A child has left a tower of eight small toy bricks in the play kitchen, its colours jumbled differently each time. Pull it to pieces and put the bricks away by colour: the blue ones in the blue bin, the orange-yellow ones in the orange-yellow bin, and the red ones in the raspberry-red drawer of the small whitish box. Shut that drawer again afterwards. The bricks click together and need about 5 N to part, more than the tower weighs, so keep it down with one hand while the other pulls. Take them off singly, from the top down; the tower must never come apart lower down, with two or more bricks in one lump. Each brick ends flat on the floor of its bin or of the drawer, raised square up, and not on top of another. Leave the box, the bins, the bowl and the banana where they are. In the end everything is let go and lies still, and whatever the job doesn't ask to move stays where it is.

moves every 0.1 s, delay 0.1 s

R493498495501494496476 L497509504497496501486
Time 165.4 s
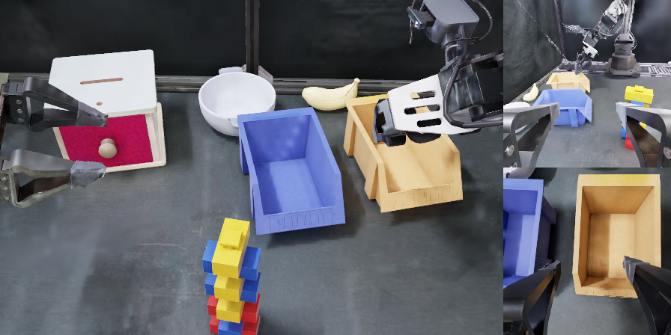C544 R546611374474577558595510530064 L466587342596517522479494598064

R487496489501488491476 L494518508493492503486
R475489477502476483486 L492527516487482505492
R466484468502466477500 L491531524483473505500
R460482460501459474500 L488538529483465507500
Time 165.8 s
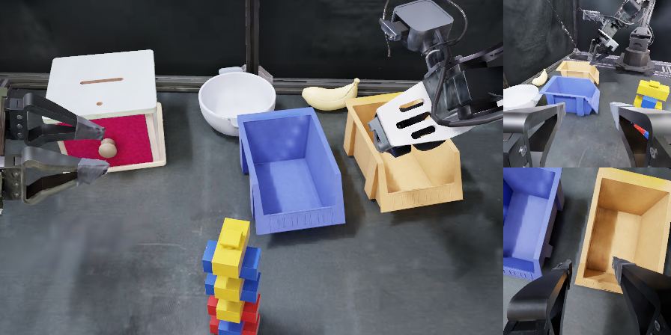C544 R542610369475581554587494549041 L463594347591524534464504593050

R458480458500456473500 L486541532484459509500
R458480456497455474500 L484541531486456512500
R458479456495454475500 L484539531488453513500
R458479456492453479500 L484536528489452512500
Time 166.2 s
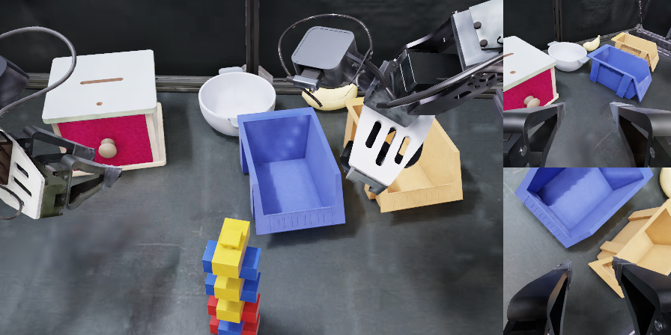C544 R529605355480590539538470587041 L458609358561543566423512563050

R458478456490452482500 L485533526489451511500
R459478457488451486500 L485529524489452509500
R460478456487450488500 L486526521489454507500
R461478459485450493500 L490518514491465504500
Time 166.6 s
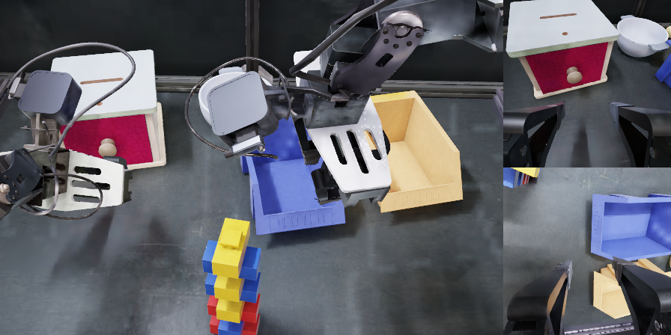C544 R515601340487598517471480594041 L452622367509559581400504509050

R462478461484449496500 L493512509493475502500
R463477462483449500500 L498504504496487500500
R464477463483450503500 L500499502499495500500
R470481470484458505500 L502496500
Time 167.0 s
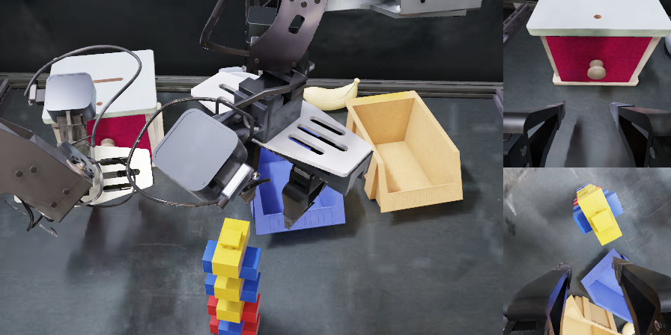C544 R504597328493600494422498562041 L449627369485564575402499480050

R474485475486466506500 L503496501
R485490484491479505500 L504496501
R492493492494490504500 L504495501
R496492496496497503500 L503496500
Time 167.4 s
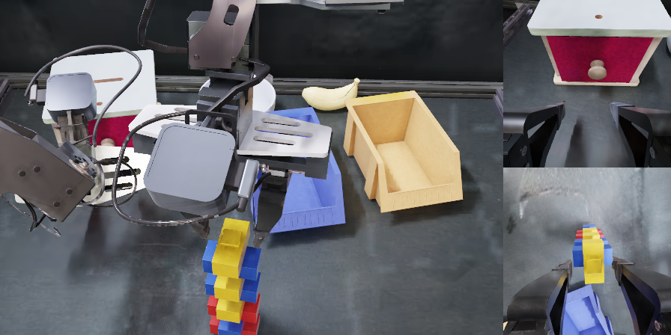C544 R496596318497597475402502520041 L449627369483564575402499479050

R497490498498499503500 L501497500
R497489500498500503500 L501497500
R497487500498500504500 L502497501
R497487499498500504500
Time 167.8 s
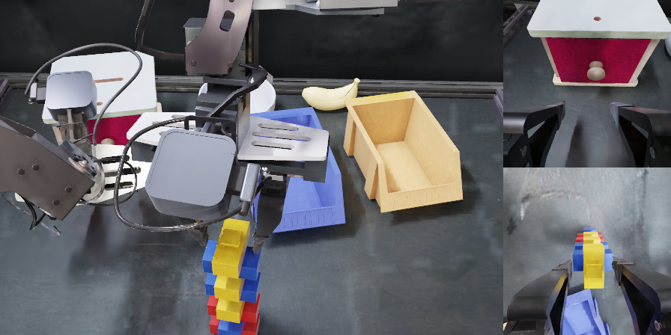C544 R496596318498597474402503518041 L450627369484564575402499480050

R496488500499500504500
R497488501499500503500
R499491501
R500492500
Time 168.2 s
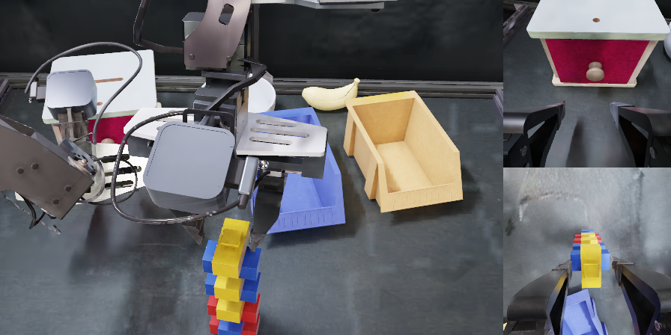C544 R495595318497596473402502518041 L450626370484564575402500480050

R500495500
R500497500
hold
hold
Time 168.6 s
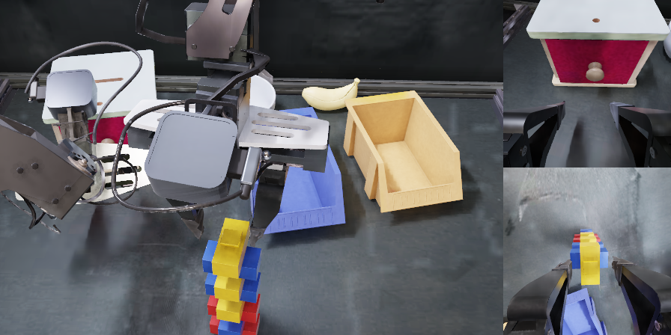C544 R495594318495596472402500518041 L450626370484564575402500480050

hold
L501501503
L501500507499501499500
L499500515
L495500520500501499500
L493500521
L493501518
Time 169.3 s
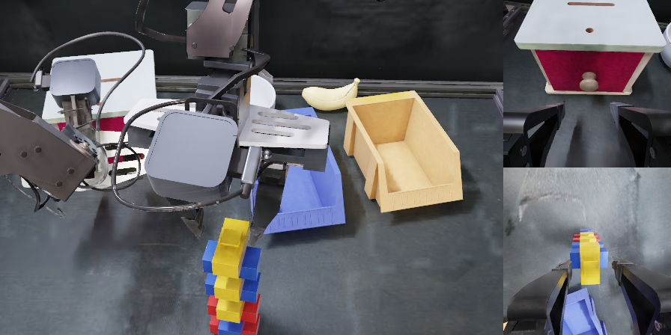C544 R495594318495596472402500518041 L451626375487565575402502481050

L497502513
L500503509499501501500
L500503505
L499503502
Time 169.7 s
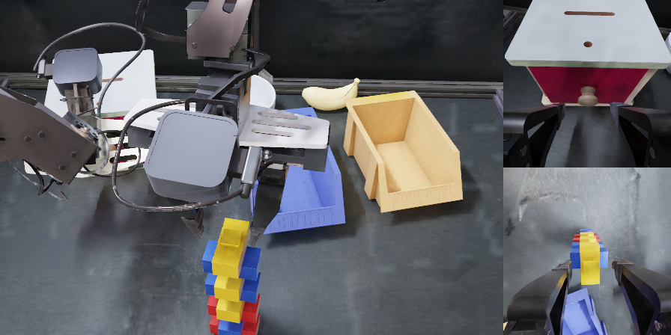C544 R495594318495596472402500518041 L450626379487565575402502482050

hold
hold
L499502500
L499502500
L499501500500500501463
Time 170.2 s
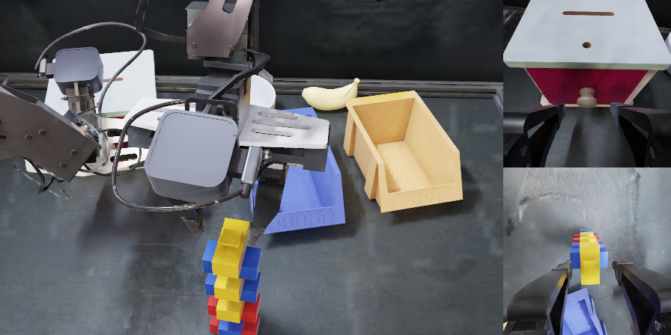C544 R495594318495596472402500518041 L451626380488565575402502482050

L500501500500500500463
L499502500500500501477
L500501500500500500489
L500501500500500500489
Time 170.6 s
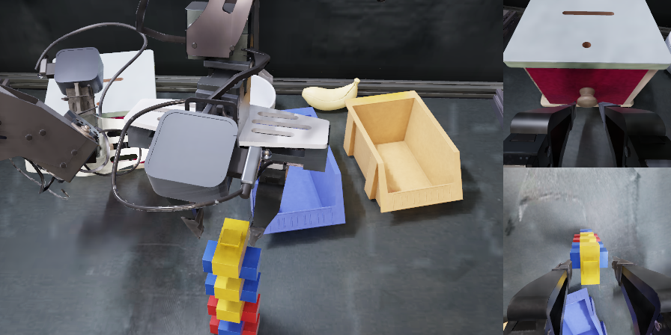C544 R495594318495596472402500518041 L451626380488565575402502482024

L499502500500500500489
L503501493
L507501486
L509500471
L511501459
L513501450
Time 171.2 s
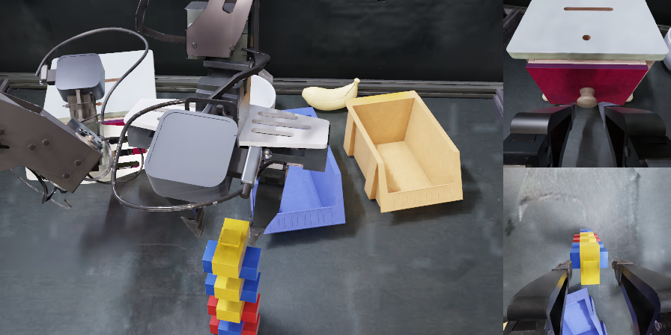C544 R495594318495596472402500518041 L451626375486564575402501481024

L513501448
L511501453
L510501460
L507500472
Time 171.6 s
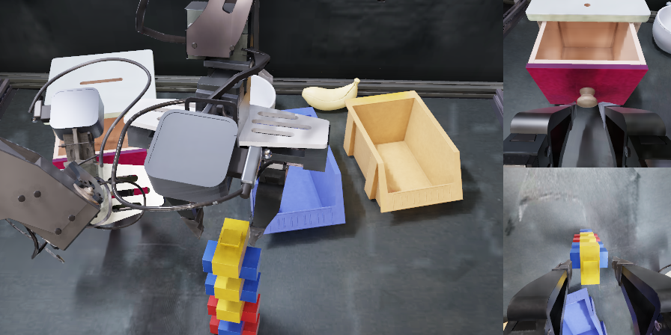C544 R495594318495596472402500518041 L454626360486564575402501481024

L506500480
L504500488
L503500492
L503500494499502499522
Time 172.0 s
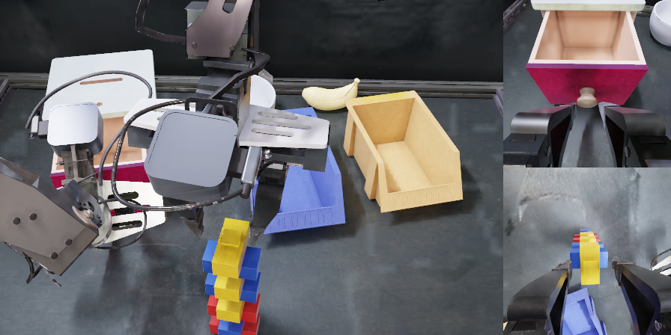C544 R495594318495596472402500518041 L455626355486564575402501481024

L503500494499502499522
L502500495499502499516
L502499497
hold
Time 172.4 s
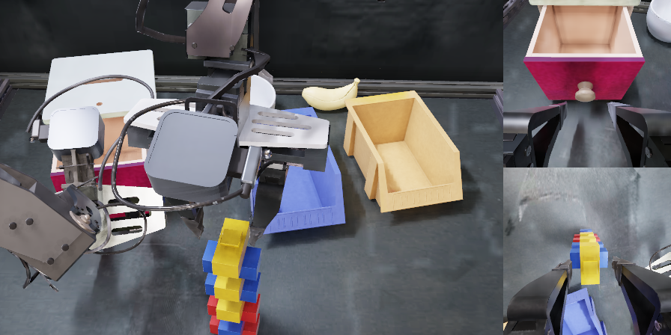C544 R495594318495596472402500518041 L456627354488565575401501483045

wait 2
L501496494
L502495489501501500500
L505490483507511499500
L506488480511520499500
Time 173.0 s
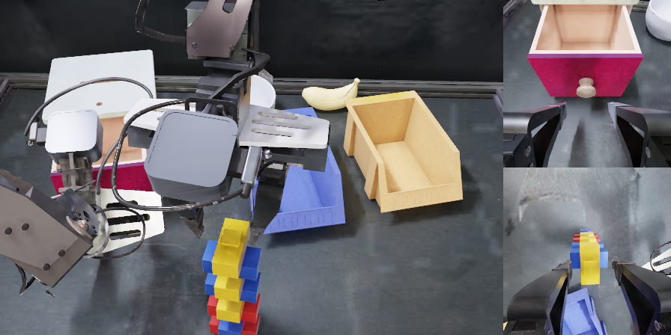C544 R495594318495596472402500518040 L456626351489564576401501485046

L509486481518533498494
L512487485523543498494
L515487486523550497500
L517488485521553497500
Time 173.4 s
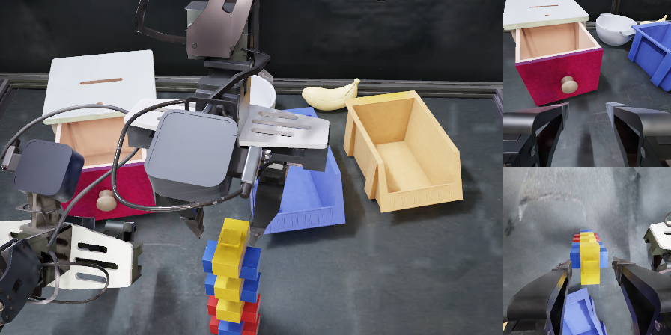C544 R495594318495596472402500518040 L460621345525546585404504526040

L519487484517552496500
L518487483513551495500
L519488481507548494500
L518488480503544495500
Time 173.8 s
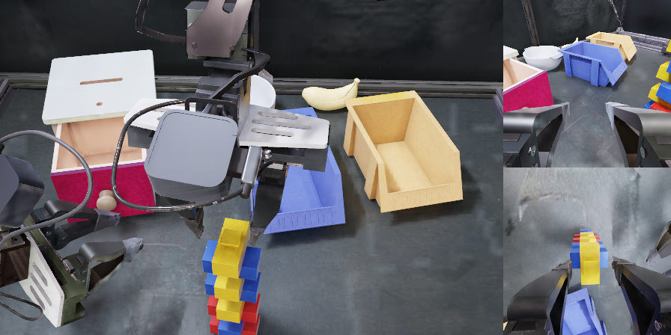C544 R495594318495596472402500518040 L468615338576527559438501579040

L517489480500539496500
L517490479499537497500
L519487479501535497500
L522484479503534497500
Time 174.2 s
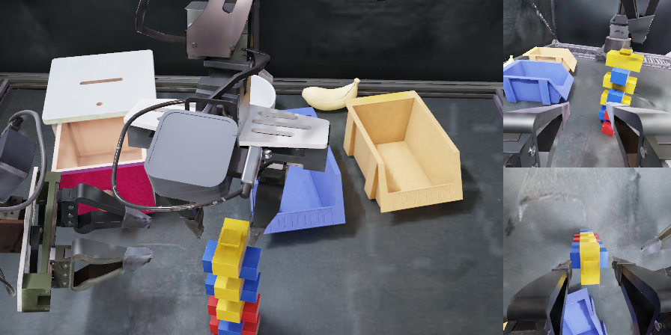C544 R495594318495596472402500518040 L476609331597520516482506598040

L521491482504529499500
L521496484505524501500
L515500489504515501500
L510503494502508502500
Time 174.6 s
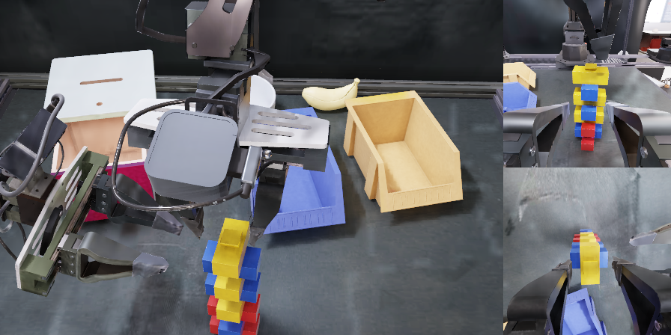C544 R495594318495596472402500518040 L482605325598518487513503599040

L505505499501503502500
L504503503
L502503505
L502503505
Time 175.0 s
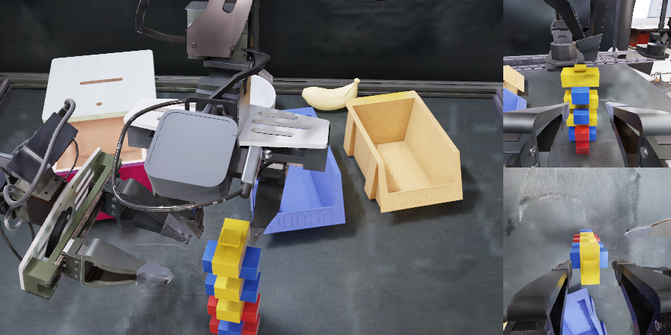C544 R495594318495596472402500518040 L484605322596519479522500598040

L502503505
L502502505
L502502504
L501501503
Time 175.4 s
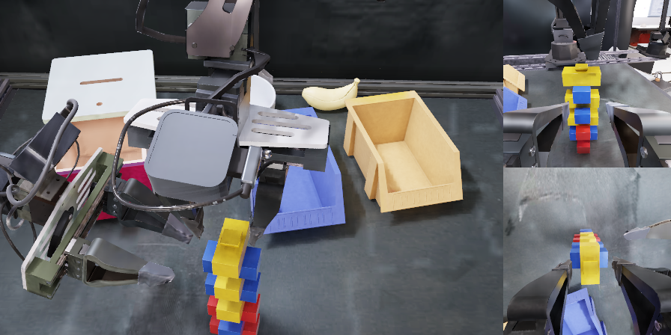C544 R495594318495596472402500518040 L484606322596520479521500598040

hold
hold
hold
R502506504500501500500 L504500499
R503512508500502499500 L508499498
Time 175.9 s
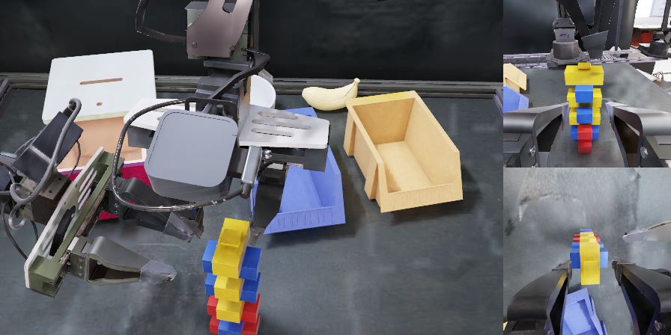C544 R495594318495596472402500518040 L485606323596520480520500598040

R504519511 L514501497
R505523513 L517500496500500500500
R502519509 L514501496
R501513504500501500500 L511500497
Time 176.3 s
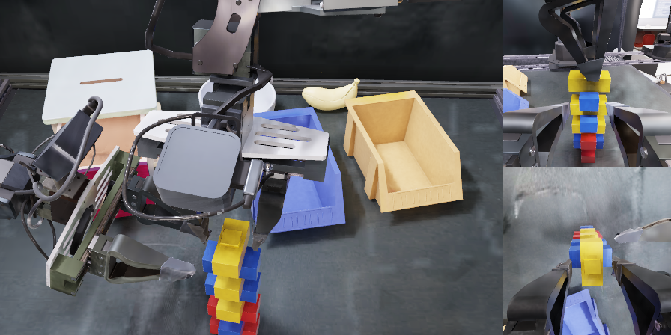C544 R495599320495596473402501519040 L489606324596519481519501598040

R501508501 L506501497
R502506501 L502500497
R502504501 L500500497
R502504500 L500500497
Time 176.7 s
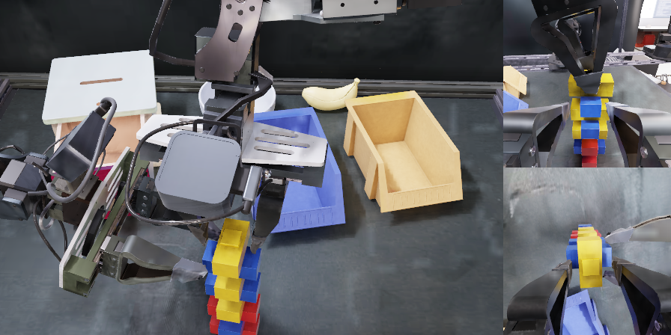C544 R495601321494596473402500520040 L492606324596519481519501598040

R502504500 L500501497
R502503500 L500499497
R502503501500500499472 L499499497500500500472
R500502501500500500472 L500500498500500500472
R500501501500500500484 L499500498500500500485
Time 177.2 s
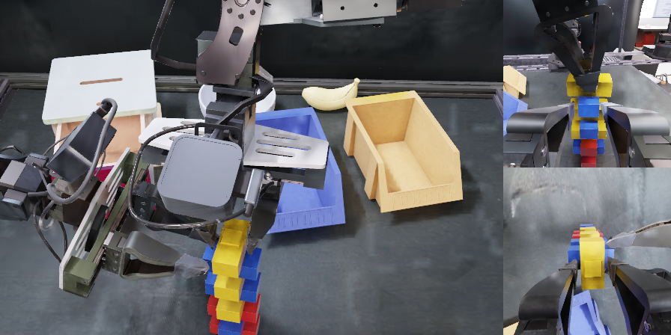C544 R496601321495596473402501520027 L492606323596520481519501598026

R500501501501500500489 L499500498500500500490
R500501501501500500489 L500499498500500500490
R500500501501500500489 L500500500500500500490
R497494501501500502490 L498505500501500502490
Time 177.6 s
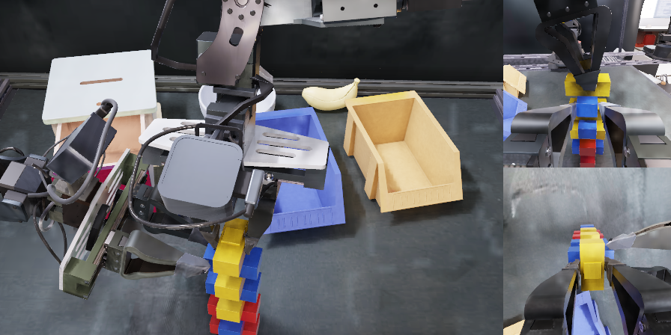C544 R496601321495596472402501520024 L492606323596520482518502598024

R495487502501500503490 L496509500501500503490
R496481501501500503490 L495512500501500505490
R496476501500500503490 L495514500501500505490
R496470500500500503490 L495515500501500505490
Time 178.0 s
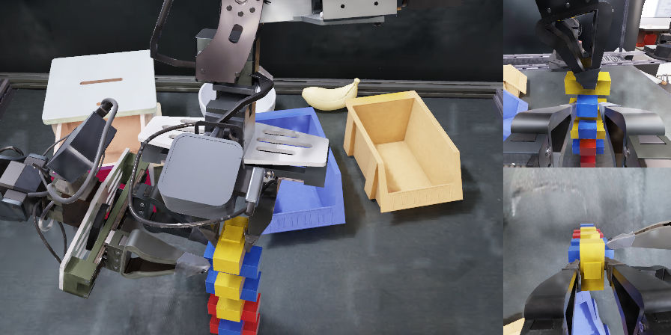C544 R495600321495596473402500519024 L492606323596520482518501598024

R498465500 L495513500501500505490
R501464503500503503490 L497508501500500503490
R504466506500504502490 L498505501500500501490
R517480520500510501490 L499502500500500500490
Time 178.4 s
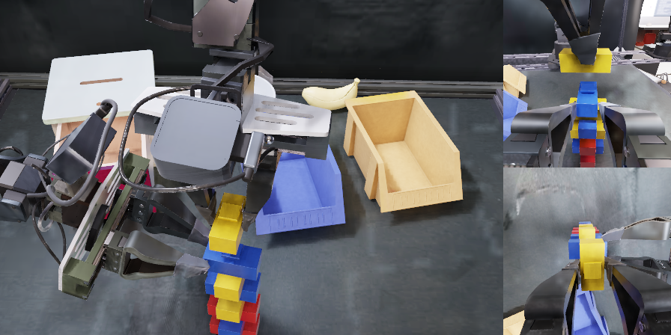C544 R495594321495596473402500520024 L492606323596520482518501598024

R529493533500515499490 L500499500499500499490
R540506548500522500490 L500499501499500499540
R545513555501526500490 L499500500500500500540
R547515558501528502490 L499502502500499500529
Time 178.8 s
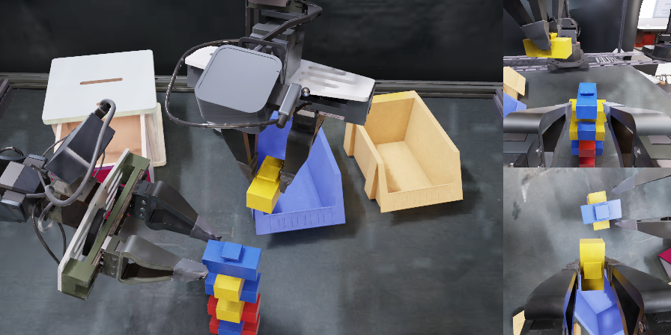C544 R506592334490596475408501538024 L492606323596519481519501598044

R548517558502529503490 L500502502500499500509
R548518558503530503490 L496508503500499501500
R548518558503531503490 L493515503500499503500
R547519558503531504490 L497516502500500502500
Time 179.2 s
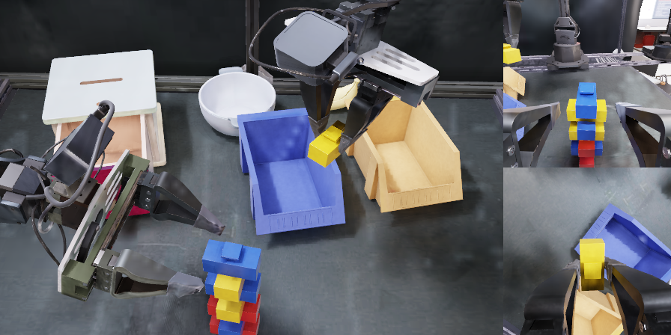C544 R523598355480597483427497568024 L491606322596519481519501598062

R547519558503531504490 L503514501500500500500
R547520558504531504490 L509510500
R547521557504531504490 L515506500
R539524548503526502490 L515502500
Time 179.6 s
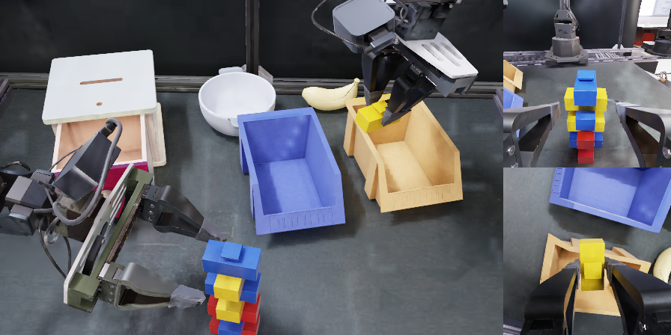C544 R540605375471596497458490590024 L492611322596520481519501598062

R530526538502521501490 L513500499
R516521521501512500490 L508500500
R507518510499506500490 L505500501
R501512502 L502500502
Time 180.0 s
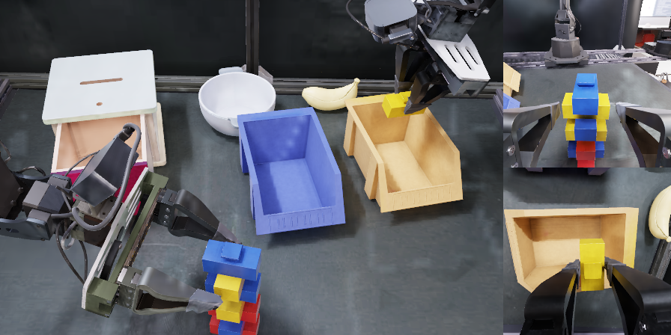C544 R550611388470595508479485597024 L496611321596520481519501598062

R499508500 L502499502
R500505500 L502499502
R500505499 L502499502
R499504499 L501499502
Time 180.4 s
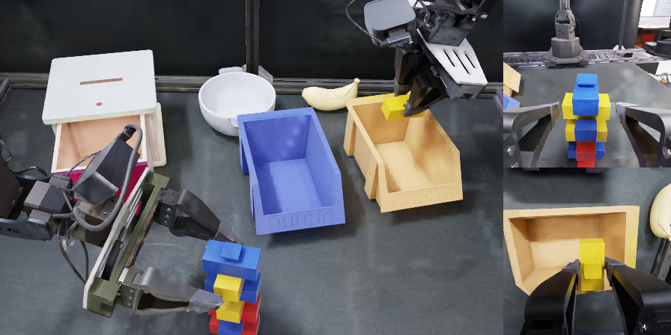C544 R551613388470595508480485597024 L496611321596520481519501598062

R499504499
R500503499
R499502499
hold
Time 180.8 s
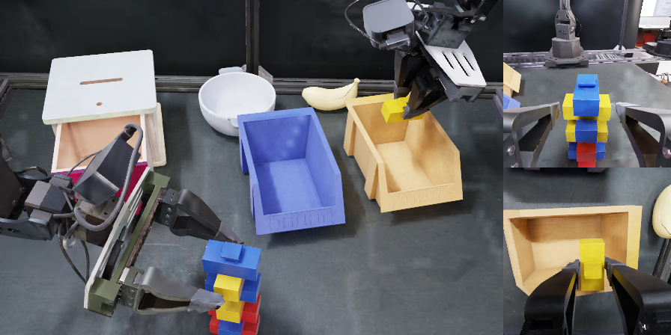C544 R551613388470595507480486597024 L496611322596519481519501598062

hold
hold
hold
R498507501 L500500500500500500478
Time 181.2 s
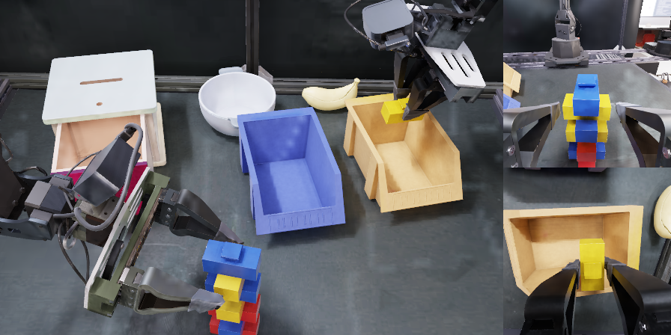C544 R551614388470595507480487597024 L496611322596519481519501598062

R496514501501500499490 L500500500500500500478
R496530503 L500500500500500500488
R497543504501500498490 L500500500500500500489
R499544505 L501500500500500500489
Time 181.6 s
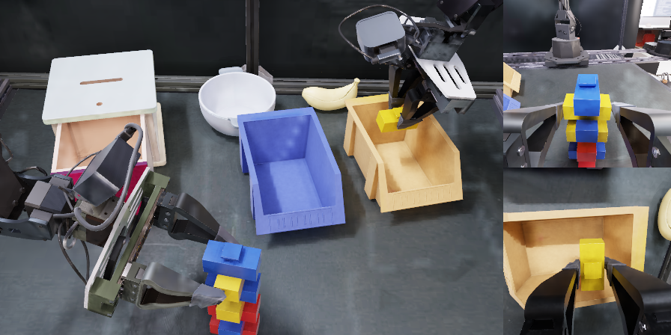C544 R550621389471595508481487597024 L496611322596520481519501598052

R499538505 L500500500500500500489
R499526503
R500516501
R501507500
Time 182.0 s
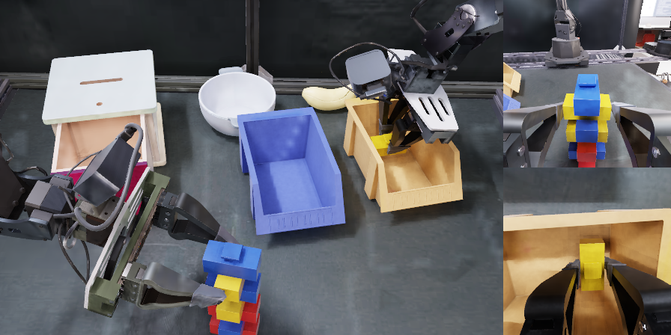C544 R549632391472596508480486597024 L496611322596520481519501598052

R501503500
R502501499500500500514
R502500500500500500507
R502500499
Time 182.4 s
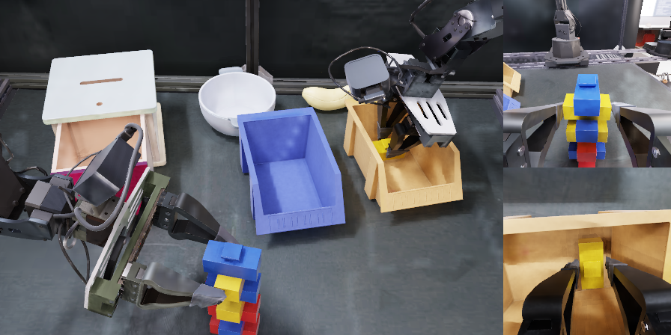C544 R549634391472596508481487597029 L496611322596519481519501598052

hold
hold
hold
hold
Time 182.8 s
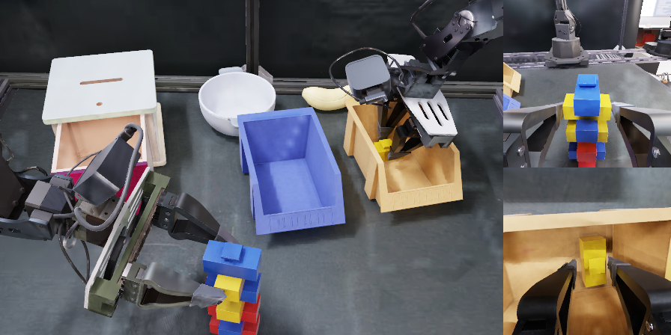C544 R550634391472596507481487597031 L496611322596519481519501598052

R496489503502500501500
R492478504503499502500
R492461502503499503500
R493449497503500503500
R487444485501501502500
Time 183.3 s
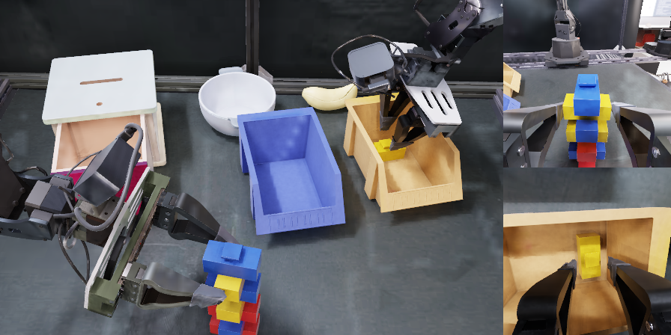C544 R549627391472595508480486597031 L496611322596520481519501598052

R480444474500501501500
R465455458498501500509
R456465447497502500509
R450474438496503499506
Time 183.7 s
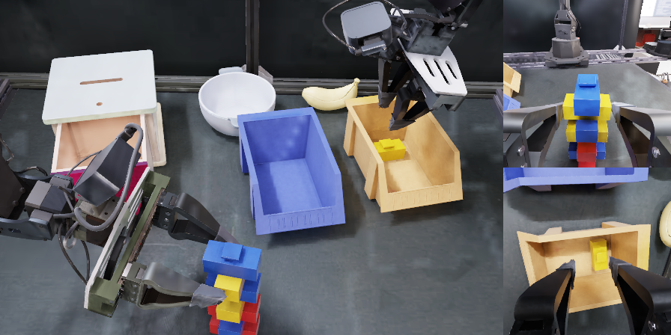C544 R543612380472596507485489598036 L496611322596520481519501598052

R448479436496504499500
R447479435497505499500
R447480436497506499500
R447478435498508501500
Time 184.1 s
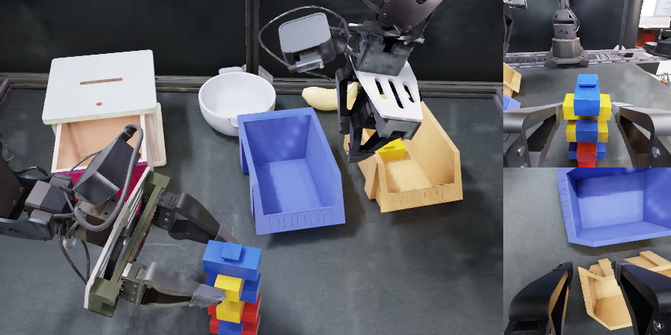C544 R526605358475597503493495600039 L496611322596520481519501598052

R447478435498510501500
R447478435498511503500
R447478434498512504500
R454482444499512505500
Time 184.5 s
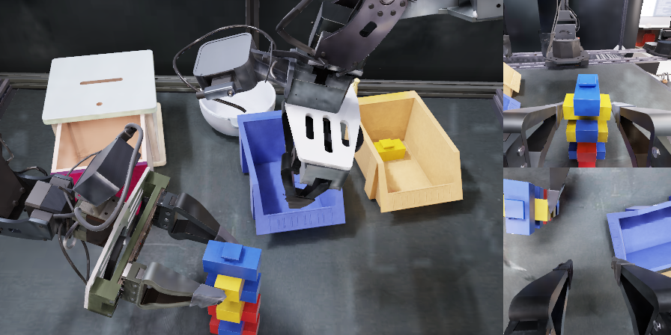C544 R510600339476597503506498600039 L496611322596520481519501598052

R461487451499510504500
R476497473500507503500
R488504488501504501500
R494502497
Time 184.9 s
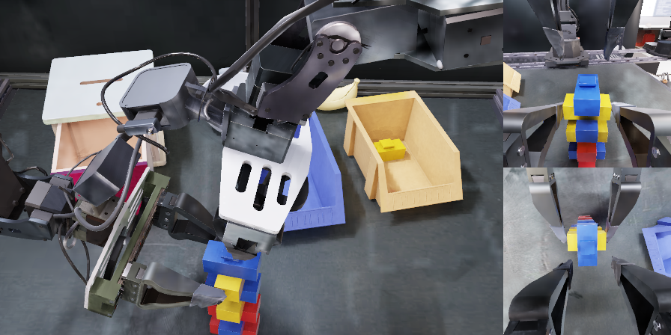C544 R498599322475597504520501598039 L496611322596520481519501598052

R495497499
R495494499
R495494499
R496495498
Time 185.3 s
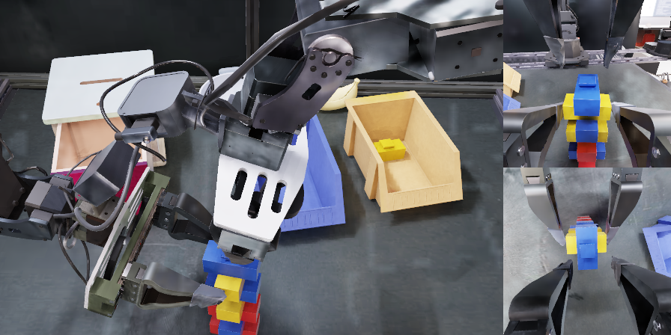C544 R497600322476597506521500598039 L496611322596520481519501598052

R497497498
R499498498
R499498498
R499498500
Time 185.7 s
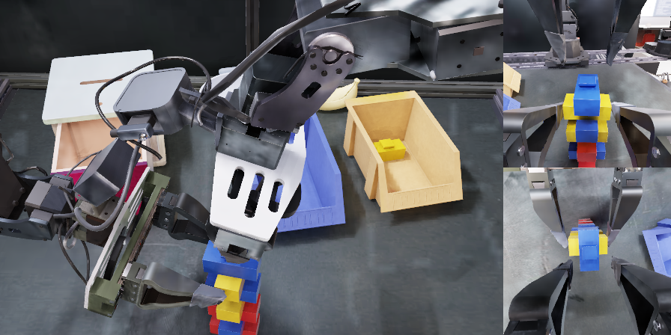C544 R496599322474596506521500598039 L496611322596520481519501598052

R500500500
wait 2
R501507501
R502514500
R504523500
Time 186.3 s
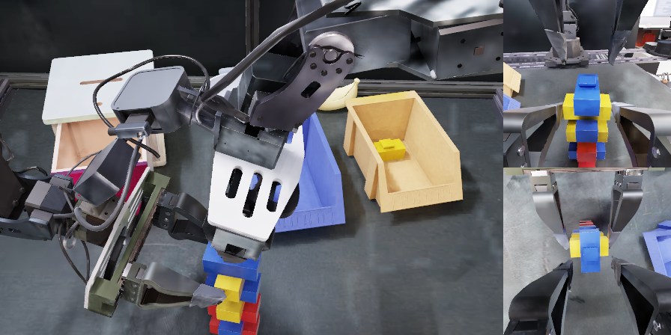C544 R496598322473596506521500598039 L496611322596520481519501598052

R505528500
R502522500
R501516500500501499500
R501509500
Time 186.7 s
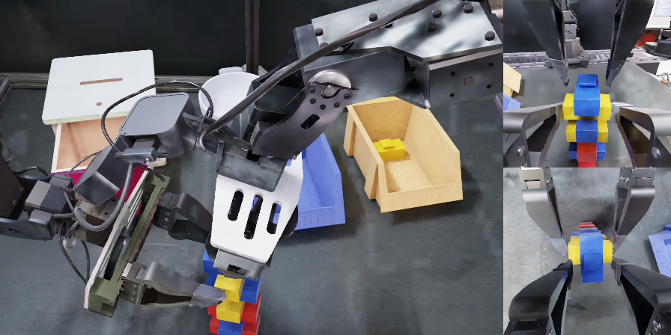C544 R496605322472596506521500598039 L496611322596520481519501598052

R503508500
R503505500
R504506500
R504506500
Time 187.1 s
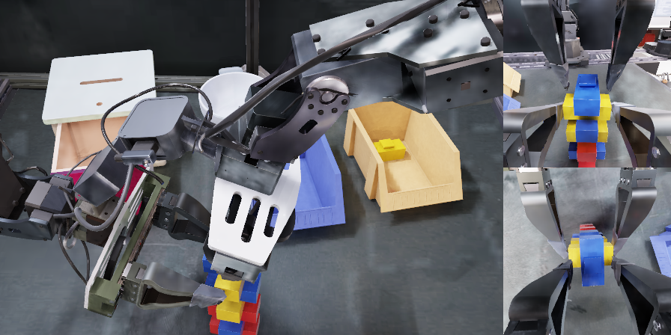C544 R495606322472596506522500598039 L496611322596520481519501598052

R503505500
R502503500500500499473
R501502500500500499473
R500500500500500500484
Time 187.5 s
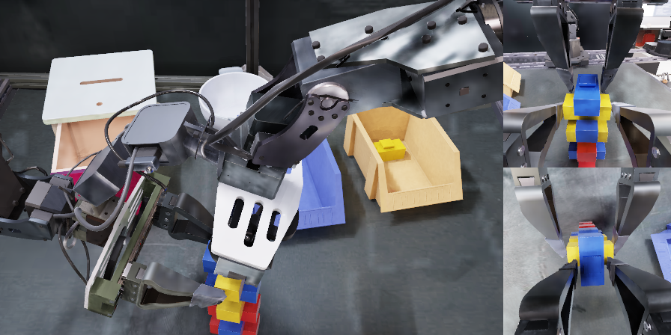C544 R496607322473596506522500598026 L496611322596520481519501598052

R501501500500500499490
R500500500500500500490
R501501500500500500490
R498493500500500501490 L499504500500500502490
R495484500500500503490 L497510501500500504490
R495479499500500503490 L496512501500500505490
R495474499499500504490 L495515500500500506490
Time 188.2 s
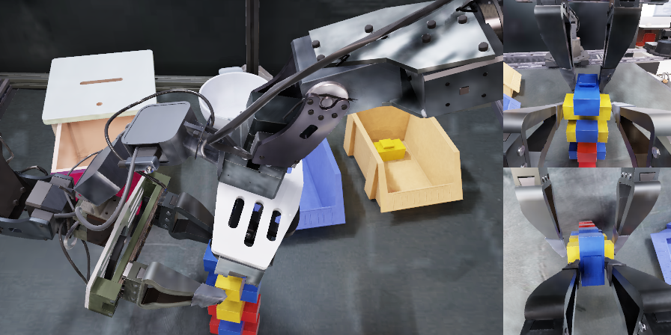C544 R496606322474596506522500598024 L496611322596520481519501598052

R495467499500500504490 L494514501500499505490
R496462499500499504490 L495513501500499504490
R498461506500499504490 L497510500500500503490
R499463510500498504490 L498506499500501501490
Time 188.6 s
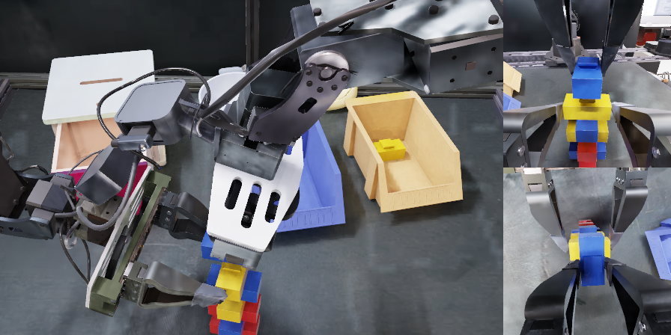C544 R496600322474596506522500597024 L496611322596520482519501598052

R506477529501495502490 L499501500500500500490
R513492545502492501490 L500499500499500499490
R518504564504490500490 L499500500499500500514
R520511573504489501490 L499500500499500500512
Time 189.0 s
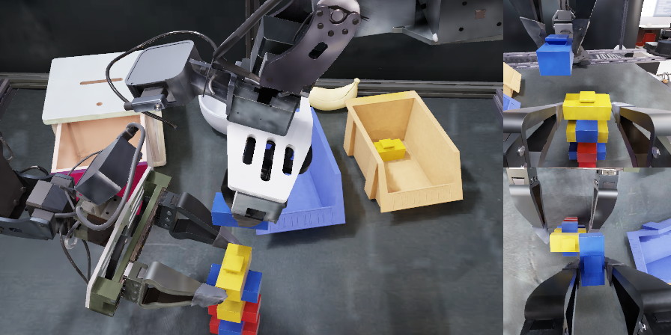C544 R498596328474597505515498599024 L496611322596520481519501598052

R519516575504488502490 L494505502500500501509
R519520575504489502490 L489512503
R519519573505489502490 L486515504
R519518573505489503490 L484518503499501502500
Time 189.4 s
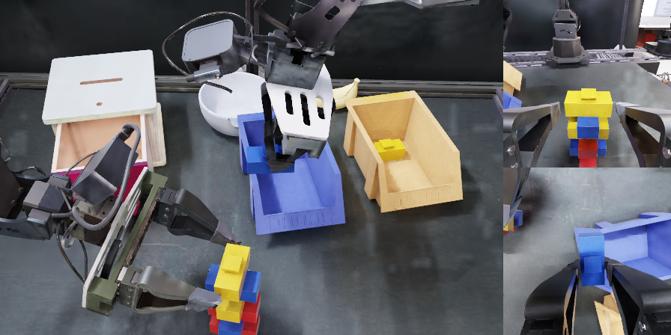C544 R506604354475597506498493600024 L495612322596520481519501598062

R516520562504492502490 L489512500500501501500
R512521551503494502490 L495507499500502500500
R505517528502496502490 L498504498
R500512511 L498504499
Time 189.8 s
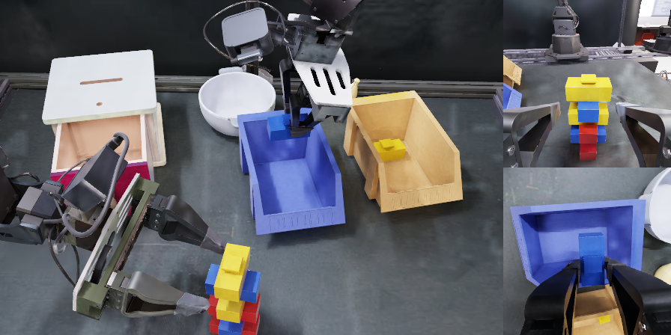C544 R513611376472596508486487598024 L492615323596519480520501598062

R498505502 L497503499
R498502501 L497504499
L497504500
L499503500
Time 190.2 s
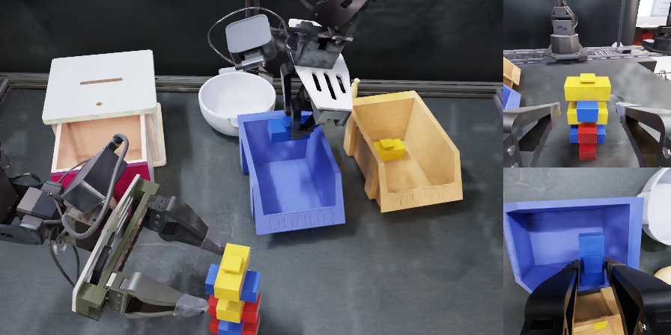C544 R513614379471595509484486598024 L492615323596519480521501598062

L499502500
hold
hold
hold
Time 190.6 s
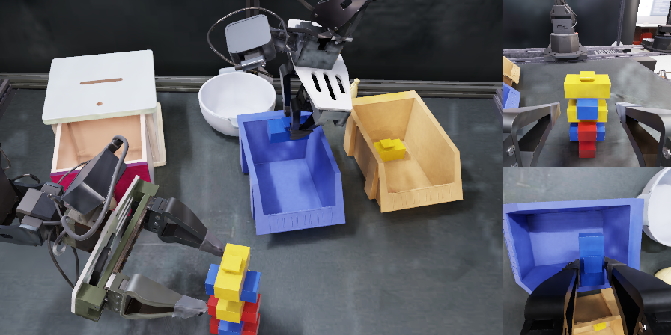C544 R513614379471595509484486598024 L492616323596520479521501598062

hold
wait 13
R499507500 L500499500500500499460
R496515500500499500490 L500500500500499499460
R496533503 L500500500500499500464
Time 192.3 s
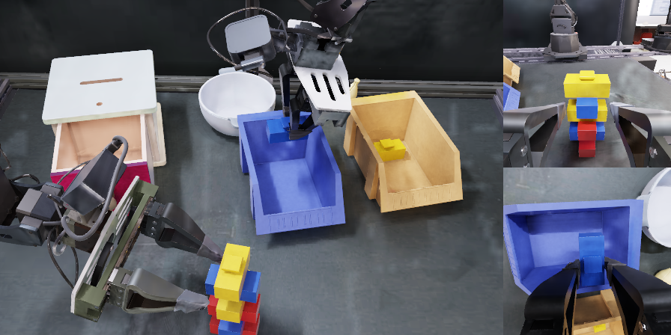C544 R512615379470595509484486598024 L492616323596520480521501598039

R496544506 L500500500500500500483
R496546506 L500499498500501500489
R497540507 L500499499500500500489
R497527504 L500500499500500500489
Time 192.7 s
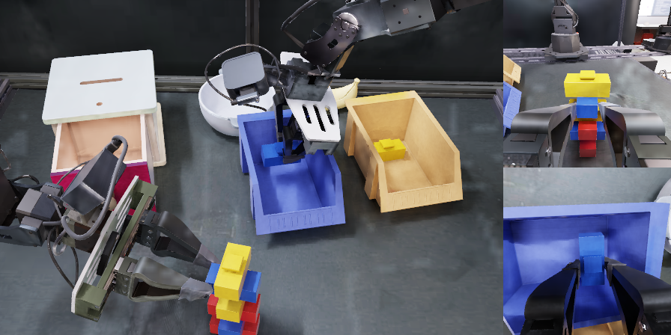C544 R511628381471595508483486598024 L492616323596520480520501598024

R499517502
R500508499
R500504499
R501502499500501500514
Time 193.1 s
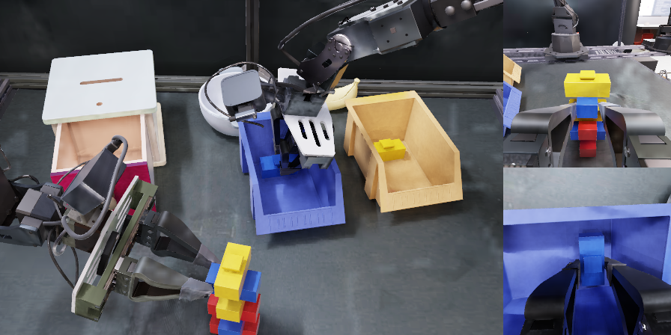C544 R510634382470595508483486598024 L492616323596520480520501598024

R500502499500501500508
R500502499
R500502498
hold
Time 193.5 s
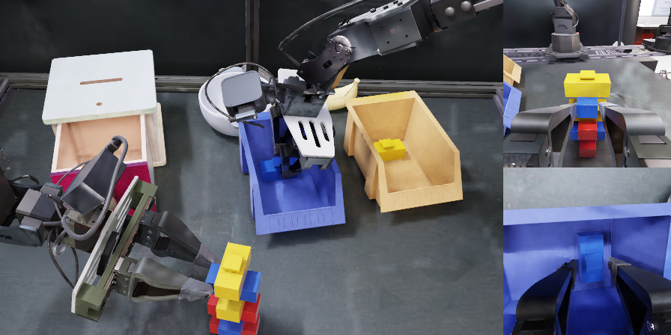C544 R510634382470595509484486598032 L492616323596520480520501598024

hold
hold
R496489500501499501500
R492478501502499503500
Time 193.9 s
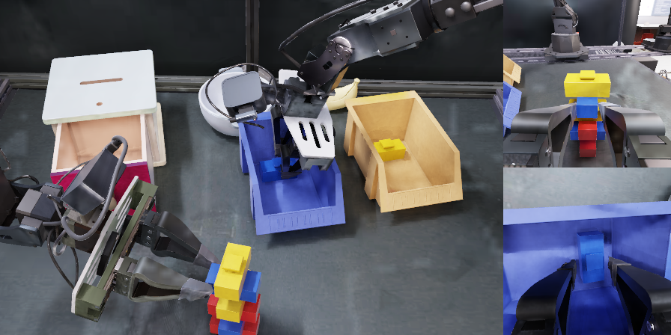C544 R510634382470595509484486598032 L492616323596520480520501598024

R494463498502499503500
R494449496502499504500
R495442487501495503500
R495440480501491501500
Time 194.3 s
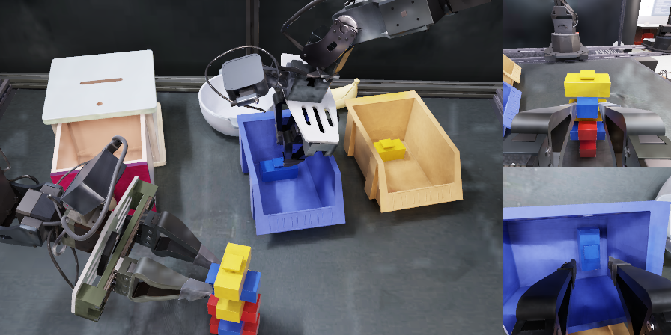C544 R511626381471595509484486598032 L492616323596520480520501598024

R489448462500481499508
R485458448500472497508
R480470435498464496505
R478476429497461496500
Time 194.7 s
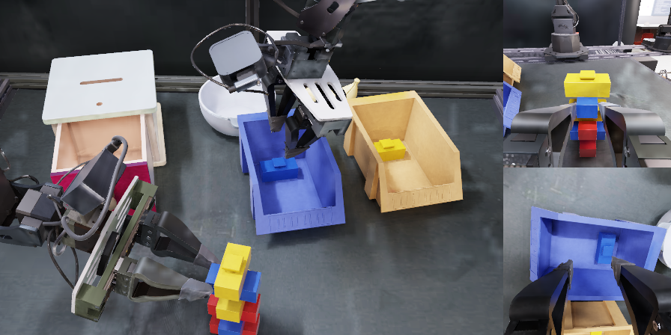C544 R508612367474596500460489591039 L492616323596520480520501598024

R478477428496460496500
R479479428495459496500
R479478427495458498500
R479479428495458499500
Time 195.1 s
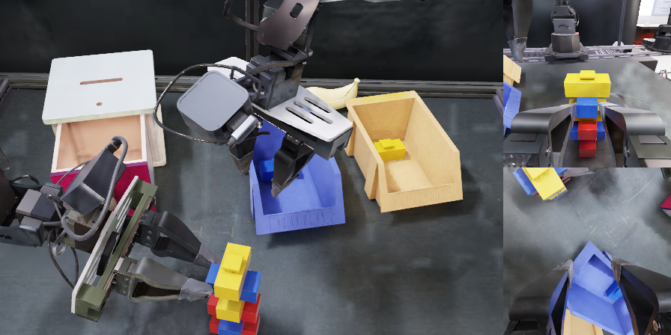C544 R501605343483597485421496561039 L492616323596520480520501598024

R482485438495465500500
R485489448496471500500
R493499470497483499500
R499505486498491499500
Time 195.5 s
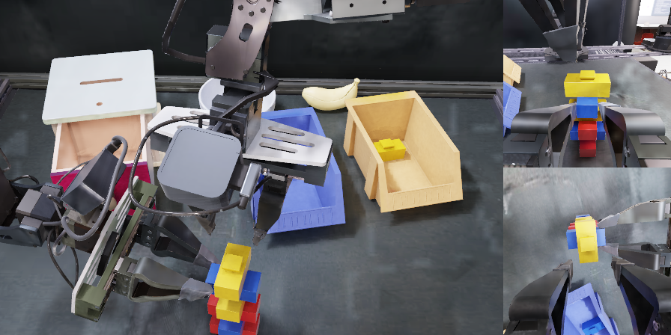C544 R496602324493597475403500526039 L492616323596520480520501598024

R500503495498496500500
R500500497
R500499498
hold
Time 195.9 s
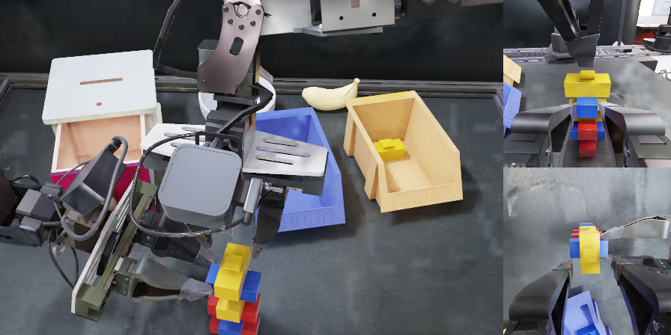C544 R495603322495596474402500521039 L492616323596520480520501598024

hold
hold
hold
hold
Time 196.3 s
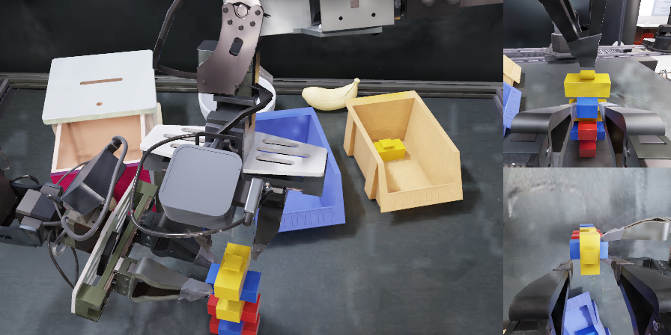C544 R495603321495596473402500520039 L492616323596520480520501598024

hold
hold
R501506501
R502513500500501499500
R502520500
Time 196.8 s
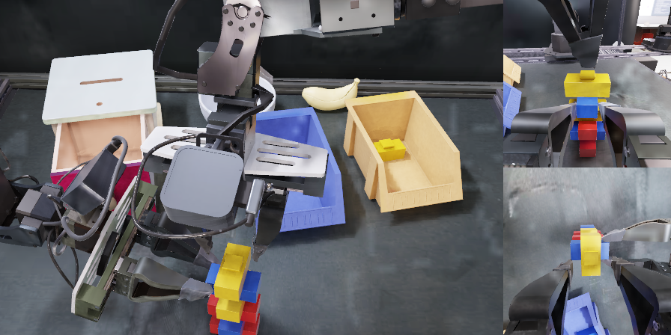C544 R496604321495596473402501520039 L492616323596520480520501598024

R502525500500502499500
R500519500
R498512500500501501500
R499506499
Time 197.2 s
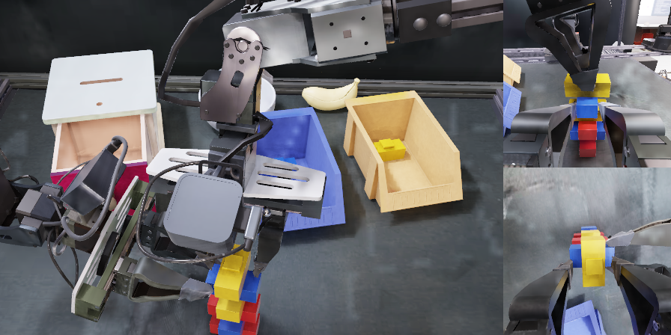C544 R496611321495596473402501521039 L492616323596520480520501598024

R500503500
R501502499
hold
hold
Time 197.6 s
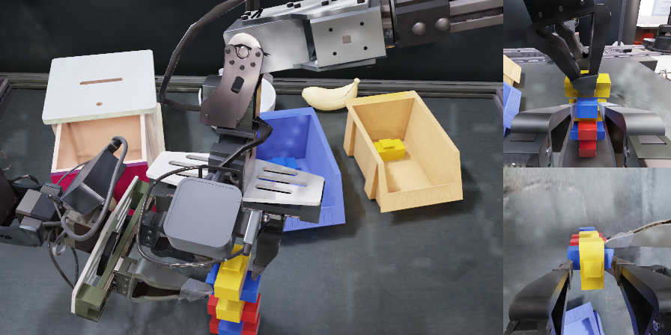C544 R495612321494596473402500522039 L492616323596520480520501598024

hold
R501500500500500500474
R501499500500500500474
R500499500500500500484
R500500501500500500489
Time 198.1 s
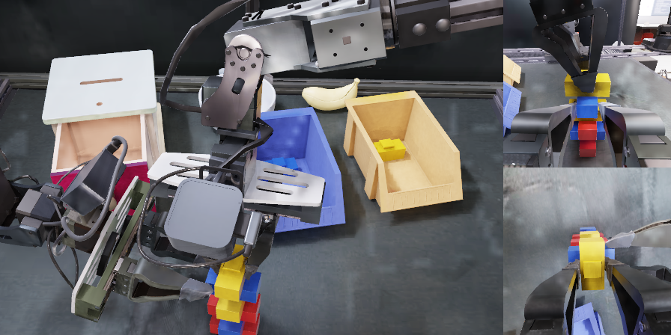C544 R496612321494596473402500522024 L492616323596520480520501598024

R500500500500500500489
R500499500500500500489
R497491500501500502490 L498504500500500502490
R495484500501500503490 L497508501500500503490
R494479501501500503490 L496511501500500504490
R494474501500500504490 L495514501501500505490
R495468501500501504490 L495514501501500505490
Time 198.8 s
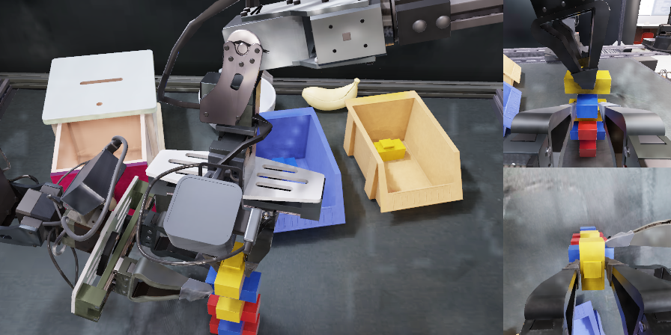C544 R496611321495596473402501521024 L492616323596520480520501598024

R496466501500501503490 L496512501500500505490
R497462502500501503490 L497508501500500503490
R498462504500502503490 L498504500500500501490
R509467513500506502490 L499503500500500500490
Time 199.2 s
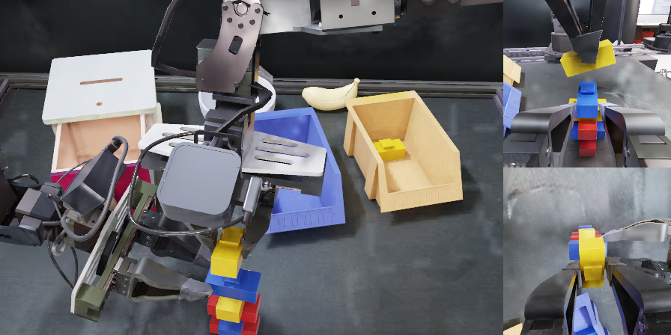C544 R495602321494596473402500521024 L492616323596520480520501598024

R519475521500510501490 L500500500499500499490
R534483536500517501490 L501499500499500499540
R546490547499523500490 L500499500500500500540
R552497555498527500490 L500501500500500500529
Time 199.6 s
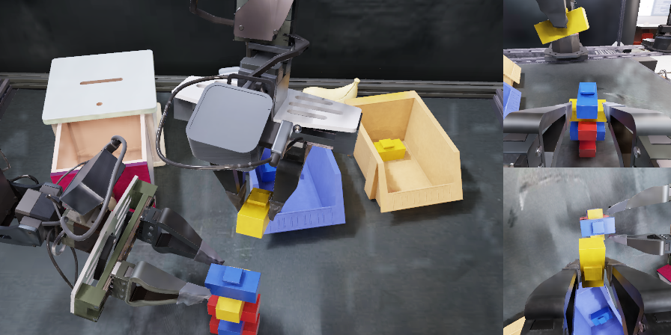C544 R503595329491596473406500533024 L492616323596520480520501598044

R554502557498530499490 L500500501500500500509
R554508556498531499490 L504499501500500498500
R554512553497532498490 L506501502
R554516553497534498490 L505507499
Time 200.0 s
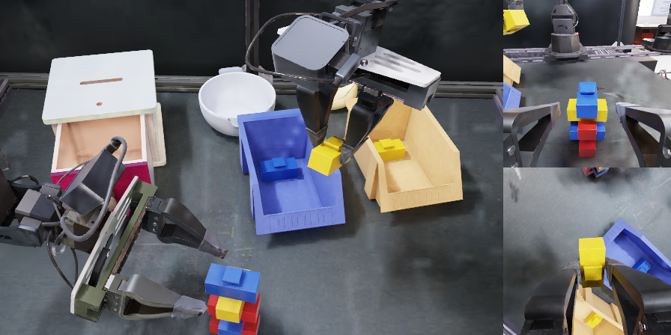C544 R523596348483596476423502564024 L492616323596519480520501598062

R554519553497534498490 L507511498500501498500
R552524553496535497490 L512510497
R551528551495535496490 L516507496
R542531542495529496490 L513504498501500499500
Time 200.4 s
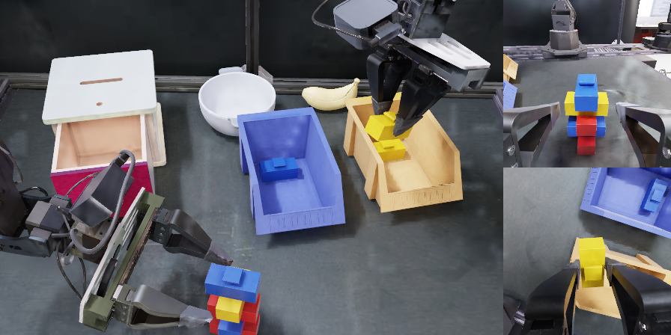C544 R542603367477596481455507589024 L494620322596519479521501598062

R534530532495523497490 L508505499501499501500
R518526516496513498490 L505503501
R507520506497507498490 L504500501
R501512499498503499490 L503499500
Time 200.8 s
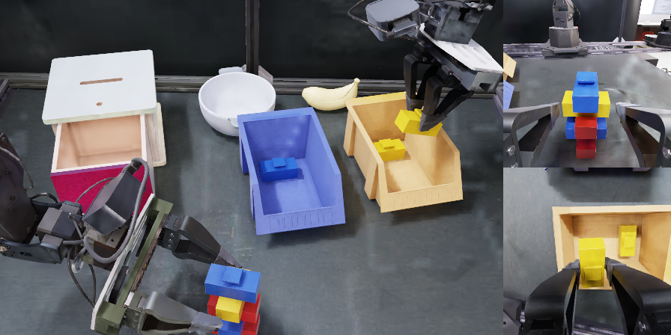C544 R553611378475595484478511597024 L495622322596520480520501598062

R500507499 L503499501
R500506498 L504498501
R500504499 L504498500
R500505499 L502499500
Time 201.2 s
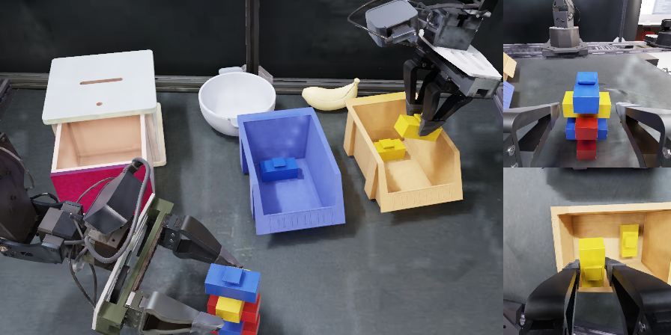C544 R553613377475595483480512597024 L496622322596520480520501598062

R500504499 L501500500
R500504499
R499502500
hold
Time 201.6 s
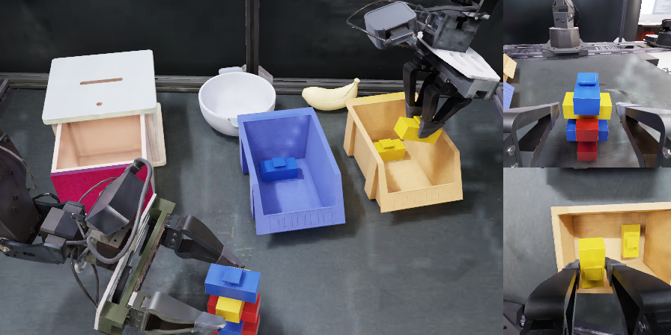C544 R553614377475595483480513597024 L496622322596520480520501598062

hold
hold
hold
R497505501502499496490 L500500501500500500478
R495510501504498491490 L500500500500501500478
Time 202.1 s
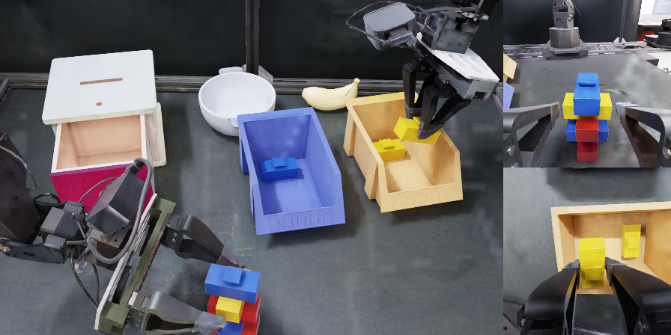C544 R553614377476596482481513597024 L496622322596520480520501598058

R499527497505496488490 L500500500500500500488
R504541494504496487490 L500500501499500500489
R509543495502497490490 L500500501499500500489
R511538497501499495490 L500500501500500500489
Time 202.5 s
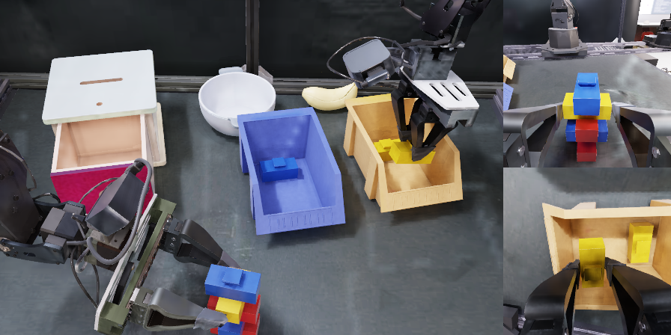C544 R553623376488598485481512597024 L496622321596520480521501598052

R508524499
R506515500
R504506501
R503503501
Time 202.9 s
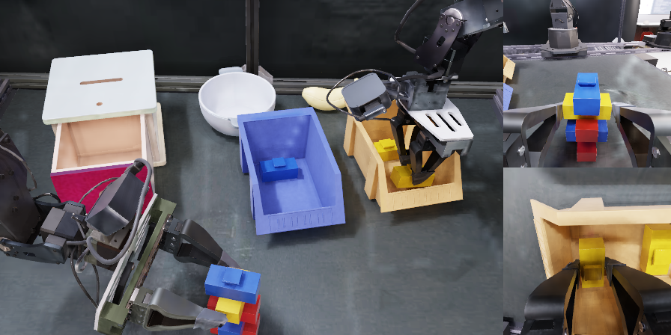C544 R555633375492599486481512597024 L496622321596520480521501598052

R503501501500499500514
R503500500500499499508
R502500501
R502500501
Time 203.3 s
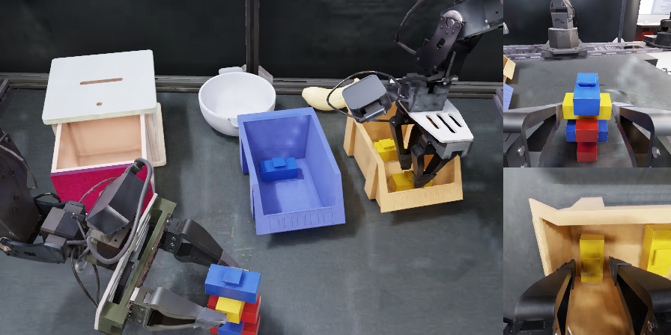C544 R555633375492599486481512597032 L496622321596520480521501598052

R502501500
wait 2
R496491503501499501500
R491483506502499503500
R487467507503499503500
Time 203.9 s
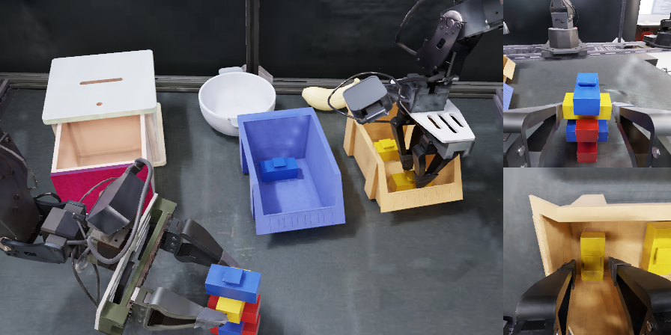C544 R556633375493599486480513597032 L496622321596520480521501598052

R484454507503499503500
R479448498503500502500
R473447491503501502500
R461457473505501502508
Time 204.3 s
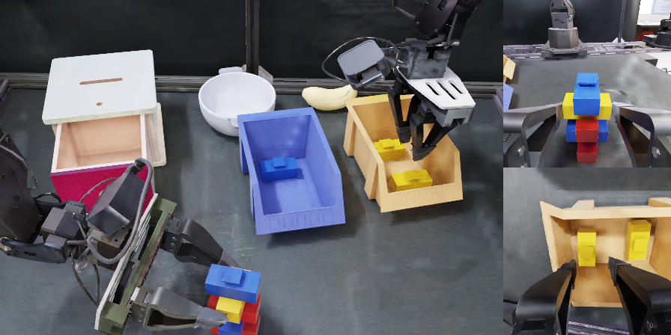C544 R552620376492599487481511598032 L496622321596520480521501598052

R452467461507502502508
R445479449507503502505
R443485444507504503500
R442487444506506505500
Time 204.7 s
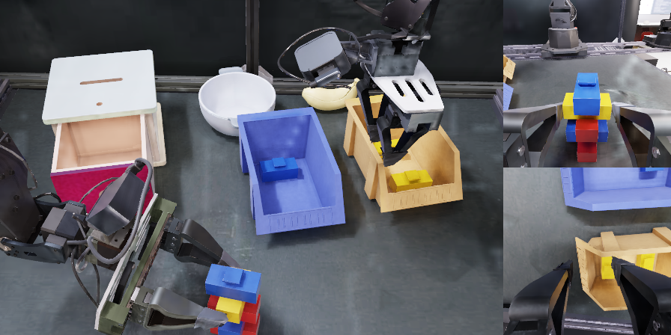C544 R537611362493600494487505599039 L496622321596520480521501598052

R442488444505508506500
R441487444505510508500
R441486442504511510500
R441485443502512512500
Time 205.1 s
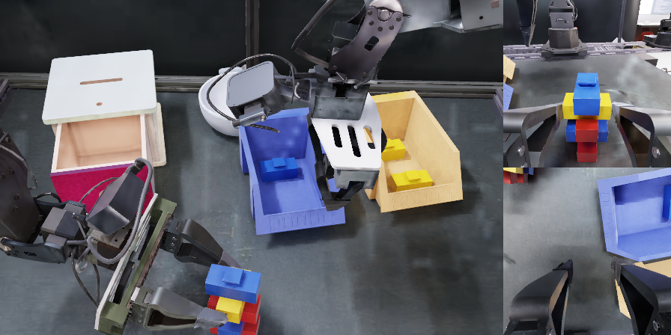C544 R518609343488599501500499600039 L496622321596520480521501598052

R442485442500513513500
R449488451500512512500
R457492458499510511500
R474499476500506507500
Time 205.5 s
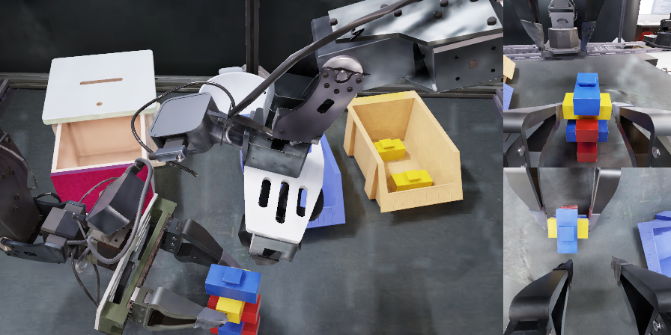C544 R501607325478597505517499599039 L496622321596520480521501598052

R487504489500503504500
R493502497
R494497498
R496496498
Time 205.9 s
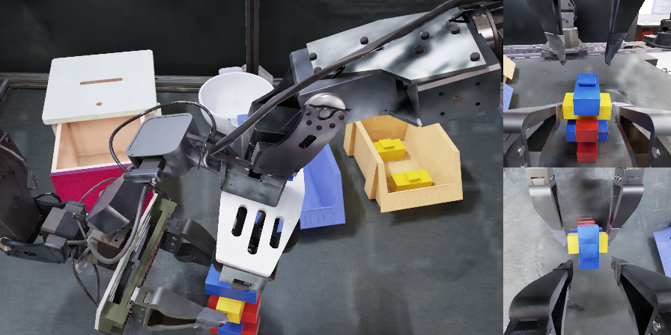C544 R497609322475597505521500598039 L496622321596520480521501598052

R496495499
R496495498
R496495499
R497496498
R497495498
R497495498
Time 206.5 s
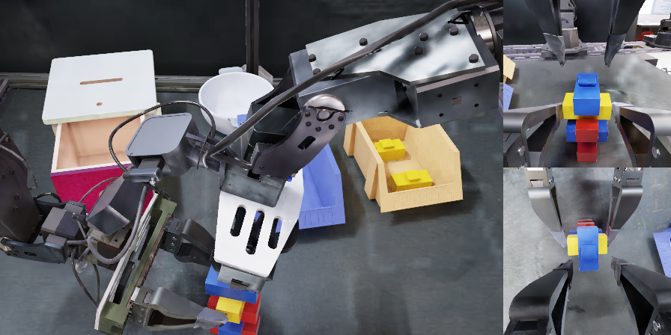C544 R497610322475597506522500598039 L496622321596520480521501598052

R498496498
R499497499
R499498500
R499497499
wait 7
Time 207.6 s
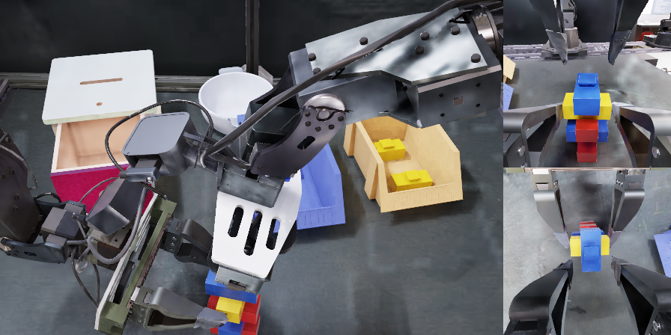C544 R496609321474596506521500598039 L496622322596520480521501598052

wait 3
R502507501
R503513500500500499500
R504522501
R505529501500502498500
R503527501
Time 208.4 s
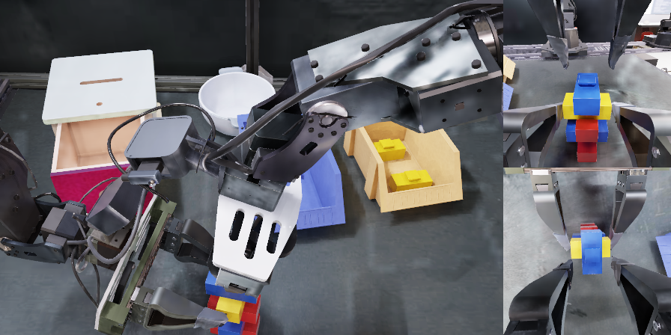C544 R496610321472596506522500598039 L496622322596520480521501598052

R502522501
R502517500
R503514500
R503512500
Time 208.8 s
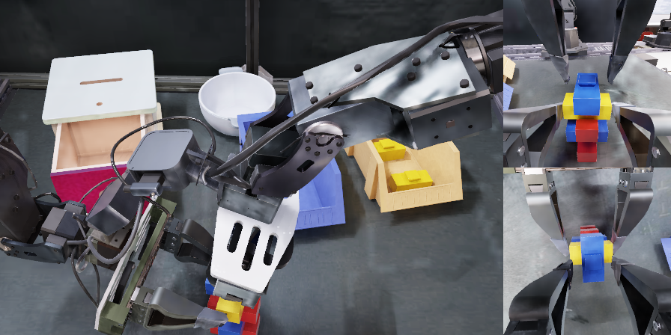C544 R495614321472596506523501597039 L496622322596520480521501598052

R504511500
R504511500
R504511500
R504510500500499498474
R502507500500500499474
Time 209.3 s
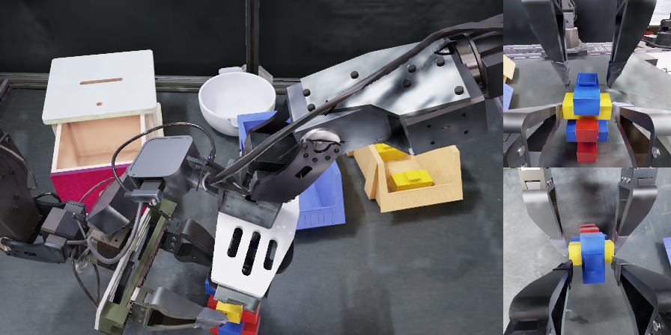C544 R496616321473596506523500597034 L496622322596520480521501598052

R501504501500500500484
R501503501500500500490
R501503500500500500490
R501503500500500499490
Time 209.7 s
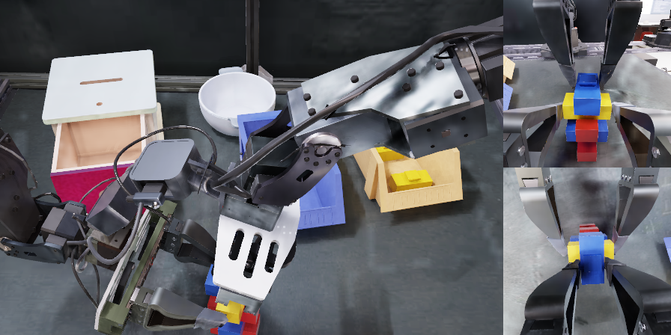C544 R496616321473596506523500597024 L496622321596520479521501598052

R497495500500500501490 L498503500500500502490
R495487500500500503490 L497508501500499503490
R495481500500500503490 L496511501500500504490
R495475500500500503490 L494514500500500505490
R495467499500500503490 L495512501501500505490
R495461499499500504490 L494512501501500505490
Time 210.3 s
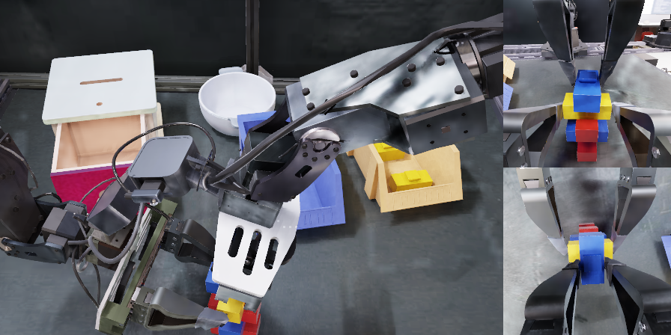C544 R496614321474596507523500597024 L497622322596520480521501598052

R498462506499499503490 L496509500500500504490
R501464514499497502490 L498505500500500502490
R511477534498494499490 L498502500500500500490
R520489553497491497490 L499499500500500499490
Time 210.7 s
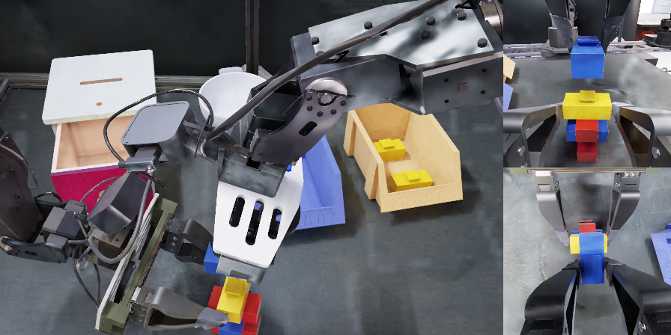C544 R496606322474596505521500598024 L497622322596520480521501598052

R526499570496489497490 L499499500500500499514
R529505577494488498490 L499500499500500500512
R530509577493488501490 L494505501500500501509
R530512575492488502490 L488510502
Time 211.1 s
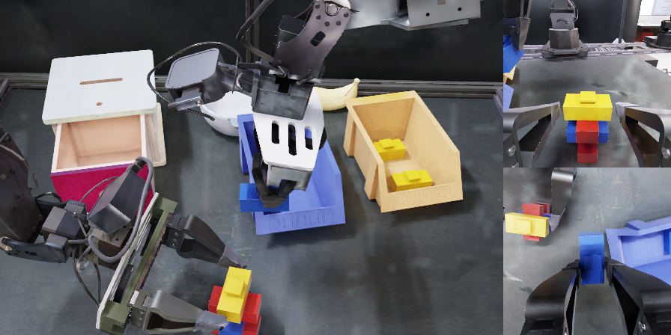C544 R504607342479598497504503600023 L497622322596519480520501598062

R525512561493491504490 L484514504
R520515548494493504490 L482516504
R510514525496496503490 L488512500
R503512509497498502490 L494507498501502500500
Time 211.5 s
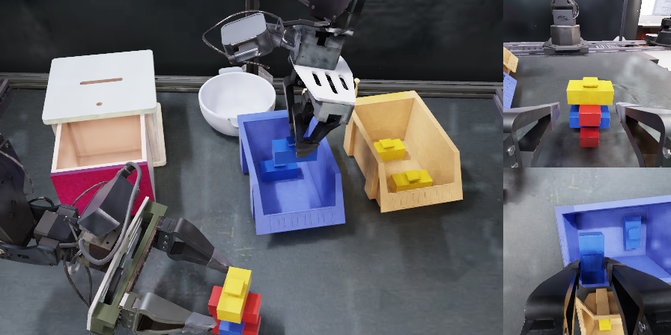C544 R514612367476596487489511599023 L493625323596519480520502598062

R499507500 L496504497
R500504499 L496503499
L497502499
L497503500
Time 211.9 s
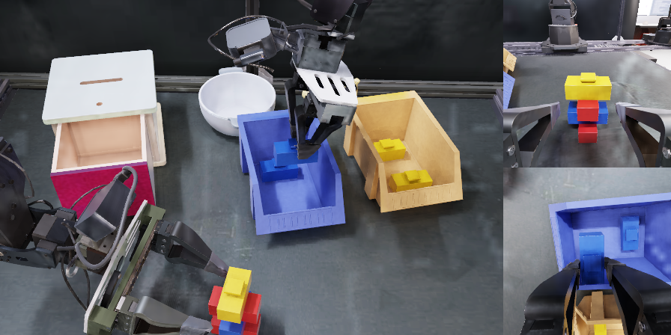C544 R514614368475596486488512599023 L493626323596519479521501598062

L497502500
L497501500
L498502500
L498501499
hold
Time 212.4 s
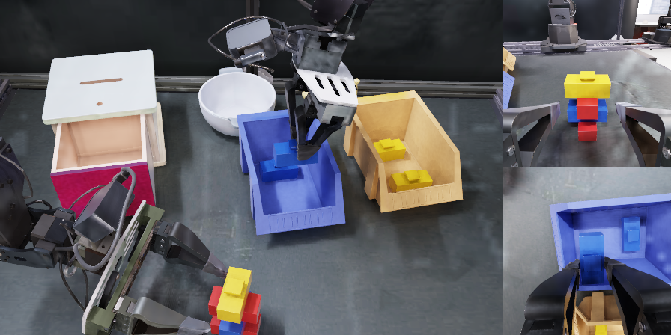C544 R514614368475596485487512598023 L492626323596519479521501598062

hold
hold
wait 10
R498508497500498500490 L501500500500500500460
R497515495500497500490 L500500500500500500460
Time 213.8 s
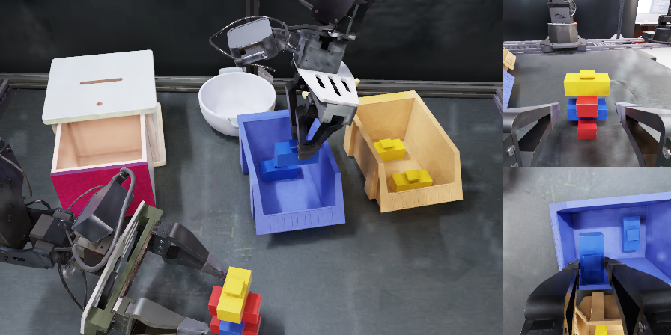C544 R515614368475595484487513598023 L492626322596520479521501598056

R496530494500497501490 L500500500499500500464
R495542492500496501490 L501500501500500500484
R495542490 L501500500500500500489
R495538491 L501500500500500500489
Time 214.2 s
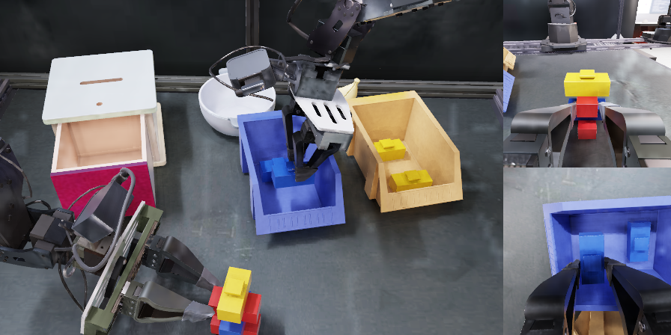C544 R514623367475595484484513598023 L492626322596520479521501598024

R496525493 L500500500499500500489
R498515495
R498507496
R499503496
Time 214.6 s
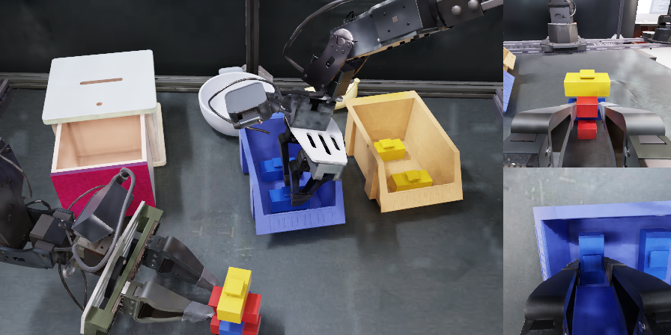C544 R513633365475595483483513598023 L492626322596520479521501598024

R499501495501499500514
R499500496501499500508
R498500496
R499500497
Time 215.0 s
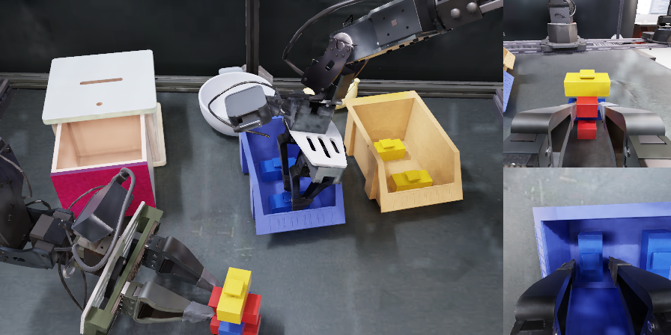C544 R513634365475595484483512598032 L492626322596520479522501598024

R499499498
hold
hold
R497490504501501502500
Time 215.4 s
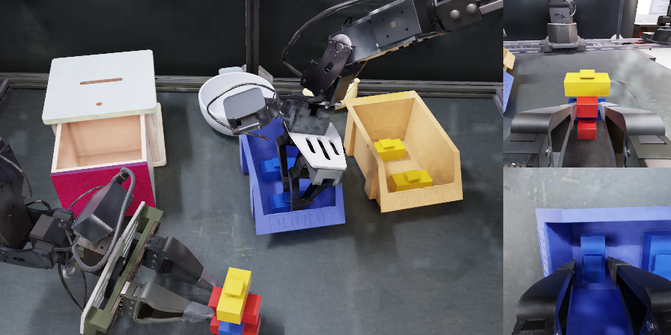C544 R513634364475595484482512598032 L492626322596520478522501598024

R494479508502501503500
R496464510501501503500
R498452511501501503500
R497447502502495502500
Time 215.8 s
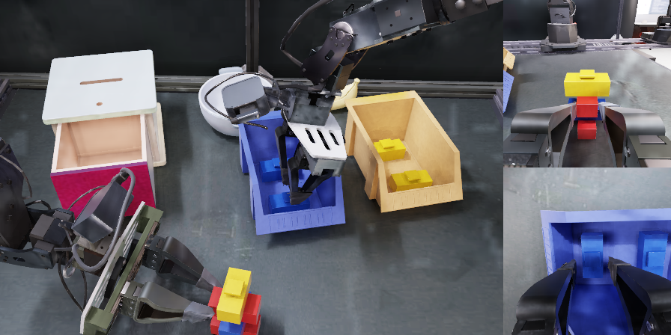C544 R512630365474595484482512598032 L492626322596520478522501598024

R495446494503489502500
R487460472503475502508
R479474453504463502508
R474484437504455502505
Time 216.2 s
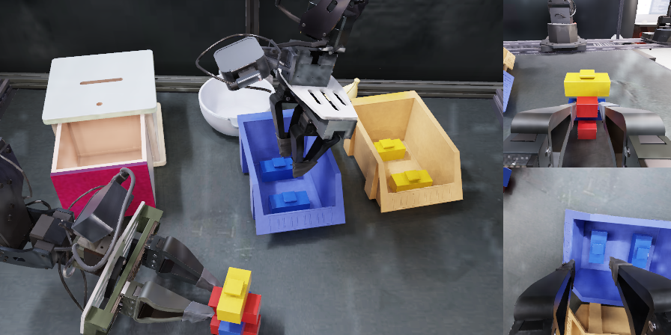C544 R511614360477596481464510593036 L492626322596520479522501598024

R472489431504451503500
R471493431504451504500
R471492431504451504500
R476497442503459504500
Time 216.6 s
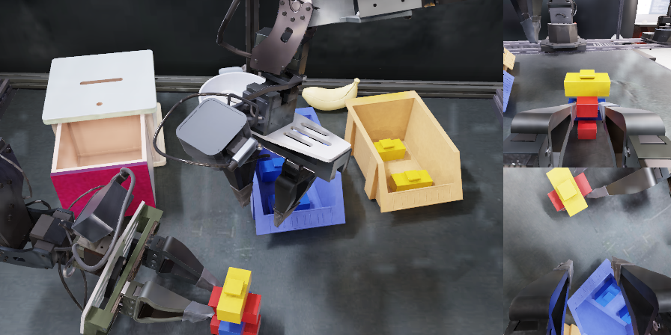C544 R501611336487596475417503556039 L492626322596520479522501598024

R480500452502466504500
R489506474501481502500
R497510491500491499500
R499507501
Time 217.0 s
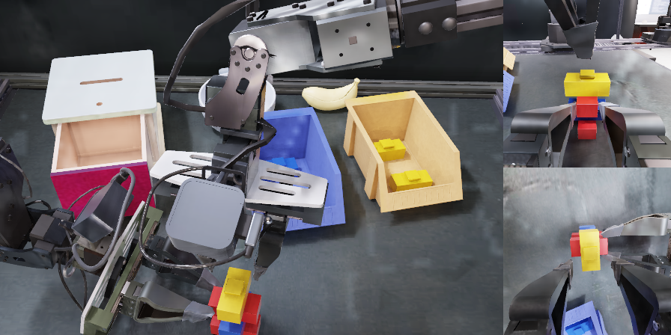C544 R496612321493596474403500524039 L492626322596520479522501598024

R499503503
R498500503
R498499503
R498499503
R498499503
R498499502
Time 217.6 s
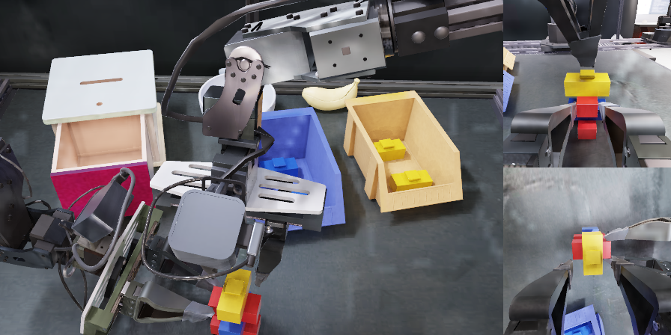C544 R496614321495596474402501521039 L492626322596520479522501598024

R498499502
hold
hold
hold
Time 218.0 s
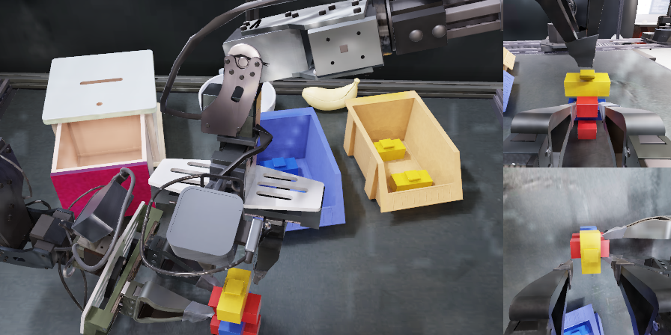C544 R496614321495596473402501521039 L492626322596520479522501598024

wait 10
R501506500
R502513500
R504521499
R504527499500501498500
R503522499
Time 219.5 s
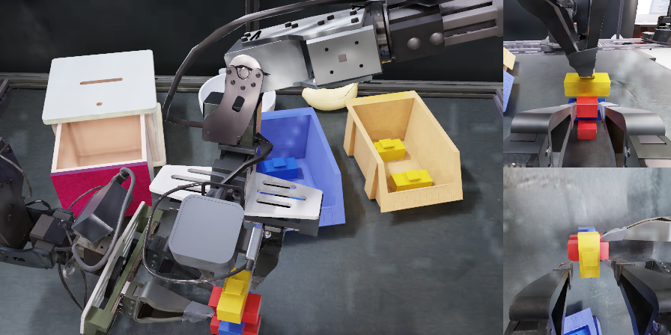C544 R495617321494596473402500521039 L492626322596520479522501598024

R501515499500501499500
R501508498
R503506499
R505505499
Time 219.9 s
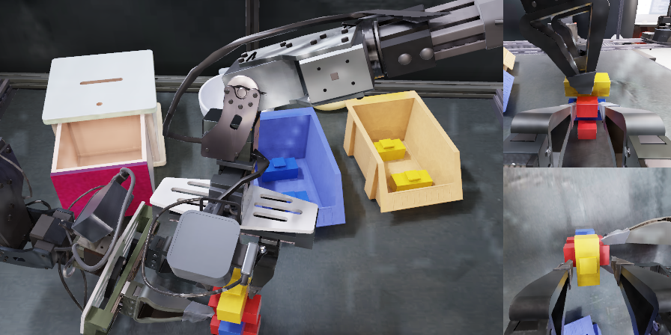C544 R495621321493596474403499522039 L492626322596520479522501598024

R505505498
R505504498
R504504498
R503503499500500499474
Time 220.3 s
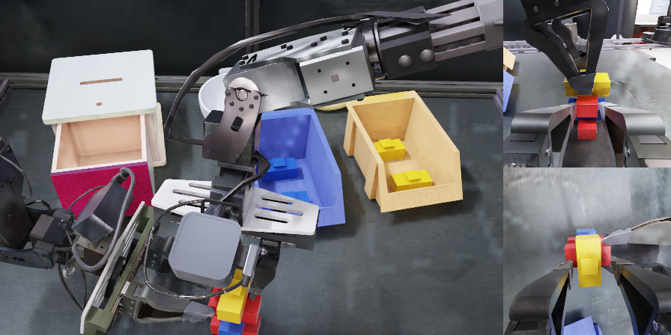C544 R495621321494596474402500522039 L492626322596520479522501598024

R502502499500500499474
R501501499500500500484
R501501500500500500490
R501501499500500500490
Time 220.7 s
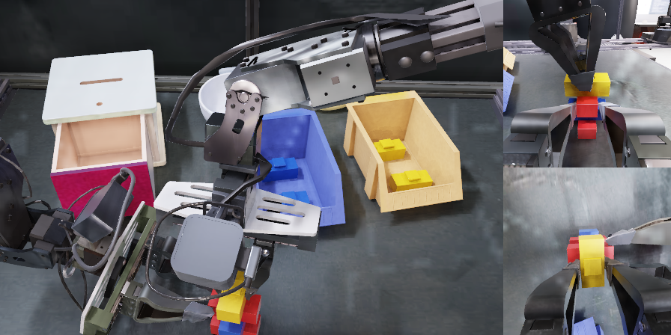C544 R496622321494596473403500522024 L492626322596520479522501598024

R501500500500500500490
R497492500500500502490 L499505500501500502490
R493485500500500504490 L497509502501499503490
R494480500500500503490 L496512500501500504490
R494475500500500503490 L496513500501500505490
R494466500500500504490 L496512501501500505490
R495461501500500504490 L496511501501500505490
R496458502500501504490 L497508500501500503490
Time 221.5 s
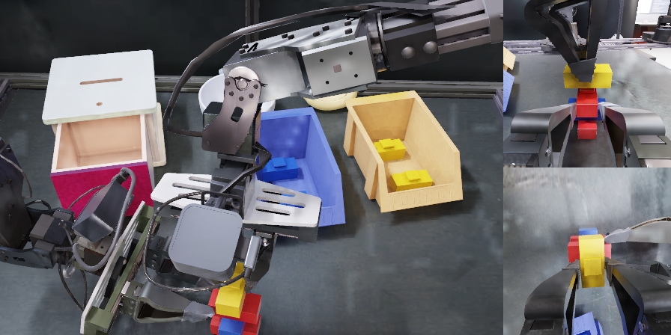C544 R496617321495596473402500521024 L492626322596520479522501598024

R497458504500502503490 L499505501500500501490
R507463514501506503490 L499503500500500500490
R518469523501509503490 L501499500500500499490
R533475540501517503490
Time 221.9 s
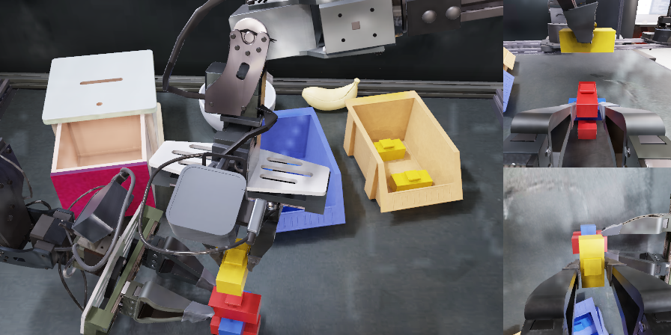C544 R497608322493596473403500524024 L492626322596519479522501598024

R543481552501523503490
R549486561501528503490
R551490563501529503490
R553496562500531502490
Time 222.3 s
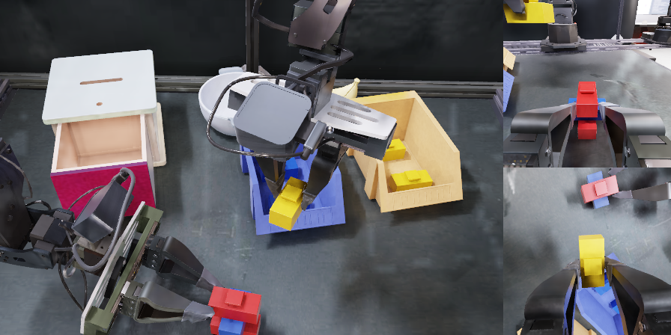C544 R512603339485596477413498549024 L492626322596519479522501598024

R553499561500532502490
R552504560500533501490
R552507560500534501490
R552512560499535500490
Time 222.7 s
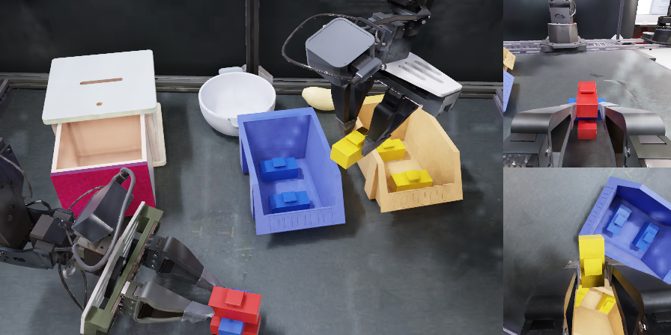C544 R529603358477596483434497575024 L492626322596519479522501598024

R552515559499535499490
R543520549498529499490
R534524539498523498490
R518520522499513499490
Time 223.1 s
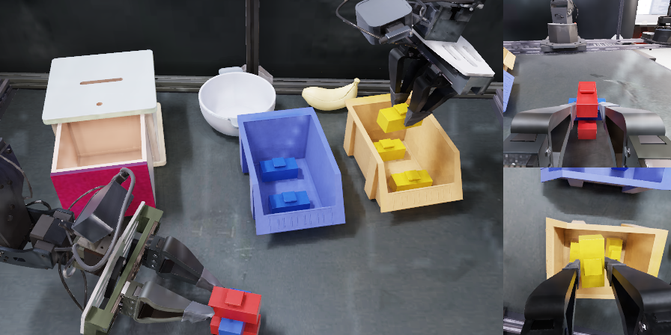C544 R549609379473596493472499596024 L492626322596519479522501598024

R507516510499506499490
R501509503
R500506501
R500503501
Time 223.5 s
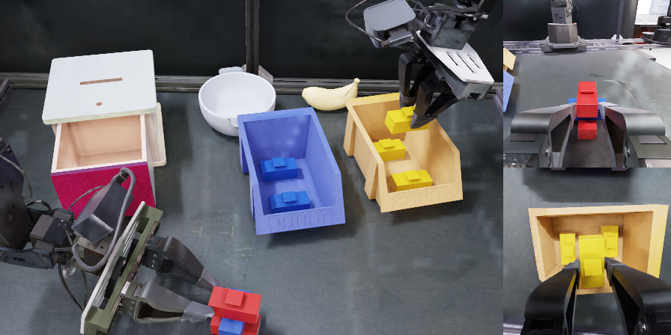C544 R552613382473596495479499598024 L492626322596519479522501598024

R501503501
R501503501
R500503501
R500501502
hold
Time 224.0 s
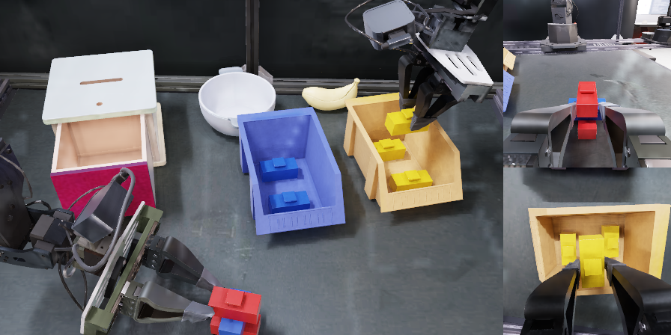C544 R552614382473596494479500598024 L492626322596519479522501598024

hold
hold
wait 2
R499506501 L500500500500500500516
R498513500 L500500500500500500516
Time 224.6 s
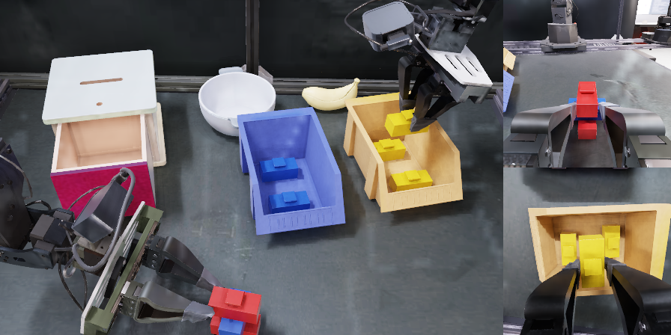C544 R552615382473596494480500598024 L492626322596519479522501598024

R498528500 L500500499500500500512
R500540498
R501541498 L495497500
R500536497 L490494501501500499500
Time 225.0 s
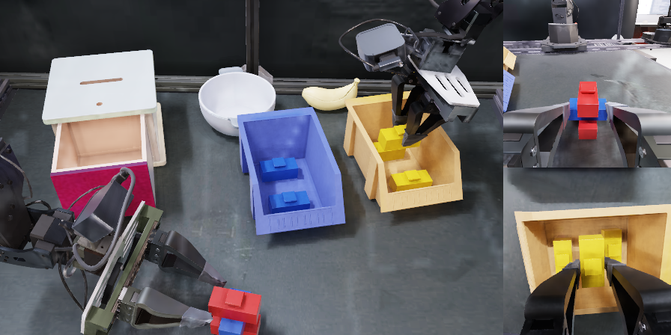C544 R551624383473596495481500598024 L492626323596520479521501598039

R501525497 L476492501504500504500
R502516497 L465491502506500509500
R502508497 L459490502511499518500
R502504497 L457490502514498524500
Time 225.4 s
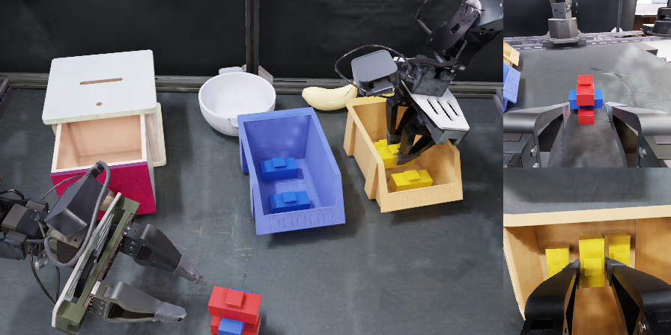C544 R551631384473596495482500598024 L483624324594528481521497598039

R502503496500499499514 L471487501513497527500
R502502496500499499508 L486484498511497527500
R500493500501499500500 L504485497508497530500
R497482505503499501500 L514487496505497534500
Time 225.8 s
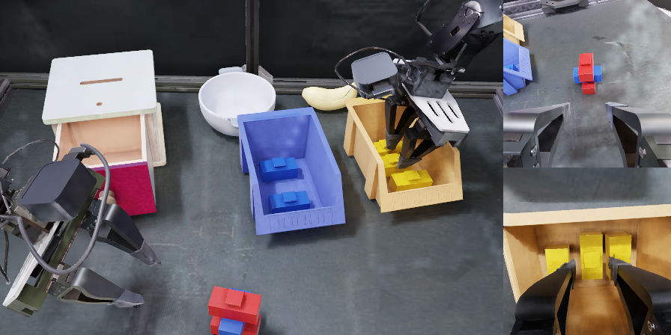C544 R551632384473596495481500598032 L474620325580559491520488597039

R496466503503499502500 L532486496502496537500
R495452501503500503500 L545485494498496538500
R492454488507504507500 L550489493496497533500
R489461475510508511500 L549492492496498527500
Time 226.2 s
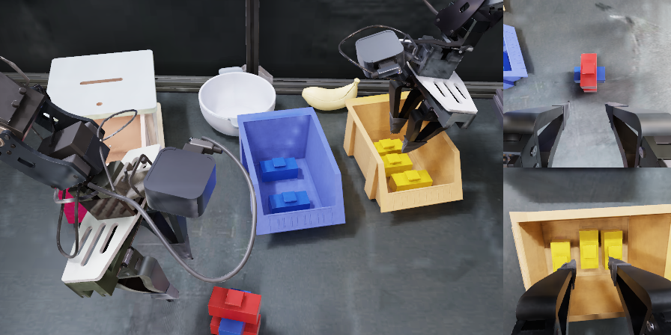C544 R551622383471596497482498598032 L485617324547588496520494598039

R476476457514512521531 L531500495497498517500
R468487446517515529531 L515505498498499510500
R461494438513514535520 L506503499499499504500
R458495435509510538500 L506497500
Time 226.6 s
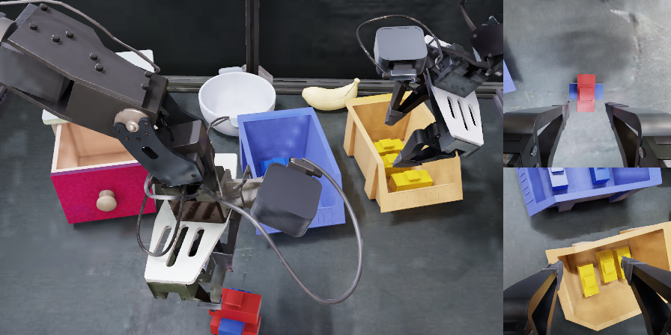C544 R542614369450584519503479598061 L493619322526596494519501598039

R459499434502506538500 L506495500
R459501434498504537500 L506494499
R457505434495500533500 L505494500
R455509434495498530500 L505493501
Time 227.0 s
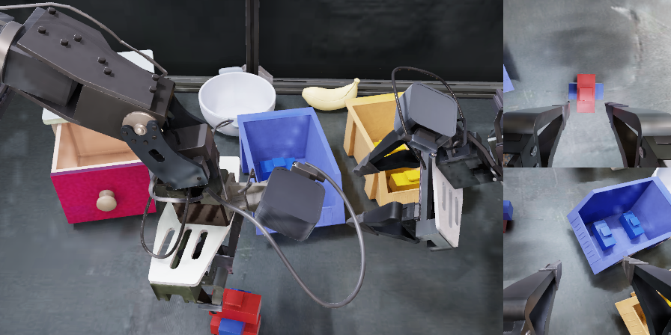C544 R526614346421554528522483596062 L493619322525597494519501598039

R460523439495497526500 L504495501
R464534442495496523500 L503497500
R467533452496496520500 L502498499
R470529460497496517500
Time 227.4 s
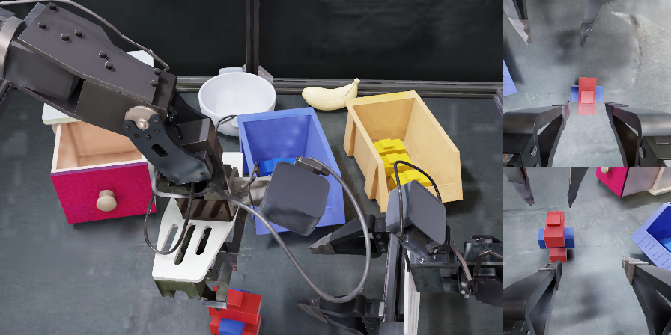C544 R513624327408530523523496597062 L494618322526596494519501598039

R480518478498497511500
R490510492500499506500
R496503498
R498499499
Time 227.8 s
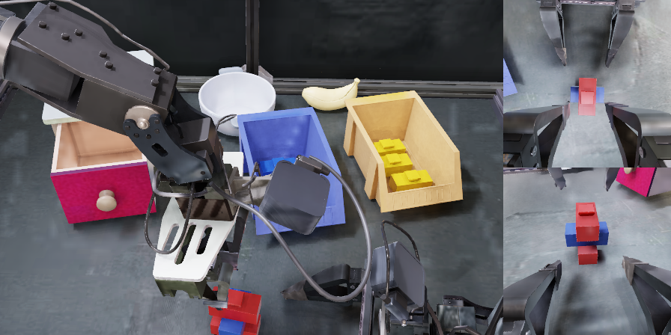C544 R506632320404520521522500598062 L494618322526596494519501598039

R498497499
R499497498
R500497498
R500498498
R499497499
R499498499
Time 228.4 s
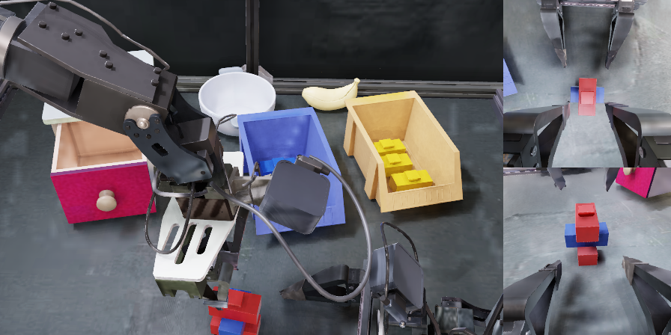C544 R506631320404519522522500598062 L494618322526596494519501598039

hold
hold
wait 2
R496499501 L496509499500501501500
R492499503 L494516499500502502500
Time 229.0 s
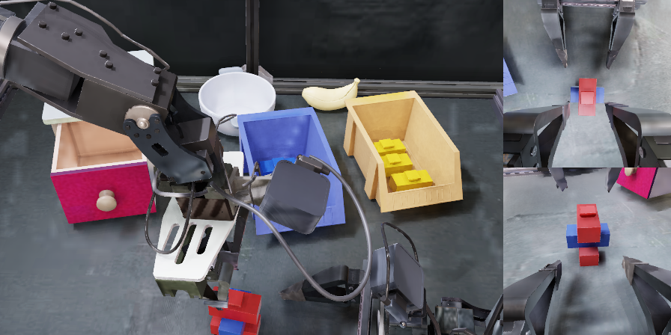C544 R506631319404519521521500598062 L494618322526596494519501598039

R485500505 L493525500
R479501507 L493531501
R477502506 L498523501500501501500
R478502505 L501514501500500499500
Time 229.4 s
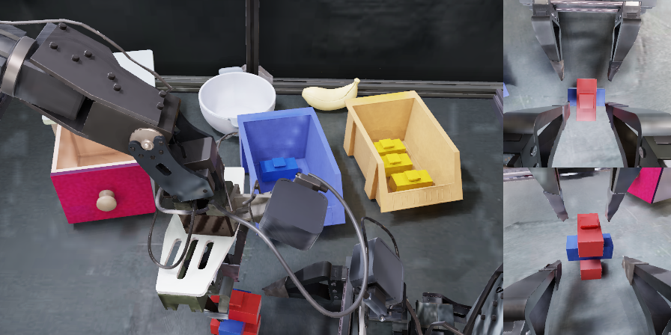C544 R500631321404518521521501598062 L495624321526596494520501598039

R484503503 L500508501
R489503501 L497507501
R495503500 L495507500
R498503500 L495506501
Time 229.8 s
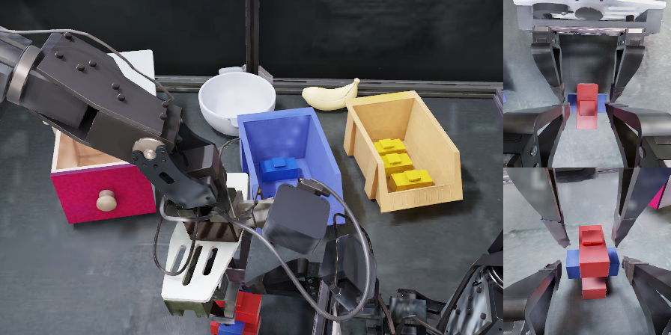C544 R495631321404518521521502598062 L496625321529596494520501598039

R500503502 L495506501
R500503501 L496505501
R500503501 L497503501
R500503501 L499501501
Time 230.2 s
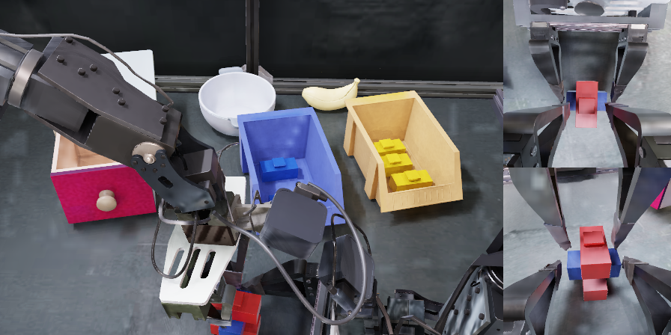C544 R495631321404518521521501598062 L495627321527596494519501598039

R500502501500500499478 L499501501501501501474
R500501501500500499478 L500500501501501500474
R500500501500500499487 L500500501500500500485
R500500500500500500490 L500499500500500500489
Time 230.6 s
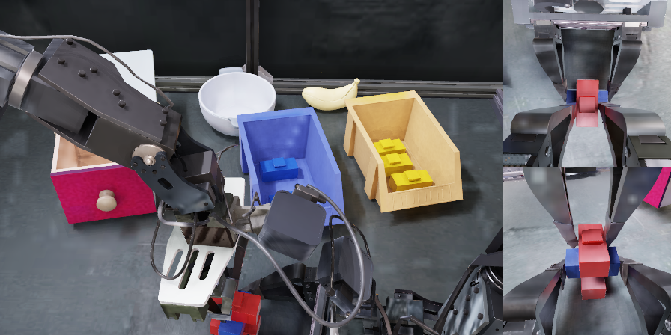C544 R495631321404519521521501598051 L495627322527596494520501598024

R500499500499500500490 L500499500500500500489
R500500500500500500490 L500500500500500500489
R502505500500500498490 L505492500500500498490
R504508501499500496490 L508485500500500497490
R504511501499500495490 L508479500500500497490
R505514500499500495490 L508474500500500496490
R505513500500500496490 L507467499500500496490
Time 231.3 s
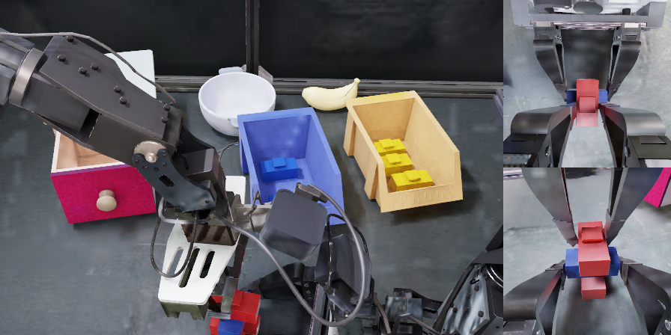C544 R495631322404520520521501598051 L494626322526596494520501598024

R505512500500500496490 L506462499500500496490
R504509500500500497490 L502462503499496497490
R503505500500500499490 L498463507499492498490
R502502500500500500490 L483470521498478500490
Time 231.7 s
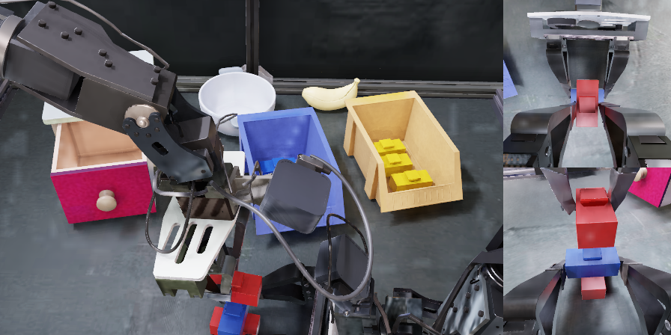C544 R494631322404520520521501598051 L494617322527596494518501598024

R501499500501500501490 L469477533497466502490
L458482544496454502490
L452485549496448501490
L451485550497445499490
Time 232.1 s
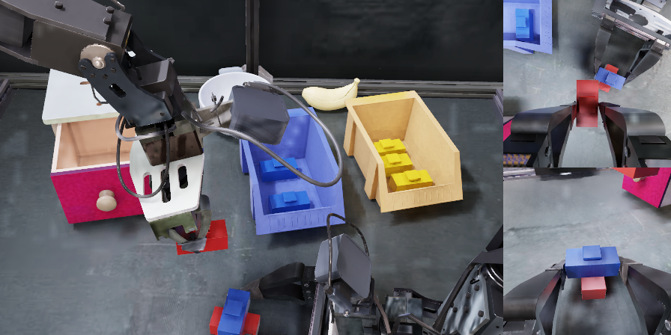C544 R494631322404520520521501598051 L484610333525597501473506596024

L451486550498445498490
L452488549498445497490
L452489549498445496490
L453490547499446495490
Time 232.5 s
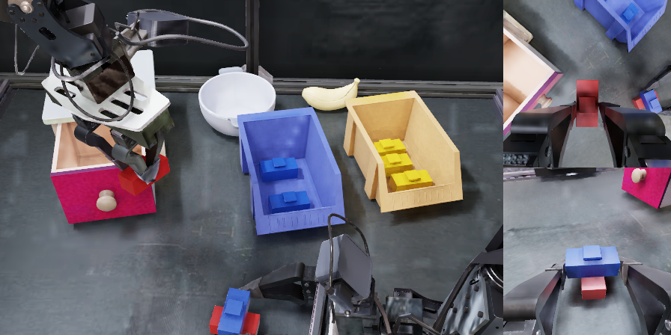C544 R494631322404519521521501598051 L470606349523597512422511562024

L454491546500446494490
L462497539501456495490
L470502532501466496490
L483509520501480499490
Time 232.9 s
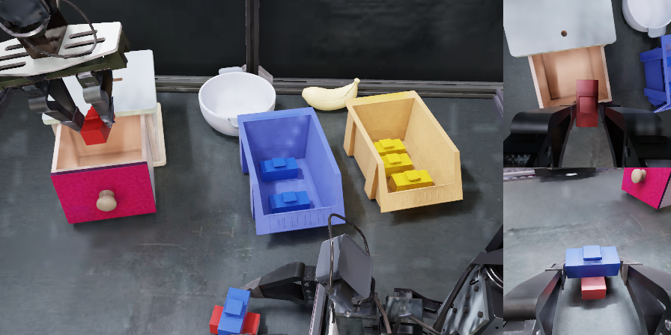C544 R494631322404519521521501598051 L454602367518595524402519495024

L491513511501491501490
L497510504
L498508502
L498505501
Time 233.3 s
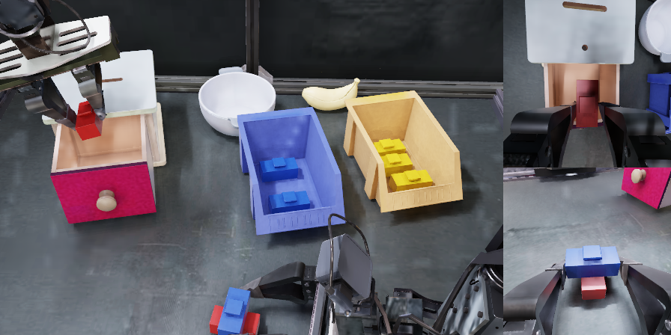C544 R495631322404519521521501598051 L451604370516595527404521483024

L499504501
L499504501
L499504501
L499503501
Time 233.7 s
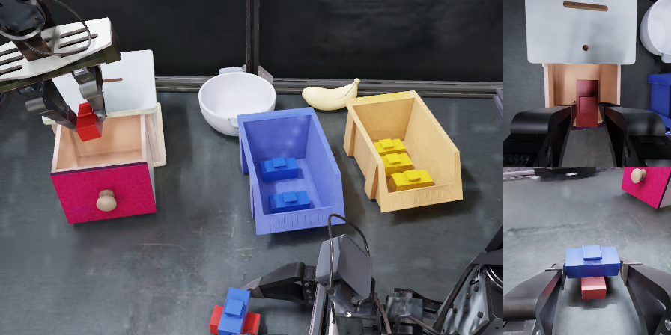C544 R495631322404519521521501598051 L451605371515595527404520483024

hold
hold
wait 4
L501507501
L502515503499500501490
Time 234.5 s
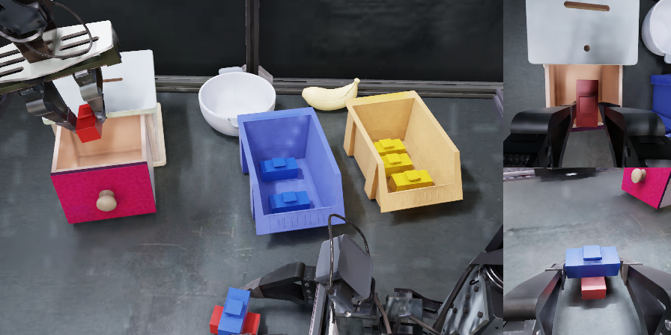C544 R495631322404519521521501598051 L451606371514595527403519483024

L504529507
L507539510
L506545511
L507545511
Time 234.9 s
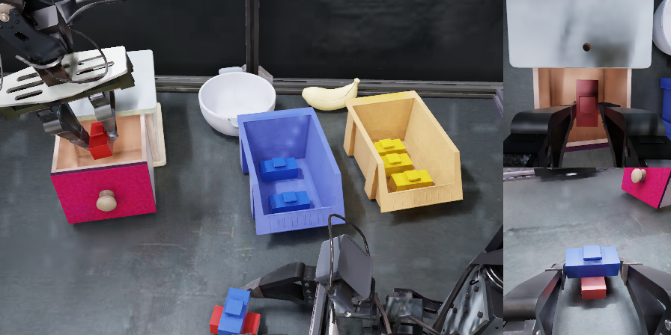C544 R495631322404519521521501598051 L452615373513596526403518483024

L506538510
L504531508
L503519505
L501511503
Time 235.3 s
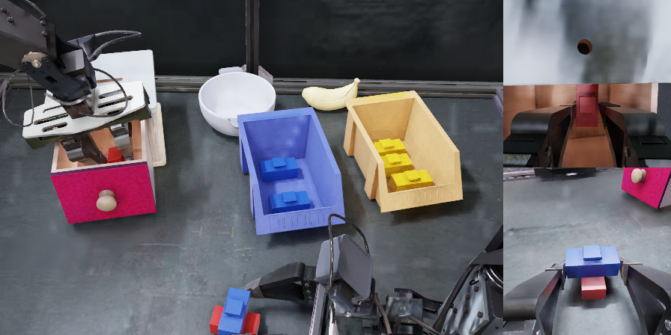C544 R495631322404519521521501598051 L454629376513596526403518483024

L500504501
L499502500
R500500500499500500514 L499500500500499499514
R500500500499500500512 L500500500500499499507
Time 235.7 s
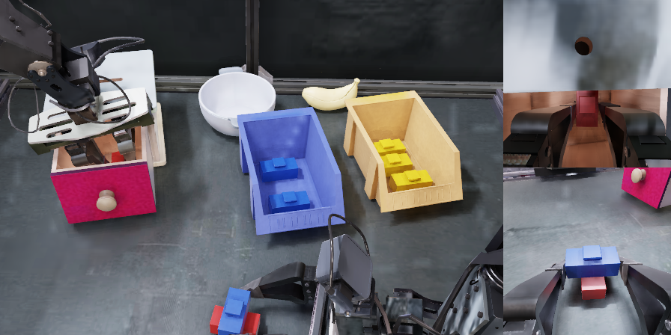C544 R495631322404519521521501598052 L455632377513596526403518483025

R500500501500500500509
hold
hold
hold
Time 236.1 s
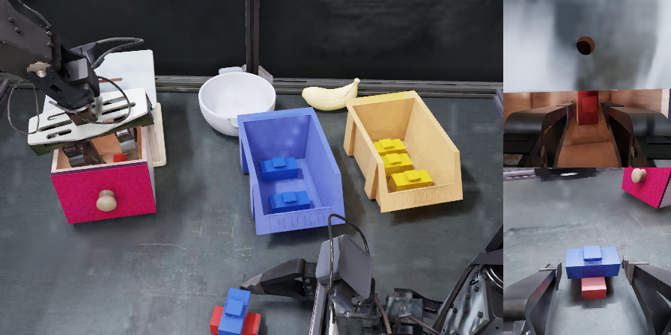C544 R495631322404519521521500598062 L455632377513595527403519482031

hold
L503490500500500499500
L508479500502501497500
R508503499 L505463496502501497500
R516505496500500498500 L502452492501501497500
R526502494501499497500 L500444486502504496500
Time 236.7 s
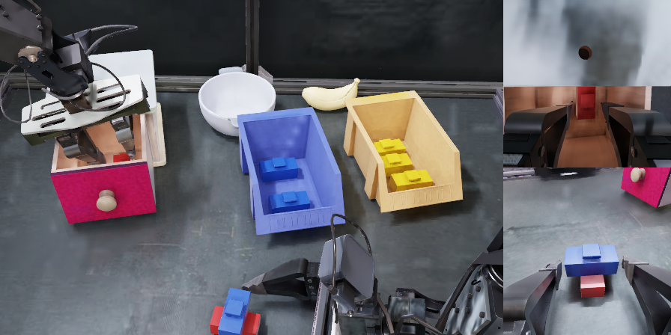C544 R495631322404519521521501598062 L454627377514595527404520481031

R531496492501498497500 L500440482503507495500
R535490495504496491500 L505452476507517489509
R538489499508493483500 L509465472511527484509
R540490504513488473478 L516479466517537478505
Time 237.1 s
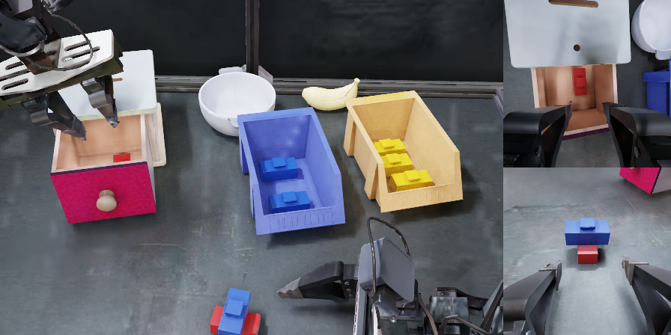C544 R507631320406528519518495598062 L453607370526592530404529494036

R539491506515485467478 L523485462520542474500
R524490508516481467486 L529488458524545472500
R510488506515478468500 L530491456526545472500
R497486504513473469500 L531496453529543474500
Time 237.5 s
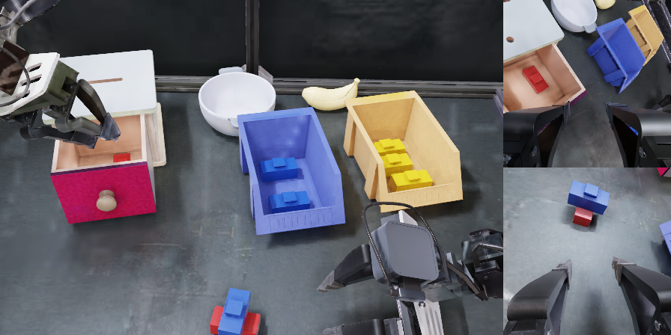C544 R519629322421560509491474596040 L460602358567569527428550549039

R488484501510469470500 L530500453529540475500
R479486499508464471500 L530506454529537477500
R473489500508458470500 L529512455530535479500
R459488498504455473500 L529529461526528484500
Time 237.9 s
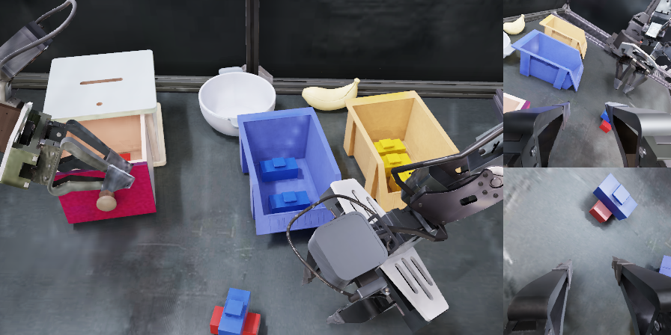C544 R516625322450586491443475578040 L470602343592538508476537590039

R449486497502453476500 L529542465521523489500
R451490498500459481500 L525557467516519493500
R458494499499465485500 L523565469514517495500
R472497500499479492500 L522558472511514495500
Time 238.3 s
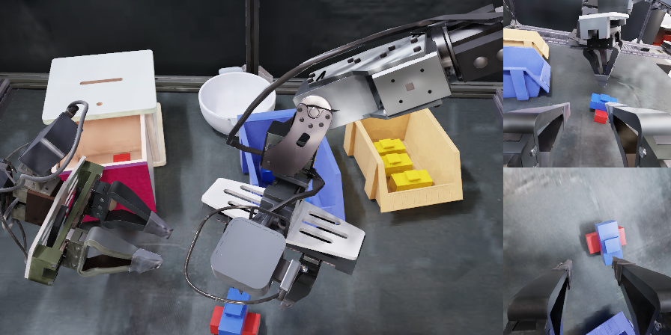C544 R503623321483596476408493540040 L478616333596528492504515599039

R482498500499489497500 L521550475509512495500
R490497500499496501500 L515530483506507496500
R493495500 L509514491503503497500
R494494500 L505504496
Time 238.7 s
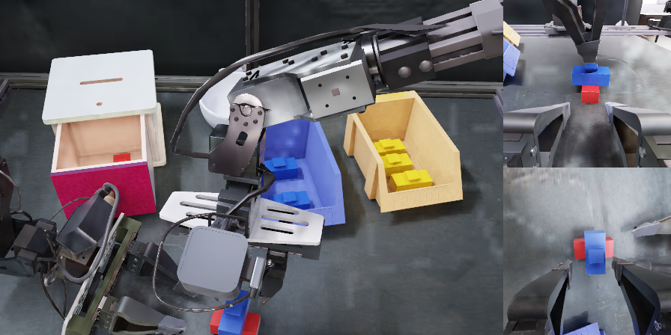C544 R497625321496596474402501522040 L484635325595525481519503598039

R495494500 L503501497
R494494500 L502499498
R494495500 L501498498
R496495499 L501497498
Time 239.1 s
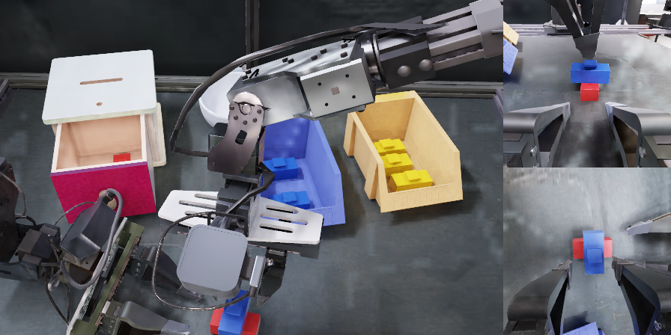C544 R496624321495596473402501521040 L485636325595525481519502598039

R497496499 L501498498
R499498499 L501498498
L501499498
hold
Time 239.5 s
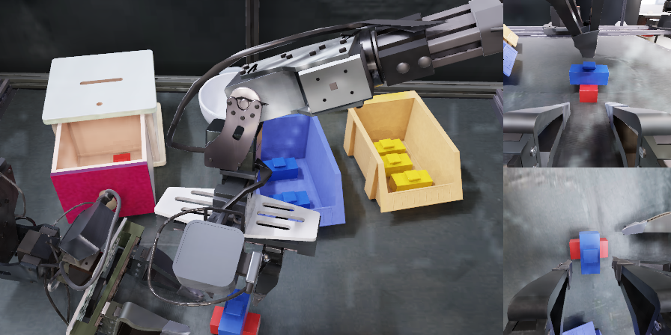C544 R496623321494596473402500521040 L485636324595524481519502598039

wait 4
R503508499500500498500 L504500499
R506516498 L507501498500501501500
R506523499 L513500498
R506529500500500497500 L517500496
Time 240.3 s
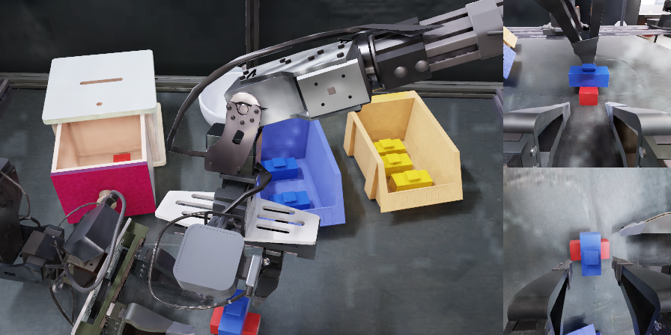C544 R496625321494596473402500521040 L487636324595524481520501598039

R502521500500501499500 L515499496
R499513500 L511498497
R499506501 L506498500
R501505500 L504498500
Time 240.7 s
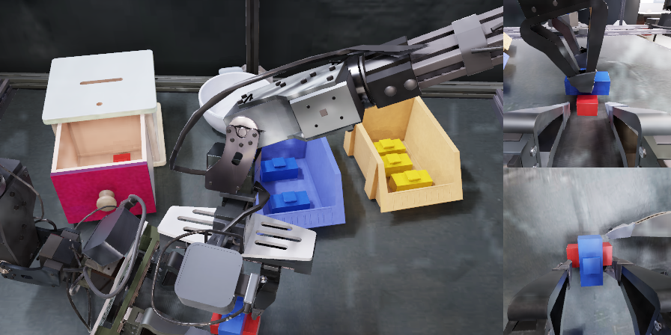C544 R495631321494596473402500522040 L491636323595525480521501598039

hold
hold
hold
L501498500
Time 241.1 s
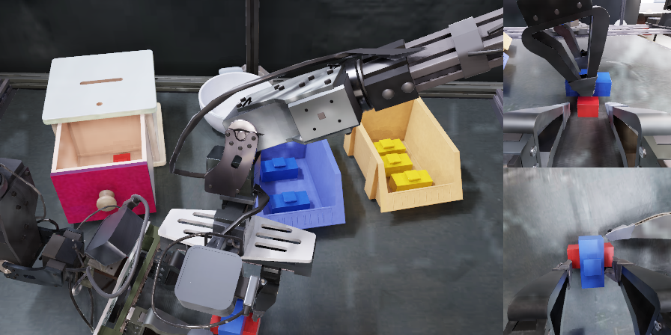C544 R496632321495596473402501522040 L492636323595525480520500598039

R500500500500500501473 L501498500500501499473
R501500499500499500473 L500499499500501500473
R501500499500500500484 L500498500500500500485
R500500501500500500489 L501499501500500499489
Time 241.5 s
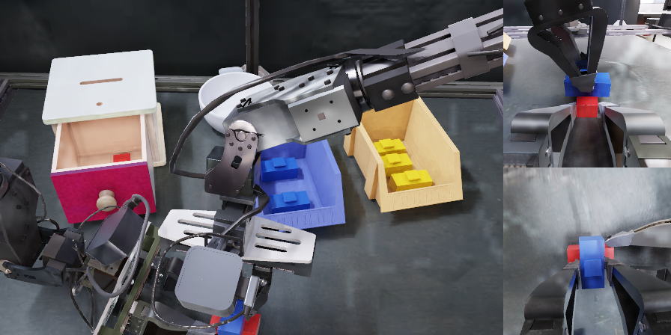C544 R495632321495596473402501522024 L492636322595525480521501598024

R501500500500500500489 L501498501500500499489
R501501500500500500489 L500499501500500499489
R497493501501500502490 L499503501500500501490
R493485501501500504490 L497507501501500503490
R493480501501500504490 L496510501501500504490
R494475501501500503490 L495511501501500505490
R494466501500500504490 L495511500500500505490
R493458501500501505490 L494511500500500504490
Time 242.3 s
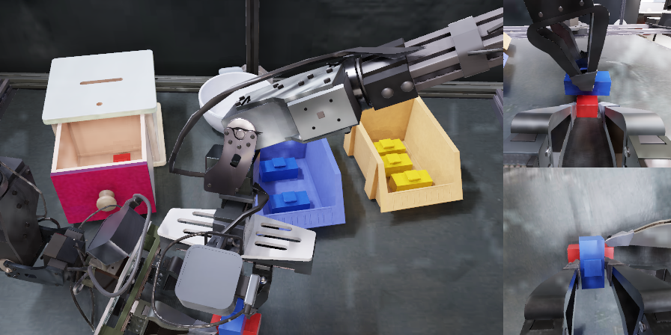C544 R496631321496596473402501521024 L492636323595525480521501598024

R495459502500502504490 L495508500500500503490
R497462503500502502490 L498503499500500501490
R504465514501509502490 L498502500500500500490
R510466525501516502490 L500498500500500499490
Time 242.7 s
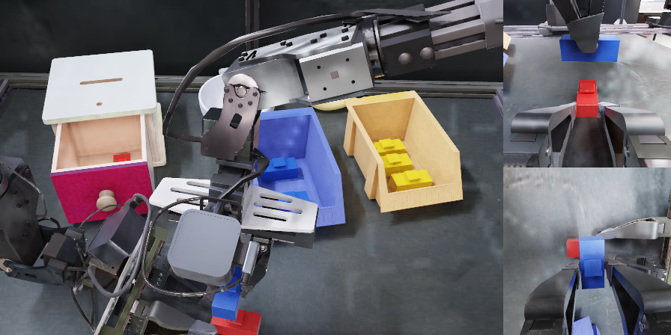C544 R495619321493596473403499523024 L492636323595525480521501598024

R517469546501529502490
R521472561501538503490
R523478573501545502490
R524483577500548502490
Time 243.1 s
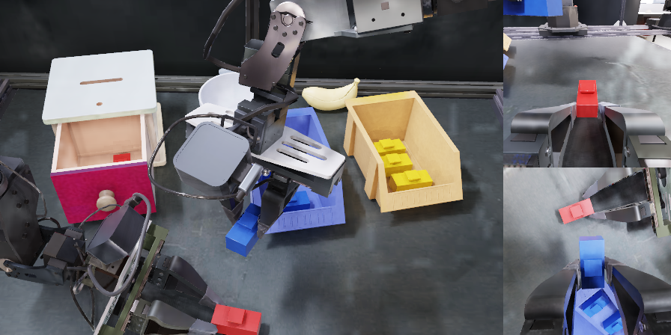C544 R500610337483596479417497556024 L492636323595525480521501598024

R524494576499548501490
R524500576499548501490
R521511562498539499490
R517518550498531498490
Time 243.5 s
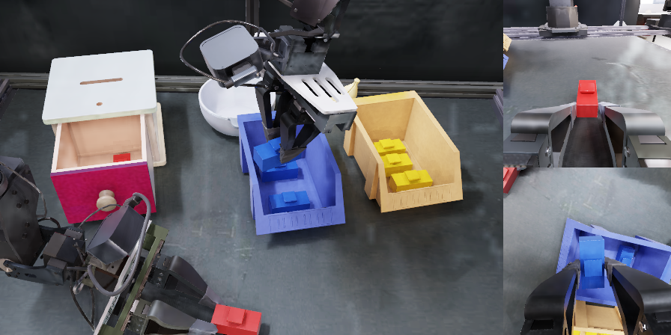C544 R508608363473596491462498593024 L492636323595525480521501598024

R509519528498518499490
R504517512499509499490
R501511503500503499490
R501508499
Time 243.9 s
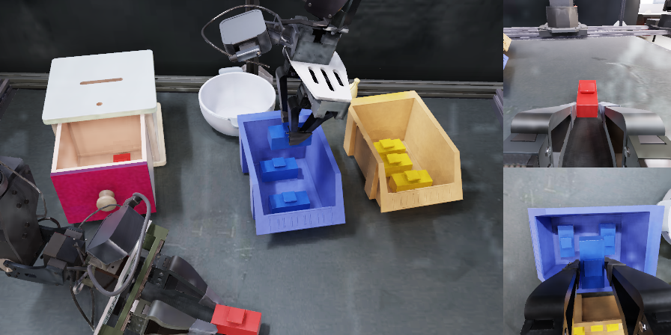C544 R512613373472596495482500598024 L492636323595525480521501598024

R501505499
R501504499
R501504499
R500504499
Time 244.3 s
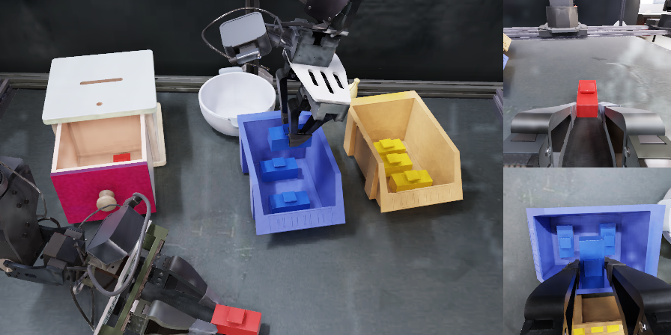C544 R512613374473596496483499598024 L492636323595525480521501598024

R500504499
R500502499
hold
hold
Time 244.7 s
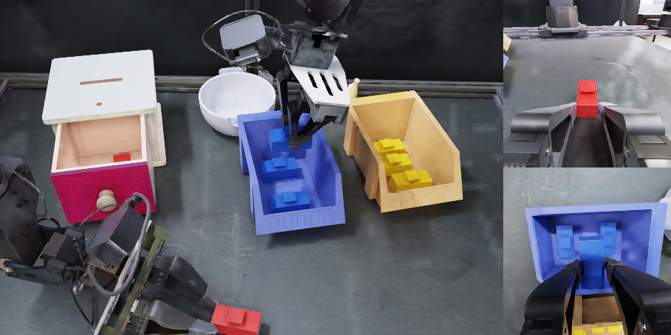C544 R512614374473596496483500599024 L492636323595525480521501598024

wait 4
R499507498 L499501500500500500517
R498514497 L499500500500500500517
R498529497499500501490 L500500500500500499512
R498539499
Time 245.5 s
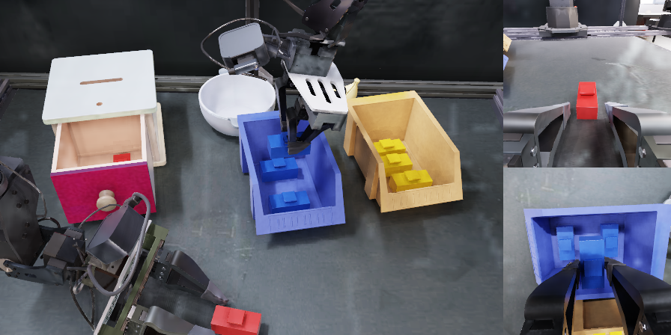C544 R512618373473596496483500599024 L492636323595524480521501598039

R499540500 L493497502
R499535501 L485496505500499501500
R499523501 L470489505503499505500
R500514502 L460481505506498509500
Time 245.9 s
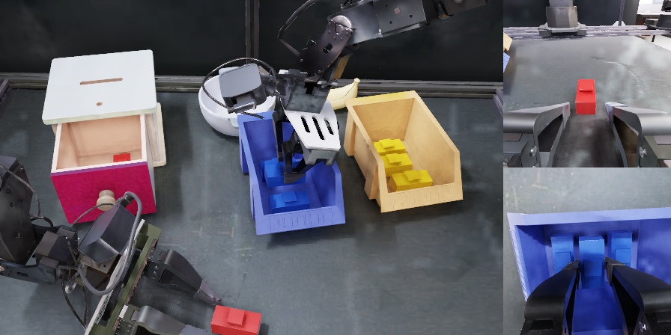C544 R511630373473596495484500599024 L489635323595525480521501598039

R501506502 L453477503510499516500
R501502502 L449478503513498522500
R501501501500500500514 L465481500513499525500
R501500502500500500507 L483484497511499527500
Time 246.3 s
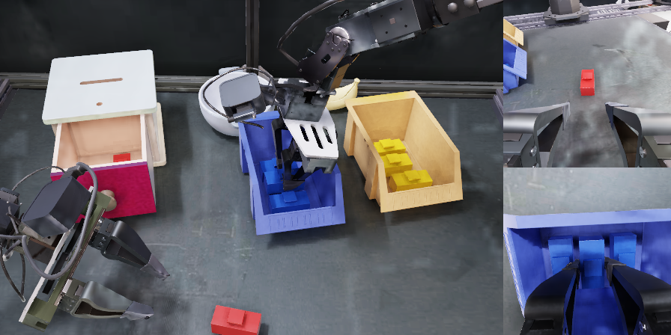C544 R511632373473596495484500599024 L476627325590541486519493598039

R498490504501500502500 L503493498508498532500
R494479506502500504500 L517497498505497535500
R495463506502500504500 L537500499503496537500
R497448506502500503500 L553500495498495538500
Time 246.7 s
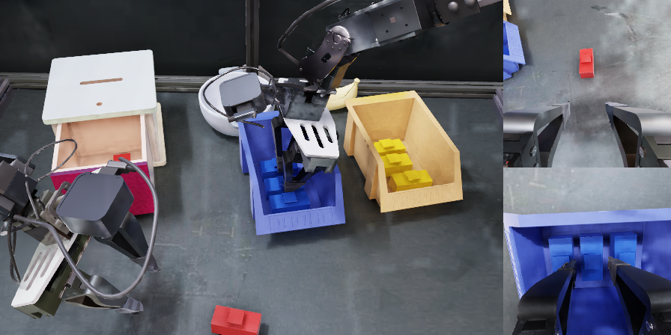C544 R511631372473596495483501599031 L475625325564577495521488597039

R499436506502501503500 L557504495496495532500
R500430505502502503500 L555506496496497526500
R503447503501501501519 L538506496497498516500
R505464502500501499519 L523506497498499508500
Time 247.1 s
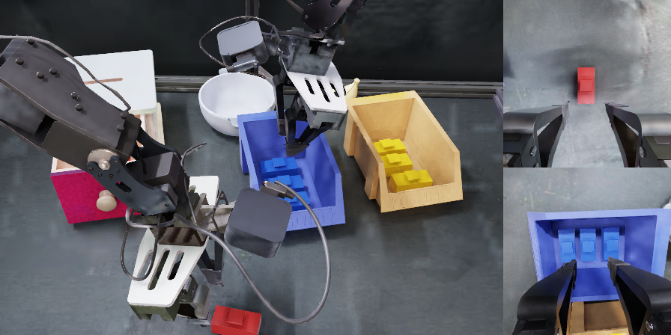C544 R511614373472596495482500598035 L491628322531595495520499598039

R503480503500501499511 L512502498
R500486503 L508498500
R498488505 L506496500
R498489505501502502500 L506495500
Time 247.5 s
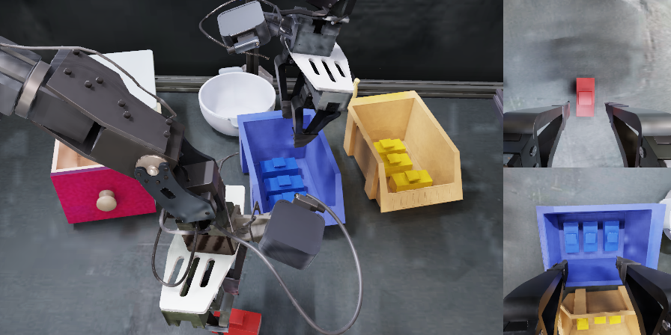C544 R512609372475597494482502598049 L494630321526596494520501598039

R498489505501502502500 L506495500
R498489505501501503500 L506496500
R499492504 L504497501
R499495502 L503497500
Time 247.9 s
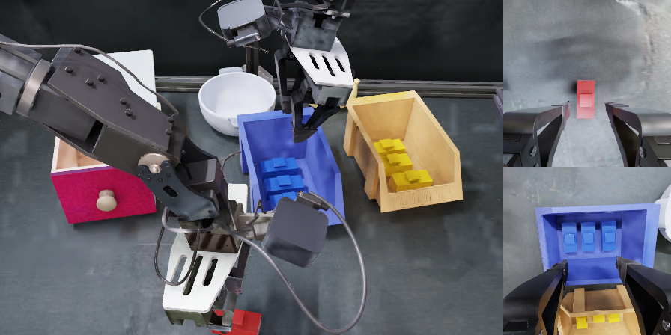C544 R512608373474596494483501599049 L495629321526596494520501598039

R499498500
R499498499
hold
hold
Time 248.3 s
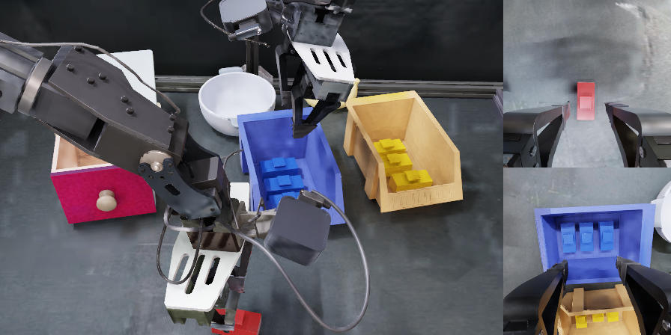C544 R512607373473596495484501599049 L496628321527596494520501598039

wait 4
L496509499500499501500
L493516498501500502500
L493524499501499502500
L494527498
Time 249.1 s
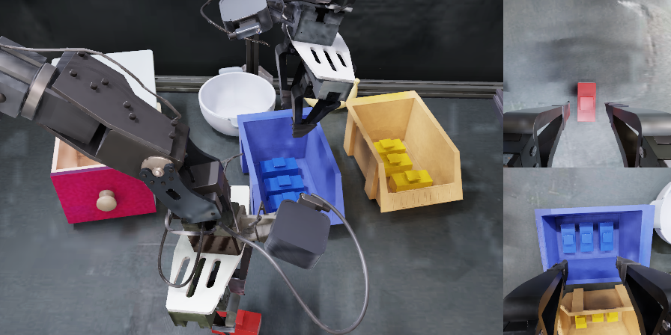C544 R512606373472596495483501599049 L496631322527596494519501598039

L498520499500498501500
L502511499500499499500
L501506499
L500503499
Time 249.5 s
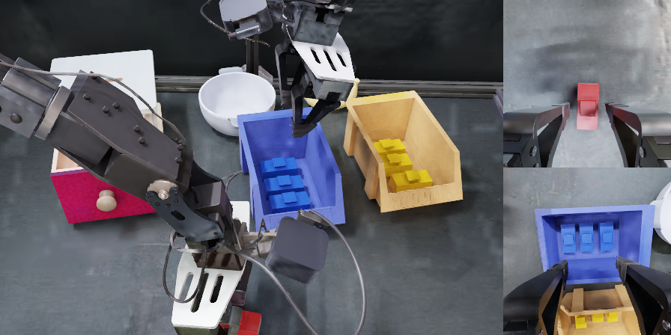C544 R512606373472596495483501599049 L496636322527596495518500598039

L498503498
L498502498
L498502499
L497502498
L497502499500500501473
L497502498500500501473
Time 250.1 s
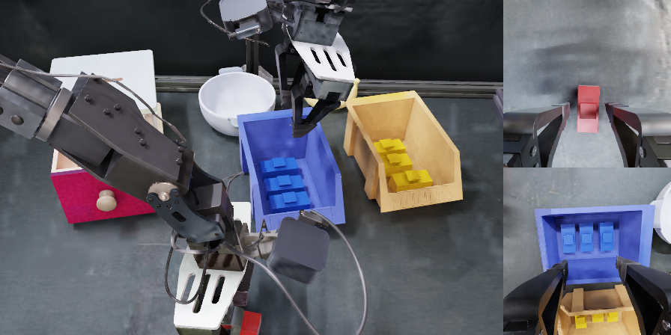C544 R512606373472596495483501599049 L497636322528596495518500598034

L498502499500500501485
L498502500500500501489
L498501498500500501489
L498501499500500501489
L501490501500499499490
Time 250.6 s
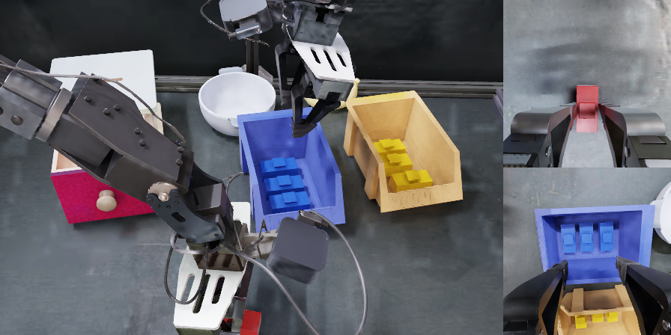C544 R512606373472596495483501599049 L496637322527596495517500598024

L503480502499498498490
L489468509499492500490
L478457516499485501490
L463449527499475502490
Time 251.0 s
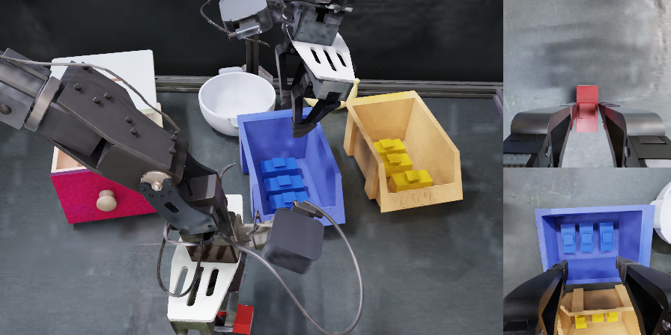C544 R512606373472596495483501599049 L493632322525597495511502599024

L454446535499468502490
L450450543499460503490
L449456546500456504490
L452465550502451506490
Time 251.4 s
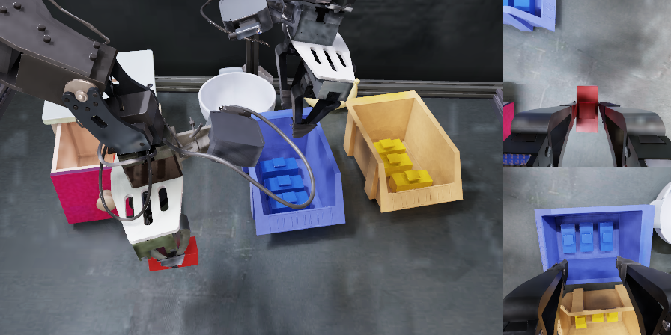C544 R512606373472596495483501599049 L477616333520598503469503595024

L456471553503448507490
L460479556505446509490
L463483557506445511490
L472483557508446509490
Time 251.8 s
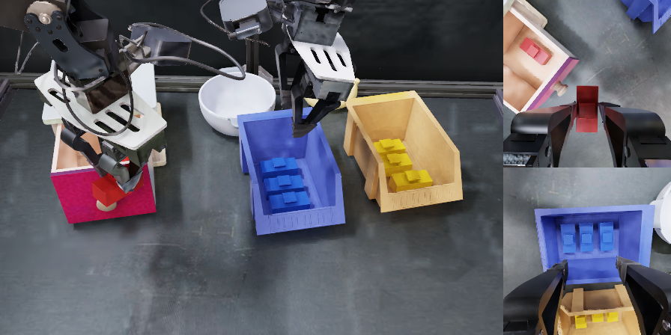C544 R512606373472596495483501599049 L462607351503599514417494556024

L479483556510446508490
L485489549510455507490
L488495541509465506490
L491502526506480504490
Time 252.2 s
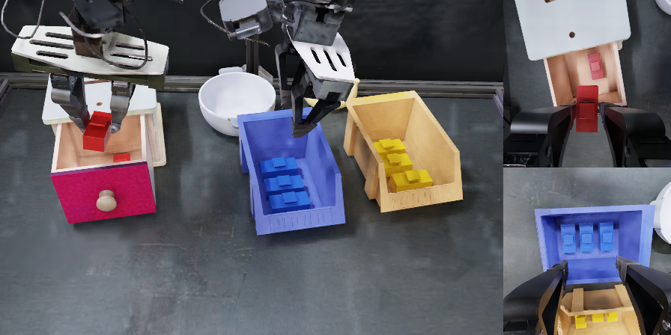C544 R512606373472596495483501599049 L454604368482596519402482496024

L492507513503491503490
L496505506501497502490
L497503505
L498501505
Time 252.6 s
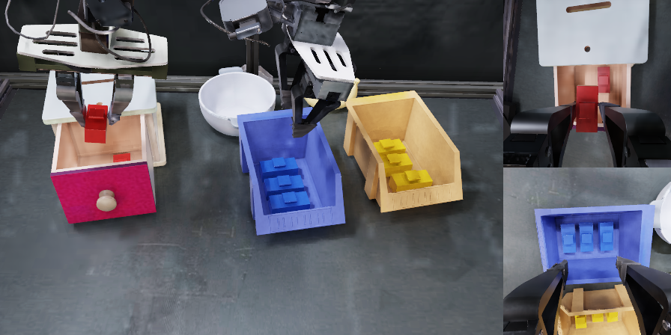C544 R512606373472596495483501599049 L453605371477595520403480484024

L498501505
L498500505
L498500505
L498500504
L499500502
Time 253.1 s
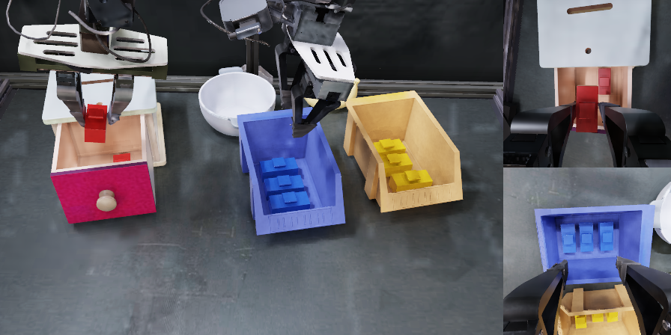C544 R512606373472596495483501599049 L452606372476595520404479483024

hold
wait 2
L498506501
L495514501
L491528503
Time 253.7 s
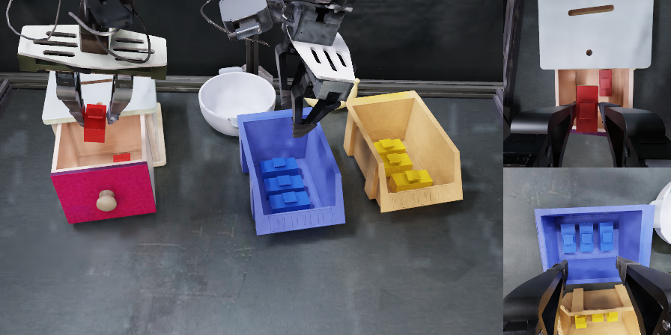C544 R512606373472596495483501599049 L452607373476595520404479483024

L490538505
L489542505
L489543504
L490536503
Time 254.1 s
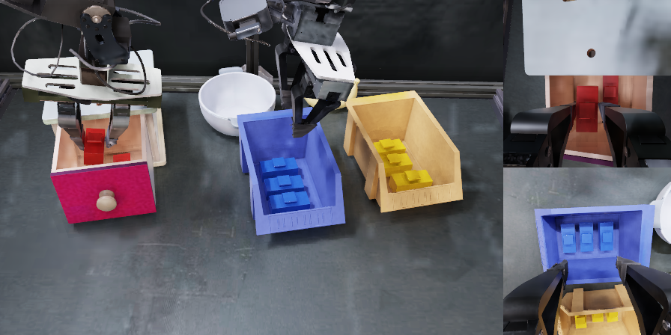C544 R512606373472596495483501599049 L448619374476595520404479482024

L492529503
L494519501
L496512500
L498506500
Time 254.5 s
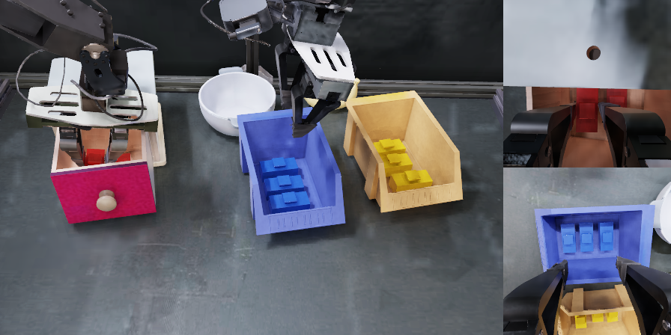C544 R512606373472596495483501599049 L446628376476595520404479482024

L498503499
L499502499499500501514
L499501499499500500507
hold
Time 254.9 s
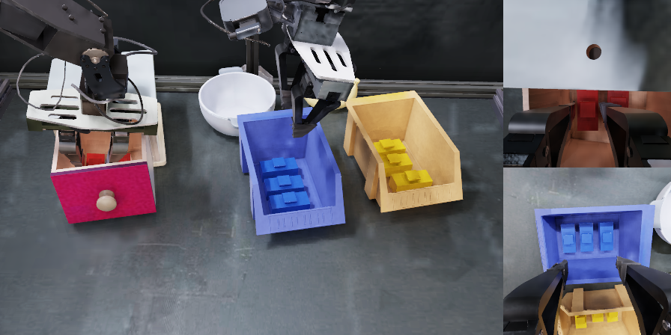C544 R512606373472596495483501599049 L446629376475595520404479483030

hold
hold
hold
hold
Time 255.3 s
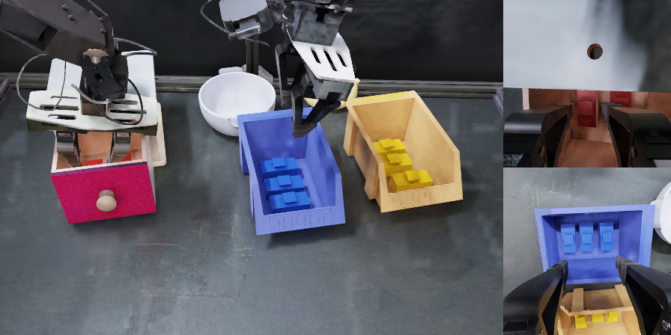C544 R512606373472596495483501599049 L446629375475595520404479482031

L506491500501501498500
L510482500502501497500
L514467499502501497500
L515456496
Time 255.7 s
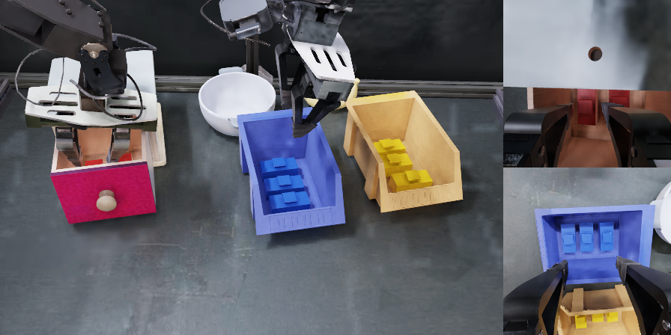C544 R512606373472596495483501599049 L447626376476595520404480482031

L516445491502501498500
L517439489504500497500
L514453475514502496500
L510470464524504495500
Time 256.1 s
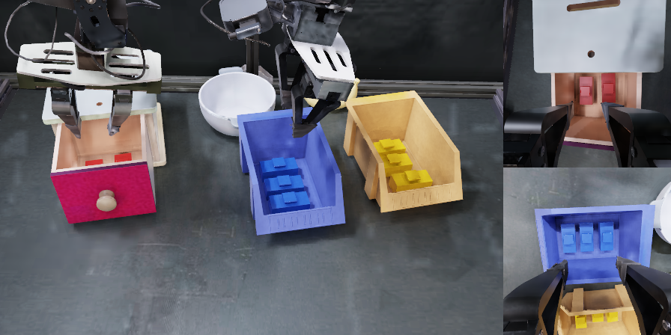C544 R512606373472596495483501599049 L450611373477595522403481482031

L510499451534511494478
L509522444539516495478
L507533455535519496488
L505535469529519498500
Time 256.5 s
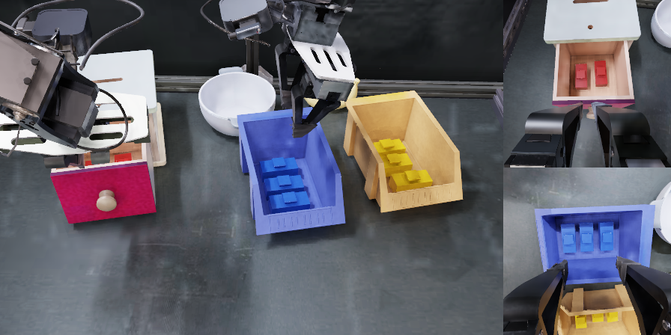C544 R512606373472596495483501599049 L453610356489579560401496486008

L503525490518512499500
L502516501510507500500
L500508506505503500500
L500504503503501500500
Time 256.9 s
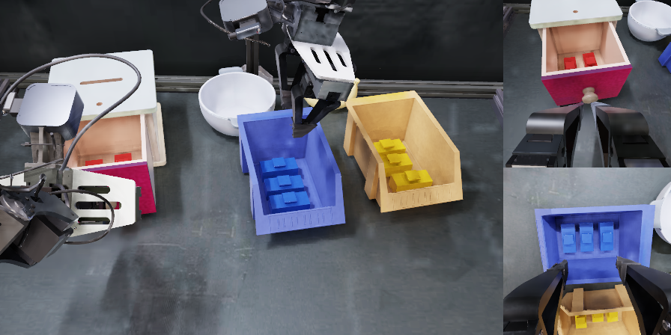C544 R512606373472596495483501599049 L454618351500566575400501499008

L499502502
hold
hold
hold
hold
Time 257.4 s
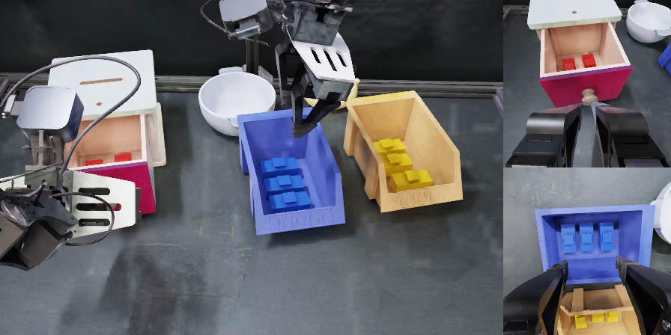C544 R512606373472596495483501599049 L454618352501565576400501500008

hold
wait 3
L500498504
L499497509499500499500
L497497521
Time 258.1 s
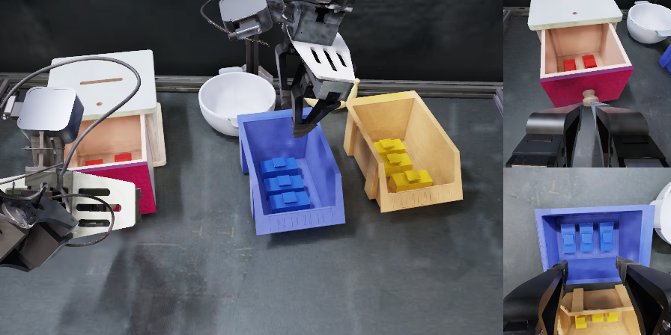C544 R512606373472596495483501599049 L454619352500564577400501500008

L494497532
L492498543
L491498548
L491498551
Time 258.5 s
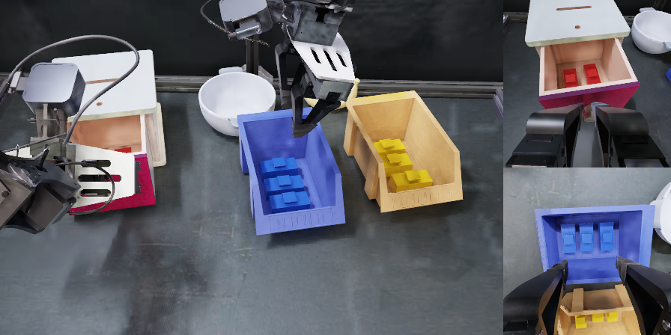C544 R512606373472596495483501599049 L452618363501565576400502500008

L490498550
L493498541501500500500
L494498533
L497498520
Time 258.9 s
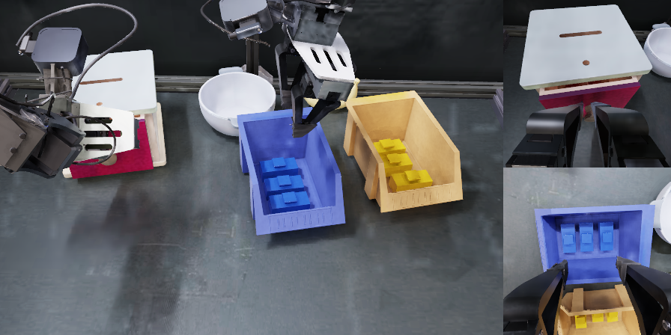C544 R512606373472596495483501599049 L449618379500564577400501499008

L498499513
L499500506
L498498506
L501490500500500499532
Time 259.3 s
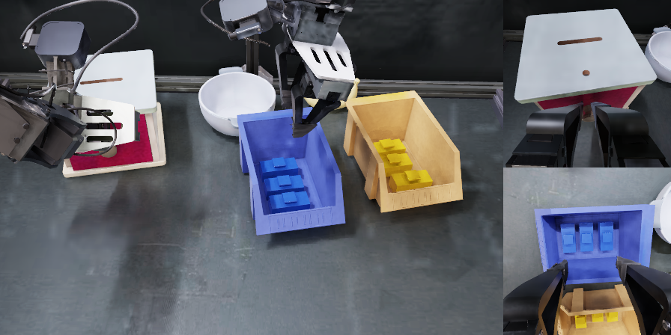C544 R512606373472596495483501599049 L449619382501564577400502500007

L506482494500500498532
L507471482500500498520
L507465473
L504473472500500499500
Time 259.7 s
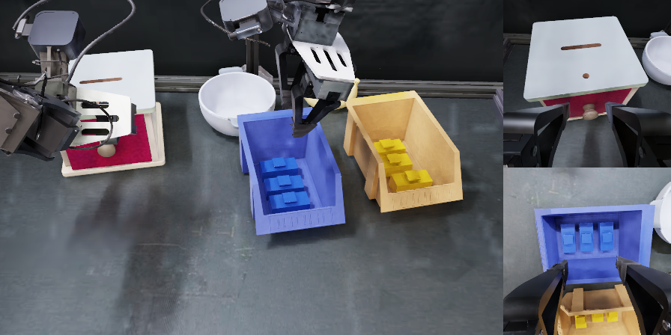C544 R512606373472596495483501599049 L449613379501564577400501500039

L499483478500500501500
L499492489
L502494495
L504496498
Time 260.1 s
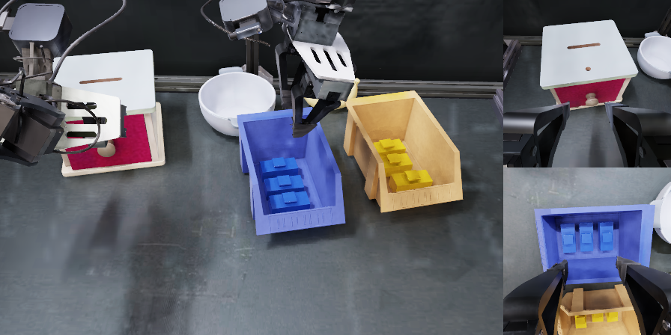C544 R512606373472596495483501599049 L448608373500564577400500500039

L504496499
L505497499
L505496499
L504497499
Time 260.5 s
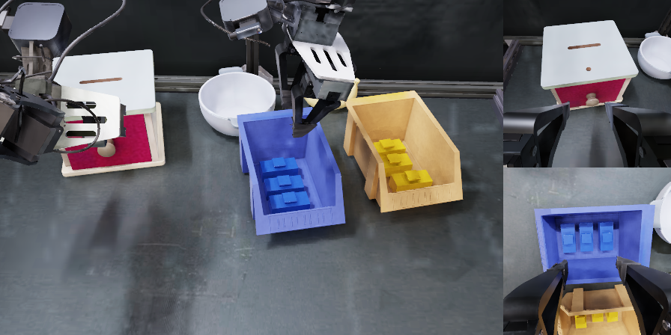C544 R512606373472596495483501599049 L448608373499564577400499499039

L503499499
L502499499
hold
hold
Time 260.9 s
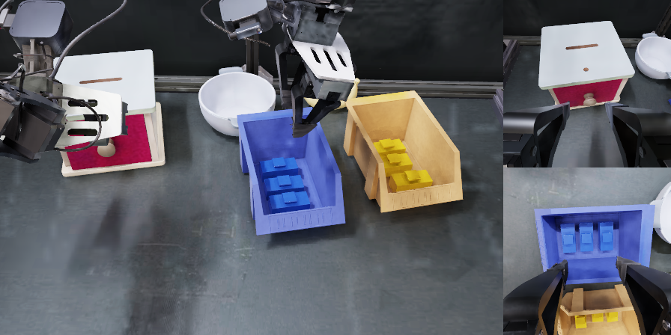C544 R512606373472596495483501599049 L449607372500564577400500500039

hold
hold
hold
hold
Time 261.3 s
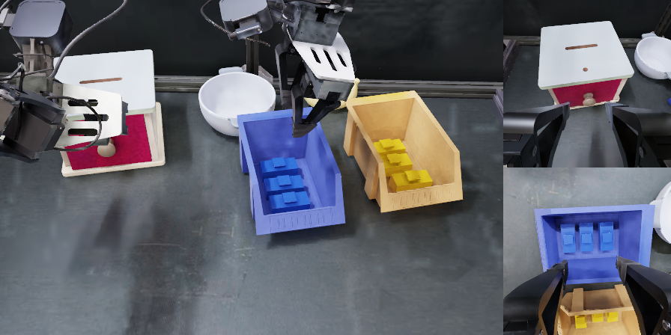C544 R512606373472596495483501599049 L449607372500564577400501500039

hold
hold
hold
hold
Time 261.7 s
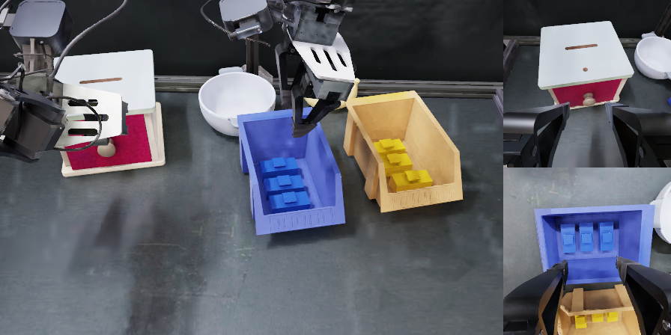C544 R512606373472596495483501599049 L449607372501564577400501500039

hold
hold
hold
hold
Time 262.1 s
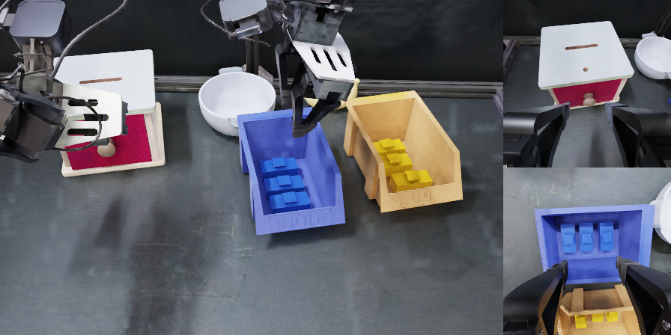C544 R512606373472596495483501599049 L449607372500564577400501500039

done
